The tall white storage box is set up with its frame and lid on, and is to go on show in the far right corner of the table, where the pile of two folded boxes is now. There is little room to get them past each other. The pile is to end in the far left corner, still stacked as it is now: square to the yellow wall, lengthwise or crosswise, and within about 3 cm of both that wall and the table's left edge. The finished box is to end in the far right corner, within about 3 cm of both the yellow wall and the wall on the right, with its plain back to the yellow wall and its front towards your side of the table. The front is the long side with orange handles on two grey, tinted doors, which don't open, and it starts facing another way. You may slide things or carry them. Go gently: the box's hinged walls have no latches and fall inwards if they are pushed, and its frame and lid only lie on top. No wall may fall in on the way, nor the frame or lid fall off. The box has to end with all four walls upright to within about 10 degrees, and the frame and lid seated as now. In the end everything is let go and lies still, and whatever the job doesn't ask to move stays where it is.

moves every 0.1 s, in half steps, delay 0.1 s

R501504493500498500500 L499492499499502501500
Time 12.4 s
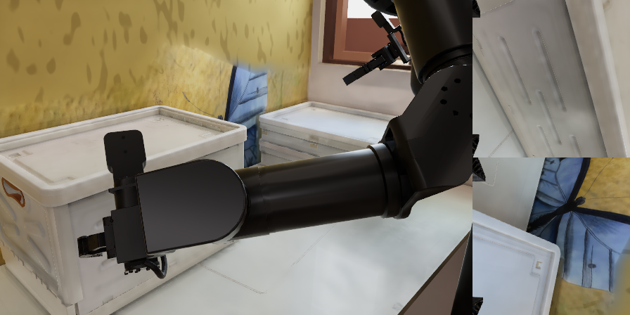C521 R584559578428560536546501589106e671545492 L459593399478559578595497530105e556532358

R504510487501494499500 L496484499496504501500
R513526465501486496500 L490460493491512503500
R522540448500480494500 L487440490487518504500
R522540451499484493500e560458467 L486444489487514504500
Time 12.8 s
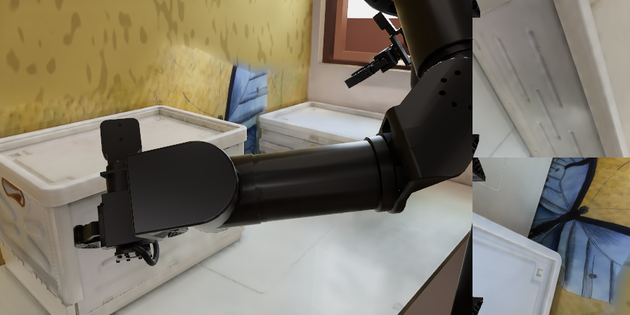C521 R585561573426560532539499592106e675543489 L458588399481562577597499525105e554529356

R526538452500486494500e561452468 L493448490487516504493
R530536445500482494500 L500446489486518503493
R536542437497482494500 L496438490486520506494
R535538435499482496500 L502444490486520506485
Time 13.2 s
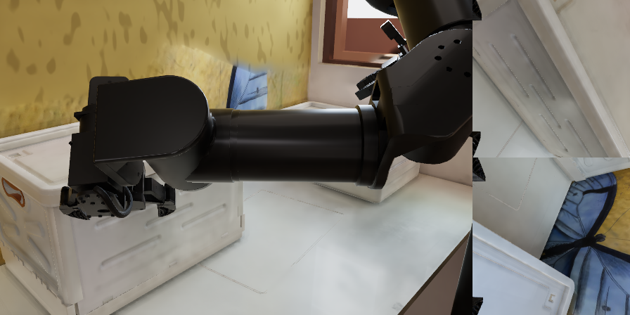C521 R589568563425562523527497596106e686533481 L457576397489568573599503513100e550523351

R537538435499484496500e555428465 L503450492484522504487
R537538435497484497500e558424476 L504452493484522504490
R539540434497484497500 L503454494486522506483
R537538435497484497500 L504460496484520504486
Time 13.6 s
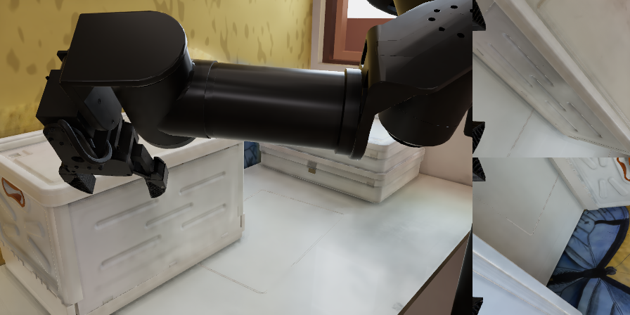C521 R595574550423562513514497599106e695521474 L458566396498575566600506497086e546517348

R536538434497484500500e535434488 L503462497486520503489
R535536435496486501500e537434498 L499468501487522504486e470454484
R539542431494486500500 L494474503487522504489e466450486
R535538432496488501500 L497478503486522503492
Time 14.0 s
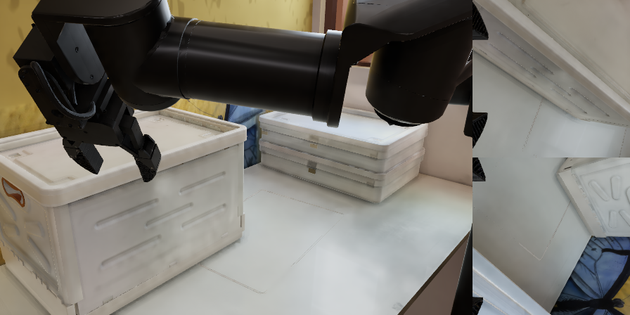C521 R601580538421561504503497600106e701510471 L458559396505581559598508481070e540510345

R533540434496488504500e518460504 L493482507487522501493
R532542435496488504500e520466514 L486486508486522503495
R533546437496488504500 L483490511486522503500e453456504
R529546438496488507500 L477496517487522501500e446450508
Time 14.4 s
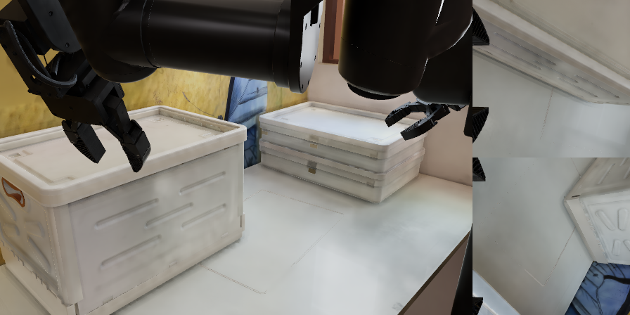C521 R606587525419558496494499600106e704503471 L456556397512586550593507465062e532503345

R526550441496488507500e504504516 L473502518487522501500
R523552444496490507500e503510523 L470506518487522501500
R517556446496490510500 L462510524490522501500
R515560449496490510500 L452514531490522501500
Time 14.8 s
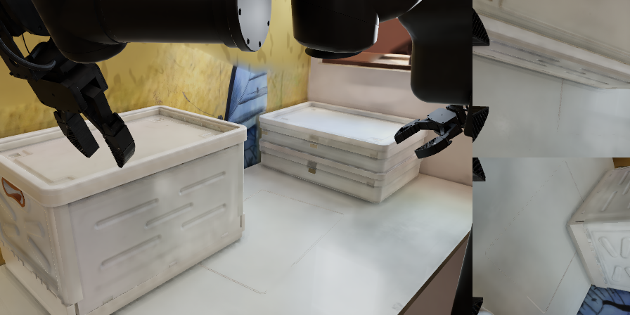C521 R611596514416553489486500599106e704505473 L451556401518590540586505450061e520494349

R510558456496492510500 L453518526487518501500
R504538473499496507500 L469512514492512500500
R502532482499496507500 L474512511494510500500
R499532484499496507500e489532520 L472516511494508500500
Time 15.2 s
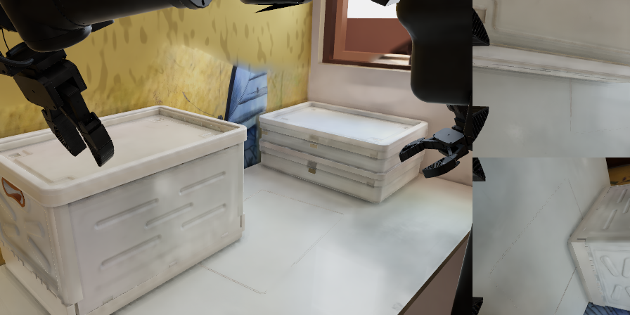C521 R612605506414547483481500598106e701512475 L443558406522592532580502440061e507485358

R500534486497498506500e487530521 L473514512494508500500
R500526489499498504500 L480514505494506500500
R499522490499498504500 L483512503494506500500
R499518493 L487510504
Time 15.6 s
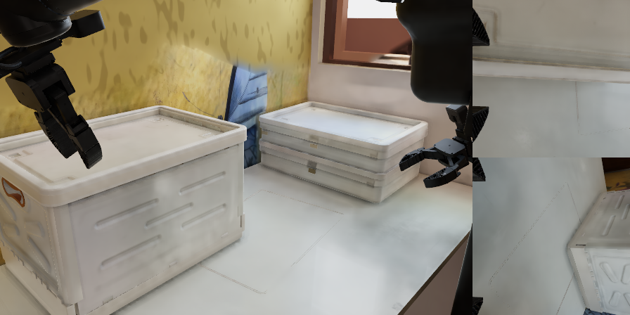C521 R612610504412544481480501598106e699518478 L438560409523593528576501435061e500480365

R499514493500498503500 L489508503497504500500
R500510494 L493506501
R500510494 L491506503
R500510494500500503500 L491506503499502501500
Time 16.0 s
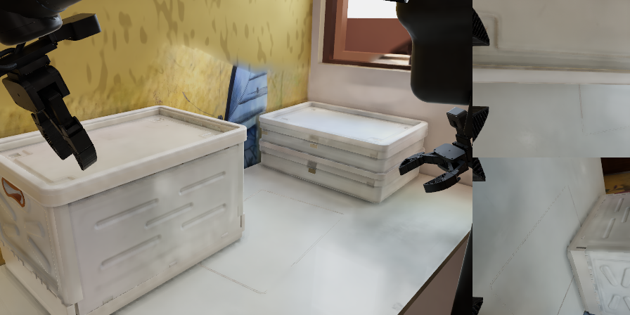C521 R612613503412542481479500598106e697521479 L436561410523593527575500434061e497478370

R497510494 L491506503
R499510496 L493504504
R499506496e500504511 L496504501
Re501502513
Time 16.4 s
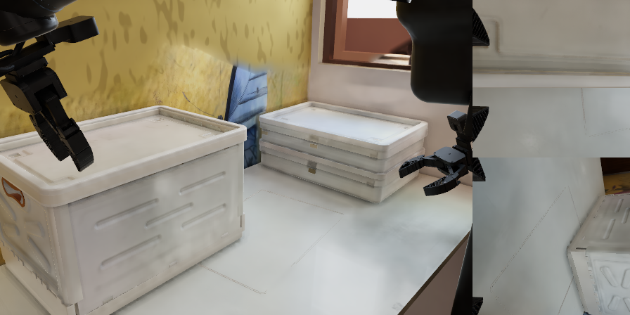C521 R612615502411541481479500598106e696523480 L434562411523594526574500433061e495477373

hold
hold
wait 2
L500504503
L501506504499502499500
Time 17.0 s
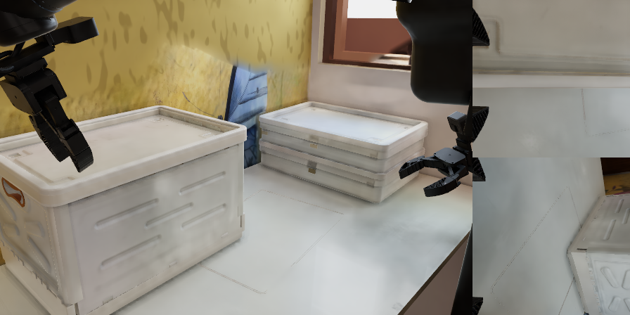C521 R612615502411541480479500598106e696522481 L434563411523594526574500433061e495478373

L504518504
L504530501
L504536499499500499481
L503536497499500499481
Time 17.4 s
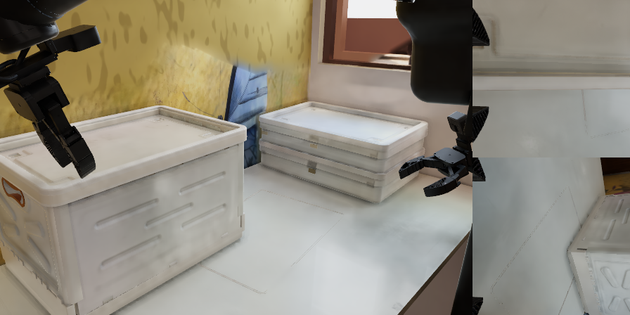C521 R612615502411541480479500598106e696522481 L435566412524594525573500432059e494478375

L501526496499500501482
L501518496499500501491
L501508499500500500471
L501502499499500499474
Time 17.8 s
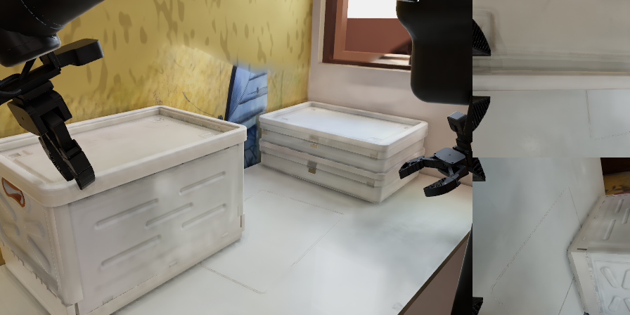C521 R612615502411541480479500598106e696522481 L435571412523594525573500432037e493479377

L500500500500500500481
L500500500500500500489
L500500500500500500488
L500500500500500500488
L503500497
L506500497500498500490
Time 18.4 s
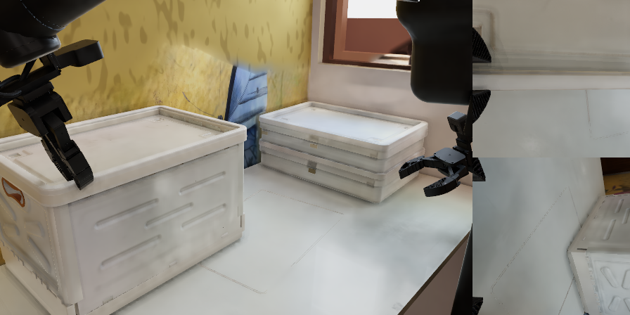C521 R612615502411541480479500598106e696522481 L435571412523594525574500432027e493480377

L513500493500496500490
L516500493500494500490
L511500494
L510500496
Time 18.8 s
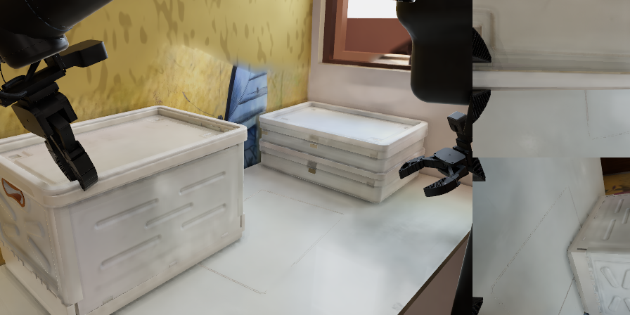C521 R612615502411541480479500598106e696522481 L437571411523594526575500434027e495479372

L511500494500498500490
L513500493500496500490
L511500494
L510500496501496499490
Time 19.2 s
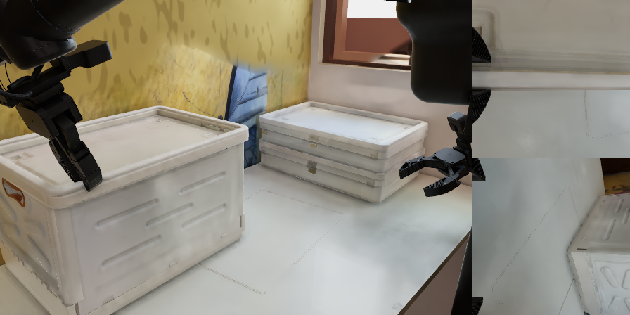C521 R612615502411541481479500598106e696522481 L439571410522594526576500435027e498480369

L510500496
L506500497
hold
hold
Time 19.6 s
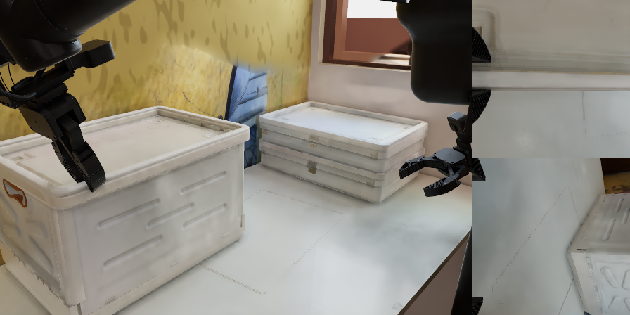C521 R612615502411541481479500598106e696522481 L440571409522594527577500436027e499480366

hold
L504500496
L507500496499498499490
L510500496499496499490
L511500494
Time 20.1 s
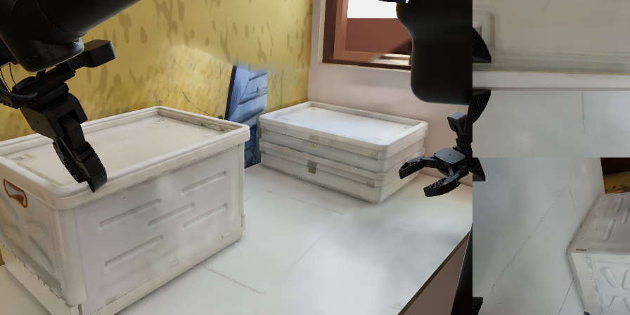C521 R612615502411541481479500598106e696522481 L441571409522594527578500437027e500481365

L510500496500496500490
L507500496
L507500496
L506500497
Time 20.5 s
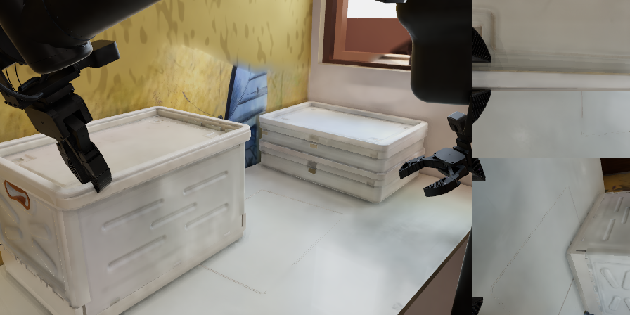C521 R612615502411541481479500598106e696522481 L443571408522594527579499439027e503482362

hold
hold
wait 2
L501500499500498500490
L506500497
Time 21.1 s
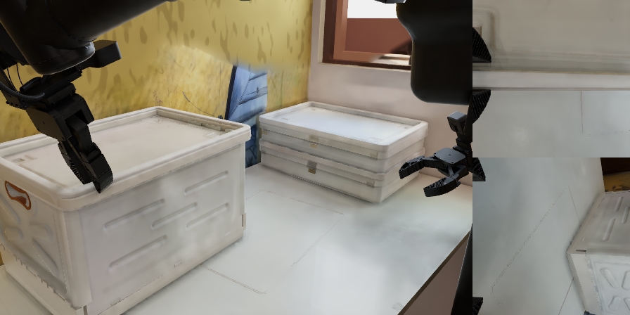C521 R612615502411541481479500598106e696522481 L444571408522594527579499439027e504483361

L514502494500494500490
L523502495500492500490
L526502495500492500490
L527502496500492500490
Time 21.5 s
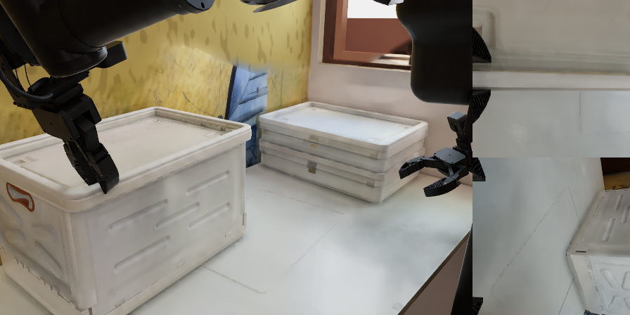C521 R612615502411541481479500598106e696522481 L447571407520594527581499442027e508486357

L528502495500492500490
L526502495500492500490
L518502496
L514500497500496500490
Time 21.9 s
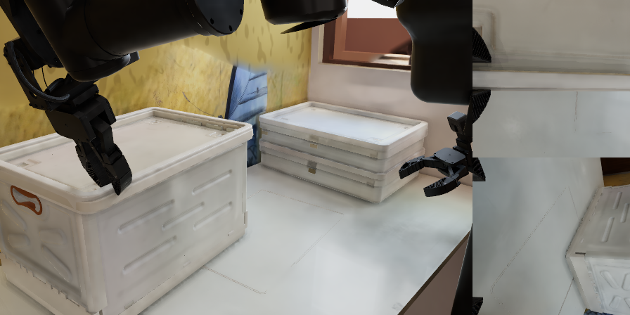C521 R612615502411541481479500598106e696522481 L451571406519594528584499446027e514491352

L514502497
L513502496500496500490
L511502497
L509502497500496500490
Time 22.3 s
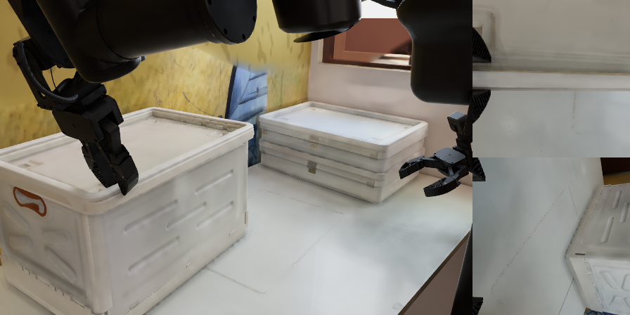C521 R612615502411541481479500598106e696522481 L454571406518594529585500447027e517492350

L509502497
L509502497
L506502497
L503502497
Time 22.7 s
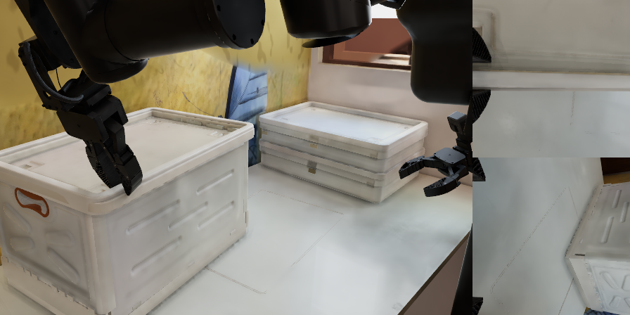C521 R612615502411541481479500598106e696522481 L455571406518594529586500449027e519493349

hold
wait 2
L506502497501496499490
L509500497
L521500496501492499490
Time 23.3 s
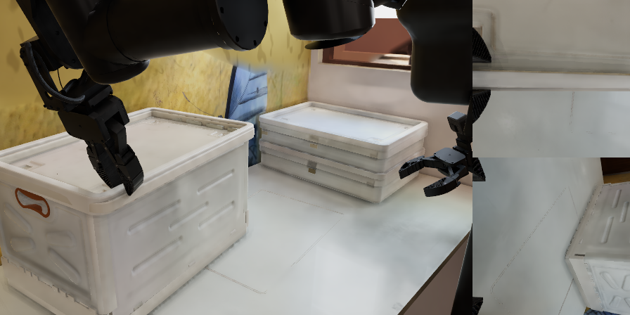C521 R612615502411541481479500598106e696522481 L456571406517594530586500449027e521494349

L534502495503490497490
L544502496506488497490
L550502496506486497490
L551500498504486496490
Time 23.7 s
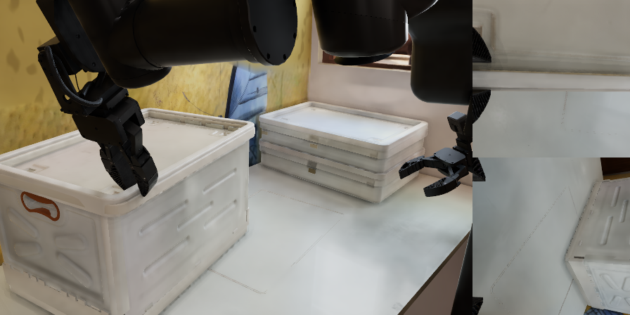C521 R612615502411541481479500598106e696522481 L462571405516593533590500456027e528497345

L551500498504488496490
L551500500506488497490
L551500500506486497490
L551500503506486497490
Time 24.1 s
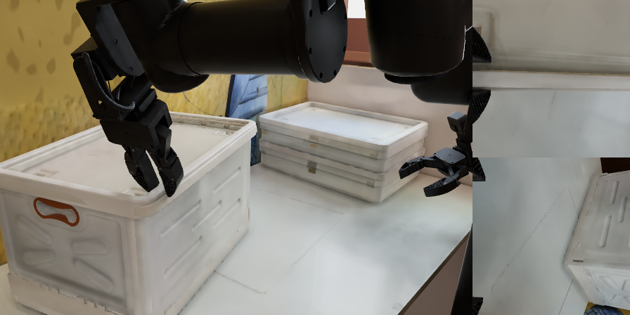C521 R612615502411541481479500598106e696522481 L472571405515591538593500464027e539500342

L549500505507486499490
L530500505504492499490
L527500504503494500490
L530500505504492499490
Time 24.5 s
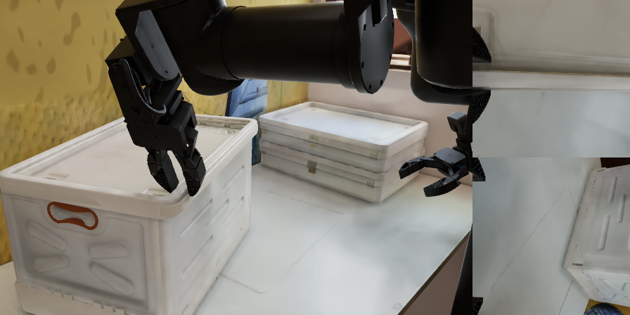C521 R612615502411541481479500598106e696522481 L480571405512590542596500472027e549502340

L531500506504492499490
L518500504
L516502504501496499490
L516502504501496499490
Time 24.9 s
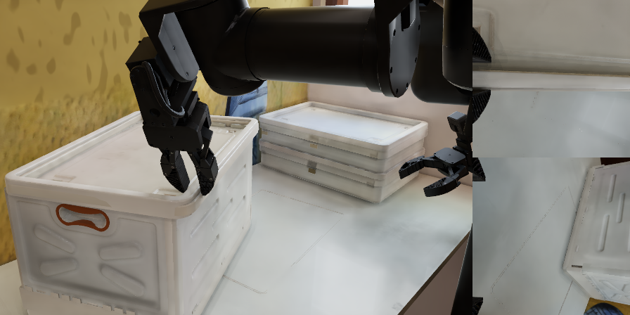C521 R612615502411541481479500598106e696522481 L485571406511589544597500476027e554503340

L516500504501496499490
L514500503501496499490
L514500503503496500490
L511502503
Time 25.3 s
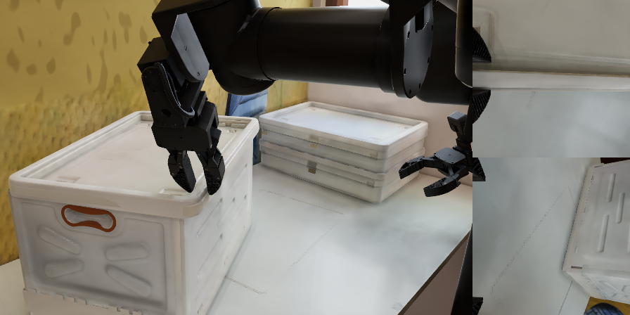C521 R612615502411541481479500598106e696522481 L487571406510589545598500478027e557503339

L511502503501496499490
L511500503
L507500501
hold
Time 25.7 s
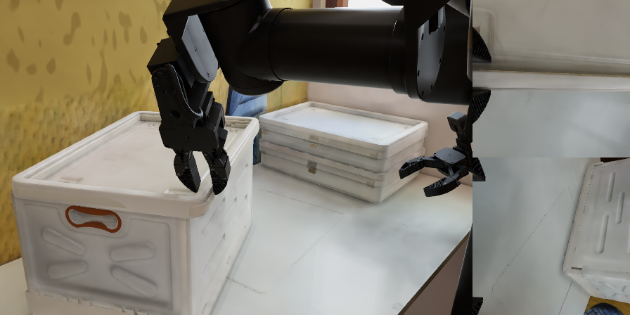C521 R612615502411541481479500598106e696522481 L489571406509589545598500480027e559503339

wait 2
L504500501503498500490
L508500503
L525500506507492499490
L538500510509488497490
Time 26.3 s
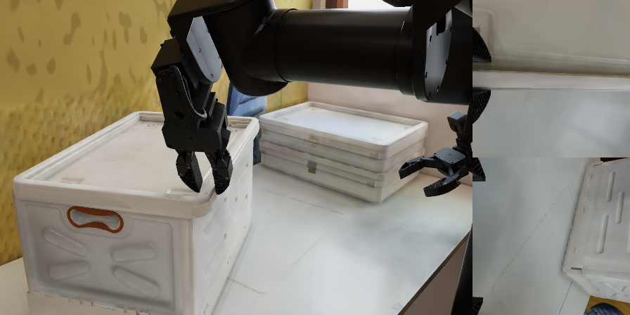C521 R612615502411541481479500598106e696522481 L490571407508588547598500481027e562503340

L551500512510486496490
L554500515511486497490
L556500517511486497490
L556500517511486497490
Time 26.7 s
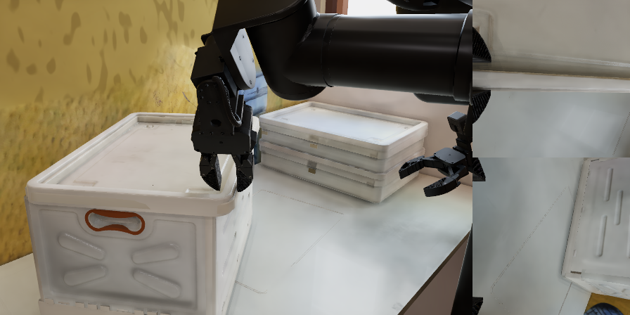C521 R612615502411541481479500598106e696522481 L499570409504585553600501491027e575504341

L558500519513486499490
L556500520513484499490
L555502522511484497490
L554502523513486499490e562458518
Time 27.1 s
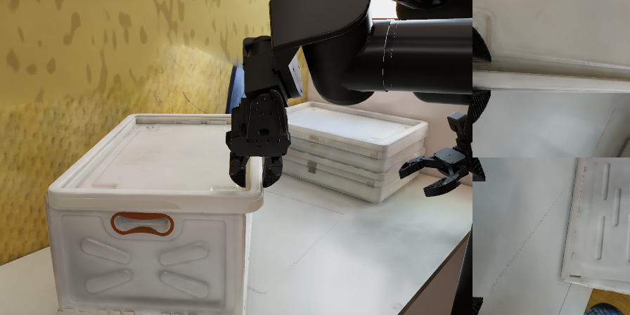C521 R612615502411541481479500598106e696522481 L510570412498580560600501502028e590502346

L555502525513486499490e556442512
L558502522511486497490
L554502523509488497490
L500500500500500500490
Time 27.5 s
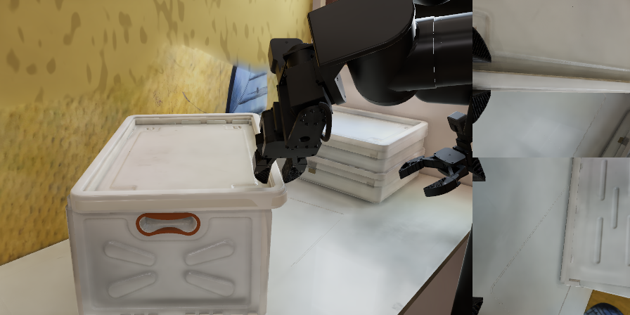C521 R612615502411541481479500598106e696522481 L518570416492576565599501511028e600496349

L500500500500500500490
L486500494497500506490
hold
L496500499
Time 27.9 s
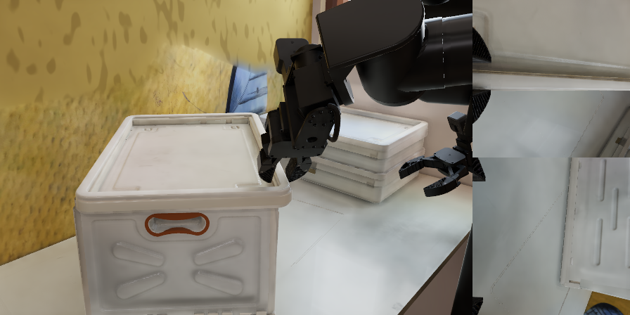C521 R612615502411541481479500598106e696522481 L519570416492575565599501511027e603495350

L496500499
L496500499499500501516
L496500499499500501516
L497500500500500500514
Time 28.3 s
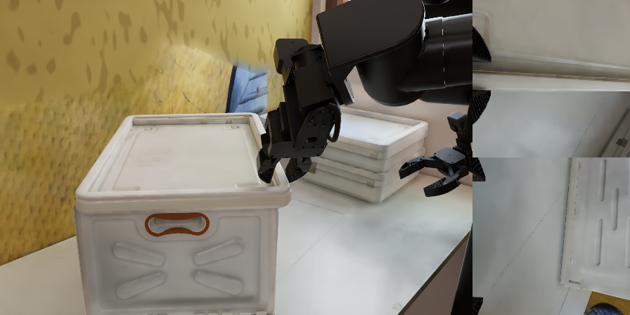C521 R612615502411541481479500598106e696522481 L519570416492576565599501512032e603495350

L499500501501500501506
hold
hold
hold
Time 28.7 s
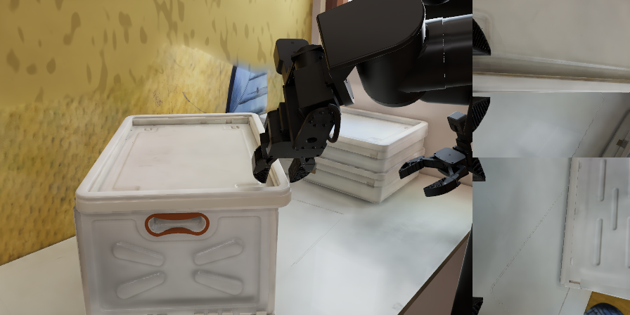C521 R612615502411541481479500598106e696522481 L519570416491575565599502512042e603495350

hold
L500492500
L500482500
L500458500500508500513e478450474
L499438496499514499513e464434463
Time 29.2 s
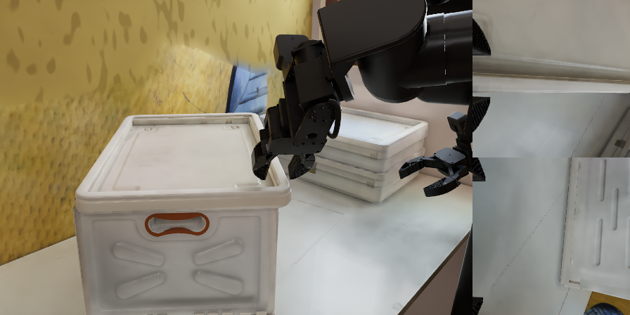C521 R612615502411541481479500598106e696522481 L518567416491575566599502511043e602494350

L496458487497528500511
L492484486499536499505
L487496484501538499500e418498462
L486494486500540500500e418498468
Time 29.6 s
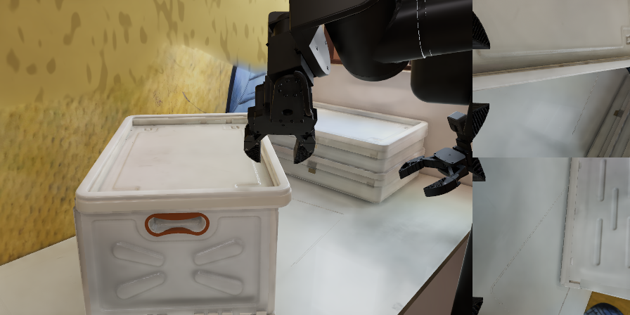C521 R612615502411541481479500598106e696522481 L518560415506575566600501491055e591487343

L489498483499540499500
L486496486501538499500
L485496487501538499500
L485498487501538499500
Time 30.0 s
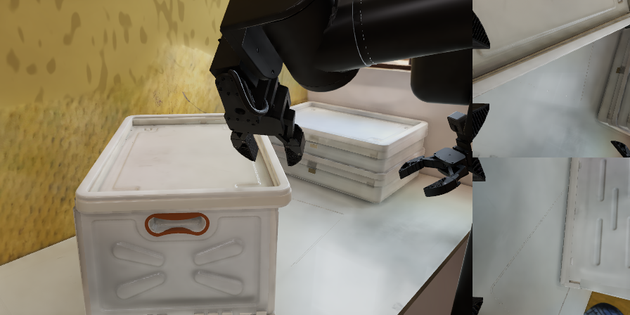C521 R612615502411541481479500598106e696522481 L516560412525575562593499463055e575488338

L486498489501538499500
L487500487501538499500
L489500489501538499500
L487500487501538499500
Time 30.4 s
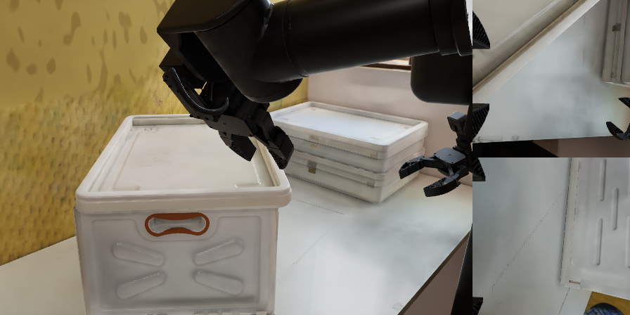C521 R612615502411541481479500598106e696522481 L514559409542574553579499439055e560491336

L487500487501538499500
L487502487501538499500
L489504489501538499500e415478513
L489504489501538499500e412470519
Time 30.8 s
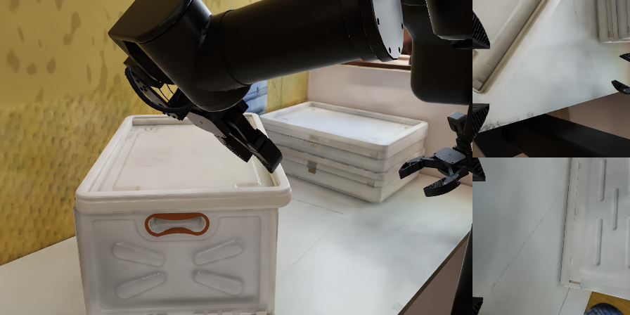C521 R612615502411541481479500598106e696522481 L512559406555573540559499420055e545491338

L490506484500540497500
L490506482500540497500
L489506486500536497505
L490506490501530499505e439480529
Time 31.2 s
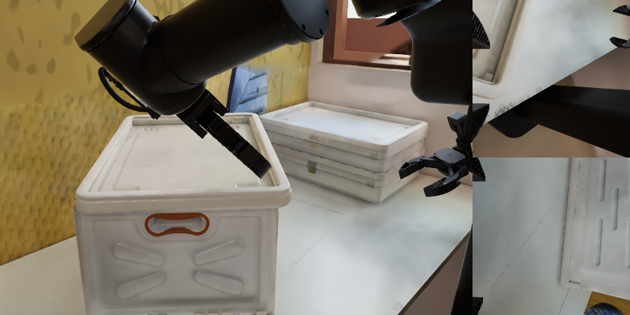C521 R612615502411541481479500598106e696522481 L510560403565572523535499406056e529488343

L493504490501524499500e449476525
L494504489499522499500
L494504489499524499500
L496504493500522497500
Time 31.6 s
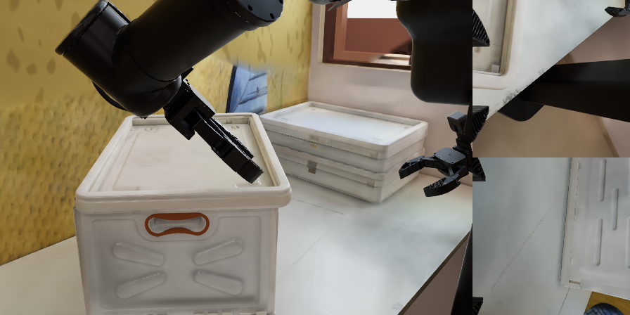C521 R612615502411541481479500598106e696522481 L508561401569572512517500401060e519485348

L497504494499514499500
L499502496500508500500
hold
Le493490504
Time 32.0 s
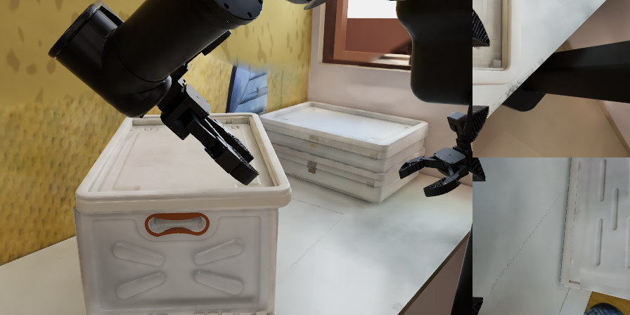C521 R612615502411541481479500598106e696522481 L507562401570571506508500400060e515485351

Le493490504
hold
hold
hold
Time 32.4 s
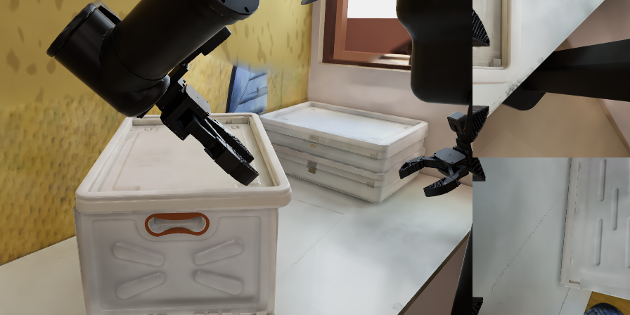C521 R612615502411541481479500598106e696522481 L507562401570571505508500400060e514484351

L501502501
L501506504
L503518506
L503526506500500497500
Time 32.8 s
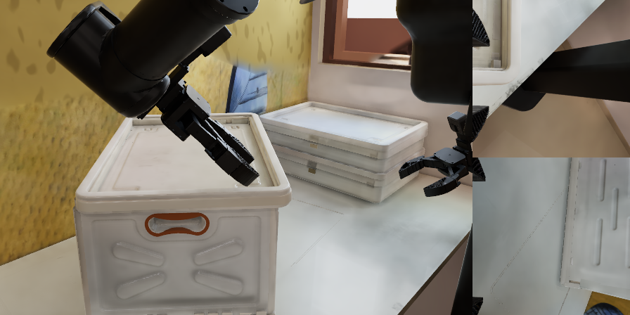C521 R612615502411541481479500598106e696522481 L507563401570571505508500400060e514484352

L504532501500500497495
L501534499499500499495
L503524497497500500491
L501514499499502499491
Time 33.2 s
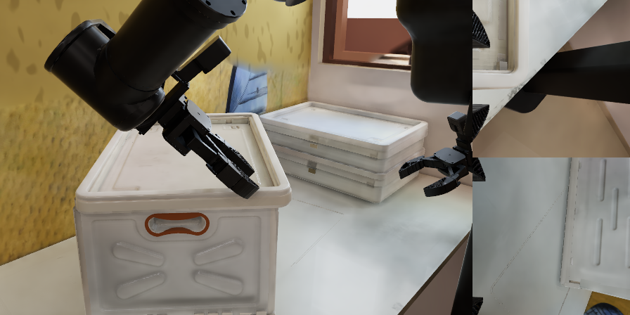C521 R612615502411541481479500598106e696522481 L508568402570571506508500400056e511484354

L501506499500500500491
L501504499500500500491
L501502499500500500491
L501500501500500500491
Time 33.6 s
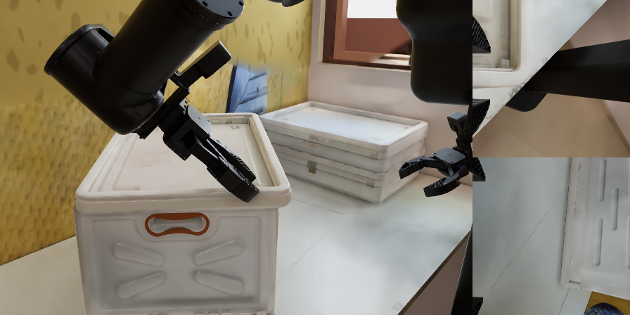C521 R612615502411541481479500598106e696522481 L508570401570571505508499400045e510485355

L501500501500500500491
L501500501500500500491
L500500500500500500491
L500500500500500500491
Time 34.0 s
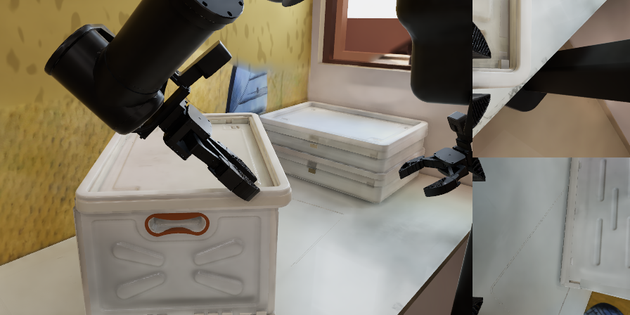C521 R612615502411541481479500598106e696522481 L508570401571571505507499400034e510485355

L500500500500500500491
L500500500500500500491
L500500500500500500491
L500500500500500500491
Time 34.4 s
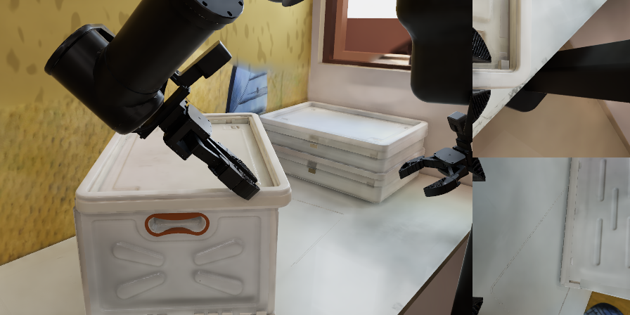C521 R612615502411541481479500598106e696522481 L508570402570571505508500400027e510485355

L500500500500500500495
L500500500500500500495
L503500500500500500495
L506500503500498500506
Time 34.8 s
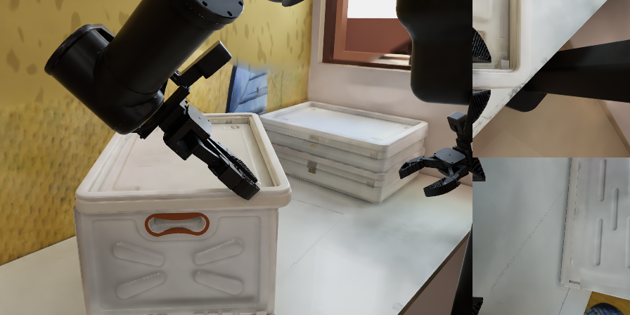C521 R612615502411541481479500598106e696522481 L508570402570571505508500400027e510484355

L517500506500494497500
L528498509500492497500
L537498512500492497500
L539498512501490496500
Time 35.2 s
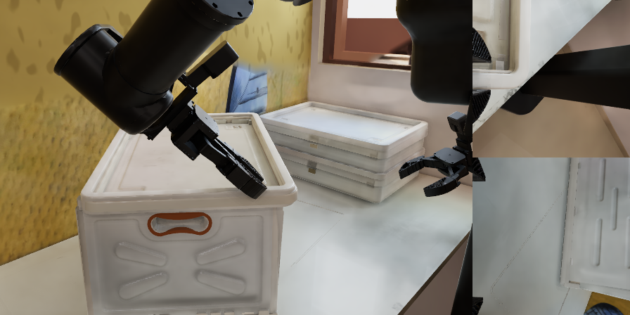C521 R612615502411541481479500598106e696522481 L511569403571570508512499401027e513484353

L541498513503490497500
L541498513501488496500
L542498515501490496500e523488483
L542498515501490496500e521486485
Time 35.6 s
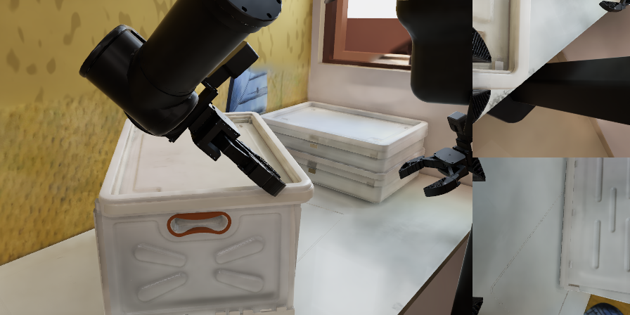C521 R612615502411541481479500598106e696522481 L519569405571569513519500402027e518483348

L541498513500490497500
L539498515500490497500
L525498509501494499500
L524498510503494497500
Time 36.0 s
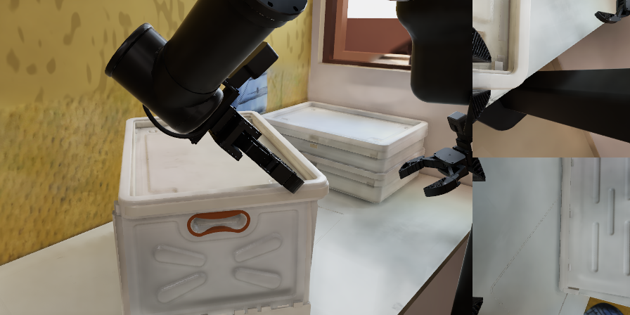C521 R612615502411541481479500598106e696522481 L526569408571568518525499403027e522482346

L525498512500494497500
L527498513500494497500
L515498507
L513498507501496499500
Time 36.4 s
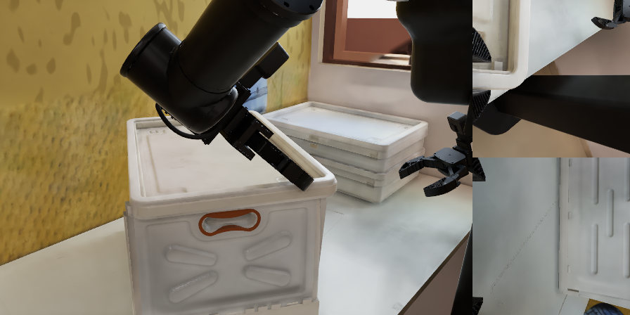C521 R612615502411541481479500598106e696522481 L530569410571567521529499404027e525481344

L514500509
L515500507500496497500
L515498507
L513498507501496499500
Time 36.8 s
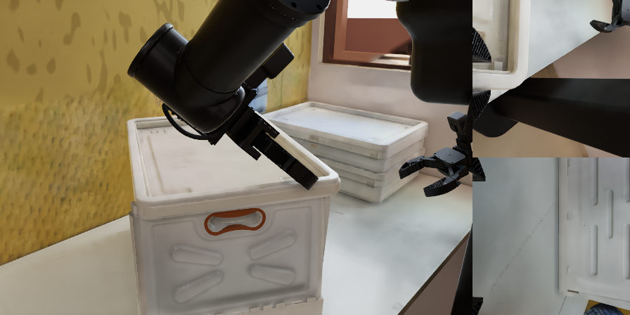C521 R612615502411541481479500598106e696522481 L532569411571567523531499405027e526481344

L510498504
L508498506
L508498506500498497500
L507498504
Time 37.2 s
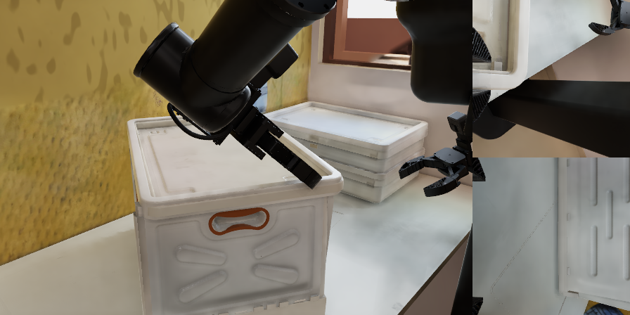C521 R612615502411541481479500598106e696522481 L533569412571566524532499405027e527481343

L506498503
L504498501
L504498501
L503500503
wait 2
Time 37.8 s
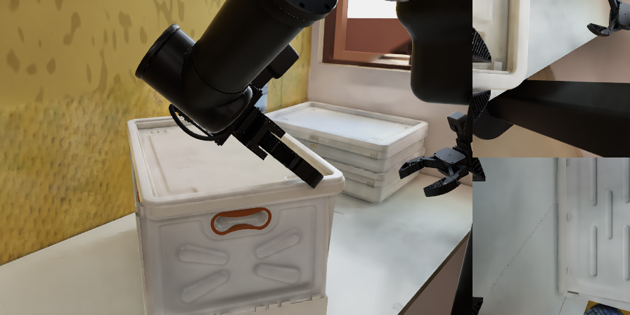C521 R612615502411541481479500598106e696522481 L534569412571566524533499406027e527481343

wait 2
L503500503
L506500503501498499500
L517500509501494499500
L528500514501490499500
L535500519501490499500
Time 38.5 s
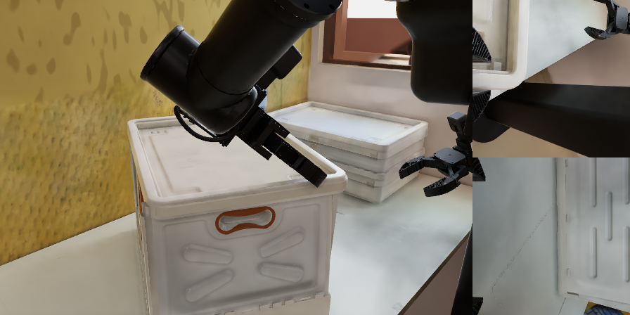C521 R612615502411541481479500598106e696522481 L536569414571565527536500407027e528480342

L538498519501490496500
L539498520501490496500
L542500520501488496500
L541500522501488496500
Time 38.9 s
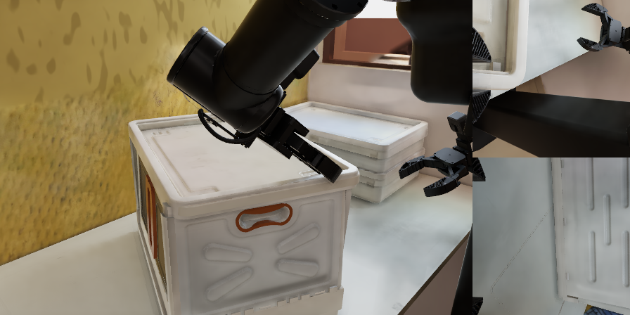C521 R612615502411541481479500598106e696522481 L544569418570563533543500410027e532480341

L541500522501490496500
L538500522500490497500
L539500523501490496500
L539500523501488496500
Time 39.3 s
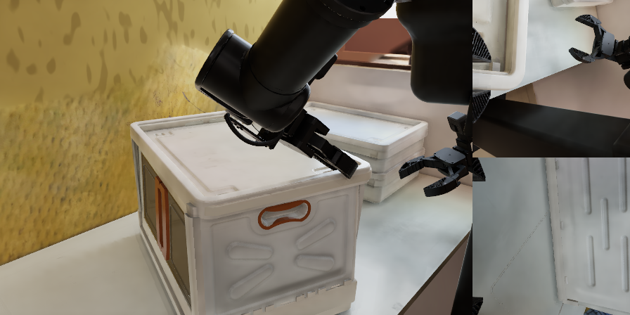C521 R612615502411541481479500598106e696522481 L551569423569561540550500413028e536479339

L539500523501488496500e526502492
L538498524503490497500
L535498527503490497500
L532500527501490499500
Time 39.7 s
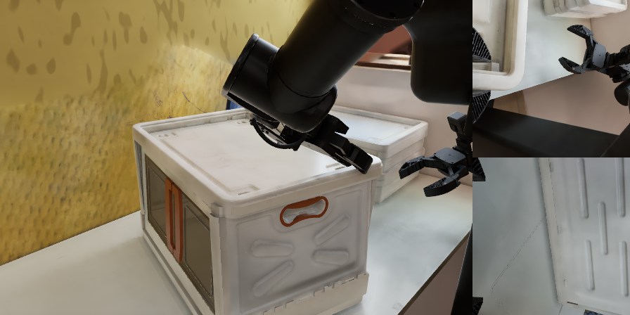C521 R612615502411541481479500598106e696522481 L558569428567558546557500418028e540479338

L528500523501492499500
L522500517501494499500
L511500509
L510500507501498499500
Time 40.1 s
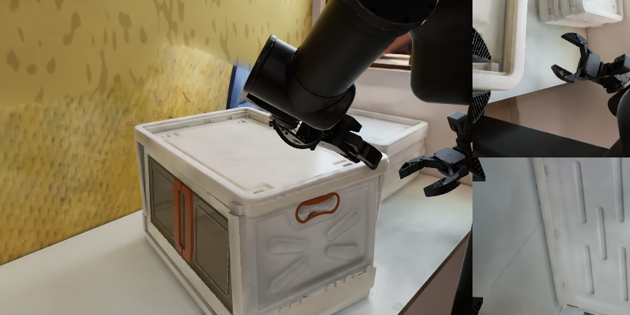C521 R612615502411541481479500598106e696522481 L563569433565557550561500421028e541479338

L510500510501496499500
L510500510
L508500509
L508500509500498500500
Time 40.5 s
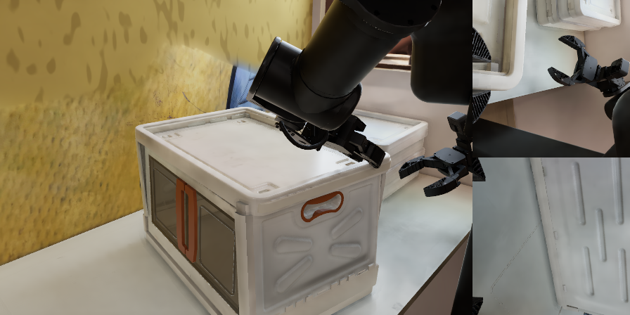C521 R612615502411541481479500598106e696522481 L565569434564556552563500423028e541479338

L507500507
L506500506500498500500
L506500506
L504500504
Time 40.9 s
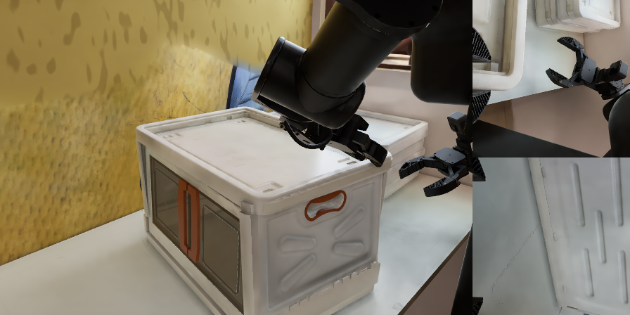C521 R612615502411541481479500598106e696522481 L566569436564556553564499423028e541480338

hold
hold
hold
L503500503503500500500
L504500504
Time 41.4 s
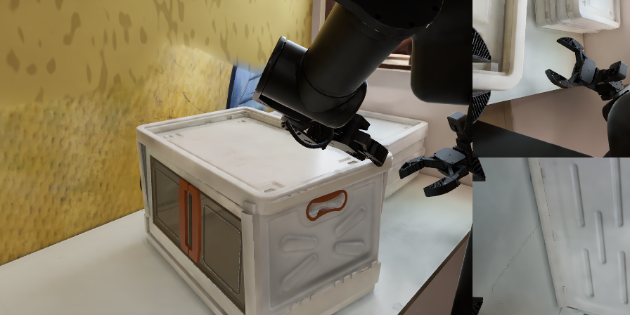C521 R612615502411541481479500598106e696522481 L567569436563556553565499424028e541480338

L514500514501496499500
L522500526501492499500
L529498533503490497500
L531498537503492497500
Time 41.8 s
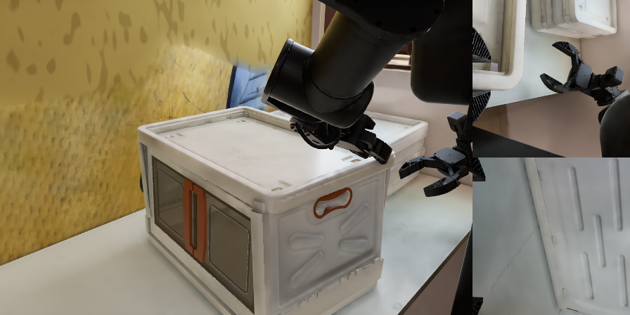C521 R612615502411541481479500598106e696522481 L570569440562555557568500426028e540481338

L532500538501492496500
L532500538503492497500
L531500537503492497500
L529500538503492497500
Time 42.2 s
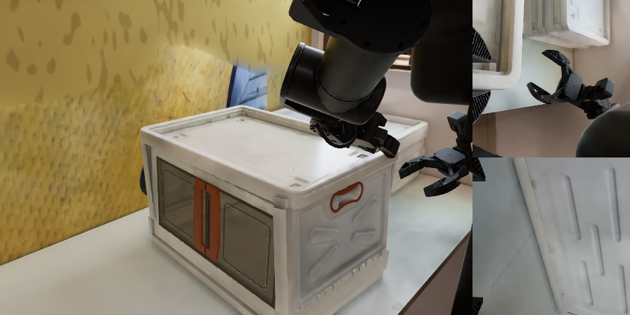C521 R612615502411541481479500598106e696522481 L576569448559552562572500431027e536485340

L528500540503492497500
L528500540503492497500
L526500541503492497500e466538522
L526500541501494499500e481544518
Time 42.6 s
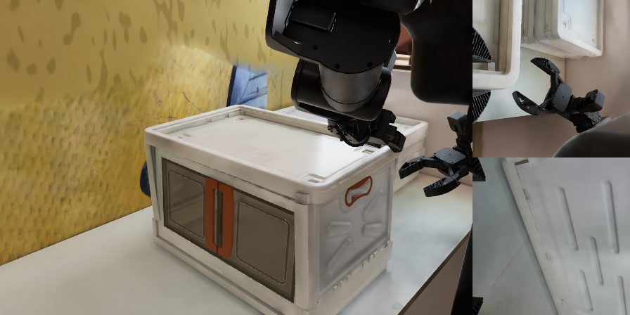C521 R612615502411541481479500598106e696522481 L581568456556550566577500436027e529490343

L522500540501494499500
L517500534501494499500
L511500528504494499500
L506500517
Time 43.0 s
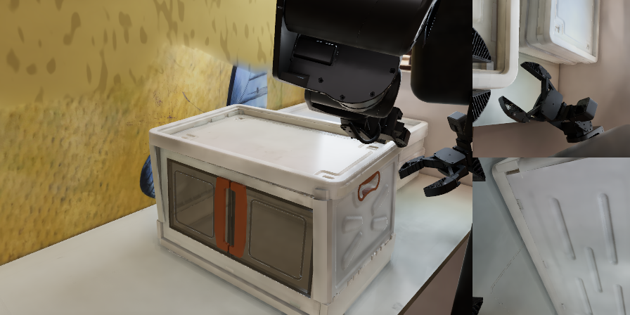C521 R612615502411541481479500598106e696522481 L586568463553549569579499439027e529499345

L503500514500496500500
L504500516
L504500516501496499500
L504500513
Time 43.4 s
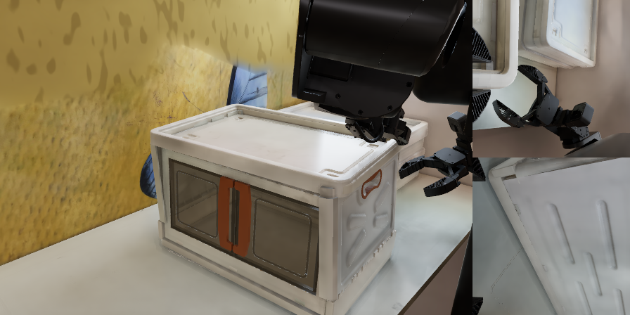C521 R612615502411541481479500598106e696522481 L587568466552548571581499441027e534503345

L504500513
L503500511501498501500
L503500511
L501500510501496499500
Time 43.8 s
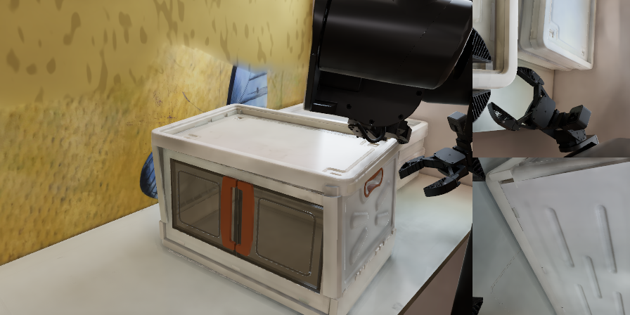C521 R612615502411541481479500598106e696522481 L588568468551547572582500442027e536506345

L501500507
hold
hold
hold
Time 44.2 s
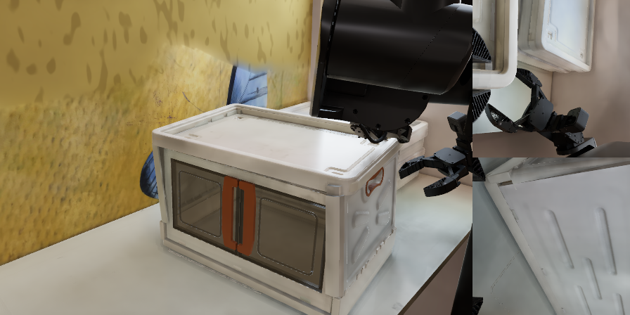C521 R612615502411541481479500598106e696522481 L588568469551547573582499443027e538507345

hold
L499502499
L500502494
L500502489499502501500
L502502484
L502502487
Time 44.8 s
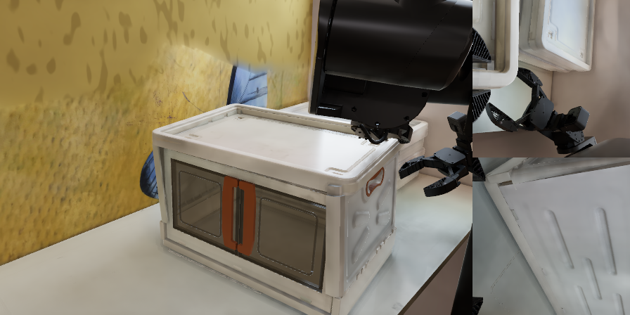C521 R612615502411541481479500598106e696522481 L589568468551547572582500443027e537506345

L503502489500502500500
L503502489
L503502486
L502502487
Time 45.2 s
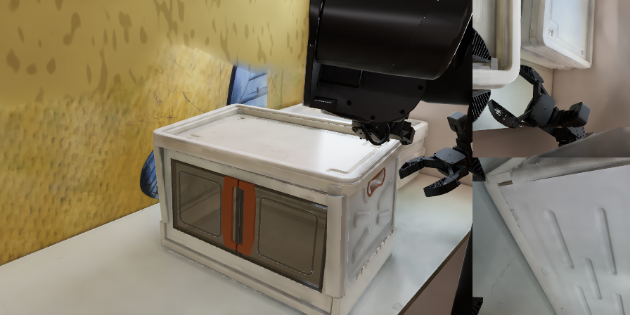C521 R612615502411541481479500598106e696522481 L589568466551547572582500442027e535504344

L502504490499502499500
L500504494500502500519
L501504496499502501519
L500504497499502501515
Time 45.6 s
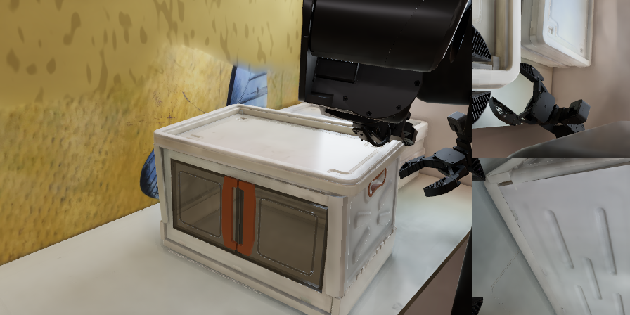C521 R612615502411541481479500598106e696522481 L589568465552546572581500442035e534502344

L500502497500502500506
hold
L500504497
hold
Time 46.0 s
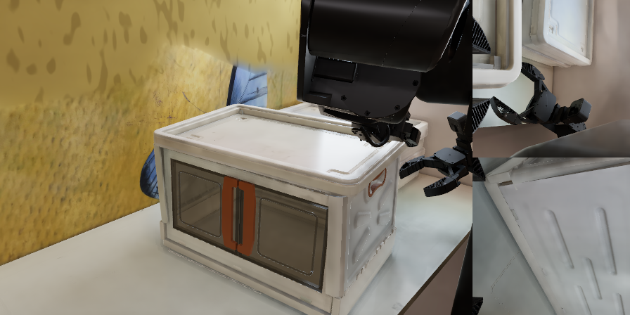C521 R612615502411541481479500598106e696522481 L589568465552546572581500441045e534502344

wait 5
Re511494531
Re519486560
R503500494e519484571
R503500492e515484572
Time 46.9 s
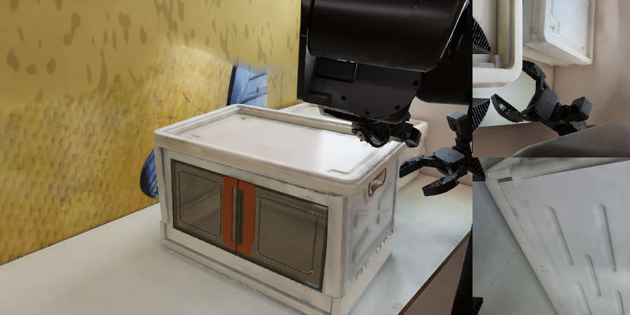C521 R612615502411541481479499598106e698521488 L589569464552547571581500441045e534502344

Re512484584
Re508484593
R504502499
R507502499
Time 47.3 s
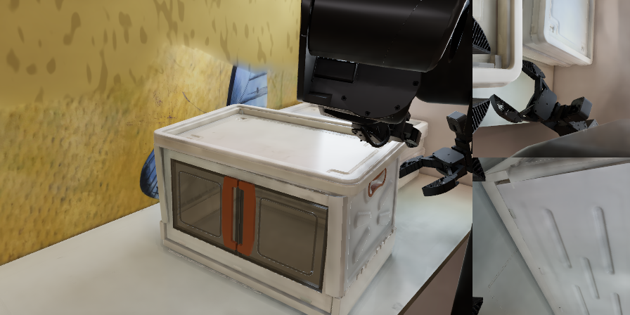C521 R611615502411540480478500598106e700519498 L589569465552547571581500441045e534502344

R507502504
R507502504
R503500503
hold
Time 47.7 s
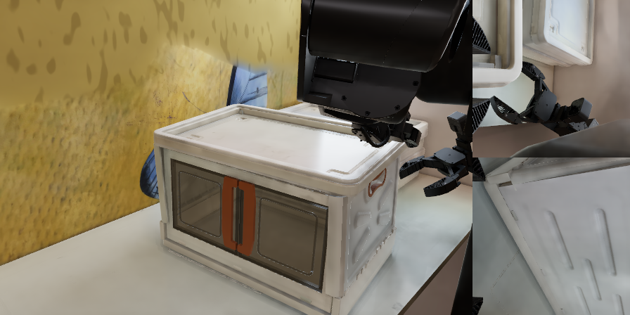C521 R612615501411541480478500598106e700518501 L589569465552547571581500441045e534502344

hold
hold
hold
hold
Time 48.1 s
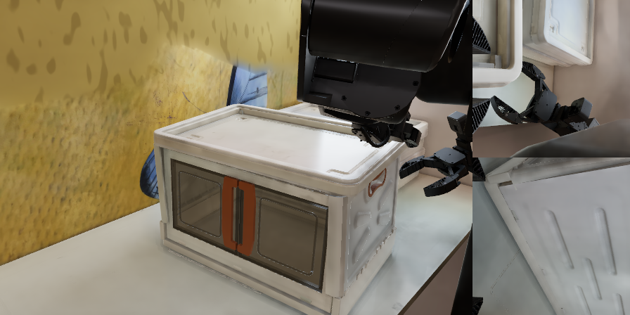C521 R612615502411541480478500598106e700518503 L589569465552547571581500441045e533502344

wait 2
L497492497
L494486494
L480468480
L468456464499498499500
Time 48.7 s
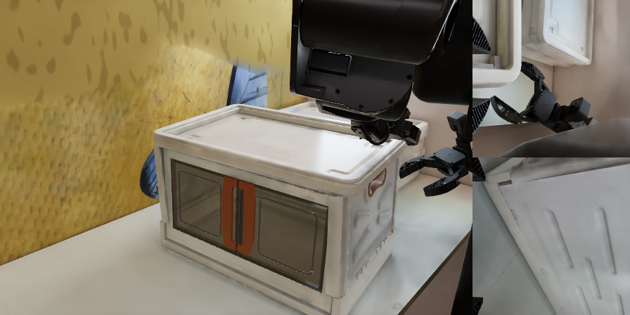C521 R612615502411541480479500598106e700517503 L588566464552546572581500441045e532498344

L476466467
L485474450494496494500e584426451
L486480435493492493500
L485486431492488491500
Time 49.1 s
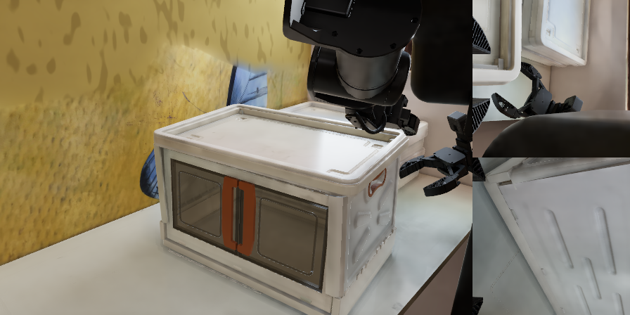C521 R612615502411541480479500598106e700517503 L584559456552546572581498442045e533483341

L491494428490488490500
L494500425487488487500
L496504425487488487500
L492508426487488487500
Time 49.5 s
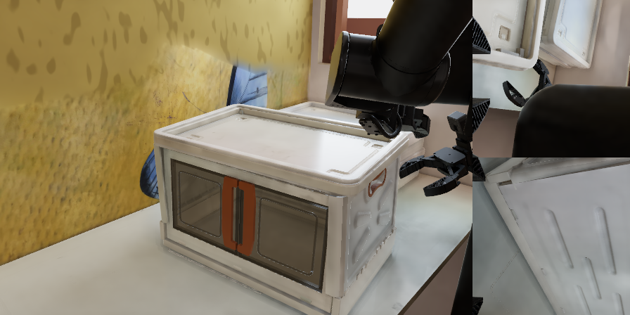C521 R612615502411541480479500598106e700517503 L582557442550546573585488449045e550467337

L491512425487488484500
L489514426489488486500
R499504496 L485520428486488486494e516478504
R497506491 L481526429485488484494e508488503
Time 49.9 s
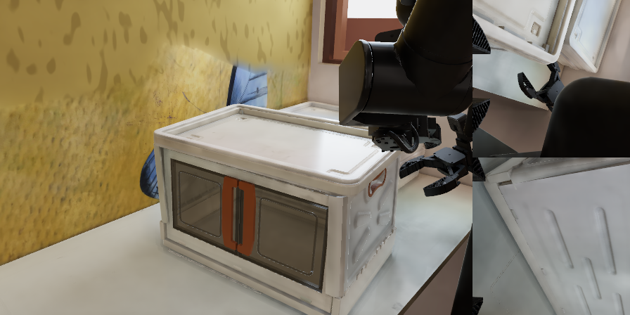C521 R612615502411541481479500598106e700518502 L581559427549546574587475457044e554459338

R497508489 L479526433487490484495
R495518477499502499495 L478532438487490484491
R492530463499504499495 L475540440487490484492
R489532455499506499495 L475540443487492484494
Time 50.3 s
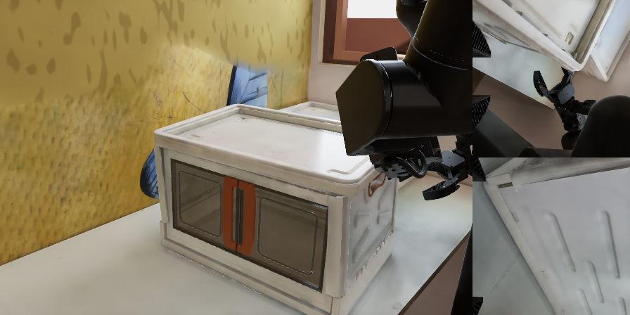C521 R611617499411541481479500598104e699519500 L576565414549547573586462467036e553459338

R495528460500506497475 L471544450486494486489
R500526463500506497477 L468550456486494486490
R503524466500506497481 L468552459486494486493
R503520469499506499469 L468554462486494486488
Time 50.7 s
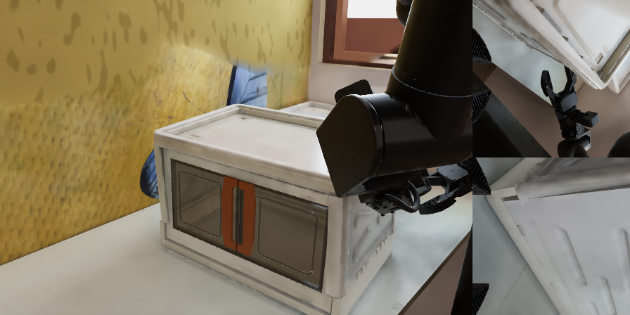C521 R610623491411543485483500599083e697523494 L571574405550549571583450476026e547464338

R506516475500506500476 L466556466486496486490e472542500
R507516476500506500482 L466556471487498487493e472544503
R504518473500508497471 L463560477487496487491
R502518470500508497476 L463562480486498486493
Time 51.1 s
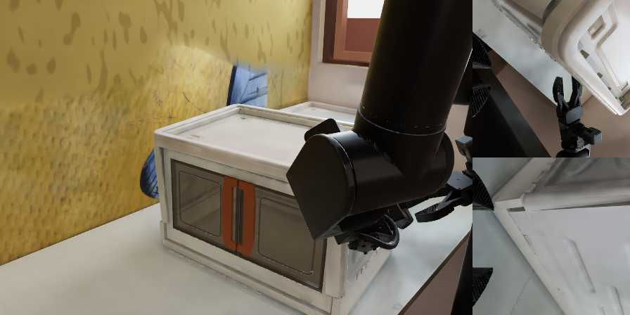C521 R611626486411543489488500599055e695526489 L564585398553550568578440484015e541472338

R502516467499508499482 L465562481486498489495
R490520459499510499489 L465562487486500489500
R475524452500512497493 L468564490485500487500
R468526447499514496495 L466564494486500489500
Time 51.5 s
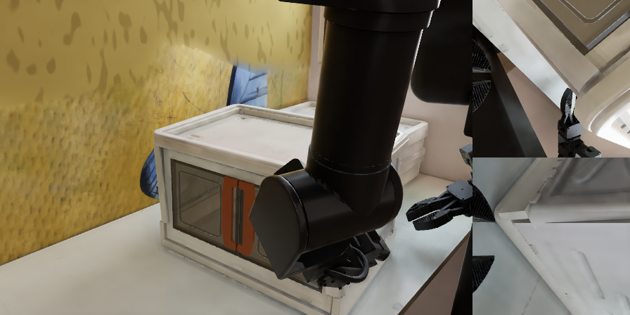C521 R610630480411545495495500600032e692528483 L557597394557552564572431491008e531481341

R464522457499512499500 L468564495485502490493e457550528
R459518464499510499500 L467566498482502490493e477552520
R456514470499508499500 L463566505483502491500
R469508477 L465566512483502491500
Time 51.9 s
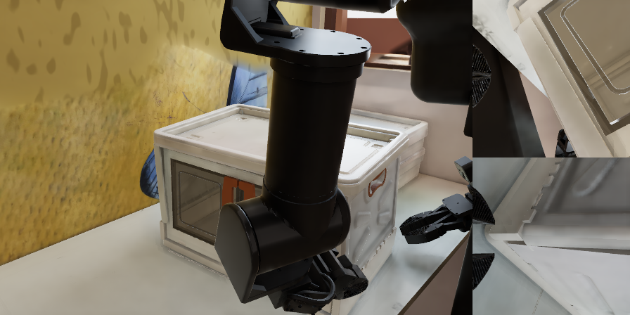C521 R602634472411546502503500600029e687531476 L552610393562554557566425500000e524492346

R482502487e496508510 L463568519482502493500
R492504494501502499500e500506517 L463564525483502494500
R494502491 L467562529483504494500
R496498493 L476556529482506496500
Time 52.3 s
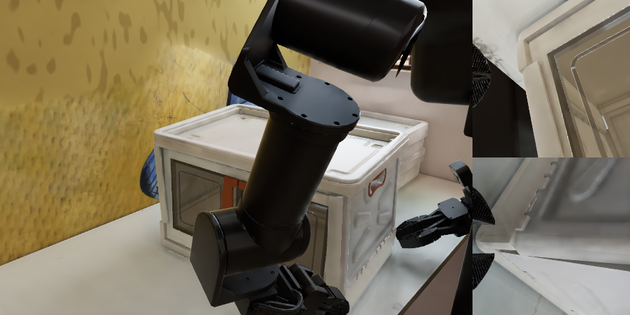C521 R599635470412547504505500600029e685532475 L546623394567557547561421509000e527505349

L480546531483504497500
L484534524489502497500
Re501504516 L491526520490504498500
Re503504517 L496522518487504498500
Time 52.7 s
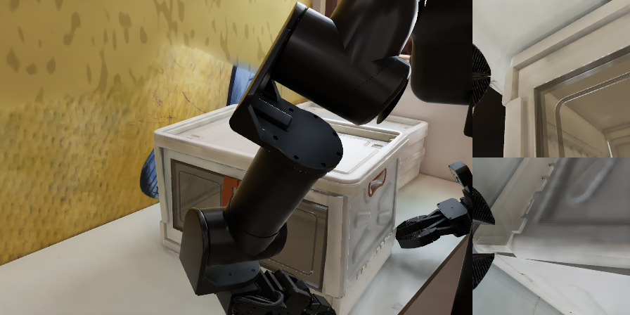C521 R599635470412547505505500600029e685532476 L544632399570560538559421516000e527515354

R499500496 L497518520490504498500
L497514517493502499500
L498510510494502500500
L499510507494502500500
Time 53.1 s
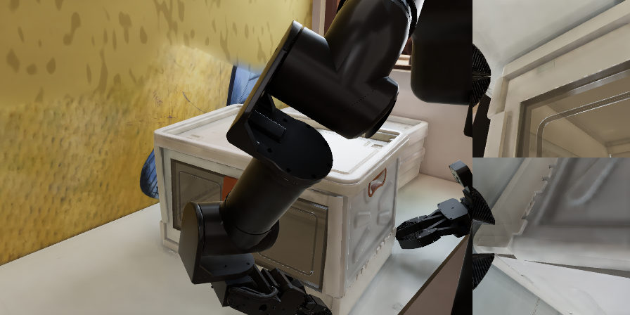C521 R598635469412547504505500600029e686533477 L543635401572562532559421520000e526520358

L500510508
L499506507497500500500
Re501504516 L499504504494502500500
Re501504516 L500506506494502500500
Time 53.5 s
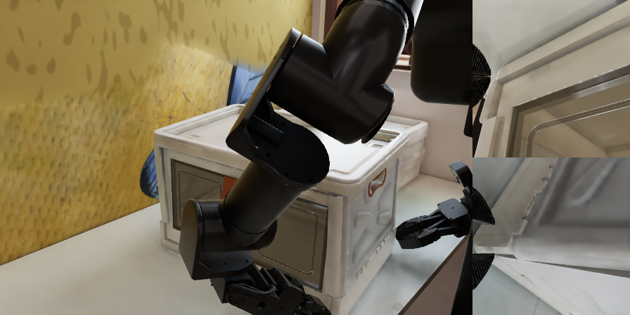C521 R599635470412547505505500600029e686533478 L543637402572562530559422522000e526522359

L501506510
L501504504
hold
hold
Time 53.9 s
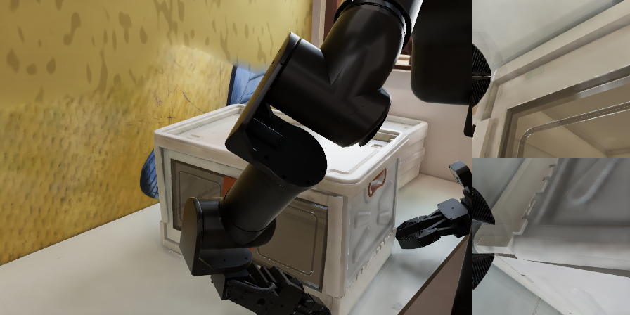C521 R599635469412547504505500600029e686533479 L544638404573563529558422522000e526523361

hold
hold
hold
hold
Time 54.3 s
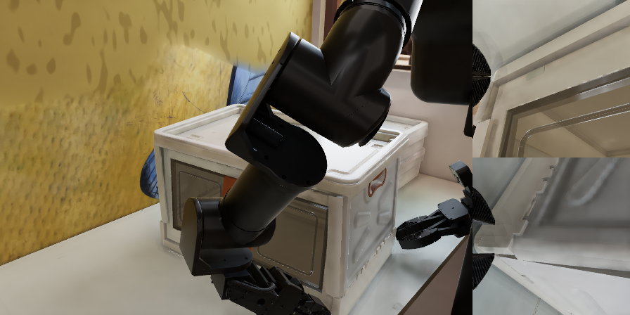C521 R599635469412547504505500600029e686533479 L543638404572563528559422523000e526523361

R499500501500502500500
R499500501500504500500 L501500501
R497500500500512500493 L504500507
R497500497500518500493 L507500513
R494500494499520501490 L511500520
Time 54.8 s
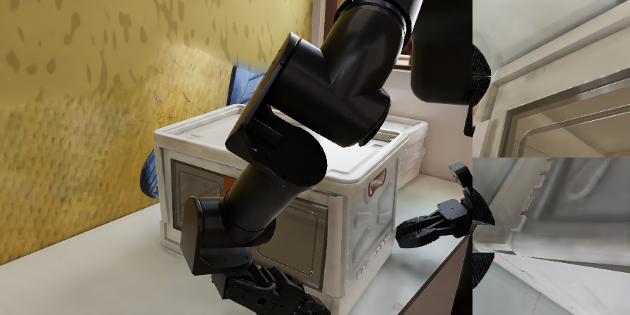C521 R598635470412547509511500599026e685533478 L544638404572563528559422523000e526523361

R492502497499520499493 L513500521
R485500493500512500495e492506497 L514496523
R482494487499502501500e496506510 L515494521503500497500
R485494487499494501500 L518488513501498496500
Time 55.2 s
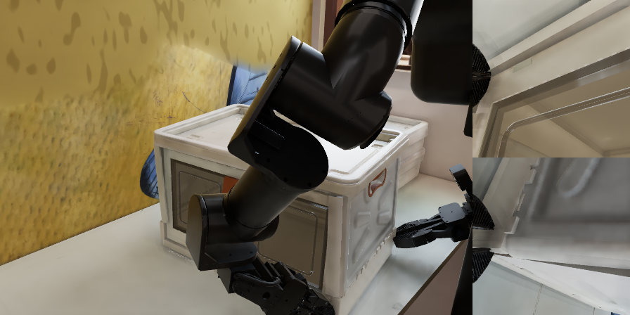C521 R596635469414547519521500598018e683534474 L546638407572563528559422523000e527524361

R485492487499492504500 L521482502501494496500
R485490487499492504500 L531476495501492496500
R485488487499490504500 L543474489501492493500
R486490489499492504500e503502520 L544470490501492493500
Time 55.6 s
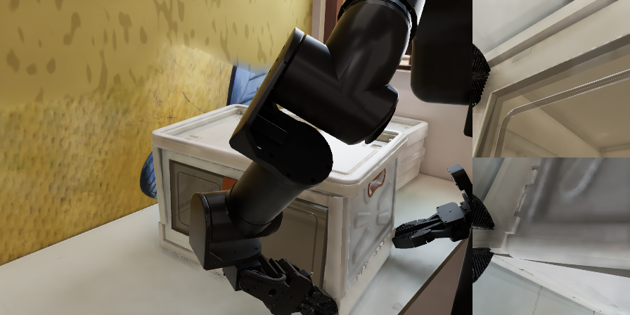C521 R596635469413547516518500598019e683535477 L547636407571564530559423525000e527521358

R489490489499492504500e503504520 L541470496503490494500
R486490486499490504504 L548474495504484493500
R486490486497490503500 L561480488504478493500
R486490483497488503506 L571490481501478493500
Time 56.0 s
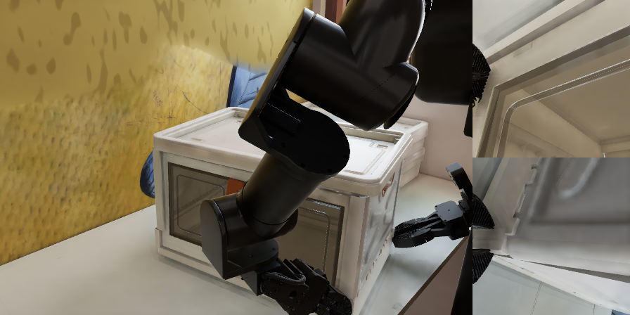C521 R596635470413547513514500599021e684535480 L553633404568563537556423530000e530516353

R486490480499488504500 L569496482503480494500
R486488480499490504500 L555504491503484494500
R486488477497492503500 L544508496503486494500
R479490487499492504500 L524516499501488499500
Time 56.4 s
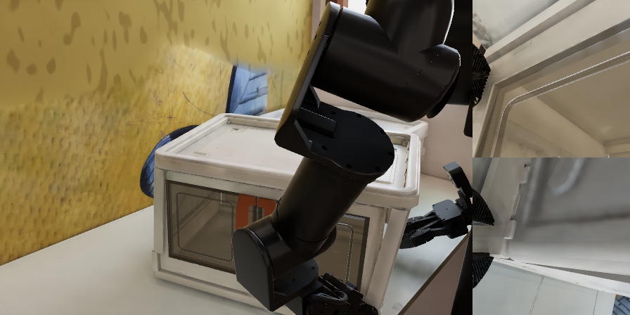C521 R595636470412547508509500600027e685535482 L563634399564563544551422536000e536514349

R470490495499492504500 L513522496500488500500
R456490498499490504500 L500514500500490497500
R446490500499492504500 L489506503500490497500e517512503
R442490501499492504500 L480500508501490499500e513508502
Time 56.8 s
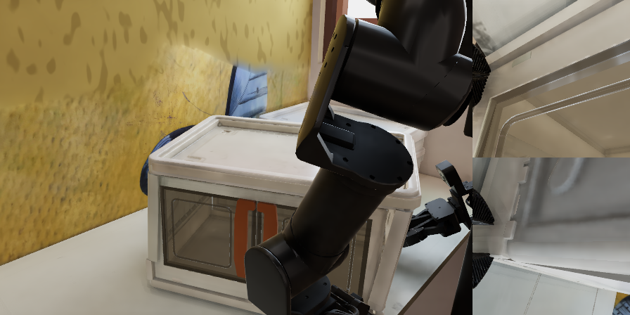C521 R590636471412547504505500600028e685535484 L563638398560563548549423540000e540516349

R442488501500490503500 L479498507503490500500
R442488501500490503500 L479498507501490499500
R443488502499492504500 L479498507501490499500
R443490502499492504500 L477496508501492499500
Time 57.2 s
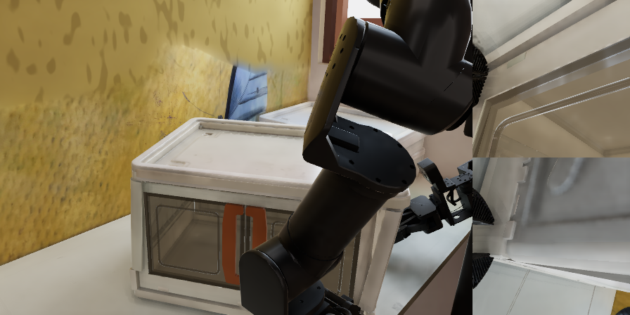C521 R581636472412547499499500600028e683537486 L558638398557563552546423543000e541517349

R443490502500492503500 L477496508503492500500
R442490504500492503500 L476496510503490500500
R442488504499492504500 L476498510501490499500
R443488505499492504500 L477498508501490499500
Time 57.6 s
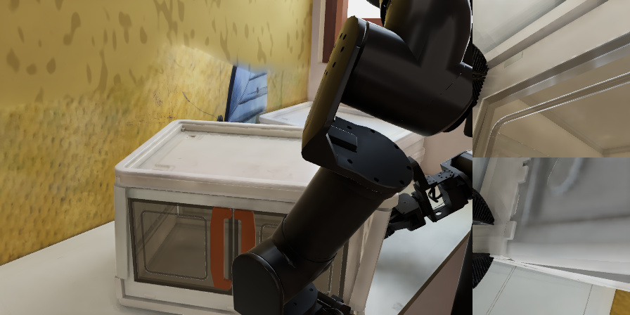C521 R572636474412547494493501600028e680540488 L553638399554563555544423546000e541517349

R443490505500492503500 L477498508501490499500
R442490504500492503500 L477498508501492499500
R442488504499492504500 L476496510503492500500
R443488505499492504500 L474496511503490500500
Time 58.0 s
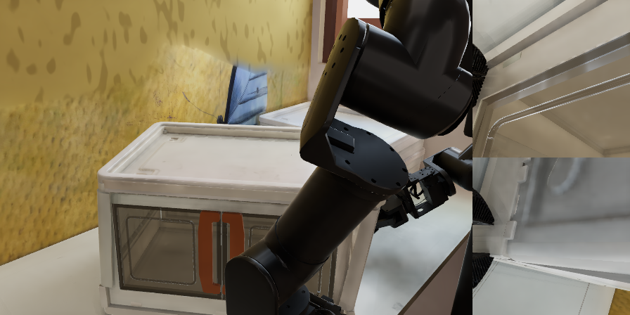C521 R563636475413547488487501599028e675542490 L549638400551563558541423548000e541518350

R443490505500492503500 L477498511501490499500
R443490505500492503500 L477498511501492499500
R443488505500492503500 L476498513503492500500
R443490505500492503500 L474498511503490500500
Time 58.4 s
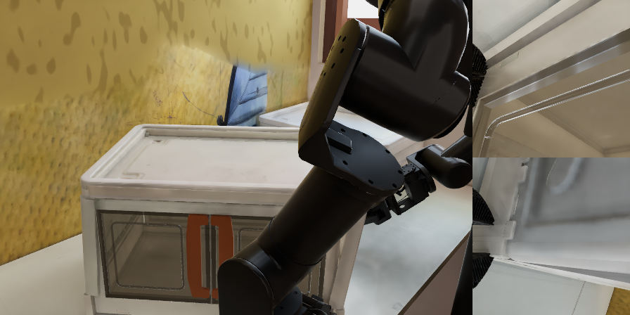C521 R554635477413547483482501598027e670545492 L544638401548563561538422550000e540518350

R443490505500492503500 L474496511503490500500
R443490505499492504500e462516524 L474496511500490500500
R445492504500492503500e462514527 L476498513500490500500
R448494504501492501500 L476498513503492500500
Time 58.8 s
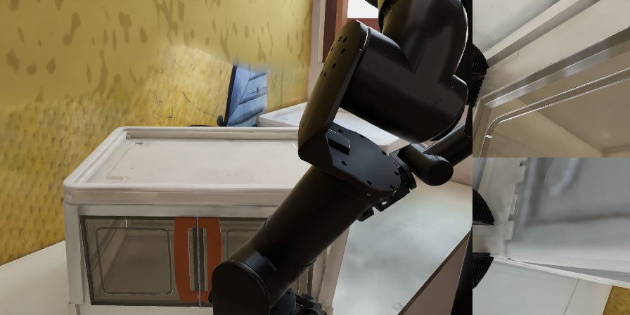C521 R544635479414547479476501597027e664548496 L539638402544563564535423552000e540519351

R448494504500492500500 L474498514503492500500
R448492504500492500500 L477494514501490499500
R448492501500492500500 L479490515501490499500
R466494491499488496500 L503476517503488500500
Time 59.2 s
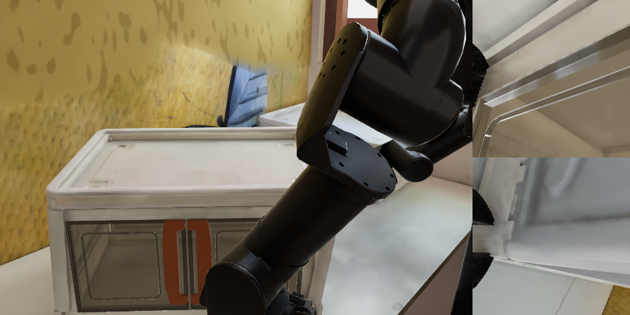C521 R535635480416548474471500596027e657550500 L535637403540563566532422554000e540519351

R480496483500484492500e480502531 L524464521504484499500
R492494483503480489500e487498538 L546462522506480497500
R496494484504478487500 L556466523506478497500
R497494483503478486500 L562476526507478496500
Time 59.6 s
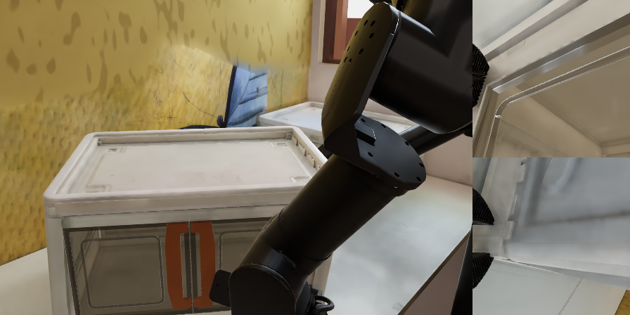C521 R532635482422555468462501593028e653551505 L539633405532564570527423558000e546515346

R499496482504478484500 L558484527507478499500
R499496482504476487500 L555488530506478500500e578496491
R499496482504474490500 L556486532506478497500
R499496482501474493500 L555488536504476499500
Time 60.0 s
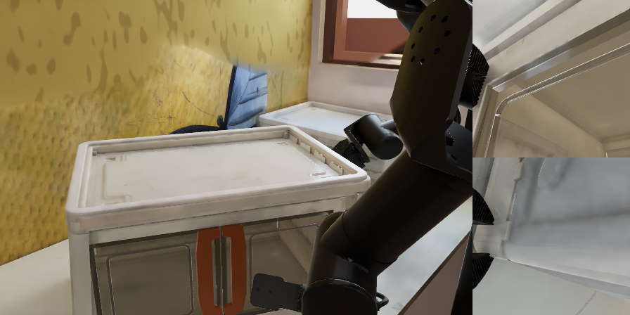C521 R532636483434564461450501587028e649550511 L550632408521563574517423561000e560512344

R499496482500474497500 L553488537506474500500
R499498484499472499500 L555486544507474499500
R500498483497472500500 L556488546506476500500
R499498484497472500500 L553488549506476500500
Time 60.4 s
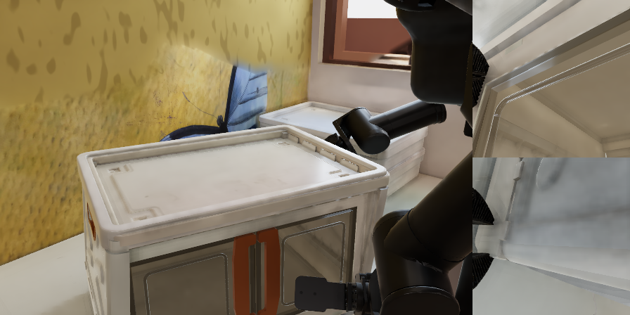C521 R531636484443566452436501577028e643550517 L561632412509563577507423563000e575511345

R500498483499472501500 L552488550506474500500
R497498483499474501500 L549488553506474500500
R499498482497474500500 L548488554506476500500
R499500479497474500500 L545496554506478500500
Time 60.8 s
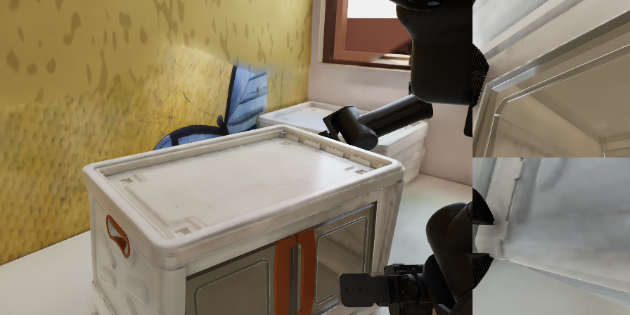C521 R531636485451566444425500566028e637548521 L572632419495563577497423563000e589510349

R500500477497474500500 L539502551506480500500
R504500476497482500500 L522502537506486500500
R504500479499486499500 L512506533506490500500e497516508
R504500479499488499500 L504510530506490503500e487520504
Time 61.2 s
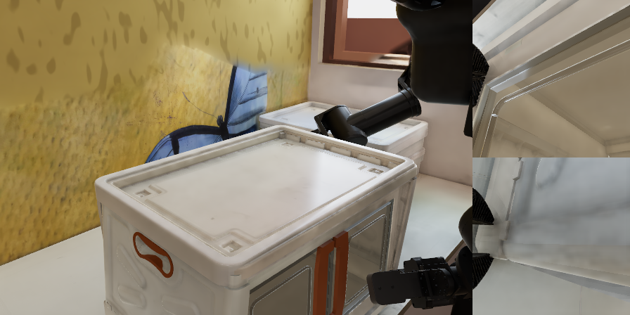C521 R530636485458566438417500556028e630547524 L579634425487563576489422562000e598511354

R504500479497488500500 L508512531504492501500
R509500477496488499500e483494508 L510510530503494500500
R509500477496490499500e486494508 L505504526
R507500482499494499500 L500500517e483510497
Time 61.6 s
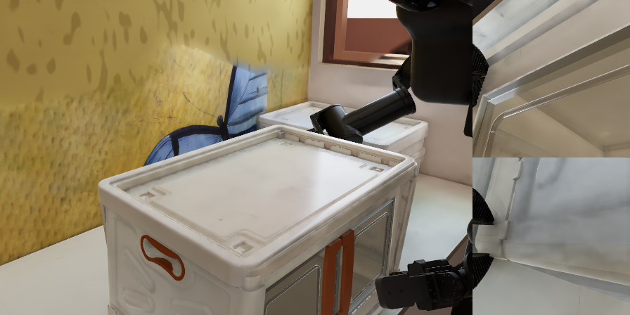C521 R529636485461566436415501552028e627546525 L582637428483563576486422561000e597514356

R506500486 L497498511e476508490
R503500489 L499500507501498501500
R501500493500498500500 L500500506
R500500497 L501500504
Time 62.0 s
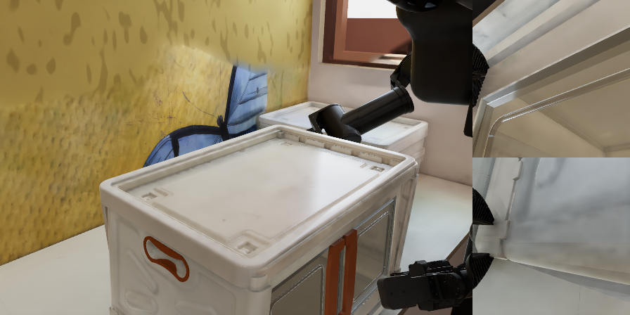C521 R529636485462567436414501551028e626546526 L582638429482563576486422561000e595515355

R499500499 L500500503e480504491
R497500500 L500500500500500500500e477504488
R499500499
hold
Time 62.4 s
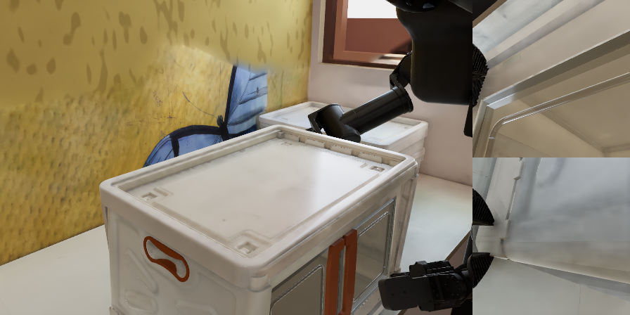C521 R529636485463567436414501551027e625546526 L582638429482563576486422561000e593516354

hold
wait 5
R501498507 L504498493
R504498516 L509496486
R514488540501506501500 L516476470501502501500
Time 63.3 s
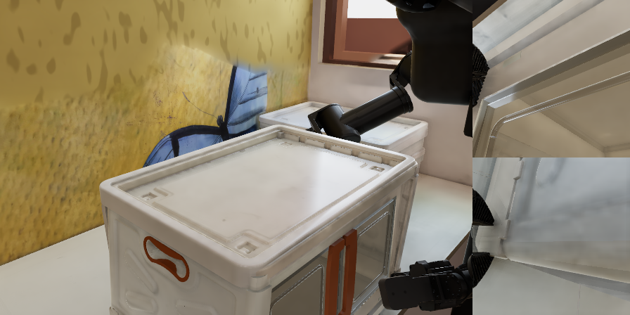C521 R529635485463566435414501550026e626545526 L582638428481563576486422561000e593515354

R522482565501512501500 L520458458504502504500
R522482560500510500500 L519462459504502504500
R522478554500516500500 L513456465506504506500e490464476
R524468553499522501500 L505440468508504509500e488458473
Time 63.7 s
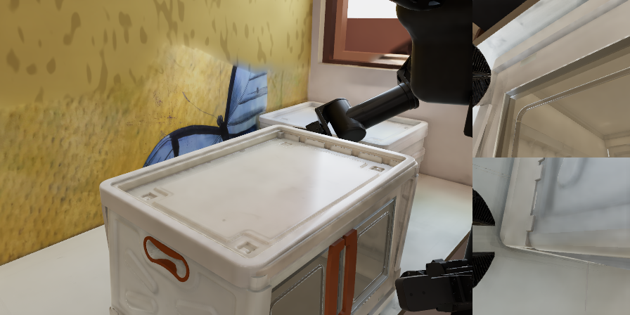C521 R532632495458566438417500556026e633544530 L585630422480560578489420559000e593509350

R531466560500526500500 L507434465508504509500
R526464558499526499500 L507432465508504509500
R525462557497524500500 L502432465510506510500
R524464558499526501500 L502432465510506510500
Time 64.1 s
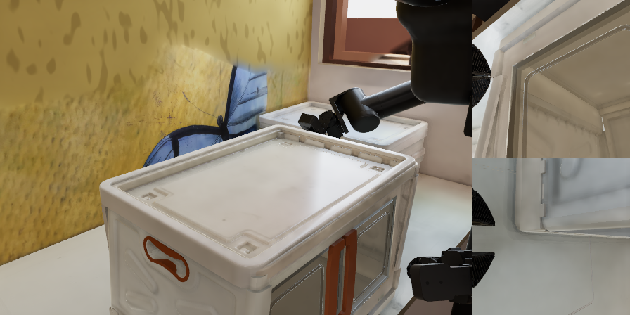C521 R537625506448565445428501569026e646541534 L585617416479553582496415553000e591500346

R524466558500526500505 L497434466507504510500
R522466554499524499506 L496432467507504510500
R519464557499526499505 L496430470508504511500
R518464558499526499506 L493432473508504511514
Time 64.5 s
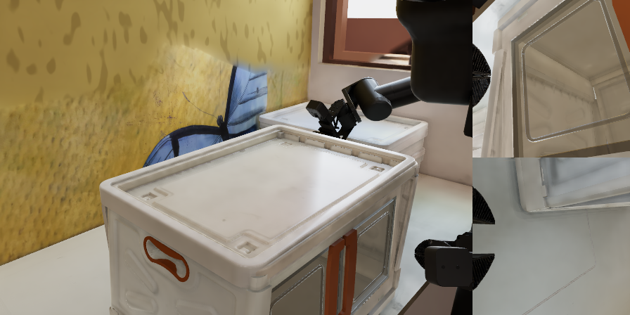C521 R541618517439564454442502581030e657538536 L584603410477545586504412547000e589491342

R518464555497524497500 L492432474508504511506
R516464557497526497500 L488430473508506511505
R514464557500526497506 L485430476507506513500
R514466557499524496505 L480432480507504513500e499448499
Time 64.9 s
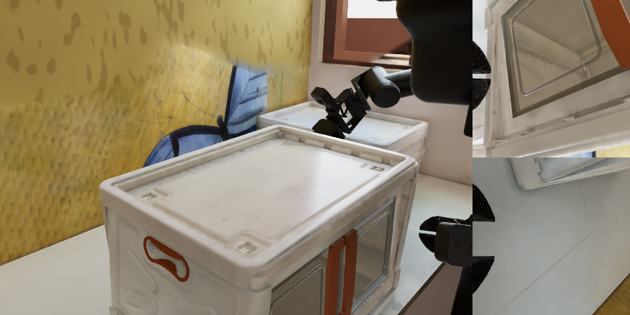C521 R544611528432565465458505591035e665534537 L582589405476537590513410541004e588482340

R512466555497524497500 L479432484507504513500e501448501
R509468558499526496506 L473432487504504513507
R508468557499526496505 L468434490504504513507
R505466557499524496500 L469434491506504514505
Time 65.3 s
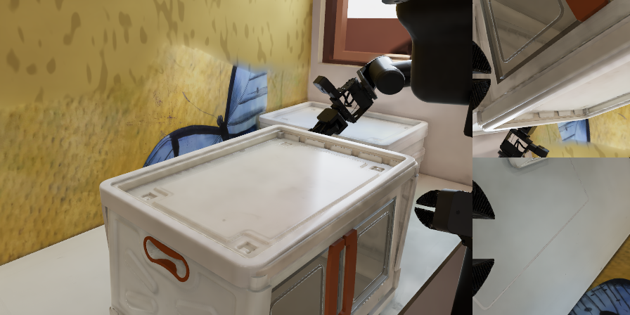C521 R546604538429566476475509597041e669531537 L576575402475531592523410537007e586472340

R505468557499524496507 L463438497503504514509
R502468557500524494506 L458440502503502514508
R502470557499524493500 L455440505503502514506
R497470557497524494505 L452446511500502514510
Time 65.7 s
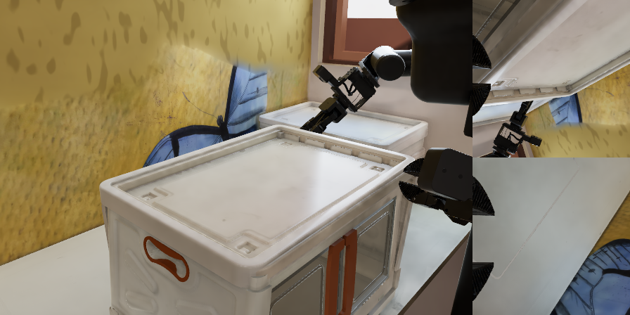C521 R547599549428569487493511599048e670530538 L568563402474526593532412534015e582463340

R494470559499526496500 L448452515498504513509
R494470559500526494500 L445456518498504513507
R492472558500524494500 L442462524496502513511e486466508
R488472559500524494500 L440466528496500513509e489468508
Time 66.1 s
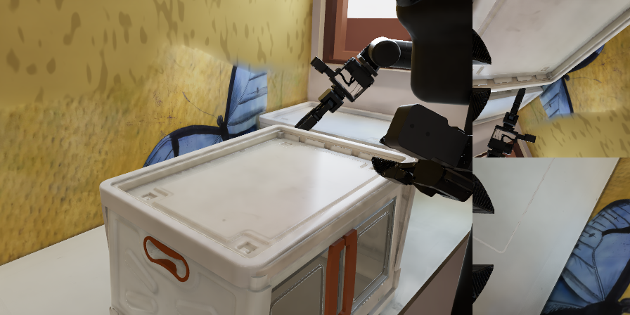C521 R546594560431572498511513599052e667532537 L557554406473524593541415534025e577456341

R490474561499524493500 L442468529496502513506
R487476561499524493500 L442474532494502511509
R485480565501524493500e442524498 L442478538493502510508
R485482562500524492500 L442480540493502510506
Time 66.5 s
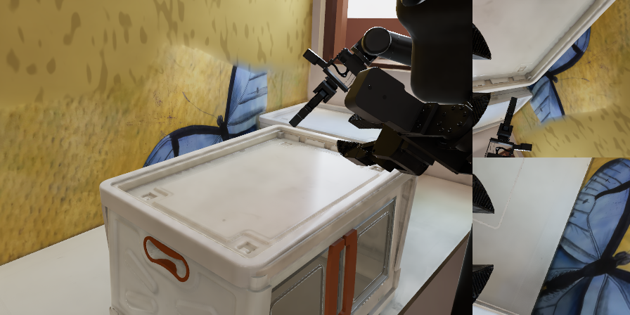C521 R545591571436576509528513595052e659536537 L545548412470526592548420537035e574451342

R484484563500524492500 L443486542491502511507
R481486563500524492500 L443490542490502510506e490492501
R482490562500524492500 L443490542491502508500
R480492562500524492500e439492521 L442494543489502508506
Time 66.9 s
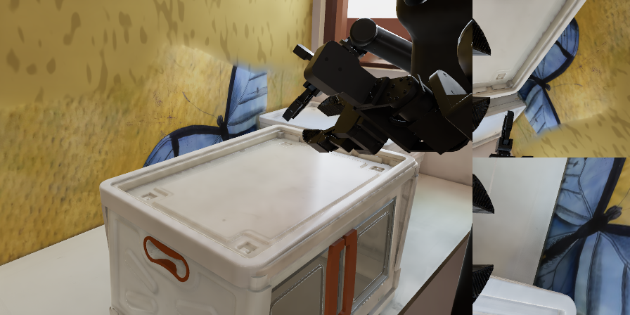C521 R542589582444580519545510589052e645539537 L533546420469530590553426542043e570449342

R478496563502524490500e440484525 L443498548489502508505
R481500566502524487500 L444498549490502507500
R480504556500520489500 L444502549490502507500
R480504554500518492500 L444504549487502507500
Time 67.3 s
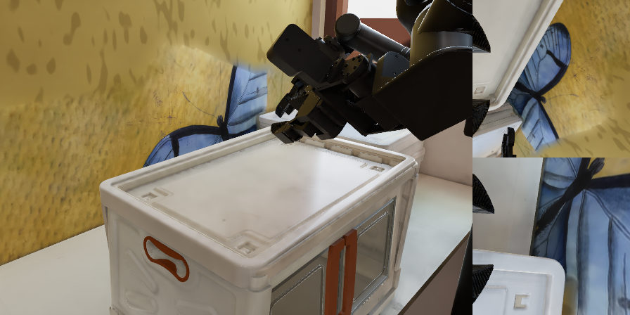C521 R538589594454584528559505580052e633537540 L521547429467536587556433549047e565450341

R484508555502518490500e455472525 L446504550487502507500
R487506535501512493500e474476525 L447504552487504507500
R496502524501506496500 L447508552487504507500
R500502517501504496500 L446508553486504508500e453538493
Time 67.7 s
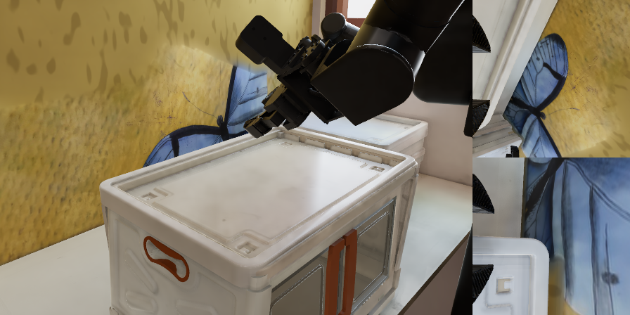C521 R535591602461586533567502574052e624534544 L510549438466543583558440555048e556454339

R501500513 L469502534491502506500e476526496
R501500504 L467502535493502504500
R503500503e513490513 L457516539486500503500
R503500503e515488516 L449512553486504506500
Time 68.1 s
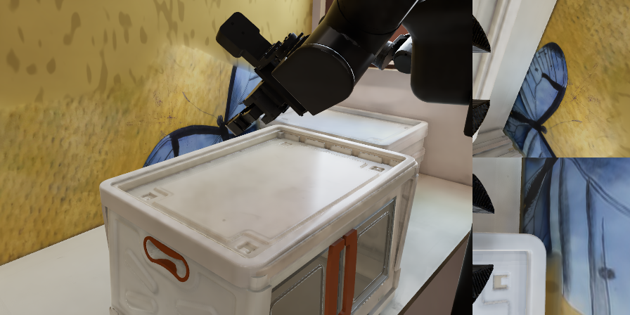C521 R535591604463586534568501573052e623533545 L502551446465550579559447560048e548461339

R508500509 L447514552484504507500
R504500504 L447516552483504506500
L449516553483504506500
L446516553483504506500
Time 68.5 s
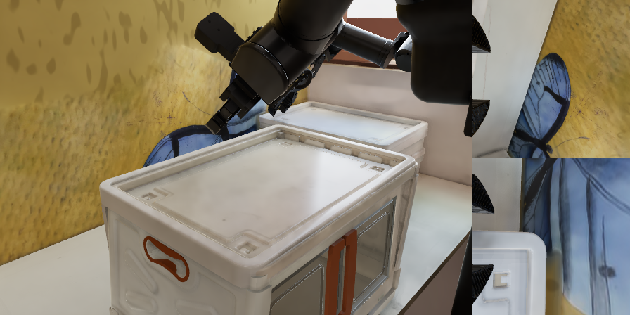C521 R535591604463587534568500573052e625531546 L492556456465559573561456565048e532469341

Re514490514 L447518555483504506500
Re514488514 L446520553483504506500
R506502506 L449522553482504504500
L447522552480502503500
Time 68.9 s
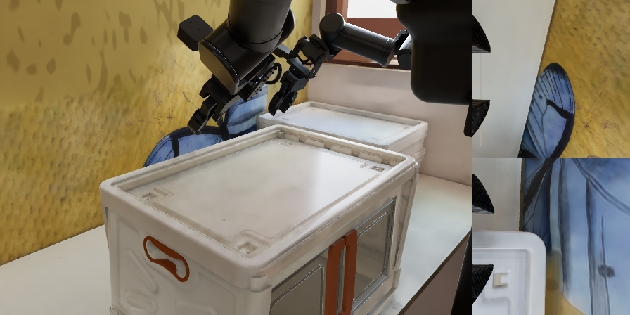C521 R535591604463586534568500573052e626530548 L482561466465567565564466569048e517477350

L449522553482502504500
L466510534490502504500
L469514534490502501500
Re510492510 L460526539482502501500
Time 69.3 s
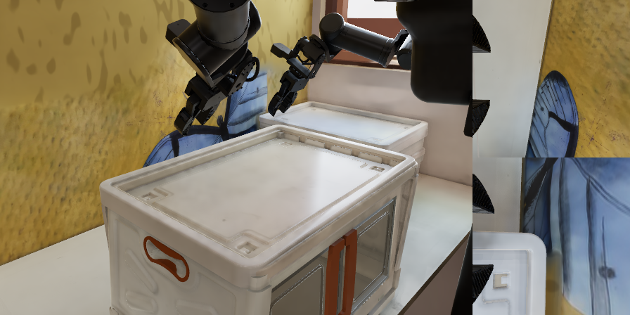C521 R535591604463587534568500573052e626530548 L475565474465574558565475572048e504483361

Re511490511 L453526555479504501500
R503500503 L451526553479504501500
L450528552479504501500
L454528548482504501500
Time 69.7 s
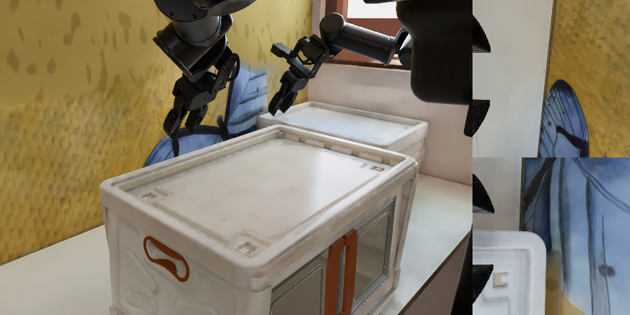C521 R535591604463587534568500573052e627529549 L467572483467582547567486573048e495487375

L466516531487502501500
L474514522489500500500e480494551
L477516522489502500500
L477516522489502500500
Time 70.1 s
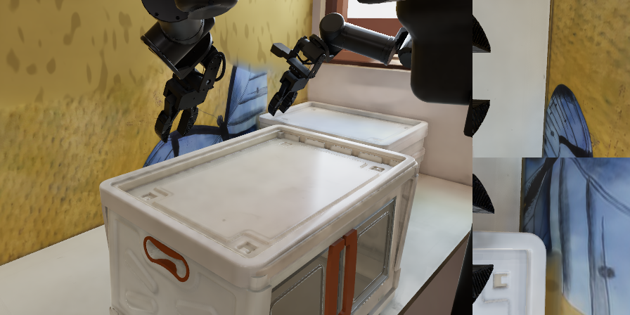C521 R535591604463587534568500573052e627529549 L461576490468586539568493573048e489489388

L479512515492502500500
L483510514493502501500
Re508494509 L486508511494500500500
Re508492509 L491508508494500500500
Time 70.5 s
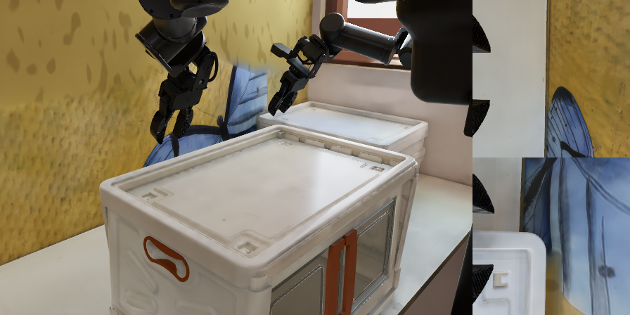C521 R535591604463587534568501573052e627529550 L458578494468588535570497572048e487488396

R503502503 L490506504
L493506504
L493506504496500499500
L493506507
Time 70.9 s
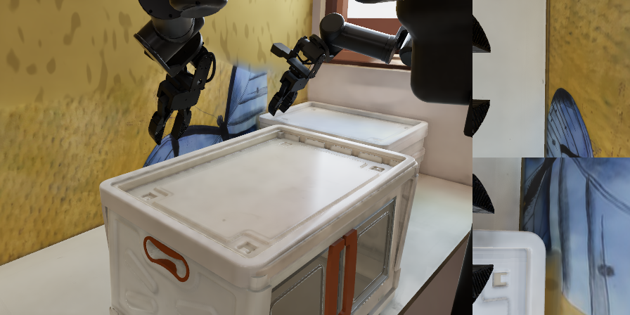C521 R535591605463586534568500573052e628528550 L457580495468589532570499572048e486489399

L493504507497502500500
L496502501
hold
hold
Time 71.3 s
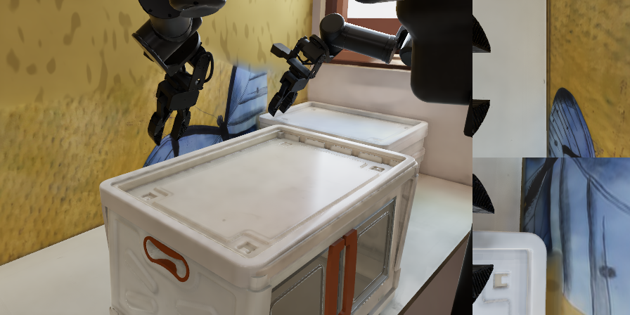C521 R535591604463587534568500573052e628528550 L456580496469590531570499571048e486489402

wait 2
R501504499
R504510499
R503526497500502500496
R503538497
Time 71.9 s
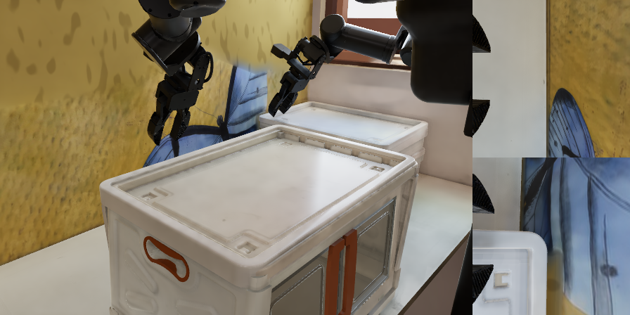C521 R536592605463586535569500572052e628528550 L456580496469590531570500571048e486489402

R501540493499500499474
R503532494499498499476
R499516496500498500474
R501508499500500500486
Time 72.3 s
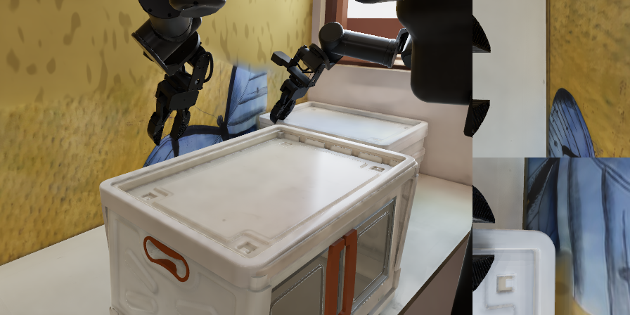C521 R536598604463586535569500572029e629529549 L456580496469590531570500571048e486489402

R499504496499500501492
R496502493
R496502493
R497504494
R497504494499500501506
R497502494
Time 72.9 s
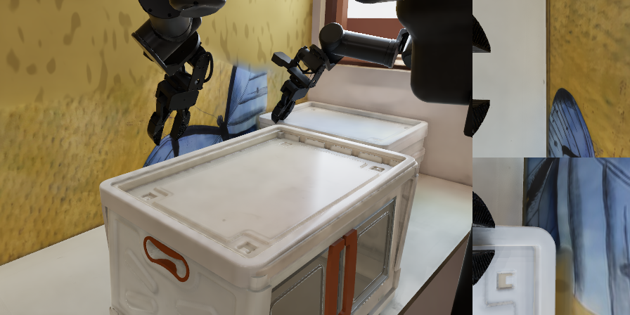C521 R536598605463586535569500572022e629529549 L456580496469590531570500571048e486489402

R497502491
R497502489
R495504480499496499500
R493504473497494500500
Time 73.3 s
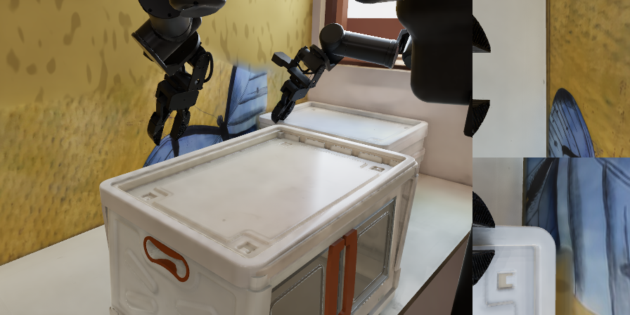C521 R536598605463586535569500572022e629530549 L456580496469590531570500571048e486489402

R489504455496490501500
R485506436494486500500
R485508419494482500500
R488508411496482501500
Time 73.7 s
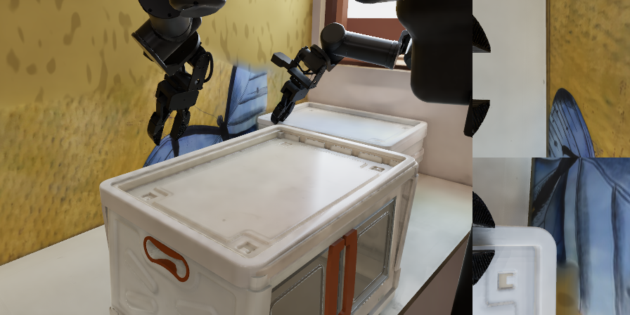C521 R535598599462586533566500575022e631531548 L456580496469590531570500571048e486489402

R491508402496480501500
R497508405496480499500
R499508434496486499500
R501508432497486500500
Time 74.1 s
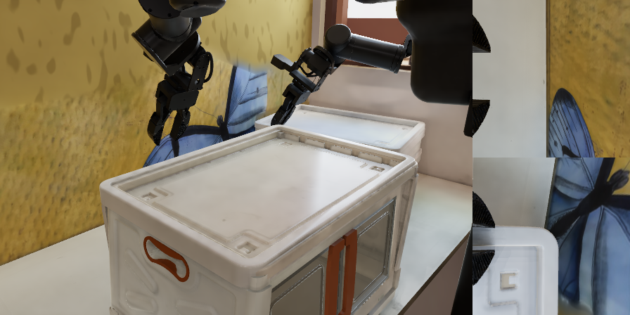C521 R534598584458586528557501582022e634534545 L456580496469590531570500571048e486489402

R504508421497482500500
R502508434496486499500
R503508432496486499500
R506506424497482500500
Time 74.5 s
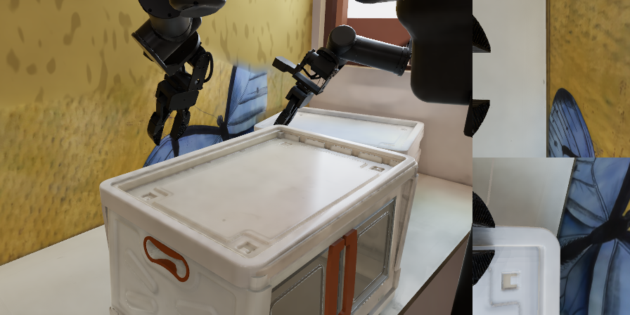C521 R534598574456586525551501586022e637535543 L456580496469590531570500571048e486489402

R506506432497484500500
R508506431496486499500
R512506424497484497500
R509506435496486499500
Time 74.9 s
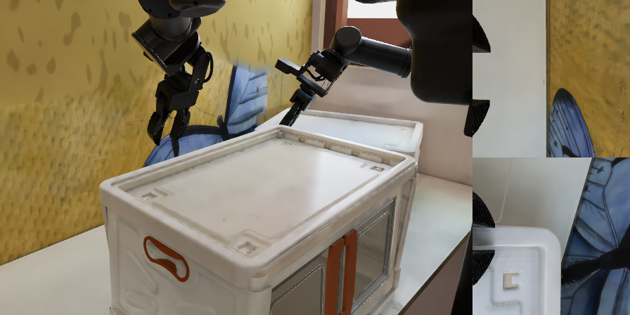C521 R535598564454586522544501590022e640537542 L456580496469590531570500571048e486489402

R512508432497484500500e521498499
R518506424497482500500e525498500
R515508432496484499500
R516508431496486499500
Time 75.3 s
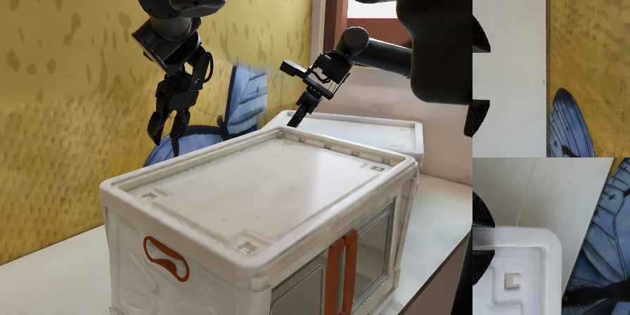C521 R537598554452586517535501594023e644537541 L456580496469590531570500571048e486489402

R522508422497484497500
R518508435497486497500
R520506432496484499500
R526506424496482499500
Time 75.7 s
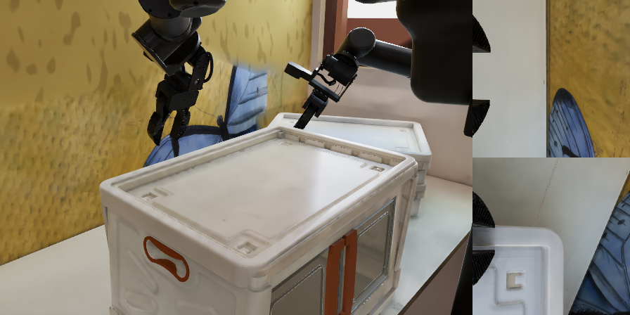C521 R539598544451586514528501596022e647537540 L456580496469590531570500571048e486489402

R522506437496486499500
R522506439497486497500
R525506442499486499500e518492504
R525506439497486497500e518492504
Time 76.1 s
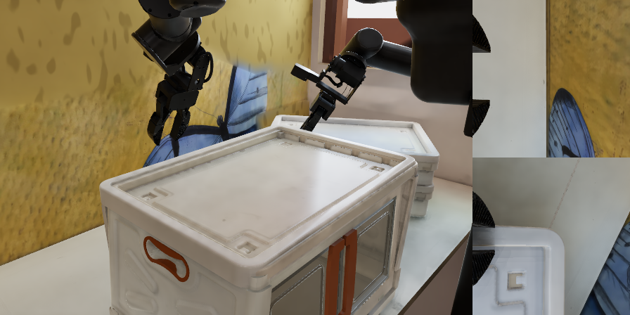C521 R543598535450586510521501598022e650537539 L456580496469590531570500571048e486489402

R523506446496488499500
R520506452496488499500
R517506458497490497500
R514506463497492497500
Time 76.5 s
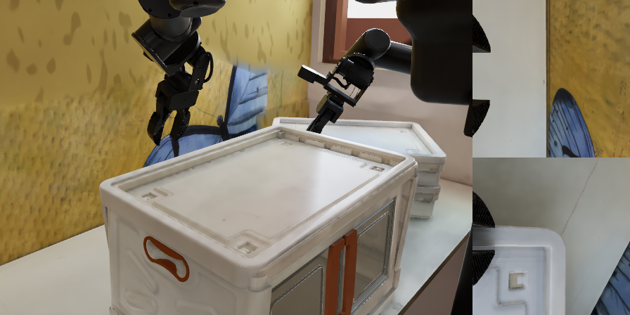C521 R546598528450586507515501599023e653536540 L456580496469590531570500571048e486489402

R513506468496492499500
R514506469496492499500
R513504473497494497500
R513504473497494497500
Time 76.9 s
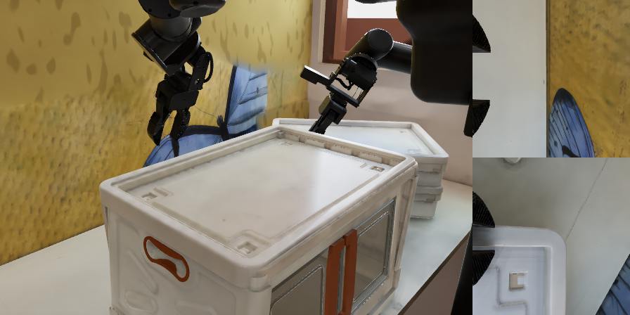C521 R547598525450586505512501599023e654536539 L456580496469590531570500571048e486489402

R513504473499494499500
R510504476
R509504477
R507504482
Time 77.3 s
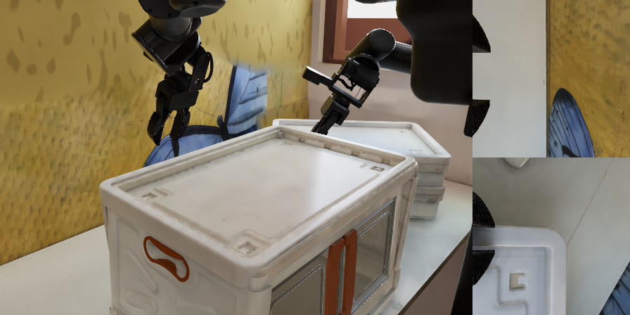C521 R548598523450586505510500599023e654536539 L456580496469590531570500571048e486489402

R507504482
R506504483
R506504483
R506504483
R506504483
R504504484
R504504484
R504504484
R506504486496496499514
R504504487
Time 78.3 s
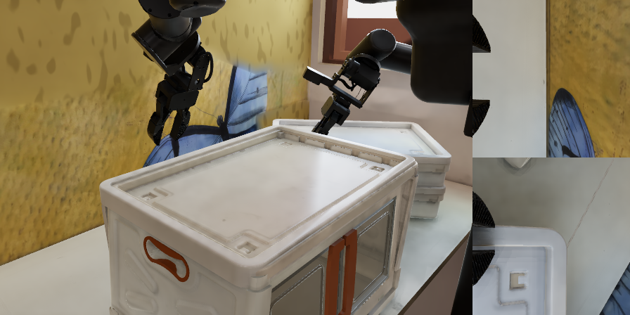C521 R548598522450586505510501599024e655536539 L456580496469590531570500571048e486489402

R503502492499498499518
R500498503501502501511
R496474510503504503531
R494452517504504501527
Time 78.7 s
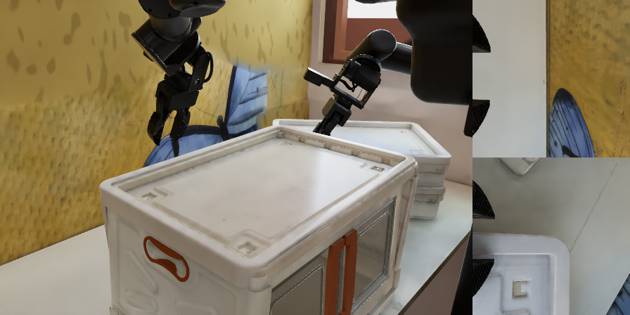C521 R549598520450587503509502600044e655536539 L456580496469590531570500571048e486489402

R504448541504502501526
R515454564503502503514e519458543
R522464571504502501507e528450546
R525474571504502499500
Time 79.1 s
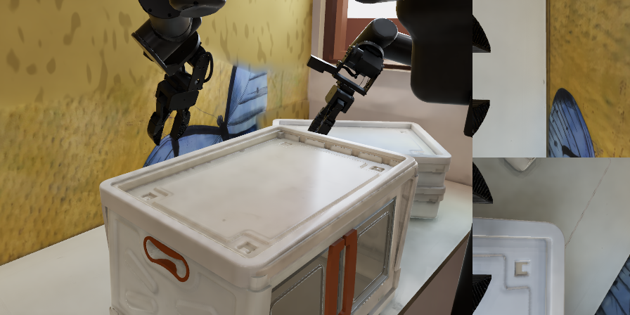C521 R552590526451587503510502599072e657532543 L456580496469590531570500571048e486489402

R532484570504502496500
R536488577504502496500
R540490572506502494500
R545490574507504493500
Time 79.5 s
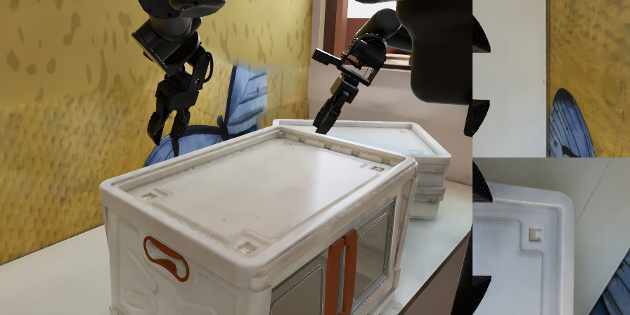C521 R559588538453588504510501600073e663523549 L456580496469590531570500571048e486489402

R546490567504502493500e531442526
R550492566506502492500e532440524
R553494566507502490500
R552494558506502489500
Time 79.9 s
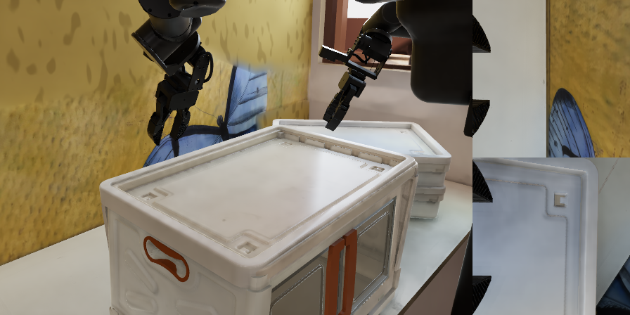C521 R569587549459591506510498599073e669512553 L456580496469590531570500571048e486489402

R556494557506502489500
R559494554506502489500
R560496553507502490500
R560498547507502490500
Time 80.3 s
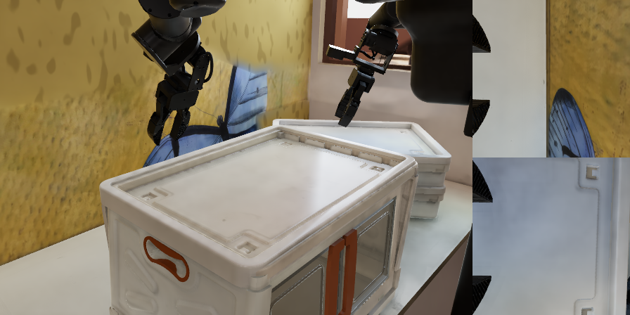C521 R581587558467594509511495599073e674502555 L456580496469590531570500571048e486489402

R566498542506502489500
R565498540506502489500
R566498539506500489505
R569500533504500490505
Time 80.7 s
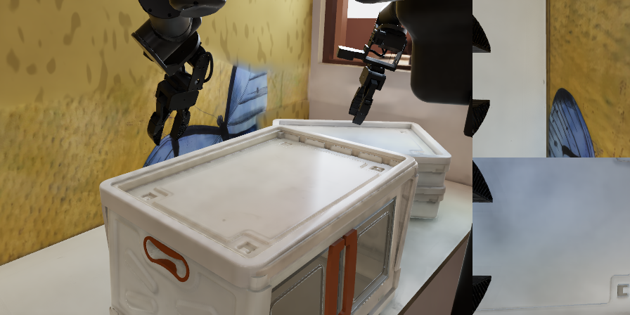C521 R594587565474596511512492599073e679489556 L456580496469590531570500571048e486489402

R570502532507500490500
R576506526506500489500
R576506520503500489500
R576504520504500490500
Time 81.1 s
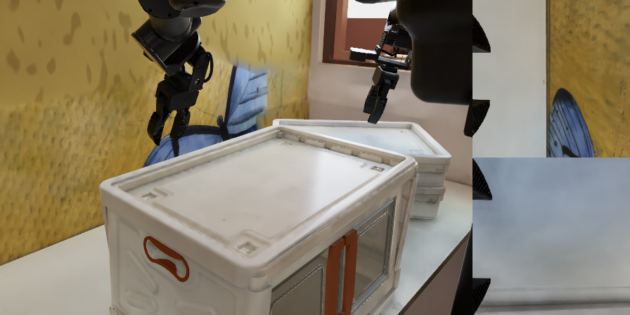C521 R608588570481597514512488599078e680471556 L456580496469590531570500571048e486489402

R573506518504500493500
R575506513503500494500
R573506515501500493500
R573506512501500493500
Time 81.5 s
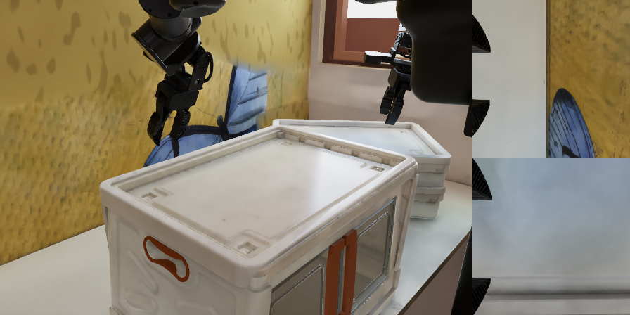C521 R623590573485598515511486598078e679458554 L456580496469590531570500571048e486489402

R572504513
R573506509503500497500
R576506509
R575508505
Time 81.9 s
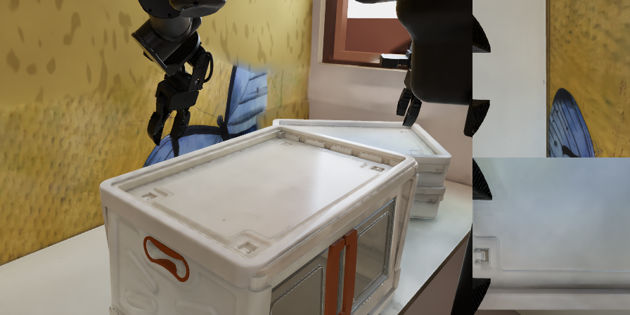C521 R637591574488598516511485598078e679451551 L456580496469590531570500571048e486489402

R576506506
R574508503
R574510503
R566510502e494494500
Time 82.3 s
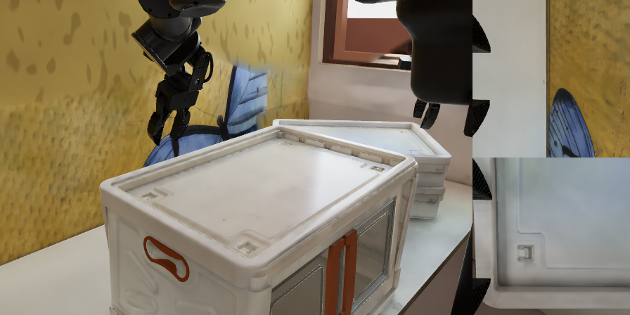C521 R651593574488598516511485598078e679448549 L456580496469590531570500571048e486489402

R547506502e493496504
R525518503
R508528506
R501530501
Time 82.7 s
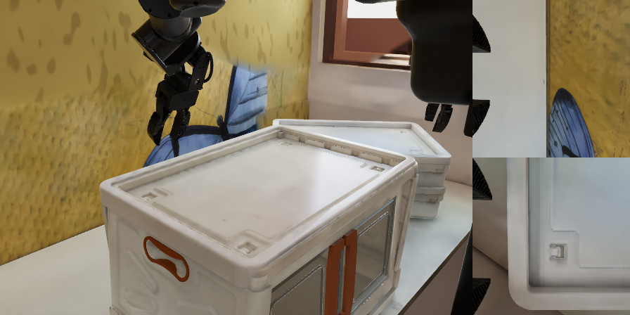C521 R660597574489598516512485598078e679449550 L456580496469590531570500571048e486489402

R501522504
R501518504
R501514504
R499512504
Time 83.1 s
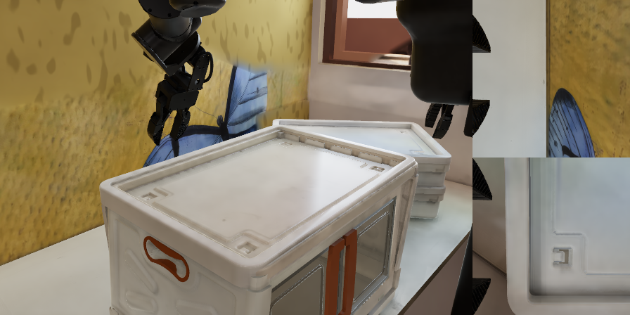C521 R660601574488598516512485598078e681453551 L456580496469590531570500571048e486489402

R499506504
R497506506
R496508507
R493510507
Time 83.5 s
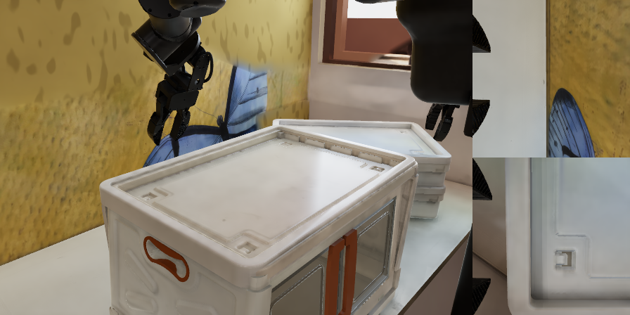C521 R661603573489598516512485598078e681455552 L456580496469590531570500571048e486489402

R491506508
R493502507
R494498506
R494498506
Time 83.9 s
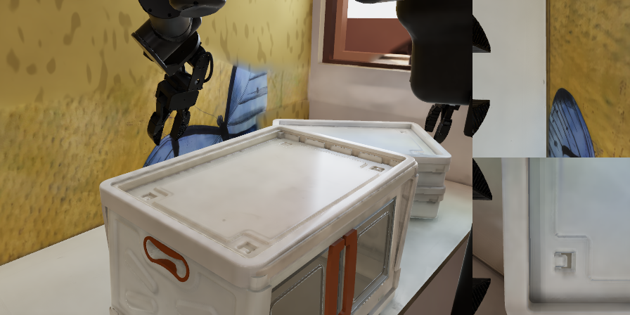C521 R661605574489598516512485598078e681457552 L456580496469590531570500571048e486489402

R494498506
R494498506
R496498504
R497498503
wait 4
R499500501501500499500
R496500501
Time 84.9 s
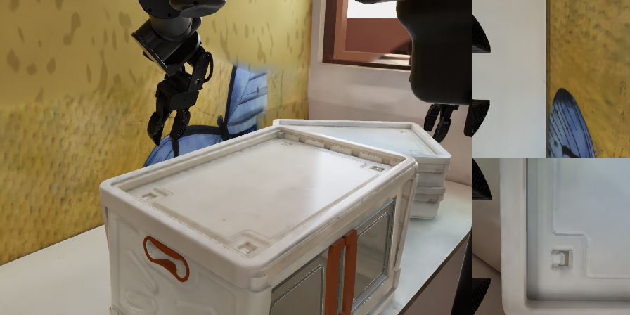C521 R660605574489598517511485598078e681457552 L456580496469590531570500571048e486489402

R483498503500498497500
R473496507
R453496521500494503500
R445498532500490503500
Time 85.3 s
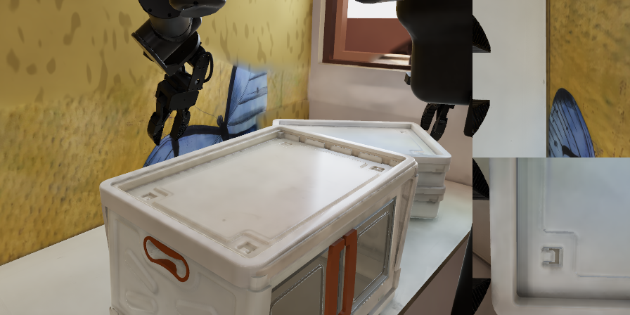C521 R657604576490598517509484598078e681457552 L456580496469590531570500571048e486489402

R433496543501486504500
R413492549503484509500
R419492543503486511500
R423494539501486510500
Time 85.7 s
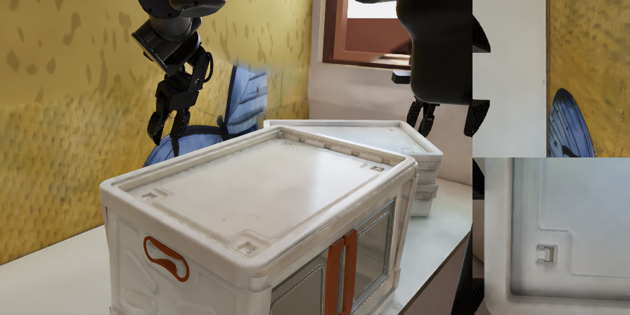C521 R647604582488598515500485599078e681461553 L456580496469590531570500571048e486489402

R426498539500486508500
R423496539501486510500
R419496537501486510500
R420496536501486510500
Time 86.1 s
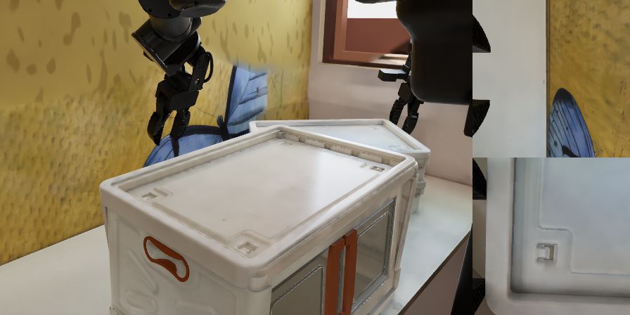C521 R636604589484598513491485599078e681467555 L456580496469590531570500571048e486489402

R422496532501486510500
R418496530501486510500
R416496529498486510500
R419494526500486511500
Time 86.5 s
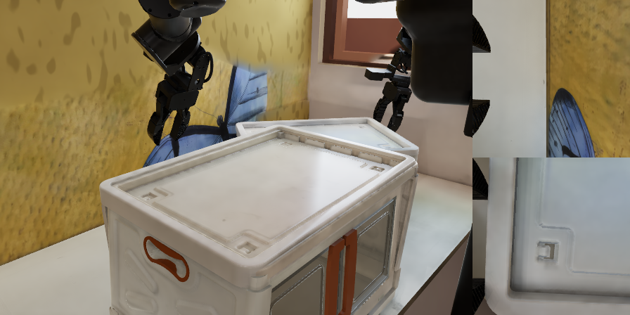C521 R625604595480597511481485597078e681476555 L456580496469590531570500571048e486489402

R415494525500486511500
R416496523498486510500
R416494520498488510500
R415494516498488510500
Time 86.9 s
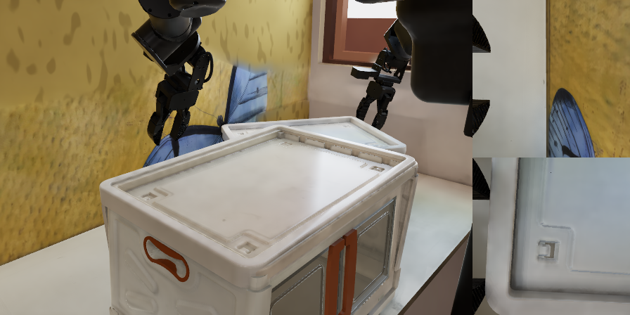C521 R612604600476597508472485595078e680489555 L456580496469590531570500571048e486489402

R414494518497486511500
R418494513497486511500
R416496512497486511500e466564497
R414498509497484511500e459564498
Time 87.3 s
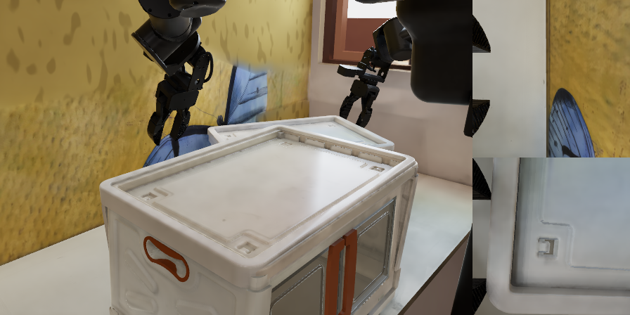C521 R599604604472596504464485592078e676501555 L456580496469590531570500571048e486489402

R415496505497486511500
R415494502497486511500
R415498502496484510500
R418498499496484510500
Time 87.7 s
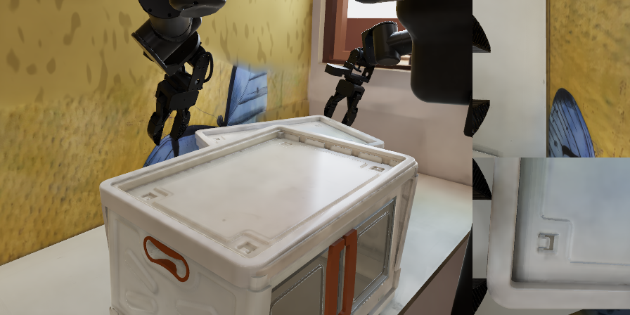C521 R585604607467594500456485588078e667511555 L456580496469590531570500571048e486489402

R415496496496484510500
R419498495496484507500
R424498494496486507500
R432498491496488507500
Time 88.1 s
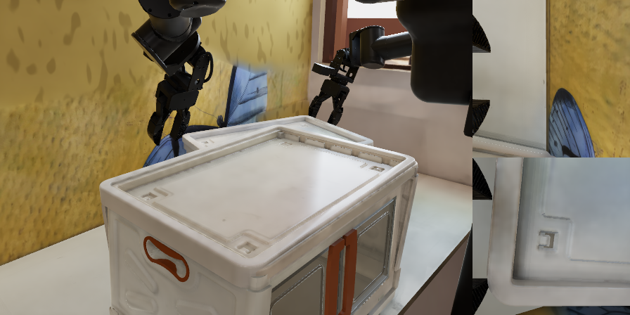C521 R572604608464593494447485584078e656516556 L456580496469590531570500571048e486489402

R444498491496490507500
R453498490497492506500
R459498490497492506500
R466498488499494504500
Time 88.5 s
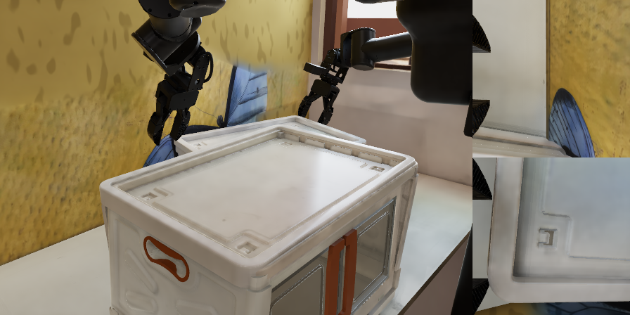C521 R564604608462592491443485581078e648518557 L456580496469590531570500571048e486489402

R469498488497494503500
R473500487497494503500
R473498487499494504500
R473500487499496504500
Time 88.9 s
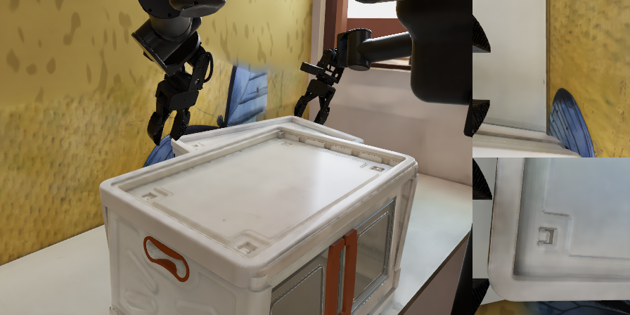C521 R561604608462592489441485580078e645519558 L456580496469590531570500571048e486489402

R473500487497496503500
R476498487497496503500
R479498487499496504500
R482498487
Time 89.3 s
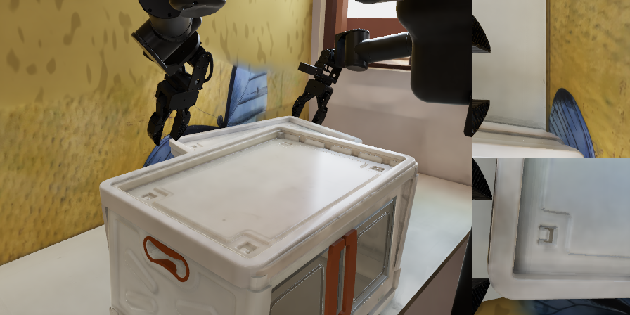C521 R559604608461591488441485579078e643519558 L456580496469590531570500571048e486489402

R483500486
R483500486
R485500487
R485500487
R486500486
R486500486
R487498487
R487500487
R489500489
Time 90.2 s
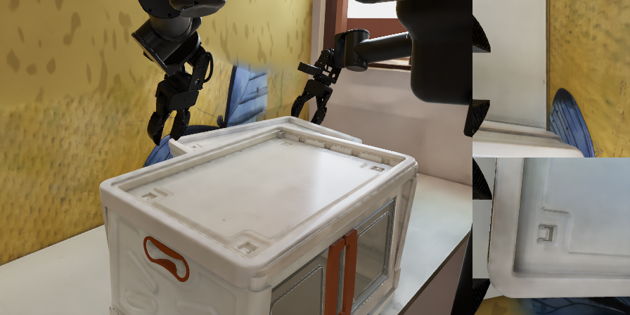C521 R558604608461591489441484579078e643519558 L456580496469590531570500571048e486489402

R492500489
R501502493497504503500
R510504496497510503500
R524504487499508501500
R536504482499506501500
R538504468
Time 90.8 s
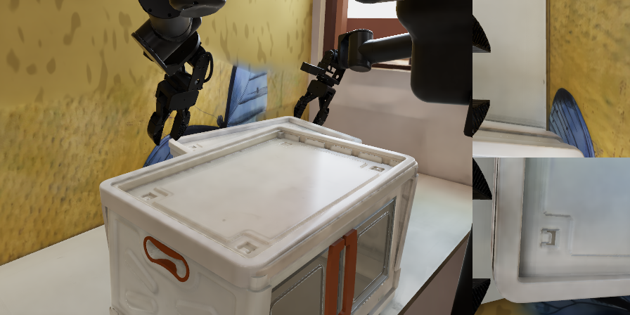C521 R561604606459590489445484582078e648519557 L456580496469590531570500571048e486489402

R536504459
R532502452
R532502452
R532504452
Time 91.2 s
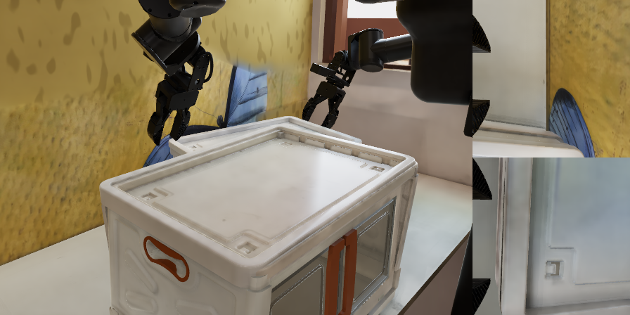C521 R567604599458590490446484582078e658517555 L456580496469590531570500571048e486489402

R530504451
R519504448
R510502448
R483502457499496501500
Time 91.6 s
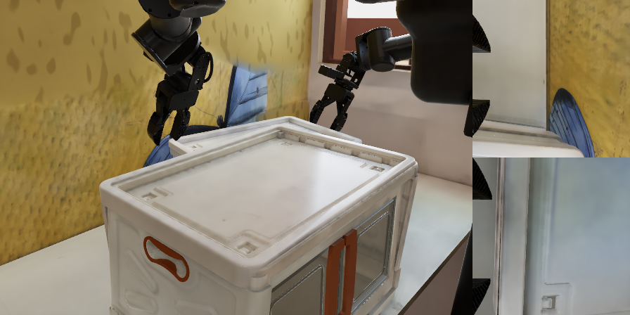C521 R572605590458590490446484582078e666514554 L456580496469590531570500571048e486489402

R461500471497494503500
R438498474496492504500
R418494462494490508500
R437492467494492508500
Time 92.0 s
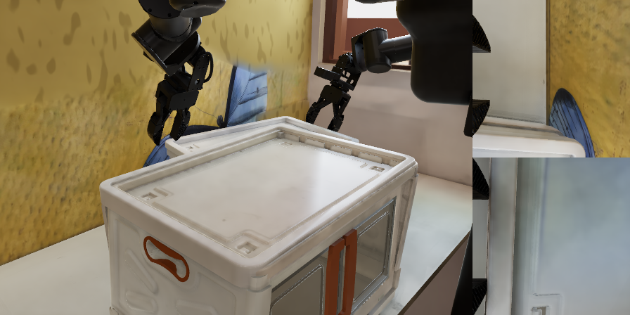C521 R566605586458590488443485581078e663517553 L456580496469590531570500571048e486489402

R439496470493492507500
R434500473494490506500
R428498467494490508500
R423494455493488510500
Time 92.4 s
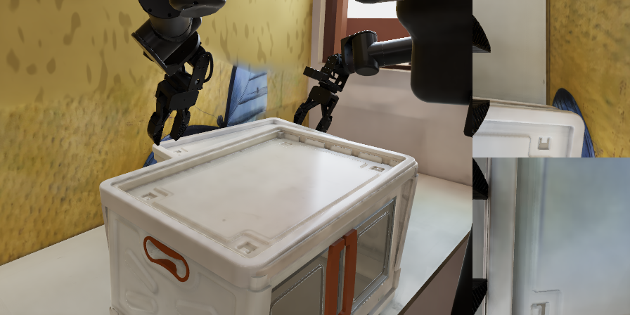C521 R555605583456588484440485579078e655521553 L456580496469590531570500571048e486489402

R424498457493488507500
R432498460493490507500
R431498453494490508500
R430500448493492507500
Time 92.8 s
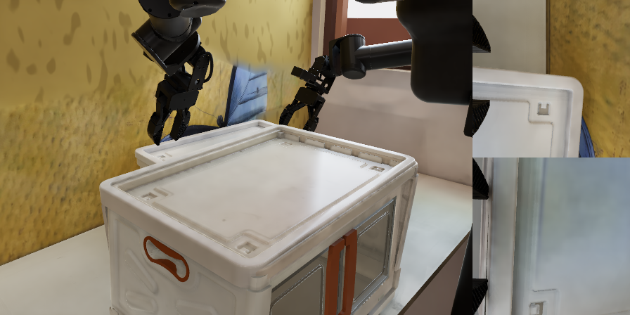C521 R543605578454586479436485576078e646525553 L456580496469590531570500571048e486489402

R435498451493492507500
R433496446491492508500
R433498446493492507500
R438498449493494507500
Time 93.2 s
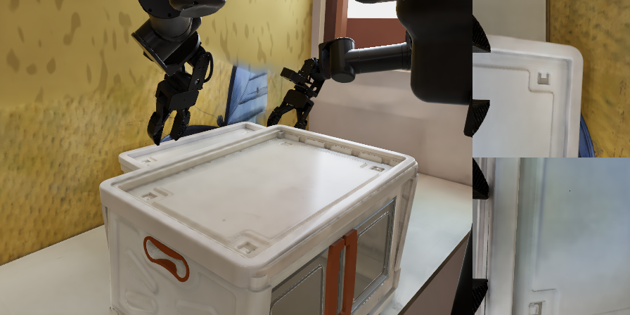C521 R532605571452584474434485574079e638527551 L456580496469590531570500571048e486489402

R437496441494494508500
R435498440493494507500
R440498444493494507500
R437496441493494507500
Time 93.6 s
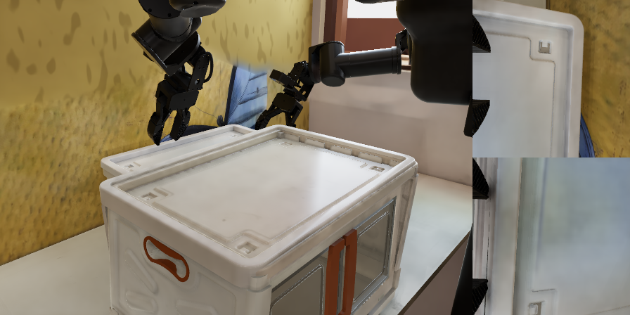C521 R522605563450581471433485573079e631530549 L456580496469590531570500571048e486489402

R437496441493494507500
R441496443493494507500
R440494441493494507500e456514473
R438496440493494507500e452512471
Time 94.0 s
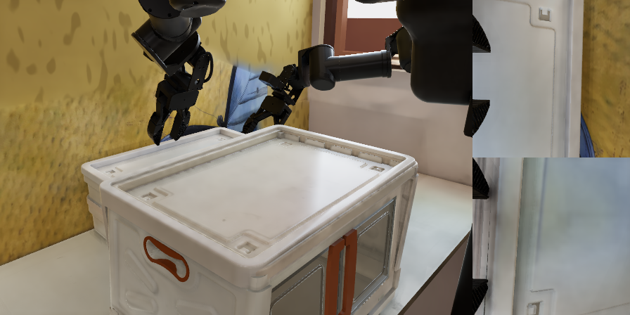C521 R512606555448579467432485571079e623531546 L456580496469590531570500571048e486489402

R443494441491494508500
R445492444493494507500
R452496451494496506500
R455496454496496507500
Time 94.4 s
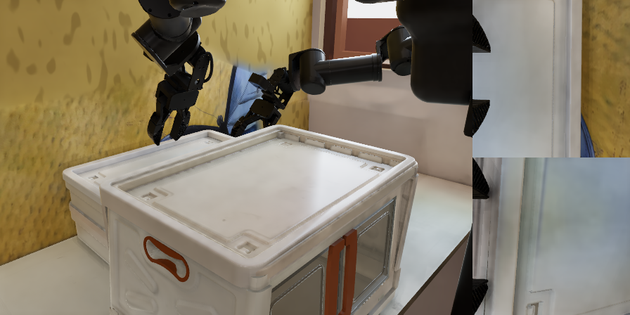C521 R502606547446576463431485570079e615532542 L456580496469590531570500571048e486489402

R462494459494496506500
R475494471496496504500
R478494474
R479494473
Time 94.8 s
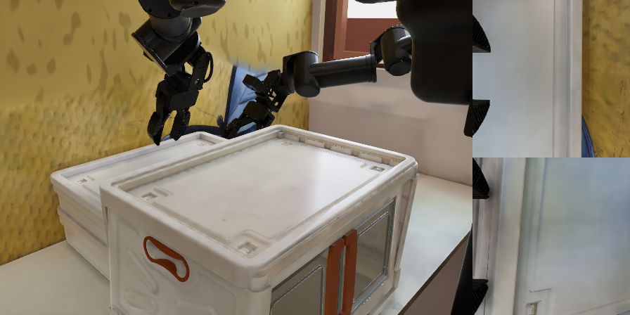C521 R497606543445574461430485570079e610532540 L456580496469590531570500571048e486489402

R476494470
R478494472496498504500
R480494474496498504500e487492501
R483494477e487490504
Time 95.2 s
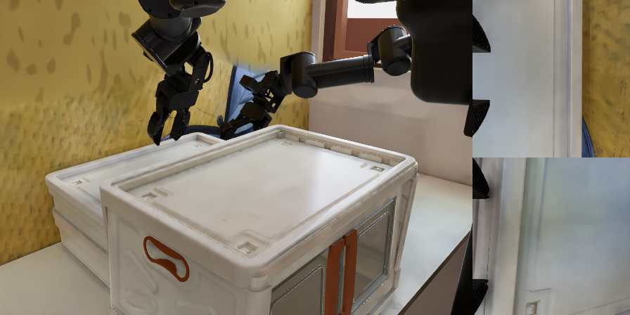C521 R495606541445573460430485570079e608532539 L456580496469590531570500571048e486489402

R486494480
R487496482
R486496480
R487494482
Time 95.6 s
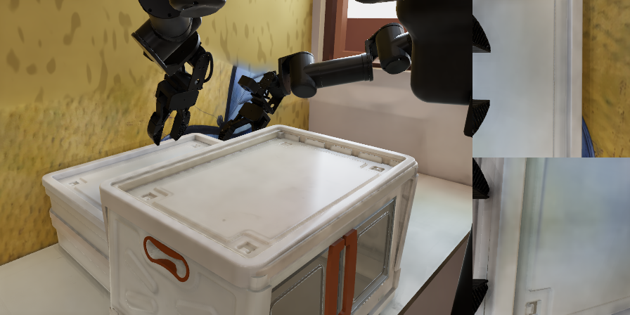C521 R494606540444573460430485570079e607531540 L456580496469590531570500571048e486489402

R489494483
R490494484
R490494484
R490494484
R490494484
R490494484
R492494483
R496498490
R500502494
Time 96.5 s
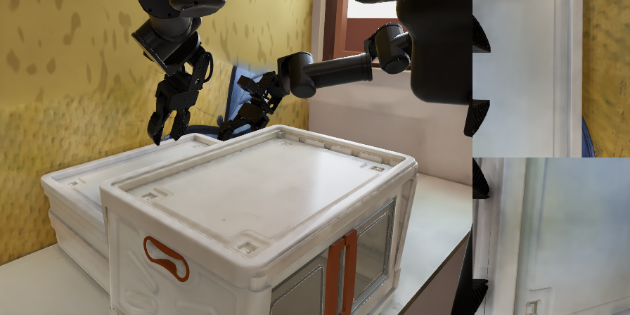C521 R493606540444573460430485570079e607531539 L456580496469590531570500571048e486489402

R522506514500498500500
R544510533
R545512537503500497500
R545522503507494504500
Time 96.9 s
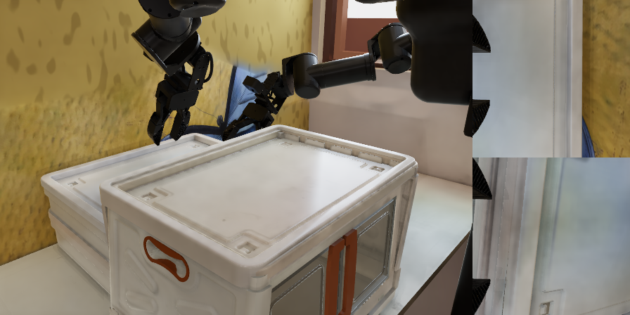C521 R498607544445573460429485569079e611531541 L456580496469590531570500571048e486489402

R547532471511486511500
R555544462511484511500
R553544457513482513500
R550540454514480514500
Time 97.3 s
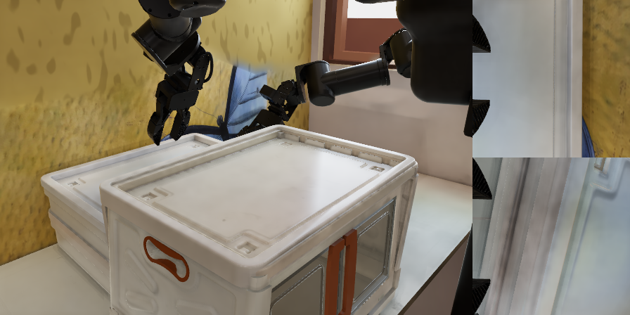C521 R507612540442572461425473561079e620534542 L456580496469590531570500571048e486489402

R544536459510484510500
R543534461513482513484
R546536458517478517484
R537530466510486510487
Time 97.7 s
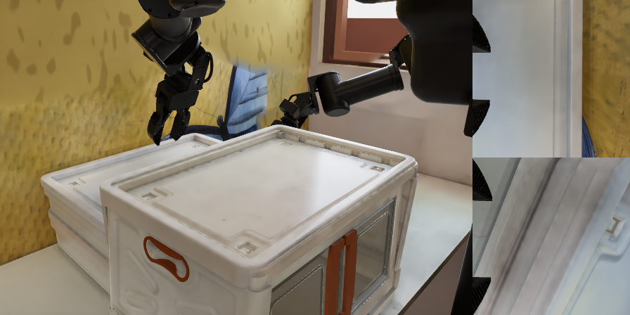C521 R515618533440569461422459547072e628536541 L456580496469590531570500571048e486489402

R534528469510486510477
R533526465517478517481
R546536458520474517466 L506502506
R544536462518476516475 L511504511
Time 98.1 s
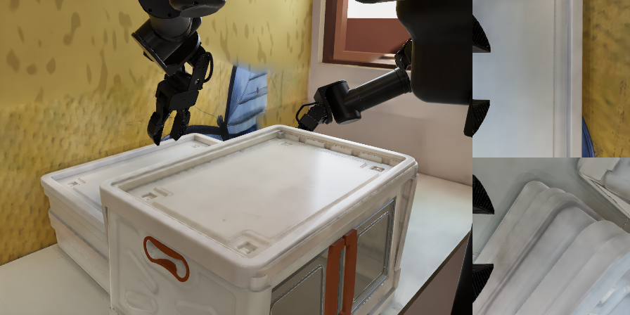C521 R521624526438567460422446531047e632537541 L456580496469590531570500571048e486489402

R537530466515478516467 L532510530
R533526471515478516478 L548516543
R526520480511484511486 L548514540
R521516482511486509491 L546514539
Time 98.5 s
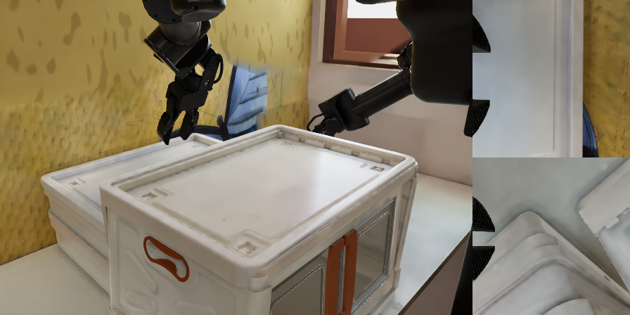C521 R528629520436564458426434511013e635537541 L462582502469590531570500571048e486491407

R519516482513486510494 L549514544
R520514478513484513500 L560516553
R523516475513482513496 L558516550
R524518476511482511500 L555518550
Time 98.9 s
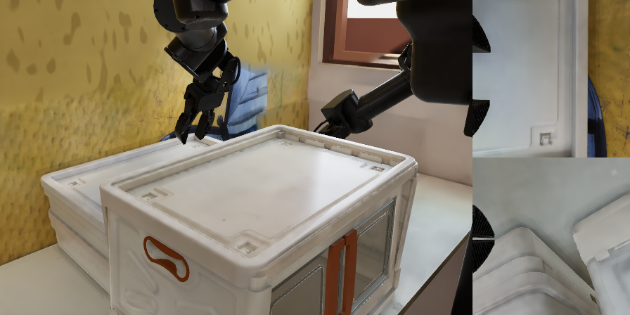C521 R532631517435563457431428497001e635537541 L472585511469590531570500571048e487494415

R523518475511482511500 L555518550
R521520479513484513500 L555518550
R523522478513484513500 L556516549
R523520475511484511500 L549516544
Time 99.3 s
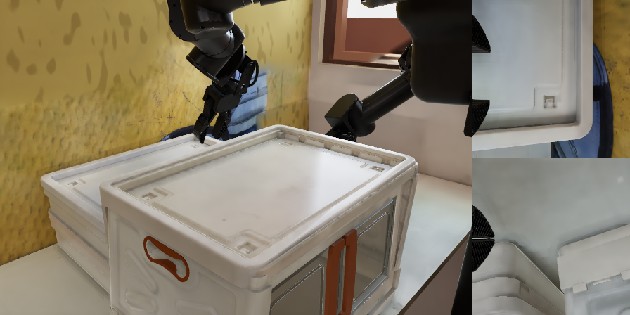C521 R536635513435561455440422482000e636537541 L482588521469590531570500571048e489498424

R516514482506490506500 L534510529
R513512485506492506500 L525508523
R511512486507492507500 L524508521e510502530
R514512483506492506500 L528510523e511502531
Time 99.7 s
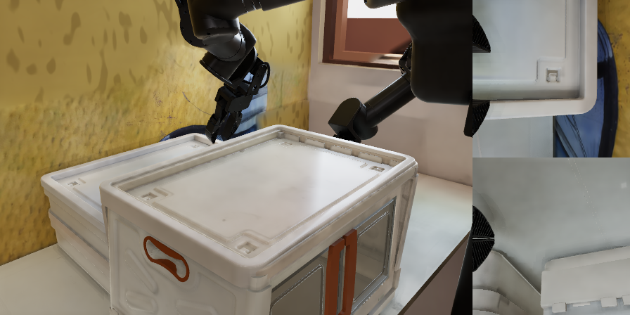C521 R539638510435560453446420472000e637537541 L489590528469590531570500571048e491500431

R511510486504494504500 L520508517
R509508489 L514506514
R507506490501496501500 L513506510
R506506492503496503500 L511506509
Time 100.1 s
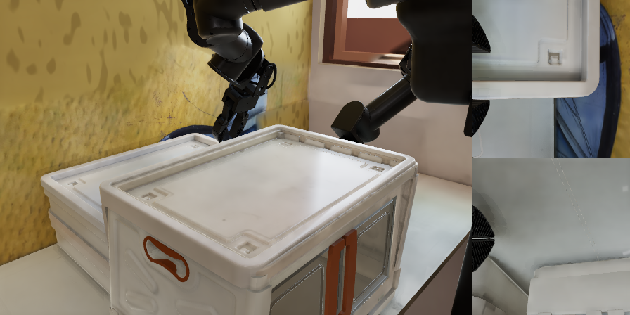C521 R541639507436560452449420468000e637538540 L493591531469590531570499571048e493501435

R503504494 L508504506
R504504493501498501500 L507504504
R506504492 L507504504
R506504492501498501500 L510504507
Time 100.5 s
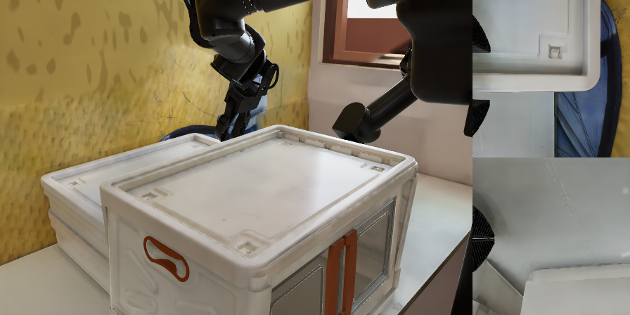C521 R542640507436560452451420466000e637538540 L494591533469590531570500571048e493501437

R504504493501498501500 L508504506
R503502494 L504502501
hold
hold
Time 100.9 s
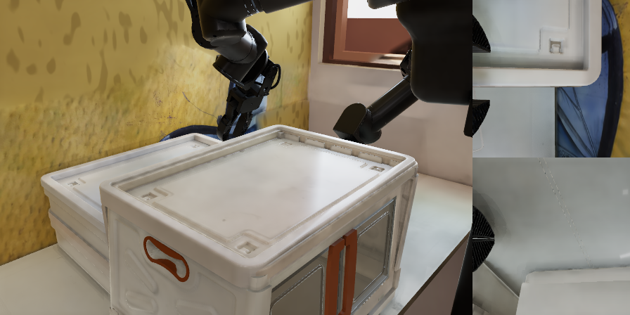C521 R542641506436560452452420465000e638538540 L496592534469590531570500571048e494502438

hold
L501504499
L501506499
L501518499
L501528499
L496536490
L489536483
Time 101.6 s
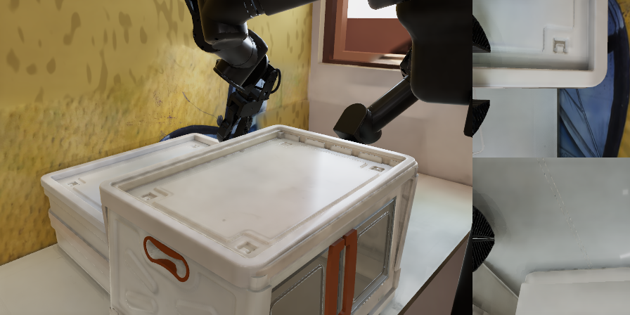C521 R542641506436560452452420465000e638538540 L496595533469590531570499571048e494503438

L471524467
L458510457
L451500453
L435500446497498506500
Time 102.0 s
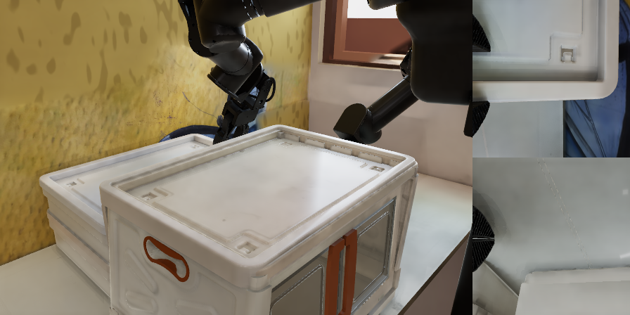C521 R542641506436560452452420465000e638538540 L492599528471590532571498570049e493504433

L431500444497496506500
L434500447
L437500447
L437500447
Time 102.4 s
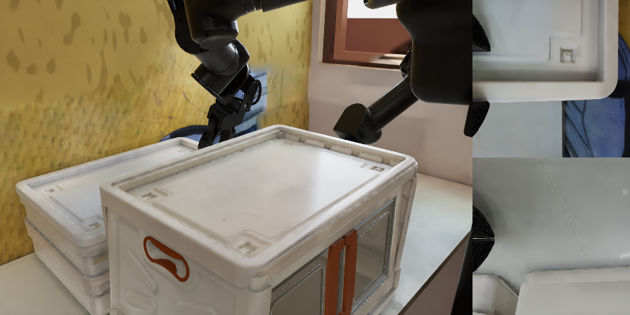C521 R542641506436560452452420465000e638538540 L483599519470590532571498570049e490501425

L434500444
L434498447
L434498447
L434498447
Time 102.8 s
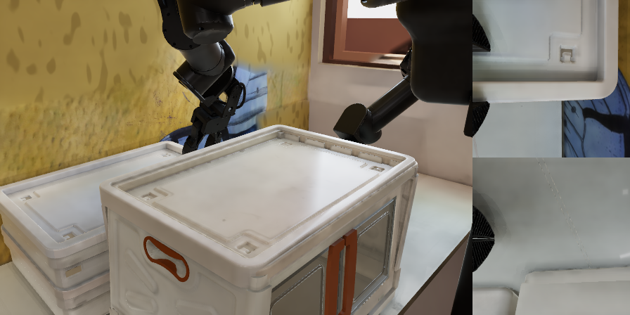C521 R542641506436560452452420465000e638538540 L473599510471590532571498570050e488499417

L434498444
L437496447499496504500
L452498463499496504500
L459498470
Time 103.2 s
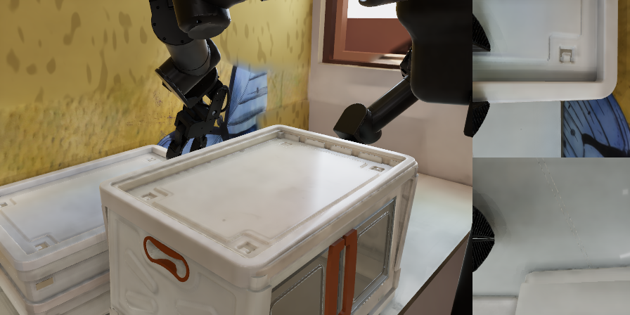C521 R542641506436560452452420465000e638538540 L464599502470590532571499571050e487496411

L465498470
L461500466
L461500469499496504500
L470500479
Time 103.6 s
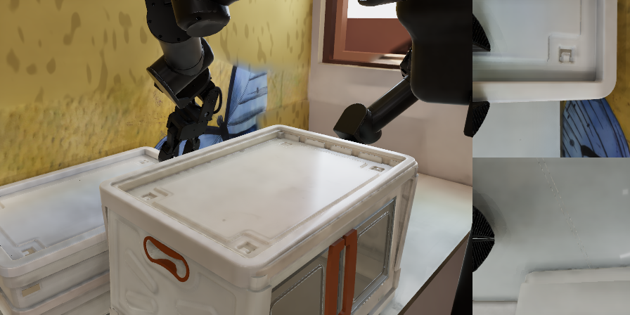C521 R542641506436560452452420465000e638538540 L461599498470590532571498571050e487495408

L475500480
L475500480
L472500477
L471500476
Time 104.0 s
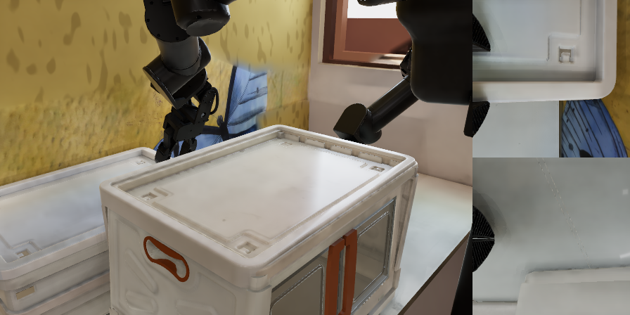C521 R542641506436560452452420465000e638538540 L459599497470590532571498571050e487495407

L472500477
L475500480
L476500481
L478500483
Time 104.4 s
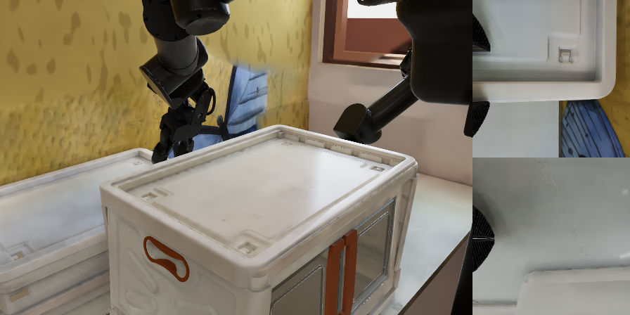C521 R542641506436560452452420465000e638538540 L458599495470590532571498571050e487495406

L478500483
L479502484
L482502484
L482502484
L482500484
L482500484
L483502486
L482502487
L482502487
R494500494 L489498491
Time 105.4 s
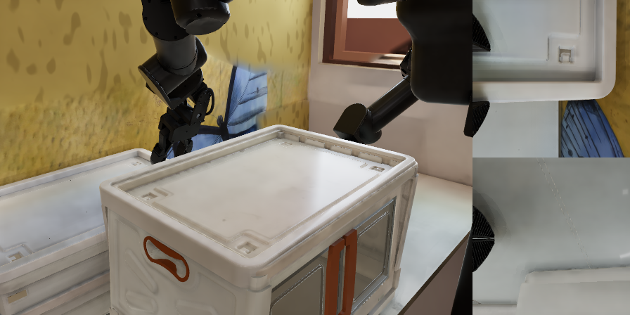C521 R542641506436560452452420465000e637538540 L457599495470590532570498571050e487494405

R487500490501500501500 L496496496
R463498486503500503500 L503468500499498501500
R444496485504500504500 L510440504
R448496492503500506500 L507442510504500499500
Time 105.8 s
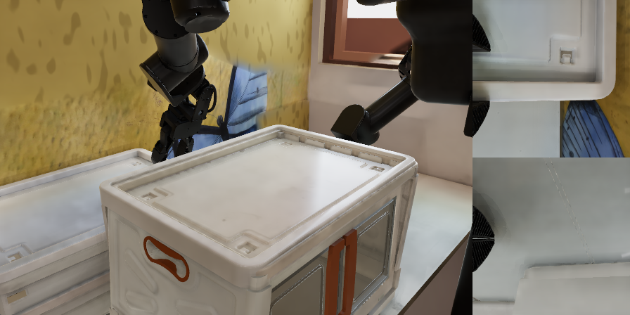C521 R537640503435559453453420464000e635539538 L458595494469590530570500572049e487493404

R455498485 L503452486507498499500
R456504473 L498456455507494499500
R447498460499498499500 L491452442508492500500
R468498478 L497468469506496500500
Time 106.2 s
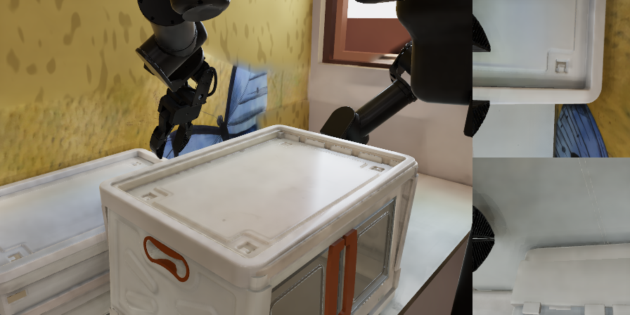C521 R527640498434558453454419464000e628541535 L458586489469589533568496574049e487489395

R476498479 L496474465507494499500
R479502467499500499500 L498468452509494497500
R471498450 L489462435510490499500
R483502472 L496474465507494499500
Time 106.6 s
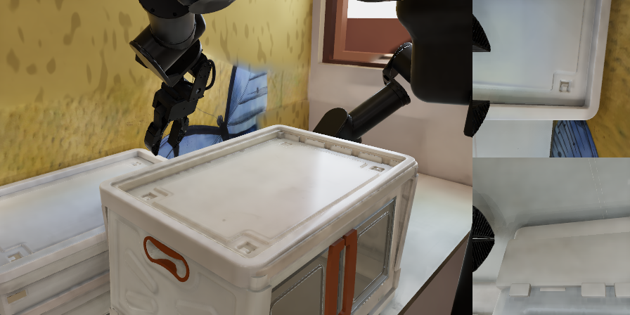C521 R521639491434558452454418465000e623542532 L457580479468588536564491577049e491487383

R493502487 L496476462507494499500
R496504496 L496470450509494497500
R494502491 L491466433510490499500
R497502494 L496476462506494500500
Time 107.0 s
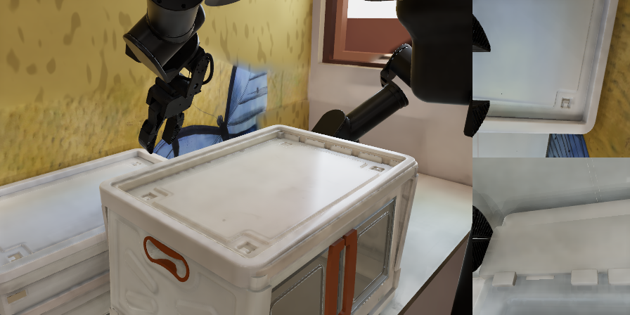C521 R519639488434558451454418465000e621543529 L456574469468586539559486579049e496484372

L498478460506494500500
R503502503 L498472449510492499500
R503502503 L491468431510490499500
R503502503 L496478459506494500500
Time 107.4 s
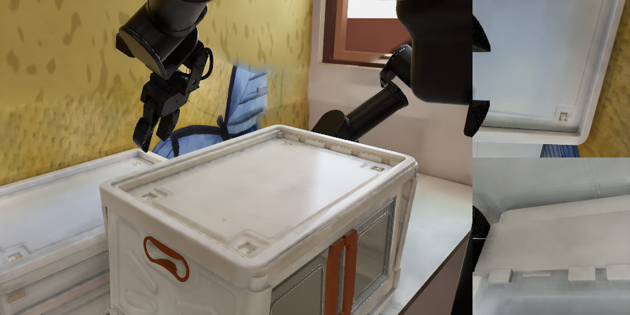C521 R519639487435558451454418465000e621543529 L455570459466584542555481582049e503482361

L495478460507494499500
L496476448509492497500
L491472428510488499500
L499482459507494499500
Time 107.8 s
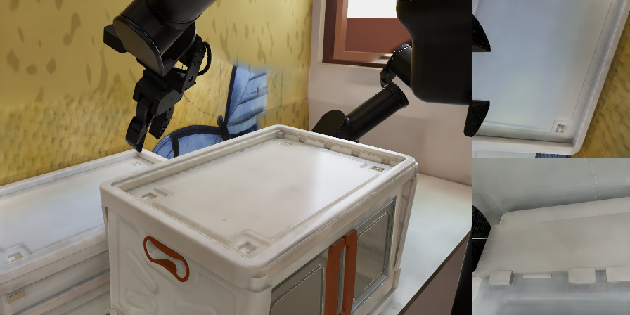C521 R519639487435558451454419465000e621543529 L454565449465583544550476584049e512480353

L498484458507492499500
L499480448510492499500
L495478426510488496500
L498484455506492497500
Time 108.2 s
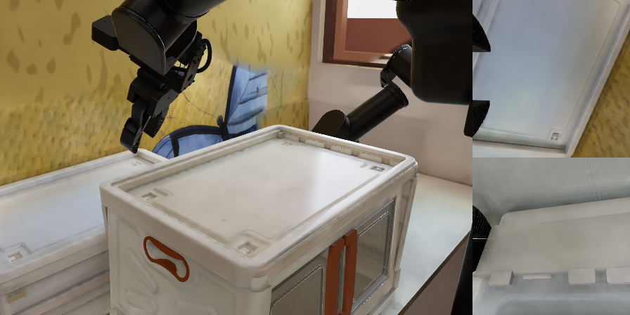C521 R519639487435558452454419465000e621543529 L454562438464581547544470585049e522479346

L496486456507492499495e543508478
L501484443510490499495e555510474
L496484425511486497500
L498490455507492499500
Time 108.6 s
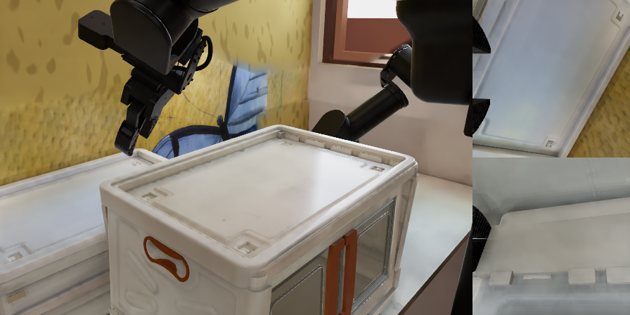C521 R519639487435558452454419465000e621543529 L454559427462579549538464586045e532479341

L496492450506492497495
L501490441510490496495
L498490421511484497500
L500494452507490499500
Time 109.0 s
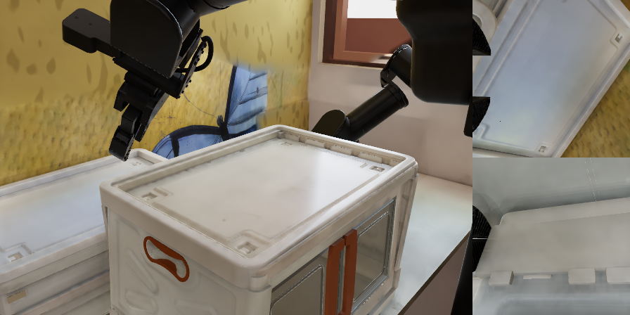C521 R519639487435558452454419465000e621543529 L454557416461576552531458585041e540479338

L500498452506490497493
L503500441510490496494
L504502421511484494495
L503504449504490496500
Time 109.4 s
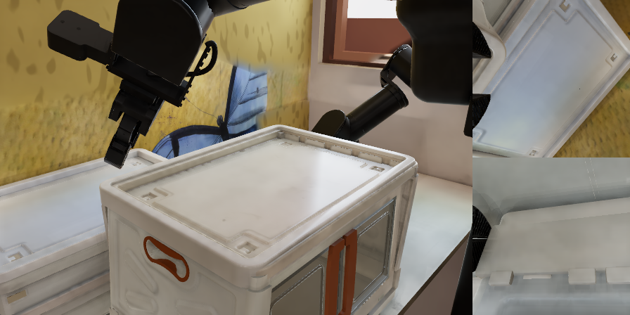C521 R519639487435558452454419465000e621543529 L454556405458574553523452585036e548479336

L506506452507490496493
L508506442511488494493
L508512419510484493494
L505508451506490497500
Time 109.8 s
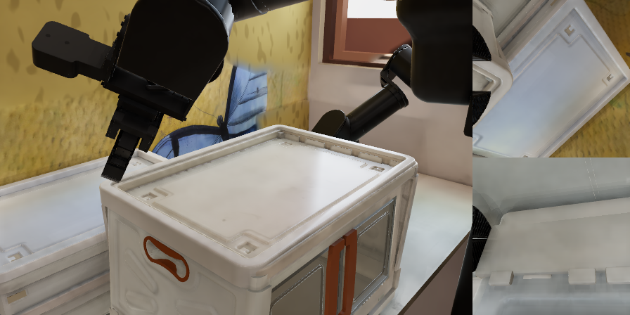C521 R519639487435558452454419465000e621543529 L455557393456572555515446583029e554478336

L508514451506488497492
L510518442510486496492
L512524424510484493494
L507516453507490496500
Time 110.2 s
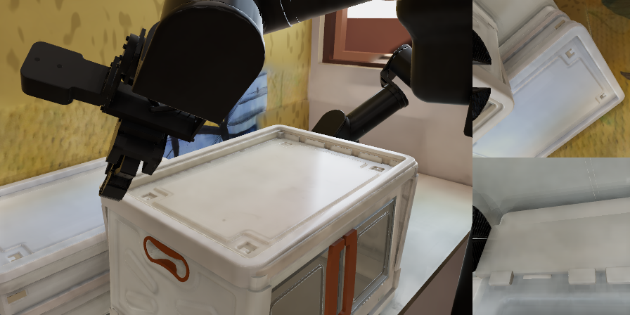C521 R519639487435558452454419465000e621543529 L457559382454570555506441580022e558479335

L510520456507488496492
L513526448511486494492
L518534429510482493494
L512524458506490494500
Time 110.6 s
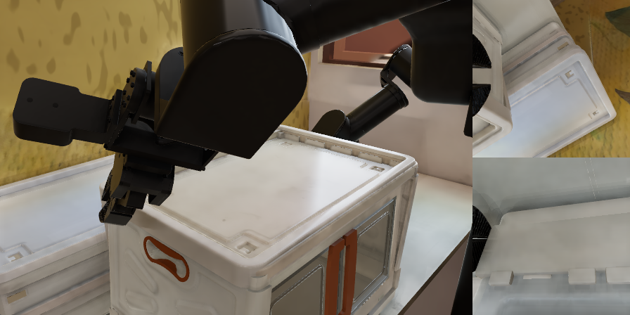C521 R519639487435558452454419465000e621543529 L459564372451568555496435576015e560480335

Re493494507 L515528461507490496494
Re493494507 L516536456510486496495e510524502
L522548439510482493500
L514528463507488496500
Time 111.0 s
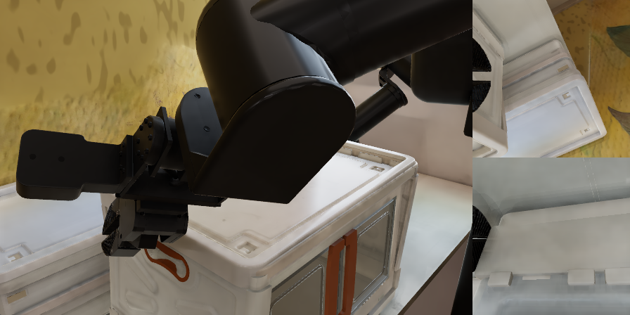C521 R519639487435558452454419464000e620542530 L462570362448566554487431572009e562483335

L516532468506490494500
L519542462509486494500
L526556452510482493500
L516534470506488497500
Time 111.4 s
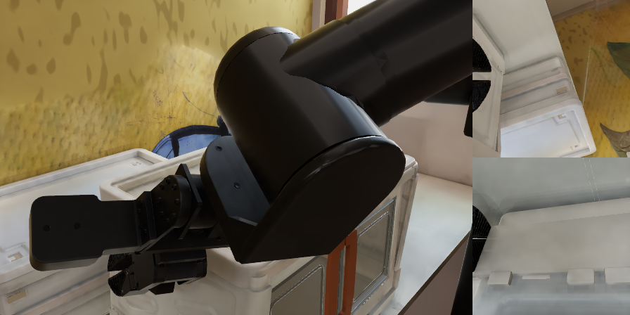C521 R519639487435558451454419465000e620542530 L466577355446565553478428566008e562486336

L517538475504490496492
L520548472507486496492
L529562463510484493500
L517538478507490496500
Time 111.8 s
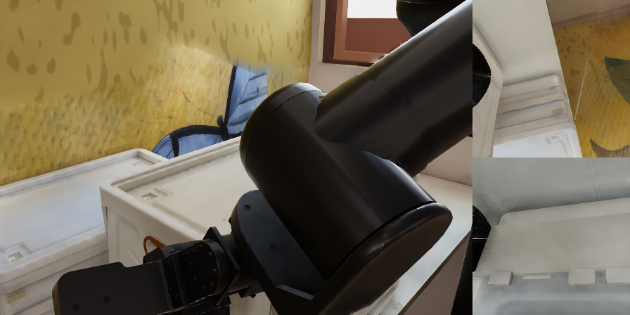C521 R519639487435558452454419465000e620542530 L470586348443565551470426561000e563491336

L519540482504490496500
L521552482504486496500
L531566475507482493500
L520540486506490497500
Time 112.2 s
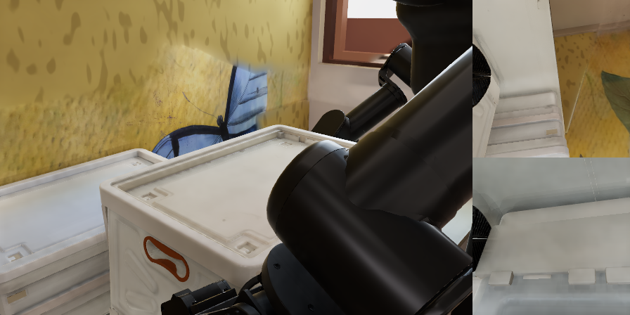C521 R519639487435558452454419465000e620542530 L474596343441565548462425555000e563496338

L520540489506490497500
L526554486506486497500
L534568483506484494500
L520544492504490496500
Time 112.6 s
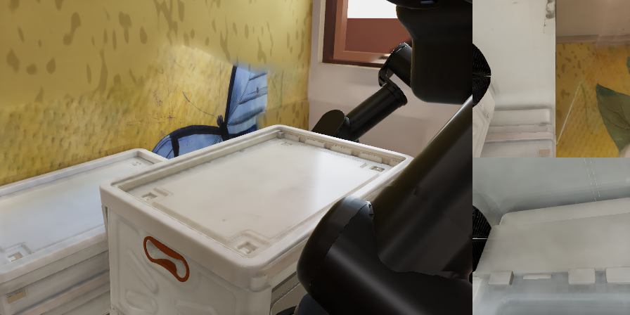C521 R519639487435558452454419465000e620542530 L479605340438565545456424548000e564503339

L518542496503490497500
L524554496504488499500
L537570495506484494500
L521544499504490496500
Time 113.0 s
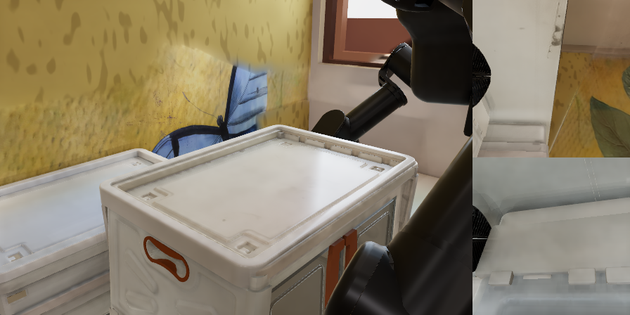C521 R519639487435558452454419465000e620542530 L483616338436565541450424542000e564509342

L521542502503490497500
L525554503503488497500
L535566505504486496500
L521544504504492499500
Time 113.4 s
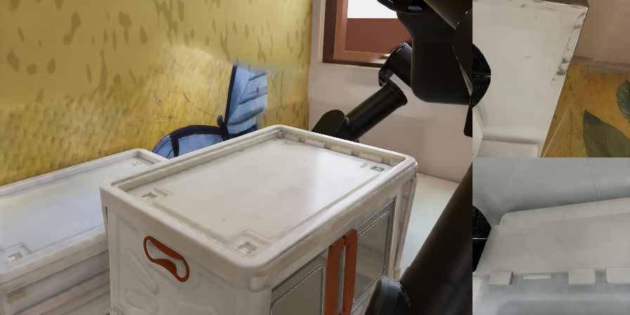C521 R519639487435558452454419465000e620542530 L489626338435566537445425536000e565516346

L517534506501492499500
L517532506501492499500e510526518
L518532507501494499500
L510524504501494501500
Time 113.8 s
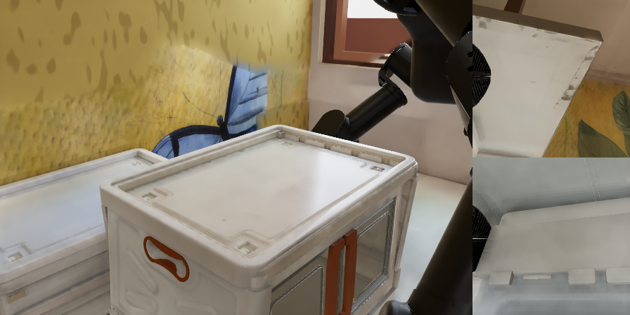C521 R519639487435558452454419465000e620542530 L493633339434567534442426532000e566522349

L507518504500496500500
L511518506501496499500
L507514504
L506510503
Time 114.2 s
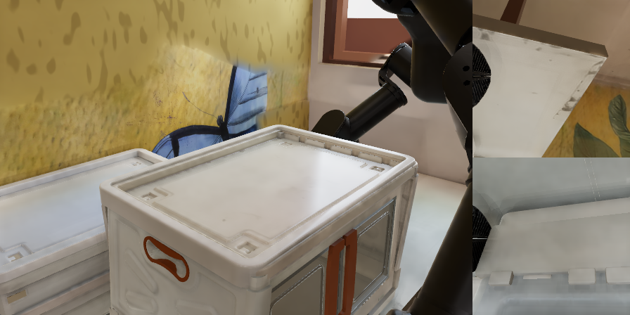C521 R519639487435558452454419465000e620542530 L494637339433566532441425530000e566524351

L506510503500498500500
L506510503
L507512504501498499500
L504510504
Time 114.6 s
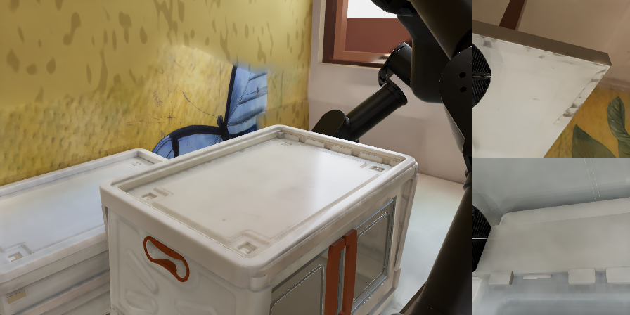C521 R519639487435558452454419465000e620542530 L496639339432567531440425529000e565526352

L501506504
hold
hold
hold
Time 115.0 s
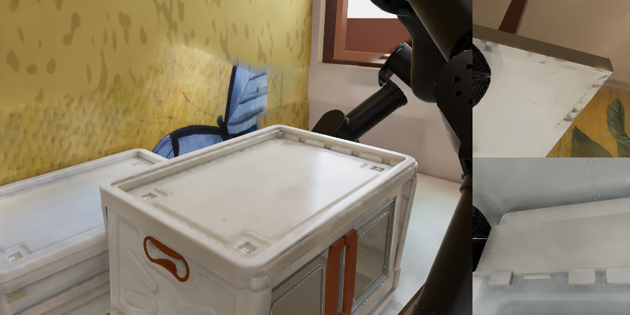C521 R519639487435558452454419465000e620542530 L496640340432567531440425529000e565526353

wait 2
R500500497 L501500504
L501500507
R503502494500500497500 L504502510
R504502493 L504500510
R504500490 L506500514
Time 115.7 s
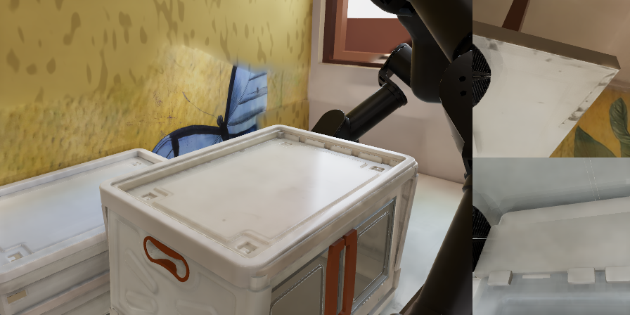C521 R519639487435559452453419465000e620542530 L496640342433567532440425529000e566526353

R504500493 L504500516
R508500500 L510500516
R511500506 L511498514
R520502517 L522500526
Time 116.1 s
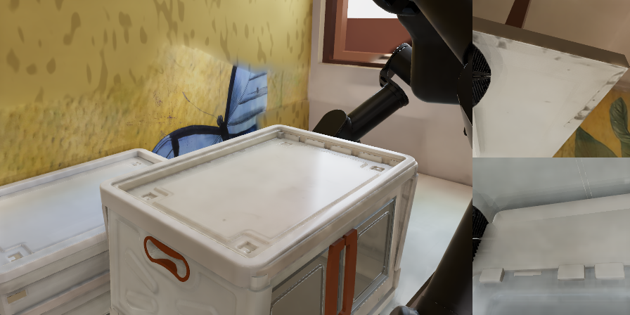C521 R520639486435559452453419465000e622542531 L497640344432567531440425529000e571526353

R527502521 L529502536
R538502533 L542502548503502500500
R546500539 L546502556
R551502543 L550502560503504500500
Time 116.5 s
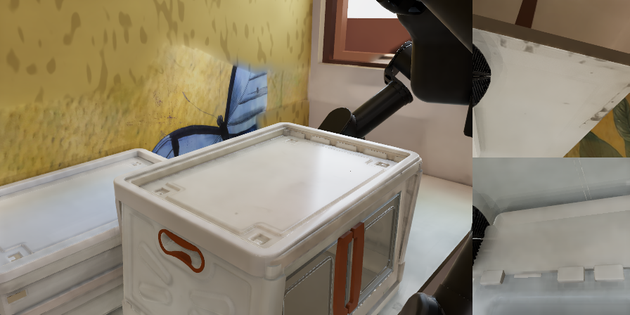C521 R526639493435559452453419465000e626541534 L502640350432566531441425529000e579525354

R551502543 L550502560
R551502543499500499500 L550502560503504500500
R549502544 L550502560503506500500
R549502544 L549502561503506500500e528482500
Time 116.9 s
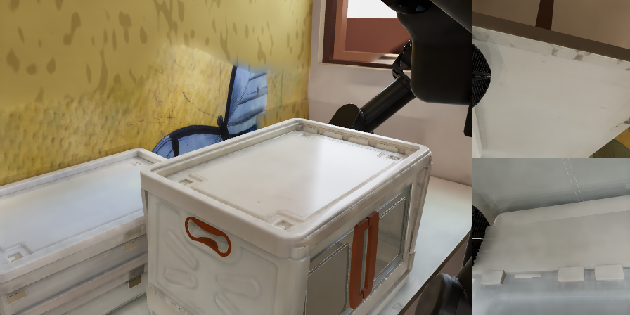C521 R535639502435559452453419465000e633538539 L511640360432565533442424530000e588523356

R549500544 L546502561e524480496
R548500546501500499500 L552504564503504497500
R548502546 L552502564504504499500
R549502544 L552502561
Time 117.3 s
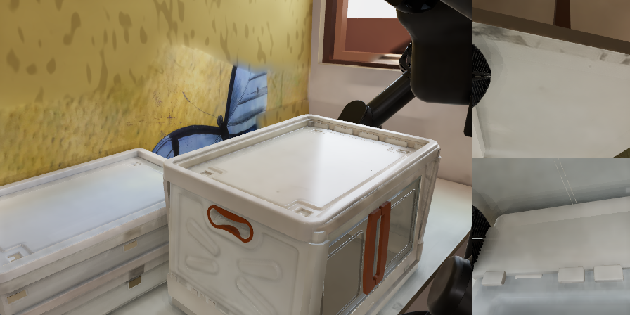C521 R544639512435559453452419465000e638535543 L519640370432565534443424531000e593520357

R549502544499500499500 L549502561503504500500e516486499
R552504547 L550502563e507484493
R552504547 L555502564504506499500
R552506547 L557500564504506499500
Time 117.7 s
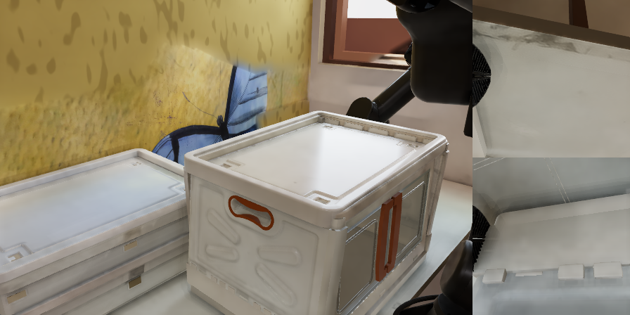C521 R553639522434558453452419466000e642532547 L527640380432564536445423532000e597518358

R552504547 L555500561
R552504547 L553500560e510494502
R552504547 L555500561503502500500e503494497
R552504547 L559502563504506499500
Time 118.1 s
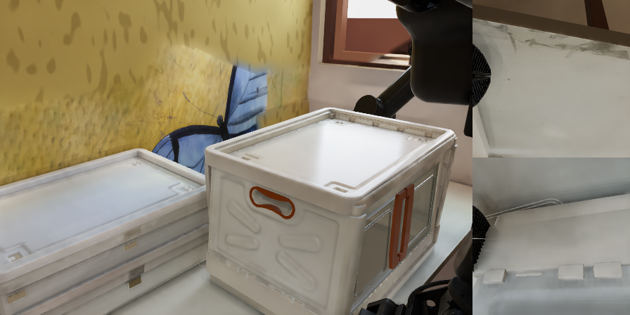C521 R562639532434558452452419466000e645530549 L536640390432563537446423533000e601516360

R553506546 L559502563504504499500
R553506546 L555500561504502501500
R553506546 L553498560e503504506
R550504546 L552500558504504499500e494506500
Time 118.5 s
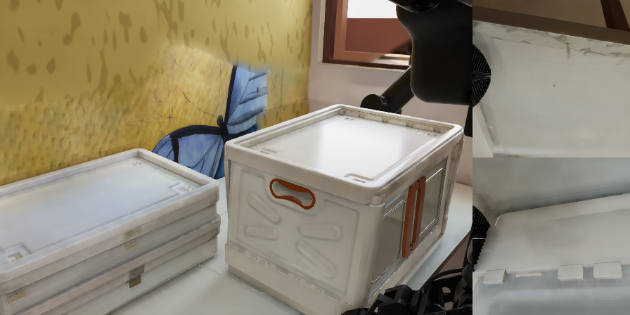C521 R572639541434558452453419466000e646528550 L546640400432562538447422533000e604517362

R545504540 L549500556504506499500
R535504530 L536500546
R528504523 L529500536e492508500
R524504516 L524500530e483508491
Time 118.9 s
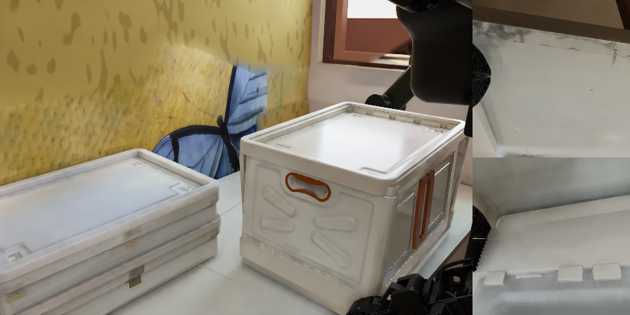C521 R579639549434559453452419466000e645527551 L554640407432562540448421533000e604517363

R521504516 L525500531
R518504513 L524498530
R513504504 L515498521
R510504502 L513500518e477510488
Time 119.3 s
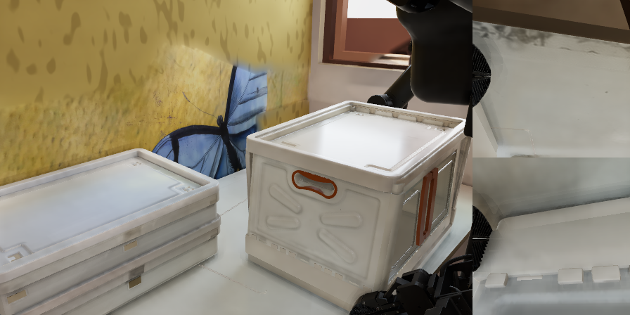C521 R583639552434559453452419466000e644528551 L557640411433562540448421533000e602519363

R510502502 L513500518e469512486
R513504504 L514500523
R513504504 L515498524504504499500
R510504502 L513498518
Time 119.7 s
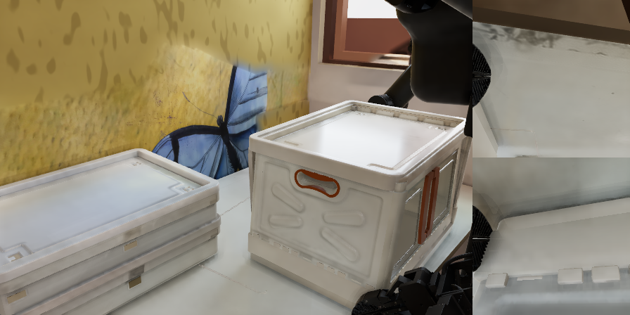C521 R584639554434559453452419466000e643528551 L559640412433562541448421533000e599520361

R507502499 L510498516
R507502499 L508498514e479510493
R506502497 L508498511e479510493
R506504497 L508498514
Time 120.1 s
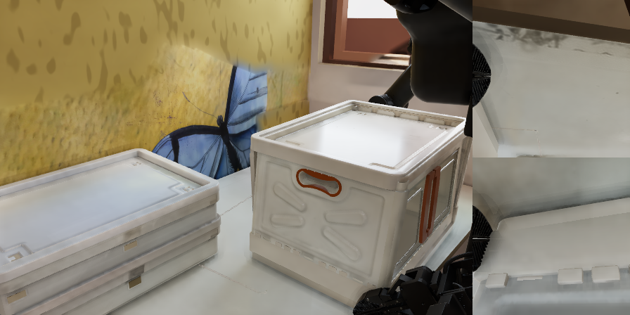C521 R585639555434559453452419466000e643528551 L559640413433561541448421533000e597521361

R504504496 L506498511
R503504494 L504500510
R501502493 L504500507
R501502493 L503500506
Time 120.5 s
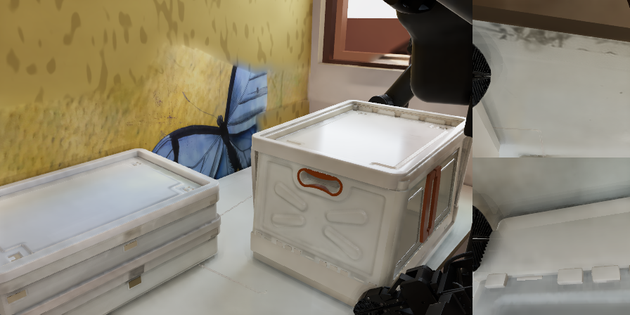C521 R585639555434559453452419466000e643528551 L560640414433561542448421533000e596521360

R503502494 L503498506
R503502494 L503498506
R503502494 L503500506
R504500501 L501498499
R507500510 L499498490
R527496530500504500500 L493490470497508506500
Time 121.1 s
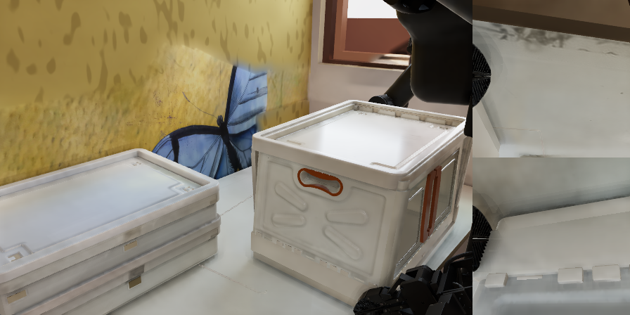C521 R586639555435559452452419466000e642528551 L560640414433561542448421533000e596521360

R546492550503510500500 L486486452493514513500
R541496541504510499500 L489492457493510510500e470496479
R542498506503516500500 L493494473493514510500e470500484
R548494478500526503500 L493490487493522513500
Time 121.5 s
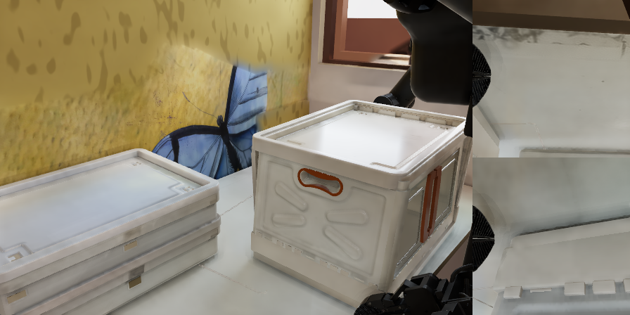C521 R593638561432559457450420468000e645527550 L558638408433558546456419539000e593520357

R560494469499524501500 L492490483491520514500
R558496465500524500500 L492492483491518514500
R553494465500526503500 L493490484493520515500
R560496464500524500500 L490492482493520513500
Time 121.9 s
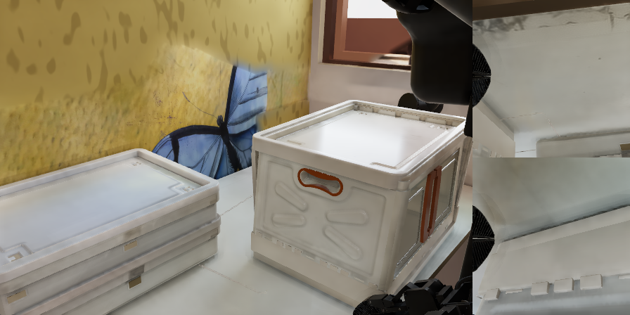C521 R603637556425558470446419477000e665521549 L557636406435554553470417548000e589520355

R561498462499524499500 L490492482493520513514
R560496461500526500500 L490490484493522515505
R563500461500524500500 L492492486493520515500
R561500457500524500500 L490492484493520513500
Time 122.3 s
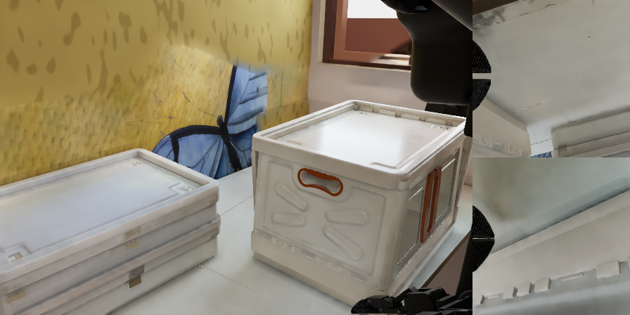C521 R614637549420558483443419487000e677516546 L556634404438550560486417555004e586520353

R560498458500526500500 L490492484493522513500
R560500455499524499500 L490492484494522514505
R561500454499524499500 L492492486494520514506
R561500454500526500500 L490492487493520515506
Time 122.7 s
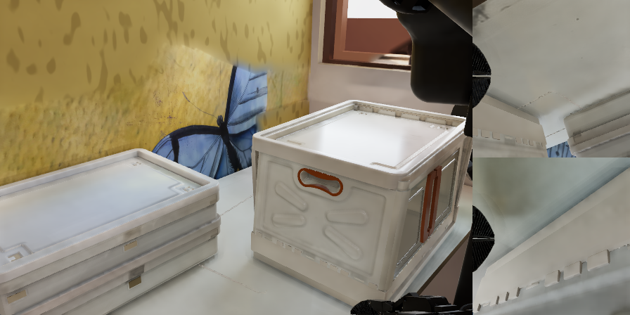C521 R625636541418558498442418497000e684514541 L555632402443547567502419559002e583520352

R561502451499524499500 L489492486493522515505
R558504448499526499500 L490494487494522514506
R557502452500526500500e527510456 L490494487494522514505
R554502450497524500500 L490494490494520514505
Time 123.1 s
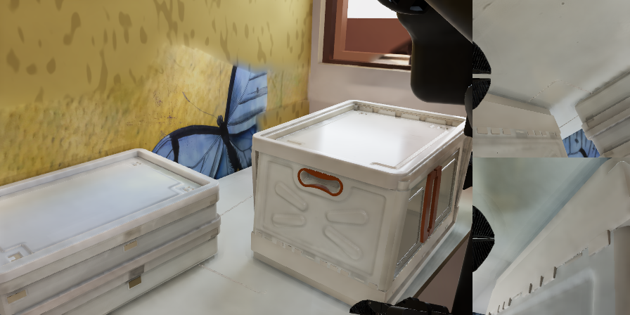C521 R636636532419557512443418507000e688514536 L554631400450545574519422560005e580520351

R554502455499528499500 L489492489496522516505
R551502452501528499500 L489492489496524516500
R543502452500524500500 L489496489494522514500
R544502454500526500500 L490494490494522514505
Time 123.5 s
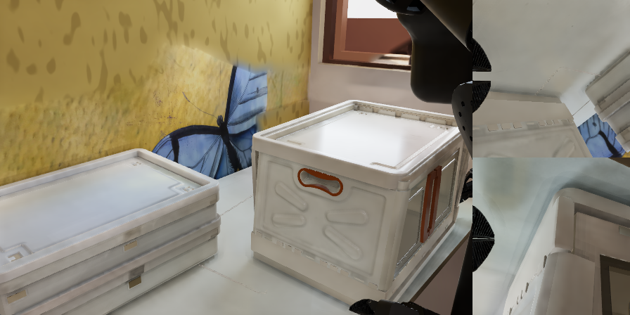C521 R646636522422557527446418518000e693517526 L553629399458543580536427558009e576521351

R548502455501530499500 L492494491494526517500
R539504457499524499500 L492494491496520516500
R534504455499526499500 L490496493496522516505
R536502456501534499500 L494494494494530517500
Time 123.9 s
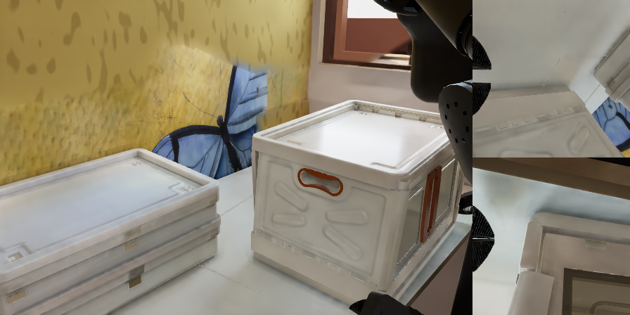C521 R654637512428557540450418529000e695520516 L553629398467542584551433554014e573522351

R527502439499538499500 L489496491494532520507
R519502445499538499500 L490496493496532521505e483510506
R499502456500538497500 L494498497496532521507
R485500462500538497500e502508425 L487498496494532523505
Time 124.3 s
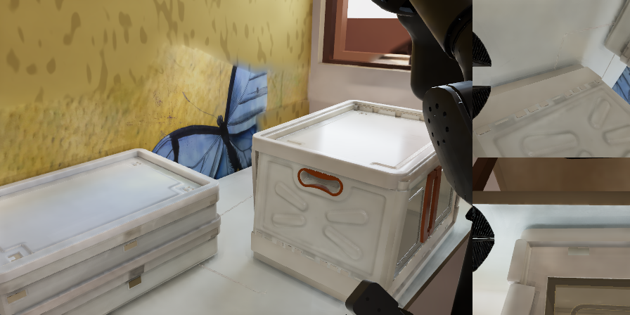C521 R659637502441558557459419541000e696524504 L554628397482542589570442541020e569524352

R465498473500536500500e499506431 L490500498496532524506
R459498484500534497500 L493500499497532523500
R466498497500524497500 L501502504497532520500
R476498501500514500500 L500502506497532523500
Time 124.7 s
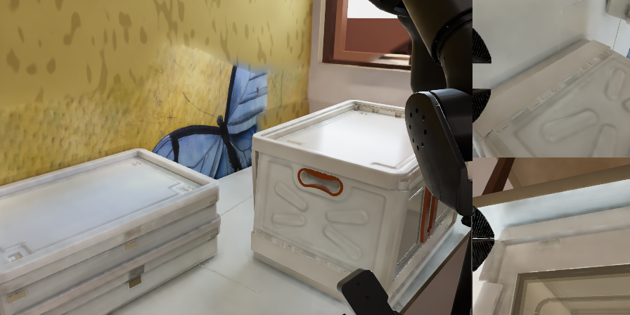C521 R652636496456559568469419550000e695526492 L554628397497543590586455524026e566527354

R496502504 L499502507498532524500
R500502503 L503504509498532521500
R503502506 L506506511498532521500
R503502506 L508508514500532523500
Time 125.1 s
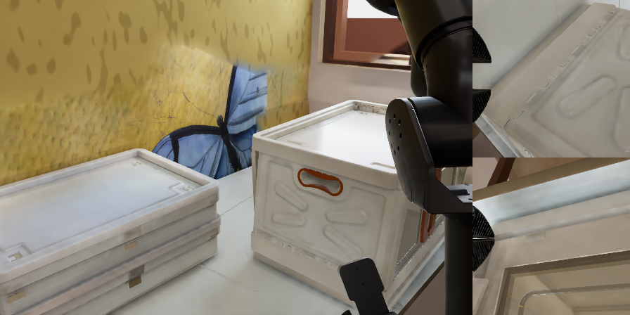C521 R650636496459559570471419551000e694526490 L557630399512545589595468504026e561531357

R503502506e504494490 L511508520501532524500
R503502503e504492487 L513510521501530524500
R506500500 L517510523501530524500
L515508524503526520500e485492493
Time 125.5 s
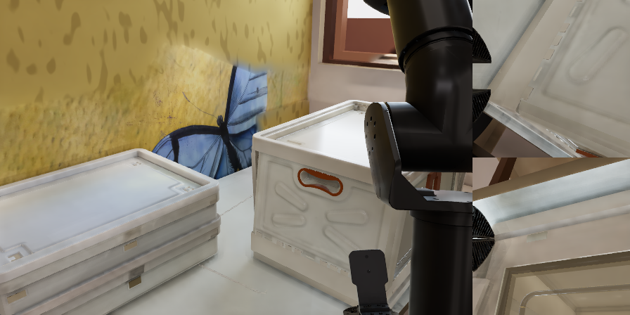C521 R650637496460559570471419551000e695526488 L562633403524548584597483482026e556533359

L505502520503518514500e496492493
L500502520504510513500
L504500516504510510500
L504500516503508509500
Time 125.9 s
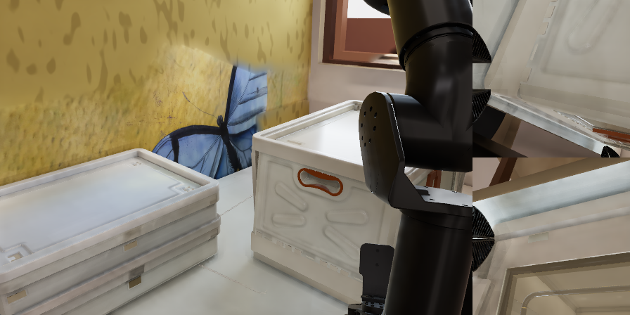C521 R650636496460559570471419551000e695526488 L566635406531550581595493468026e555532358

L501498513501506507500
L503496509503506506500
L504496507504506504500
L500498508
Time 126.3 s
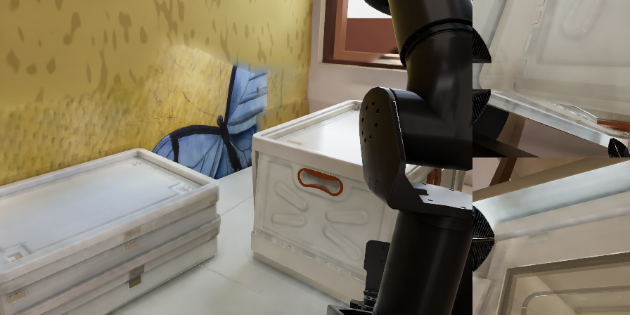C521 R650636496460559570471419551000e695526488 L567635408533551579593497463026e554531357

L498498510501502504500
L501498510501504504500
L503494506
Re503494492 L497494503
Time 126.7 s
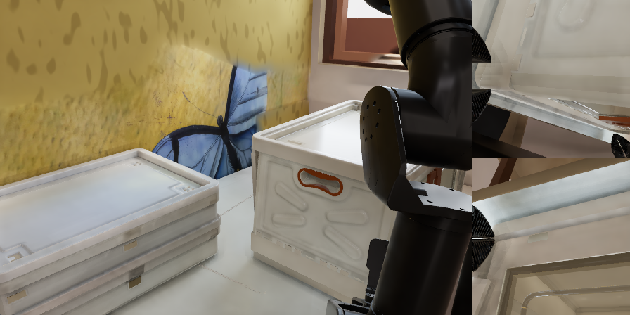C521 R650636496460559570471419551000e695526488 L569636409534552579592499461026e554531357

Re503494492 L496494501
L496496499
L494496500
L496494501
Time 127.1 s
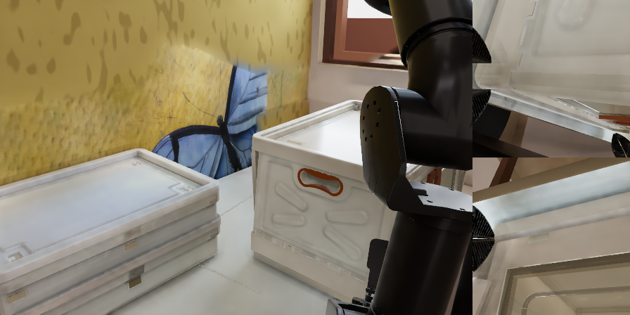C521 R650637496460559570471419551000e695525487 L569636409534552578592499461027e554531357

L497496503
hold
hold
hold
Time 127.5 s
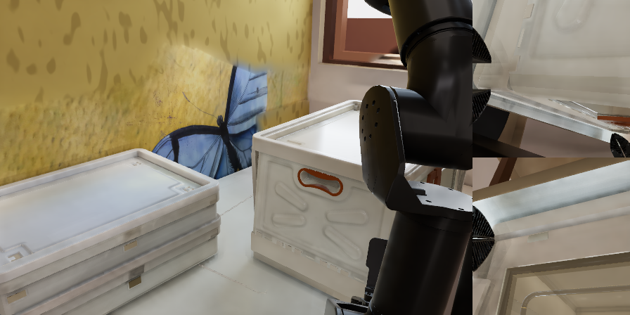C521 R650636496460559570471419551000e695525487 L568636410534552579592500461027e554531357

hold
R497500500
R496500501
R493502507 L501498507
R489502511 L501498513
R484502515 L503498517
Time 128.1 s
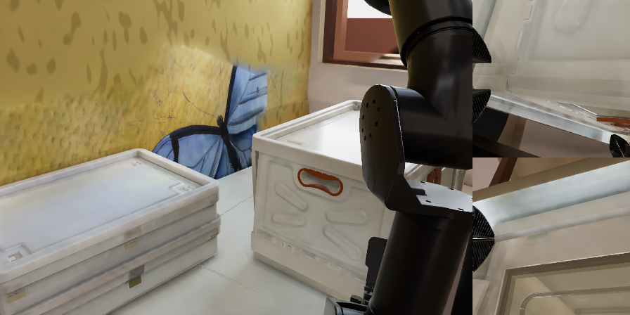C521 R650637496460559570470419551000e695525487 L568635411533551579592500461027e554530356

R481502518 L501498521
R484500524 L498496527501500501500
R488498528 L494494531
R494498540 L490494547
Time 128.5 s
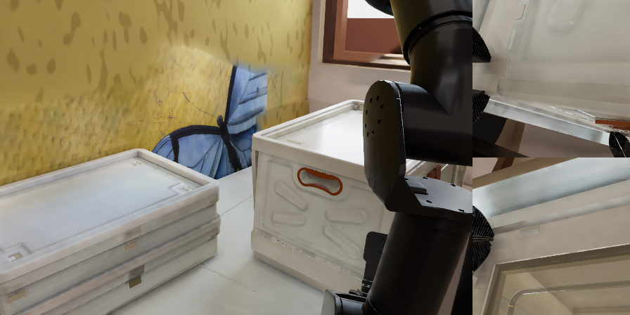C521 R647637500460559570471420551000e695526489 L568635414534552578592500461027e554529355

R494498548 L488494556504500499500
R492498555 L485492562
R491498554501502501500 L485494565503502500500
R492498552501504501500 L485494565
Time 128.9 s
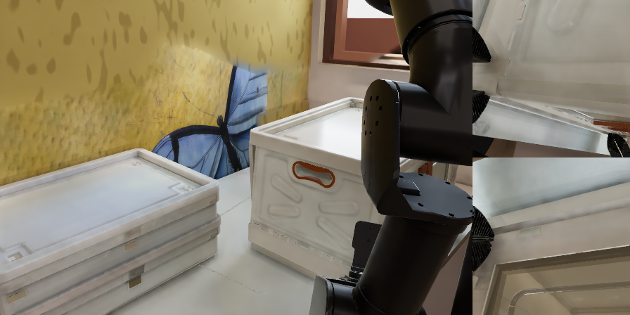C521 R646637508460559570470420552000e696525494 L566635424534551579592499460028e554529355

R491498551 L482494565504504501500
R491498551501504501500 L484494563
R490498552 L484494566
R490498552 L487494566503502500500
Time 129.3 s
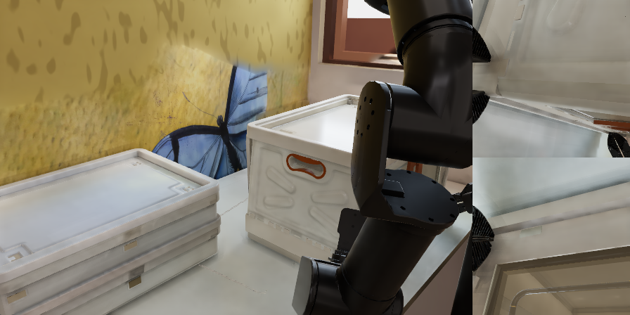C521 R646637517461559571472419552000e696524499 L563635435536551578591500458028e552530356

R491498556501502501500 L488494565
R491498559 L489492566
R488496562 L492492566
R488496562 L494492568e514518517
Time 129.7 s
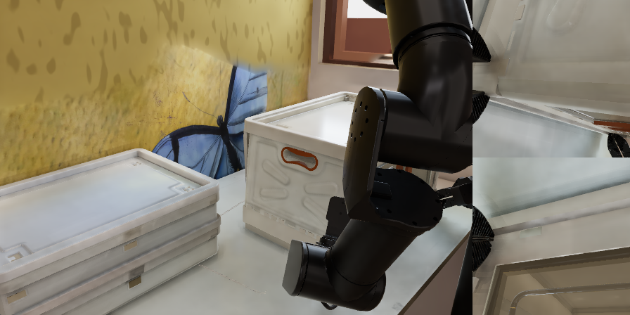C521 R644637527462559571473419552000e696523504 L561635446537551577590500457028e552532359

R488496562 L492492566e514520520
R488498562 L491492568
R488496562 L489494566
R490496564 L491494565
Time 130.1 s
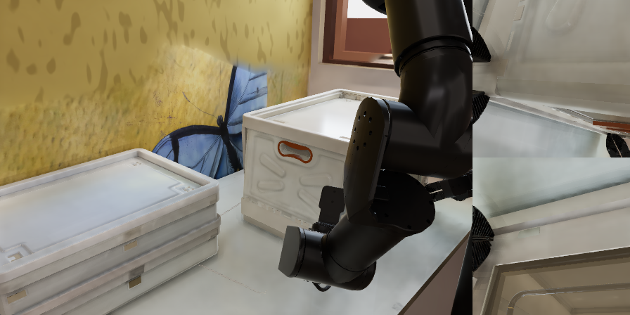C521 R643638538462559571473419552000e696522509 L560635457537551578590500457028e554536362

R490496561 L494494562
R493496541e500496508 L497494542
R493498535e500498506 L497494537
R497500531 L497496534
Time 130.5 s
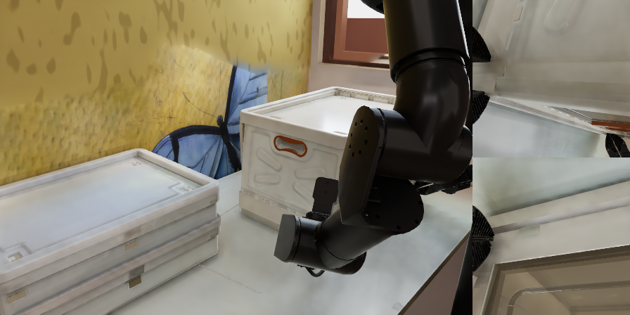C521 R641637548462559571473419552000e696521514 L559635467537551578590500457028e554539366

R495498535 L497496537
R495496530 L498494530
R496498524 L498496524
R497498520 L500496523
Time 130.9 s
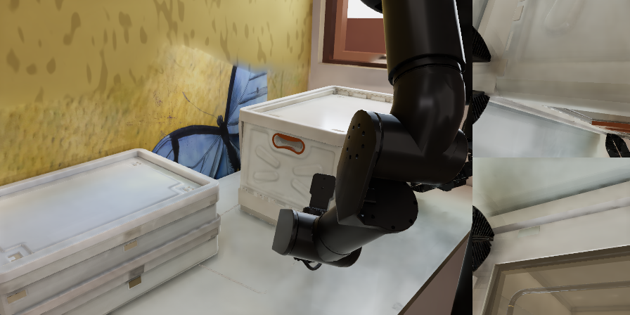C521 R641637553462559571473419552000e695521515 L558635472537551578590500457028e554541369

R497498520 L500496520
R497498517 L500496517
R497498517 L500496517
R497498517 L500496517
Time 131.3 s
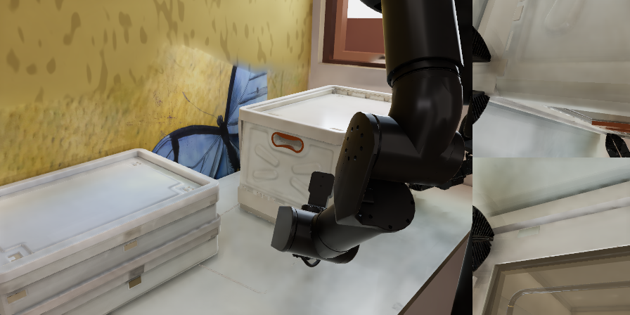C521 R641637555462559571473419552000e695520516 L558635474537551578590500457028e554541370

R497498514 L500496517
R497498511 L500496514
R497498508 L500494511
R500498506 L501496507
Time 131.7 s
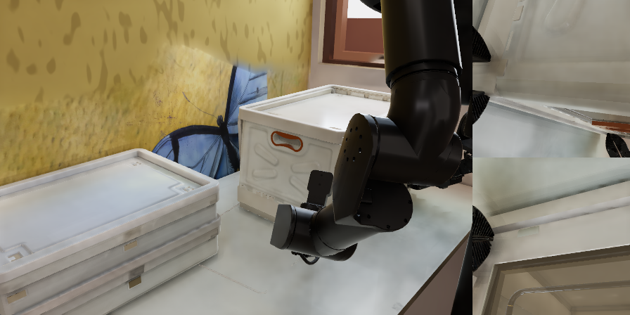C521 R640637557462559571473419552000e695520517 L558635476537551578590500457028e554542371

R500500506 L501496507
R500500506 L501496507
R499498504 L503496506
L501496504
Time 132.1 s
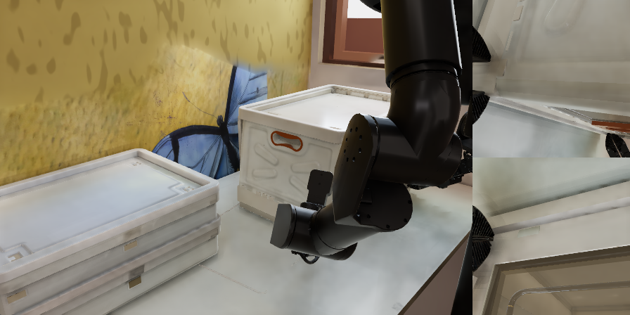C521 R640637557462559572473419552000e695520517 L558635476537551578590500457028e554542371

L500496503
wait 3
L501498501
R500500503 L500500503
R500500508 L500500508
R498500513 L498500513
R498502518 L500502517
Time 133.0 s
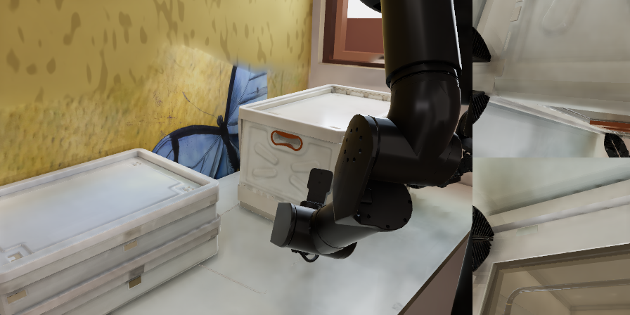C521 R640637559462558572473419552000e695520518 L558634478537550578590501457028e554543372

R500502523 L498502521
R498500535 L495502532
R495500547 L494502542
R492498555 L492502549
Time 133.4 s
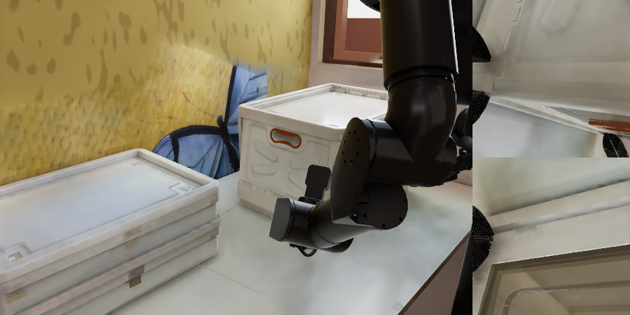C521 R640637564462559571473419552000e694520520 L557634483537550578590500457028e554544375

R494498557 L492502552
R494498557 L492502552
R495500558 L492502555
R494498557 L492502552
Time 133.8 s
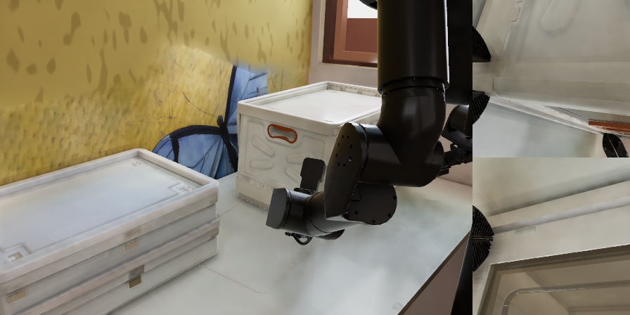C521 R638637574462559571473419552000e693519524 L556634494537550579590500457028e554548382

R495498558 L492502552
R494498557 L492504552
R495498558 L491504554
R494498557 L491504554
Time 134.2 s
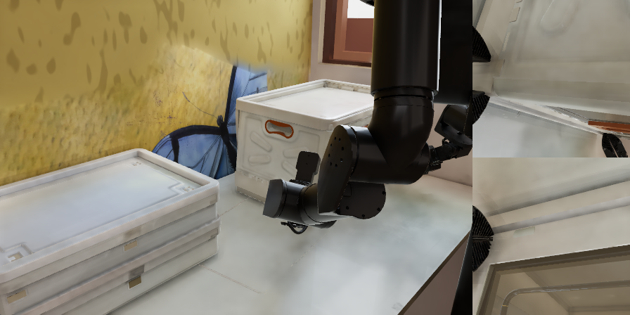C521 R637637585462559571473419552000e691519527 L555634505537550579590501457028e553550390

R495498558 L491502551
R494498559 L492504552
R494498559 L492504552
R494498559 L492504552e476504546
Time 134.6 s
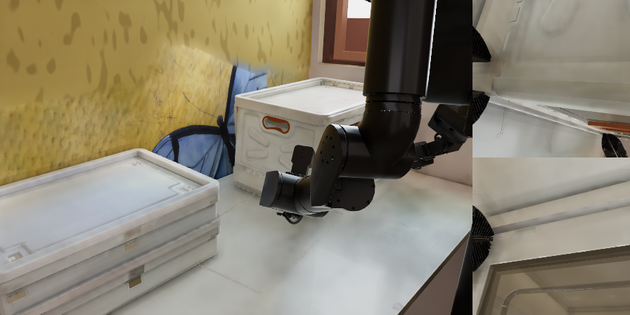C521 R636637595462559571473419552000e688520530 L554634515537550579590501457028e552552399

R494498557 L492504552e471500545
R494498557 L490502552
R494500554 L491502551
R495500535 L494502531
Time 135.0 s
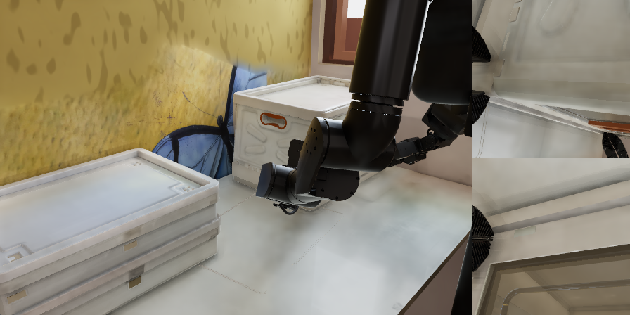C521 R635637607462559571473419552000e685521533 L553633526537550578590501457028e548553408

R496500527 L494504525
R496504524 L493506524e476494529
R497502528 L493504527e473494529
R497502520 L494506520
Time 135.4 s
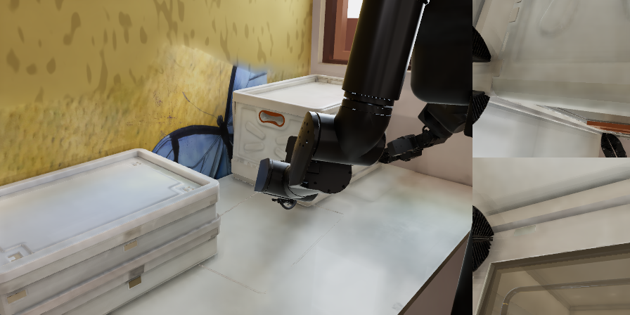C521 R634637613462558572473419552000e683523534 L552633532537549579591500457028e546552414

R497502514 L494506514
R497502511 L496506513
R498502510 L494504511
R498502510 L496504510e479494513
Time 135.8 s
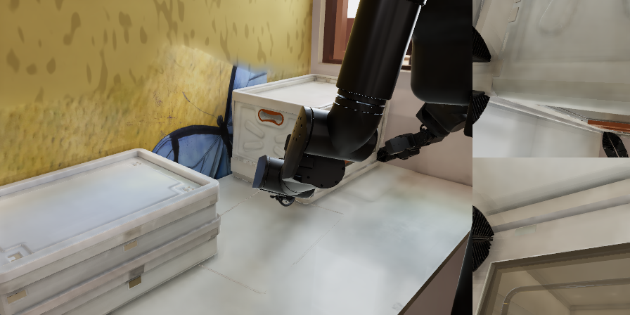C521 R634637616462558572473419552000e681524535 L552633536537550578590501457028e544552418

R497504508 L494504508e476492513
R499504507 L494506506
R499502504 L496506504
R499502504 L496506504
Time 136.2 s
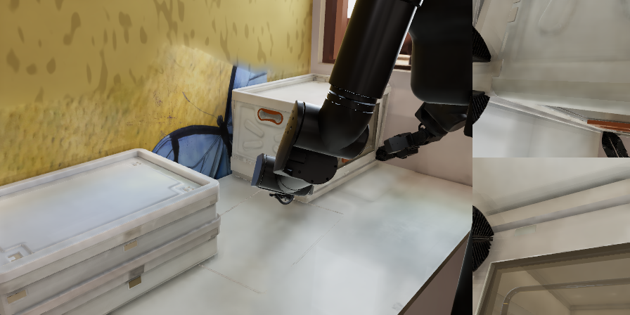C521 R634637619462558572473419552000e680524535 L552633538537550578590501457028e541551420

L496504501
L496504499
R500502497 L496504499
R499504496 L496504499
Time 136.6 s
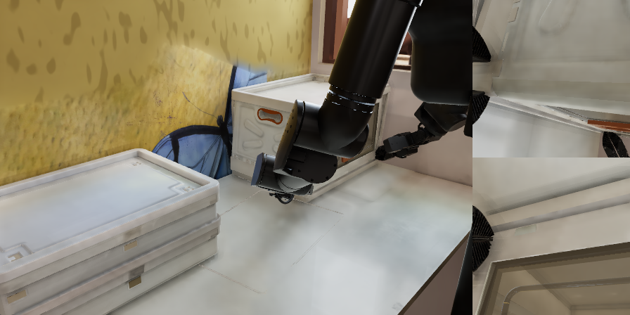C521 R634637619462558572473419552000e680524535 L552633538537550578590501457028e541551421

R500502497 L496504499
L496504499
L497504497
L497504497
R503500494 L497500491
R504500490 L497498483
R512498475 L498486458
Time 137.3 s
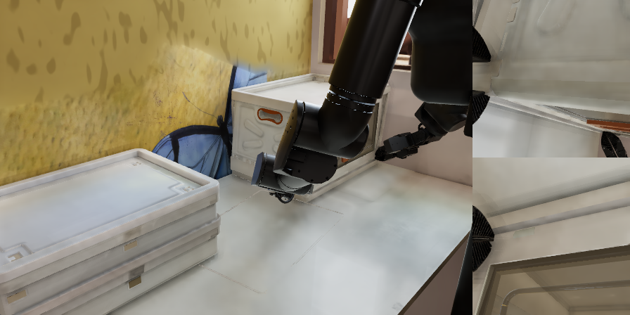C521 R634637618462559571473419552000e680524535 L552632538537550579590501457028e541551419

R519494465 L498478435499500499500
R517496466 L499482442
R514492469499502499517 L500464466500500497500e481492446
R514486469500502500517 L499442482499500496500e476490453
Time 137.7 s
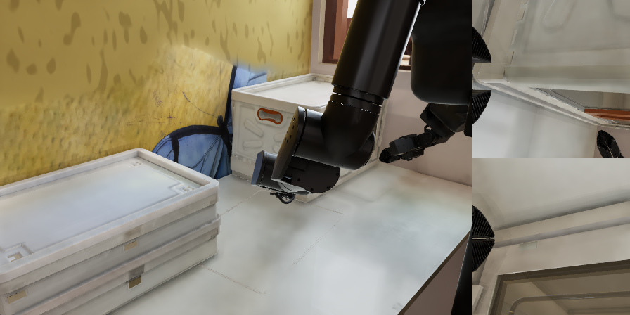C521 R637636612462559572473419552001e684521534 L551627529537549579590500457028e540551407

R514484466500500500515 L494430486499502496500
R512492477499500499506 L499458490
R507492485500500500525 L494460491499502499504
R507490487501500501524 L497450489497502497500
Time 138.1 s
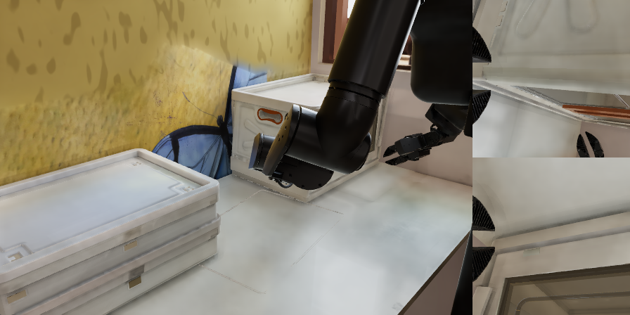C521 R639634607462559571473419553019e687518534 L551616528539548579590498456028e536549400

R510490482500500500519 L493430493499502496500
R507492490500500500507 L496460493
R504492490500500500526 L496458493499502499507
R506488489501500499524 L496448490496502499506
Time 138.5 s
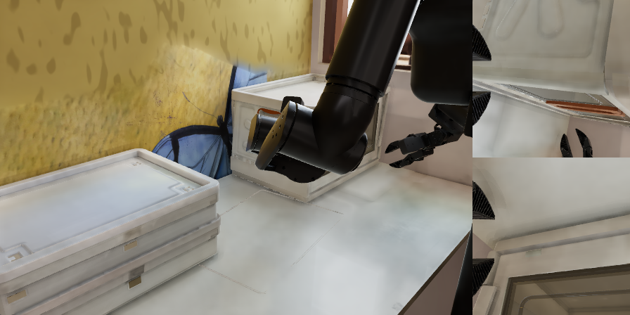C521 R640633604462559571473419553042e689515534 L551604527541547578589495455032e533547396

R507486485501500499519 L492428494497502500505
R504492490500500500507 L494456497e497498491
R506492489500500500526 L496456499499504501509e497498497
R507486487500500500525 L500448494496504501508
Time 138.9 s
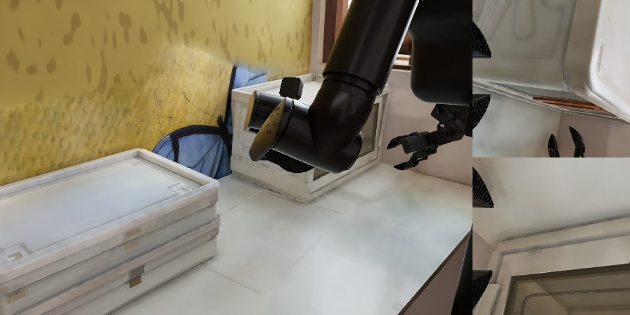C521 R641631601462559571472419552065e690513534 L550593527543548576588494454038e531546395

R509484483500500500519 L496428499496504501506
R506490489500500500507 L496456499
R507488487500500500517 L497456503497504503510
R509480483501502501516 L503448503494506503509
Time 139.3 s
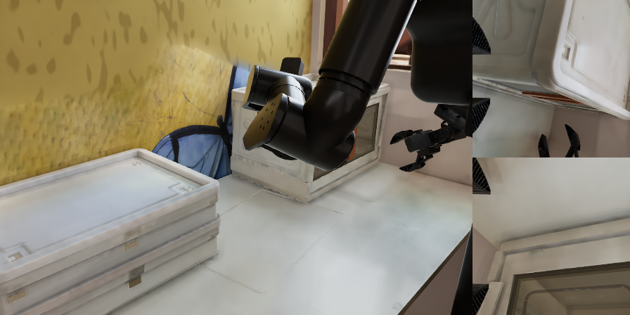C521 R643629598462559571472419553088e692510535 L551582527545550574587494452045e528545396

R512476477500500500513 L501426510496508504507
R507488485500500500506 L499454507497504503500
R503492494 L504458516496506507508
R501494496 L515454519490508507507
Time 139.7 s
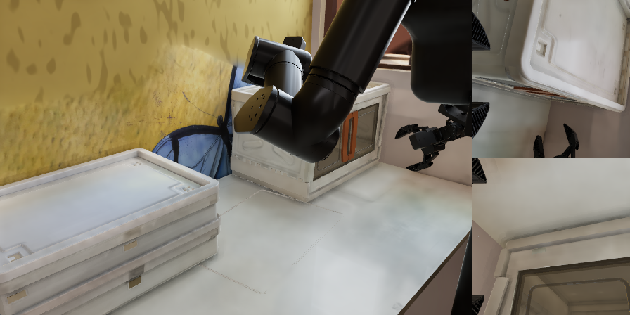C521 R644626595462559571473419552103e693506537 L551571528547553571585494448053e523543403

R501494496 L521430530493512510505
R501496499 L527446538490512513500
L531460548489514514500
R500496503 L536468551487514515500
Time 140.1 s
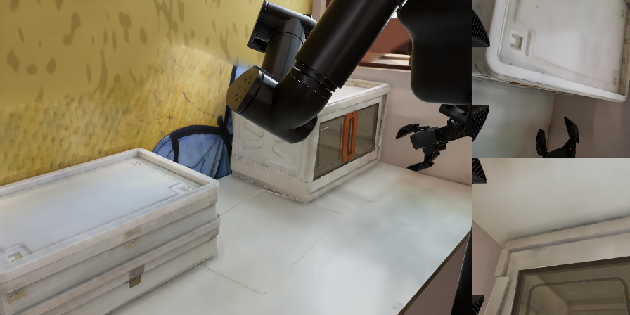C521 R644625594462559571473419552103e693505537 L557561535548561563581496442059e518540419

R500496503 L533486554487512515500
L539500560487512515500
L533512554487510515500
L521508533493508510500
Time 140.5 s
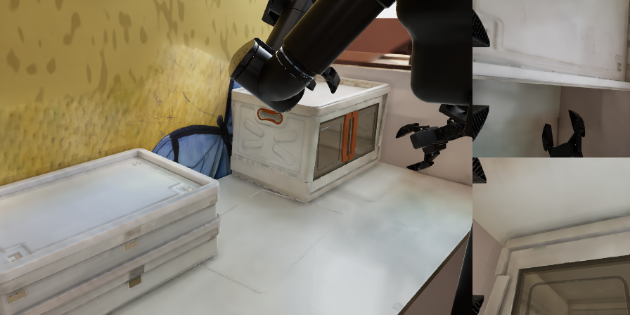C521 R644625594462559572473419552103e693505537 L565558546547570553576499435059e517532441

L513512524493504507500
L511518526493504507500
L517514526493504507500e501470538
L508514520494502506500e497470531
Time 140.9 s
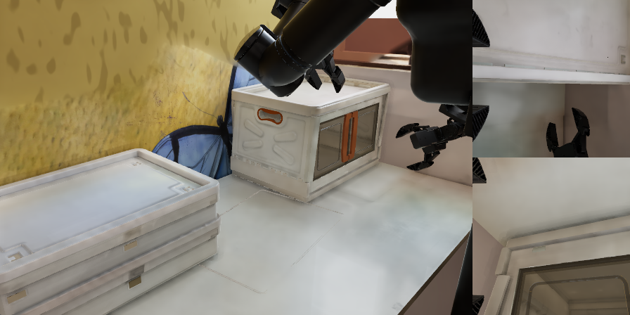C521 R644624594462559572473419552103e693505537 L570559552546575548573500432059e519527450

L503510517496502504500
L501512513
L503510509496500504500
L501510504
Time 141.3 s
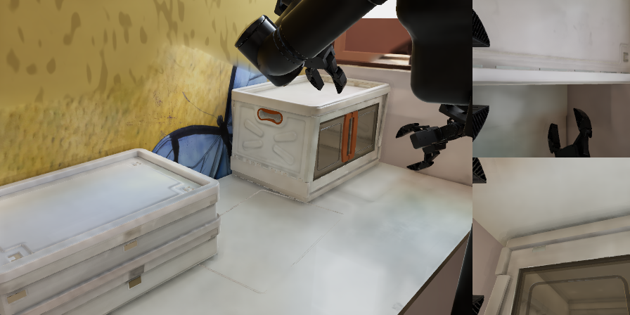C521 R644624594462559572473419552103e693505537 L572560555545577546572500431059e519523455

L500508506
L499510507497500503500e489478511
L500508508e487474513
L493506507
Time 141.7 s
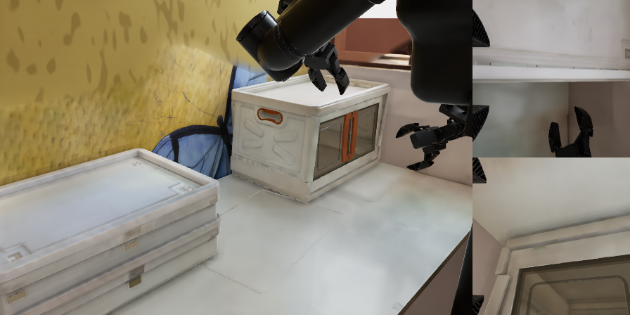C521 R644624594462559572473419552103e693505537 L574561557544578545571500430059e519521457

L493508501
L497506500
L494506500
L494506500
L496506499
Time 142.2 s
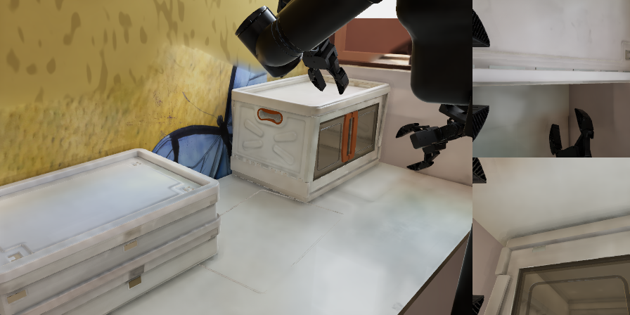C521 R644624594462559572473419552103e693505537 L573561557544578545571500430059e518519458

L494506497
L496504499
L496504499
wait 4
L497504500
L497508500499500501500
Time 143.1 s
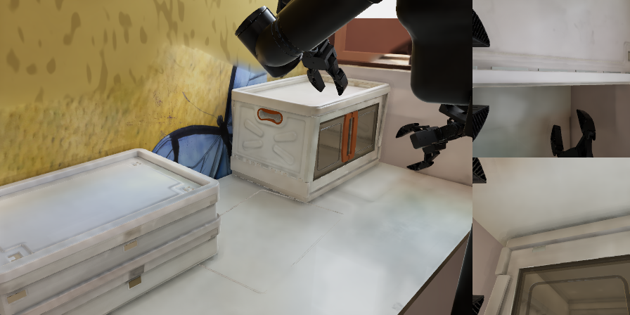C521 R644624594462559572473419552103e693505537 L573562557543578545572500430059e518519458

L496518501
L496524501e489492497
L497528500499500499484e489494494
L493528501499500501484
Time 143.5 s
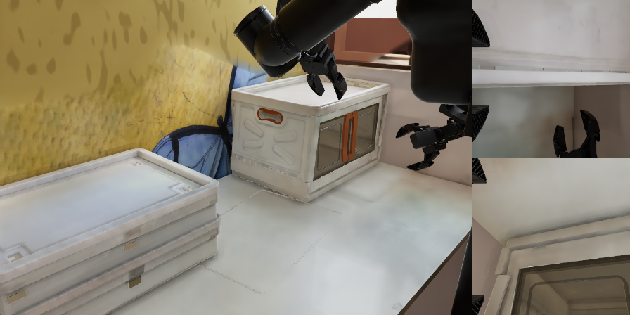C521 R644624594462559572473419552103e693505537 L572566557543579544572500430057e517519458

L499520501500500500483
L500514500500500500491
L499506501500500500468
L499500501500500500471
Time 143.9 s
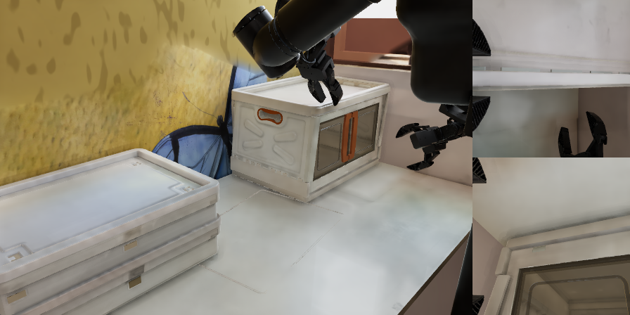C521 R644624594462559572473419552103e693505537 L572570557543579543572499430037e517520457

L500498500500500500478
L501498501501500501486
L501498501501500501486
L500498503500500500485
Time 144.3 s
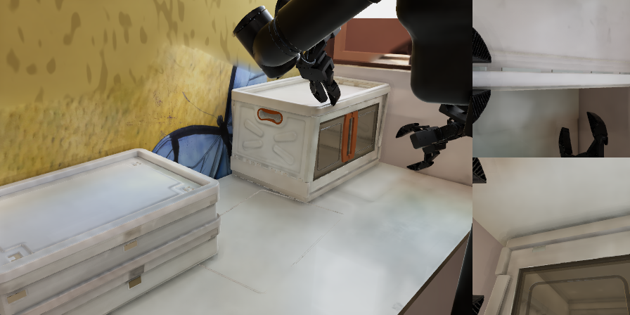C521 R644624594462559572473419552103e693505537 L572570557543579543572499430027e517520457

L499498499
L496498496
L494498489e482490490
L493498484e478490486
L490498482
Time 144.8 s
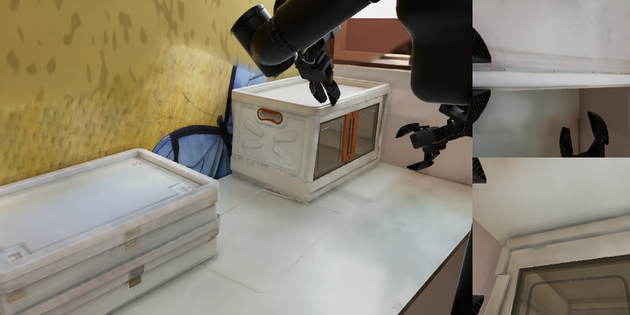C521 R644624594462559572473419552103e693505537 L571570556543579544572499431027e515519456

L492500483
L494500486
L497500489
L500500494501500499519
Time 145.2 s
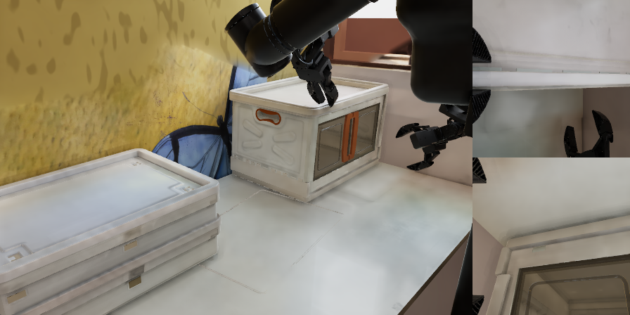C521 R644624594462559572473419552103e693505537 L569570553543579544572500430027e513519454

L503500497501502499519e493494499
L503500500500502500517e494492500
L497500500499500501507
hold
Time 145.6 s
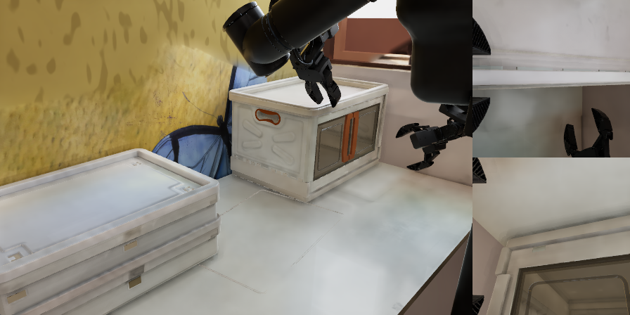C521 R644624594462559572473419552103e693505537 L569570552543579544571500430044e512518453

hold
hold
hold
L500492500
L500484500
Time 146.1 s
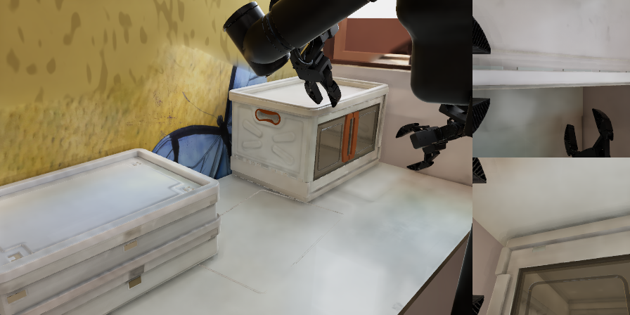C521 R644624594462559572473419552103e693505537 L569570552543579543571499430045e512518453

L500468500500500500512
L501460501501500499512
L501462504503500500513
L500472503500500500507e487474507
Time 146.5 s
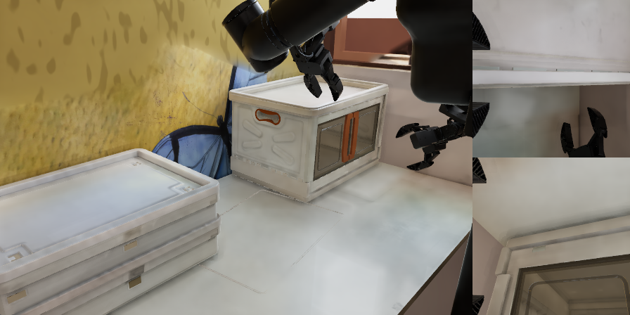C521 R644624594462559572473419552103e693505537 L569564552543579543571499430054e511516454

L501484501e489478506
L491494503
L494502500
hold
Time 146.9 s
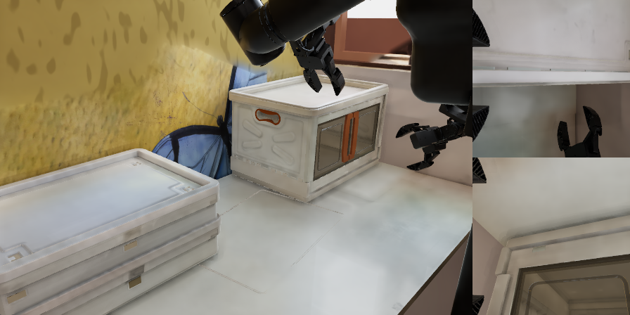C521 R644624594462559572473419552103e693505537 L569561552544579543571499430059e510513455

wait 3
L497502494
L496500490
L490500470
L486498455
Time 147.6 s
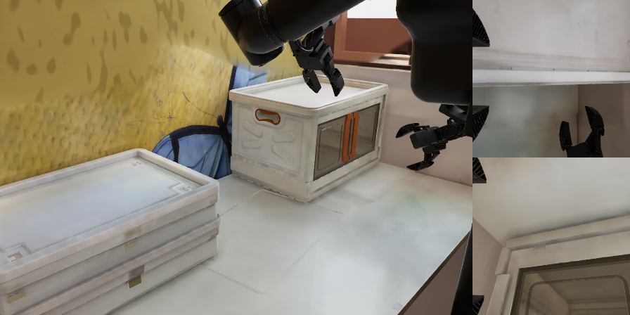C521 R644624594462559572473419552103e693505537 L568561551543579543571499430059e509513454

L481496443
L482492439e464496449
L481490438503500500519e461490446
L477488439501500501519
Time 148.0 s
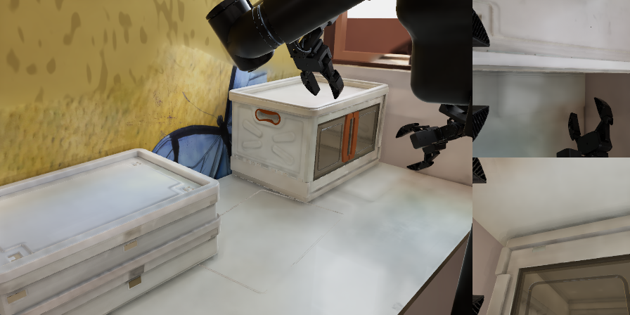C521 R644624594462559572473419552103e693505537 L565561539544579543571499430061e503514445

L482488442500500500533
L486488452500500500524
L489490463501500501516
L495494480503500500507e483484480
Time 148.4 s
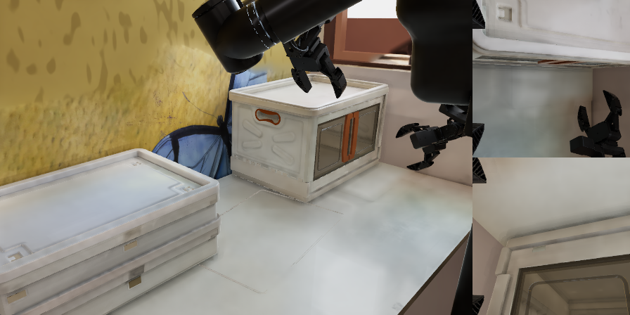C521 R644624594462559572473419552103e693505537 L561559528543579543571499430093e498513436

L494494483501500499510e482480481
L490496482500500500508
L492494483500500500507
L496494484
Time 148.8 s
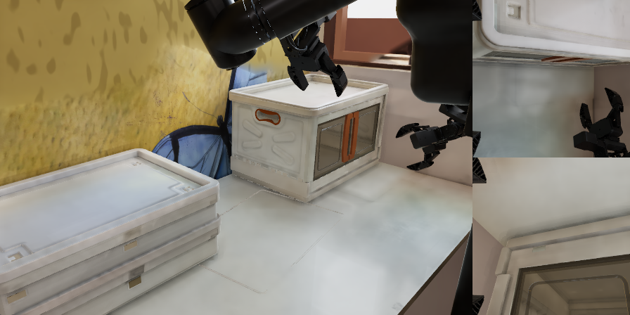C521 R644624594462559572473419552103e693505537 L560558525543579543571499430103e496511432

L496494487
L497496489e487480490
L497496491e487476493
L492498491
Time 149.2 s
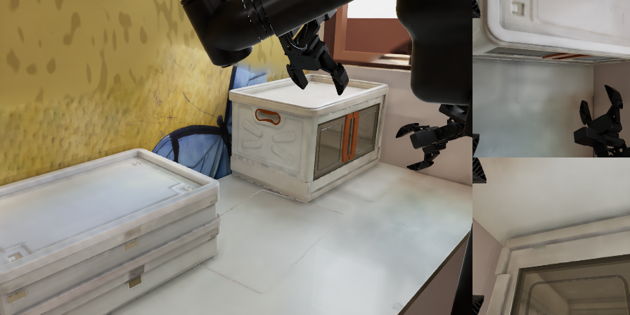C521 R644624594462559572473419552103e693505537 L560557522544579544571499430105e494509429

L494498491
L499498493
L500498497
hold
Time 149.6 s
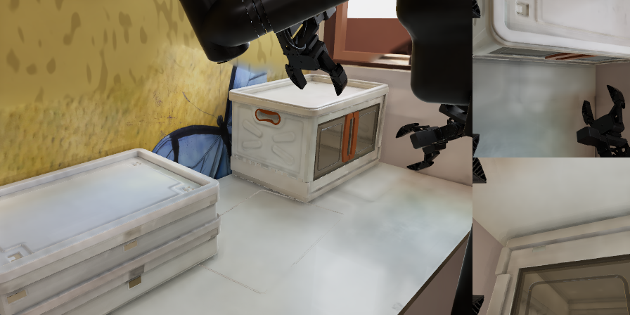C521 R644624594462559572473419552103e693505537 L559557521544579543571499430105e493508428

hold
hold
hold
hold
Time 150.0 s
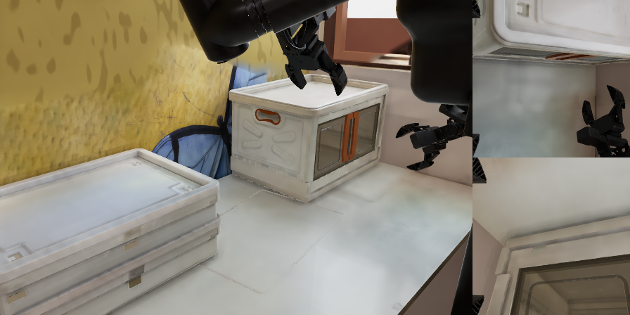C521 R644624594462559572473419552103e693505537 L559557521544579544571499430105e493508428

hold
hold
hold
hold
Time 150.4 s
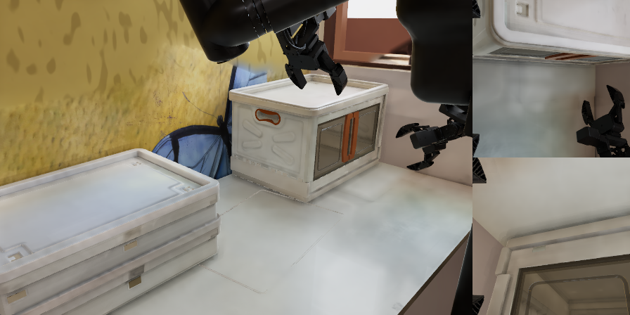C521 R644624594462559572473419552103e693505537 L559556521544579544571499430105e493508428

hold
hold
hold
hold
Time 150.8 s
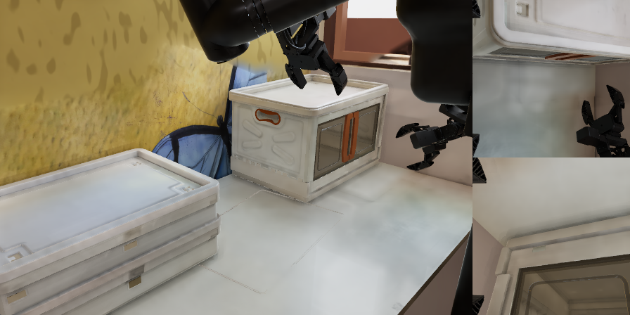C521 R644624594462559572473419552103e693505537 L559556521544579544571499430105e493508428

done
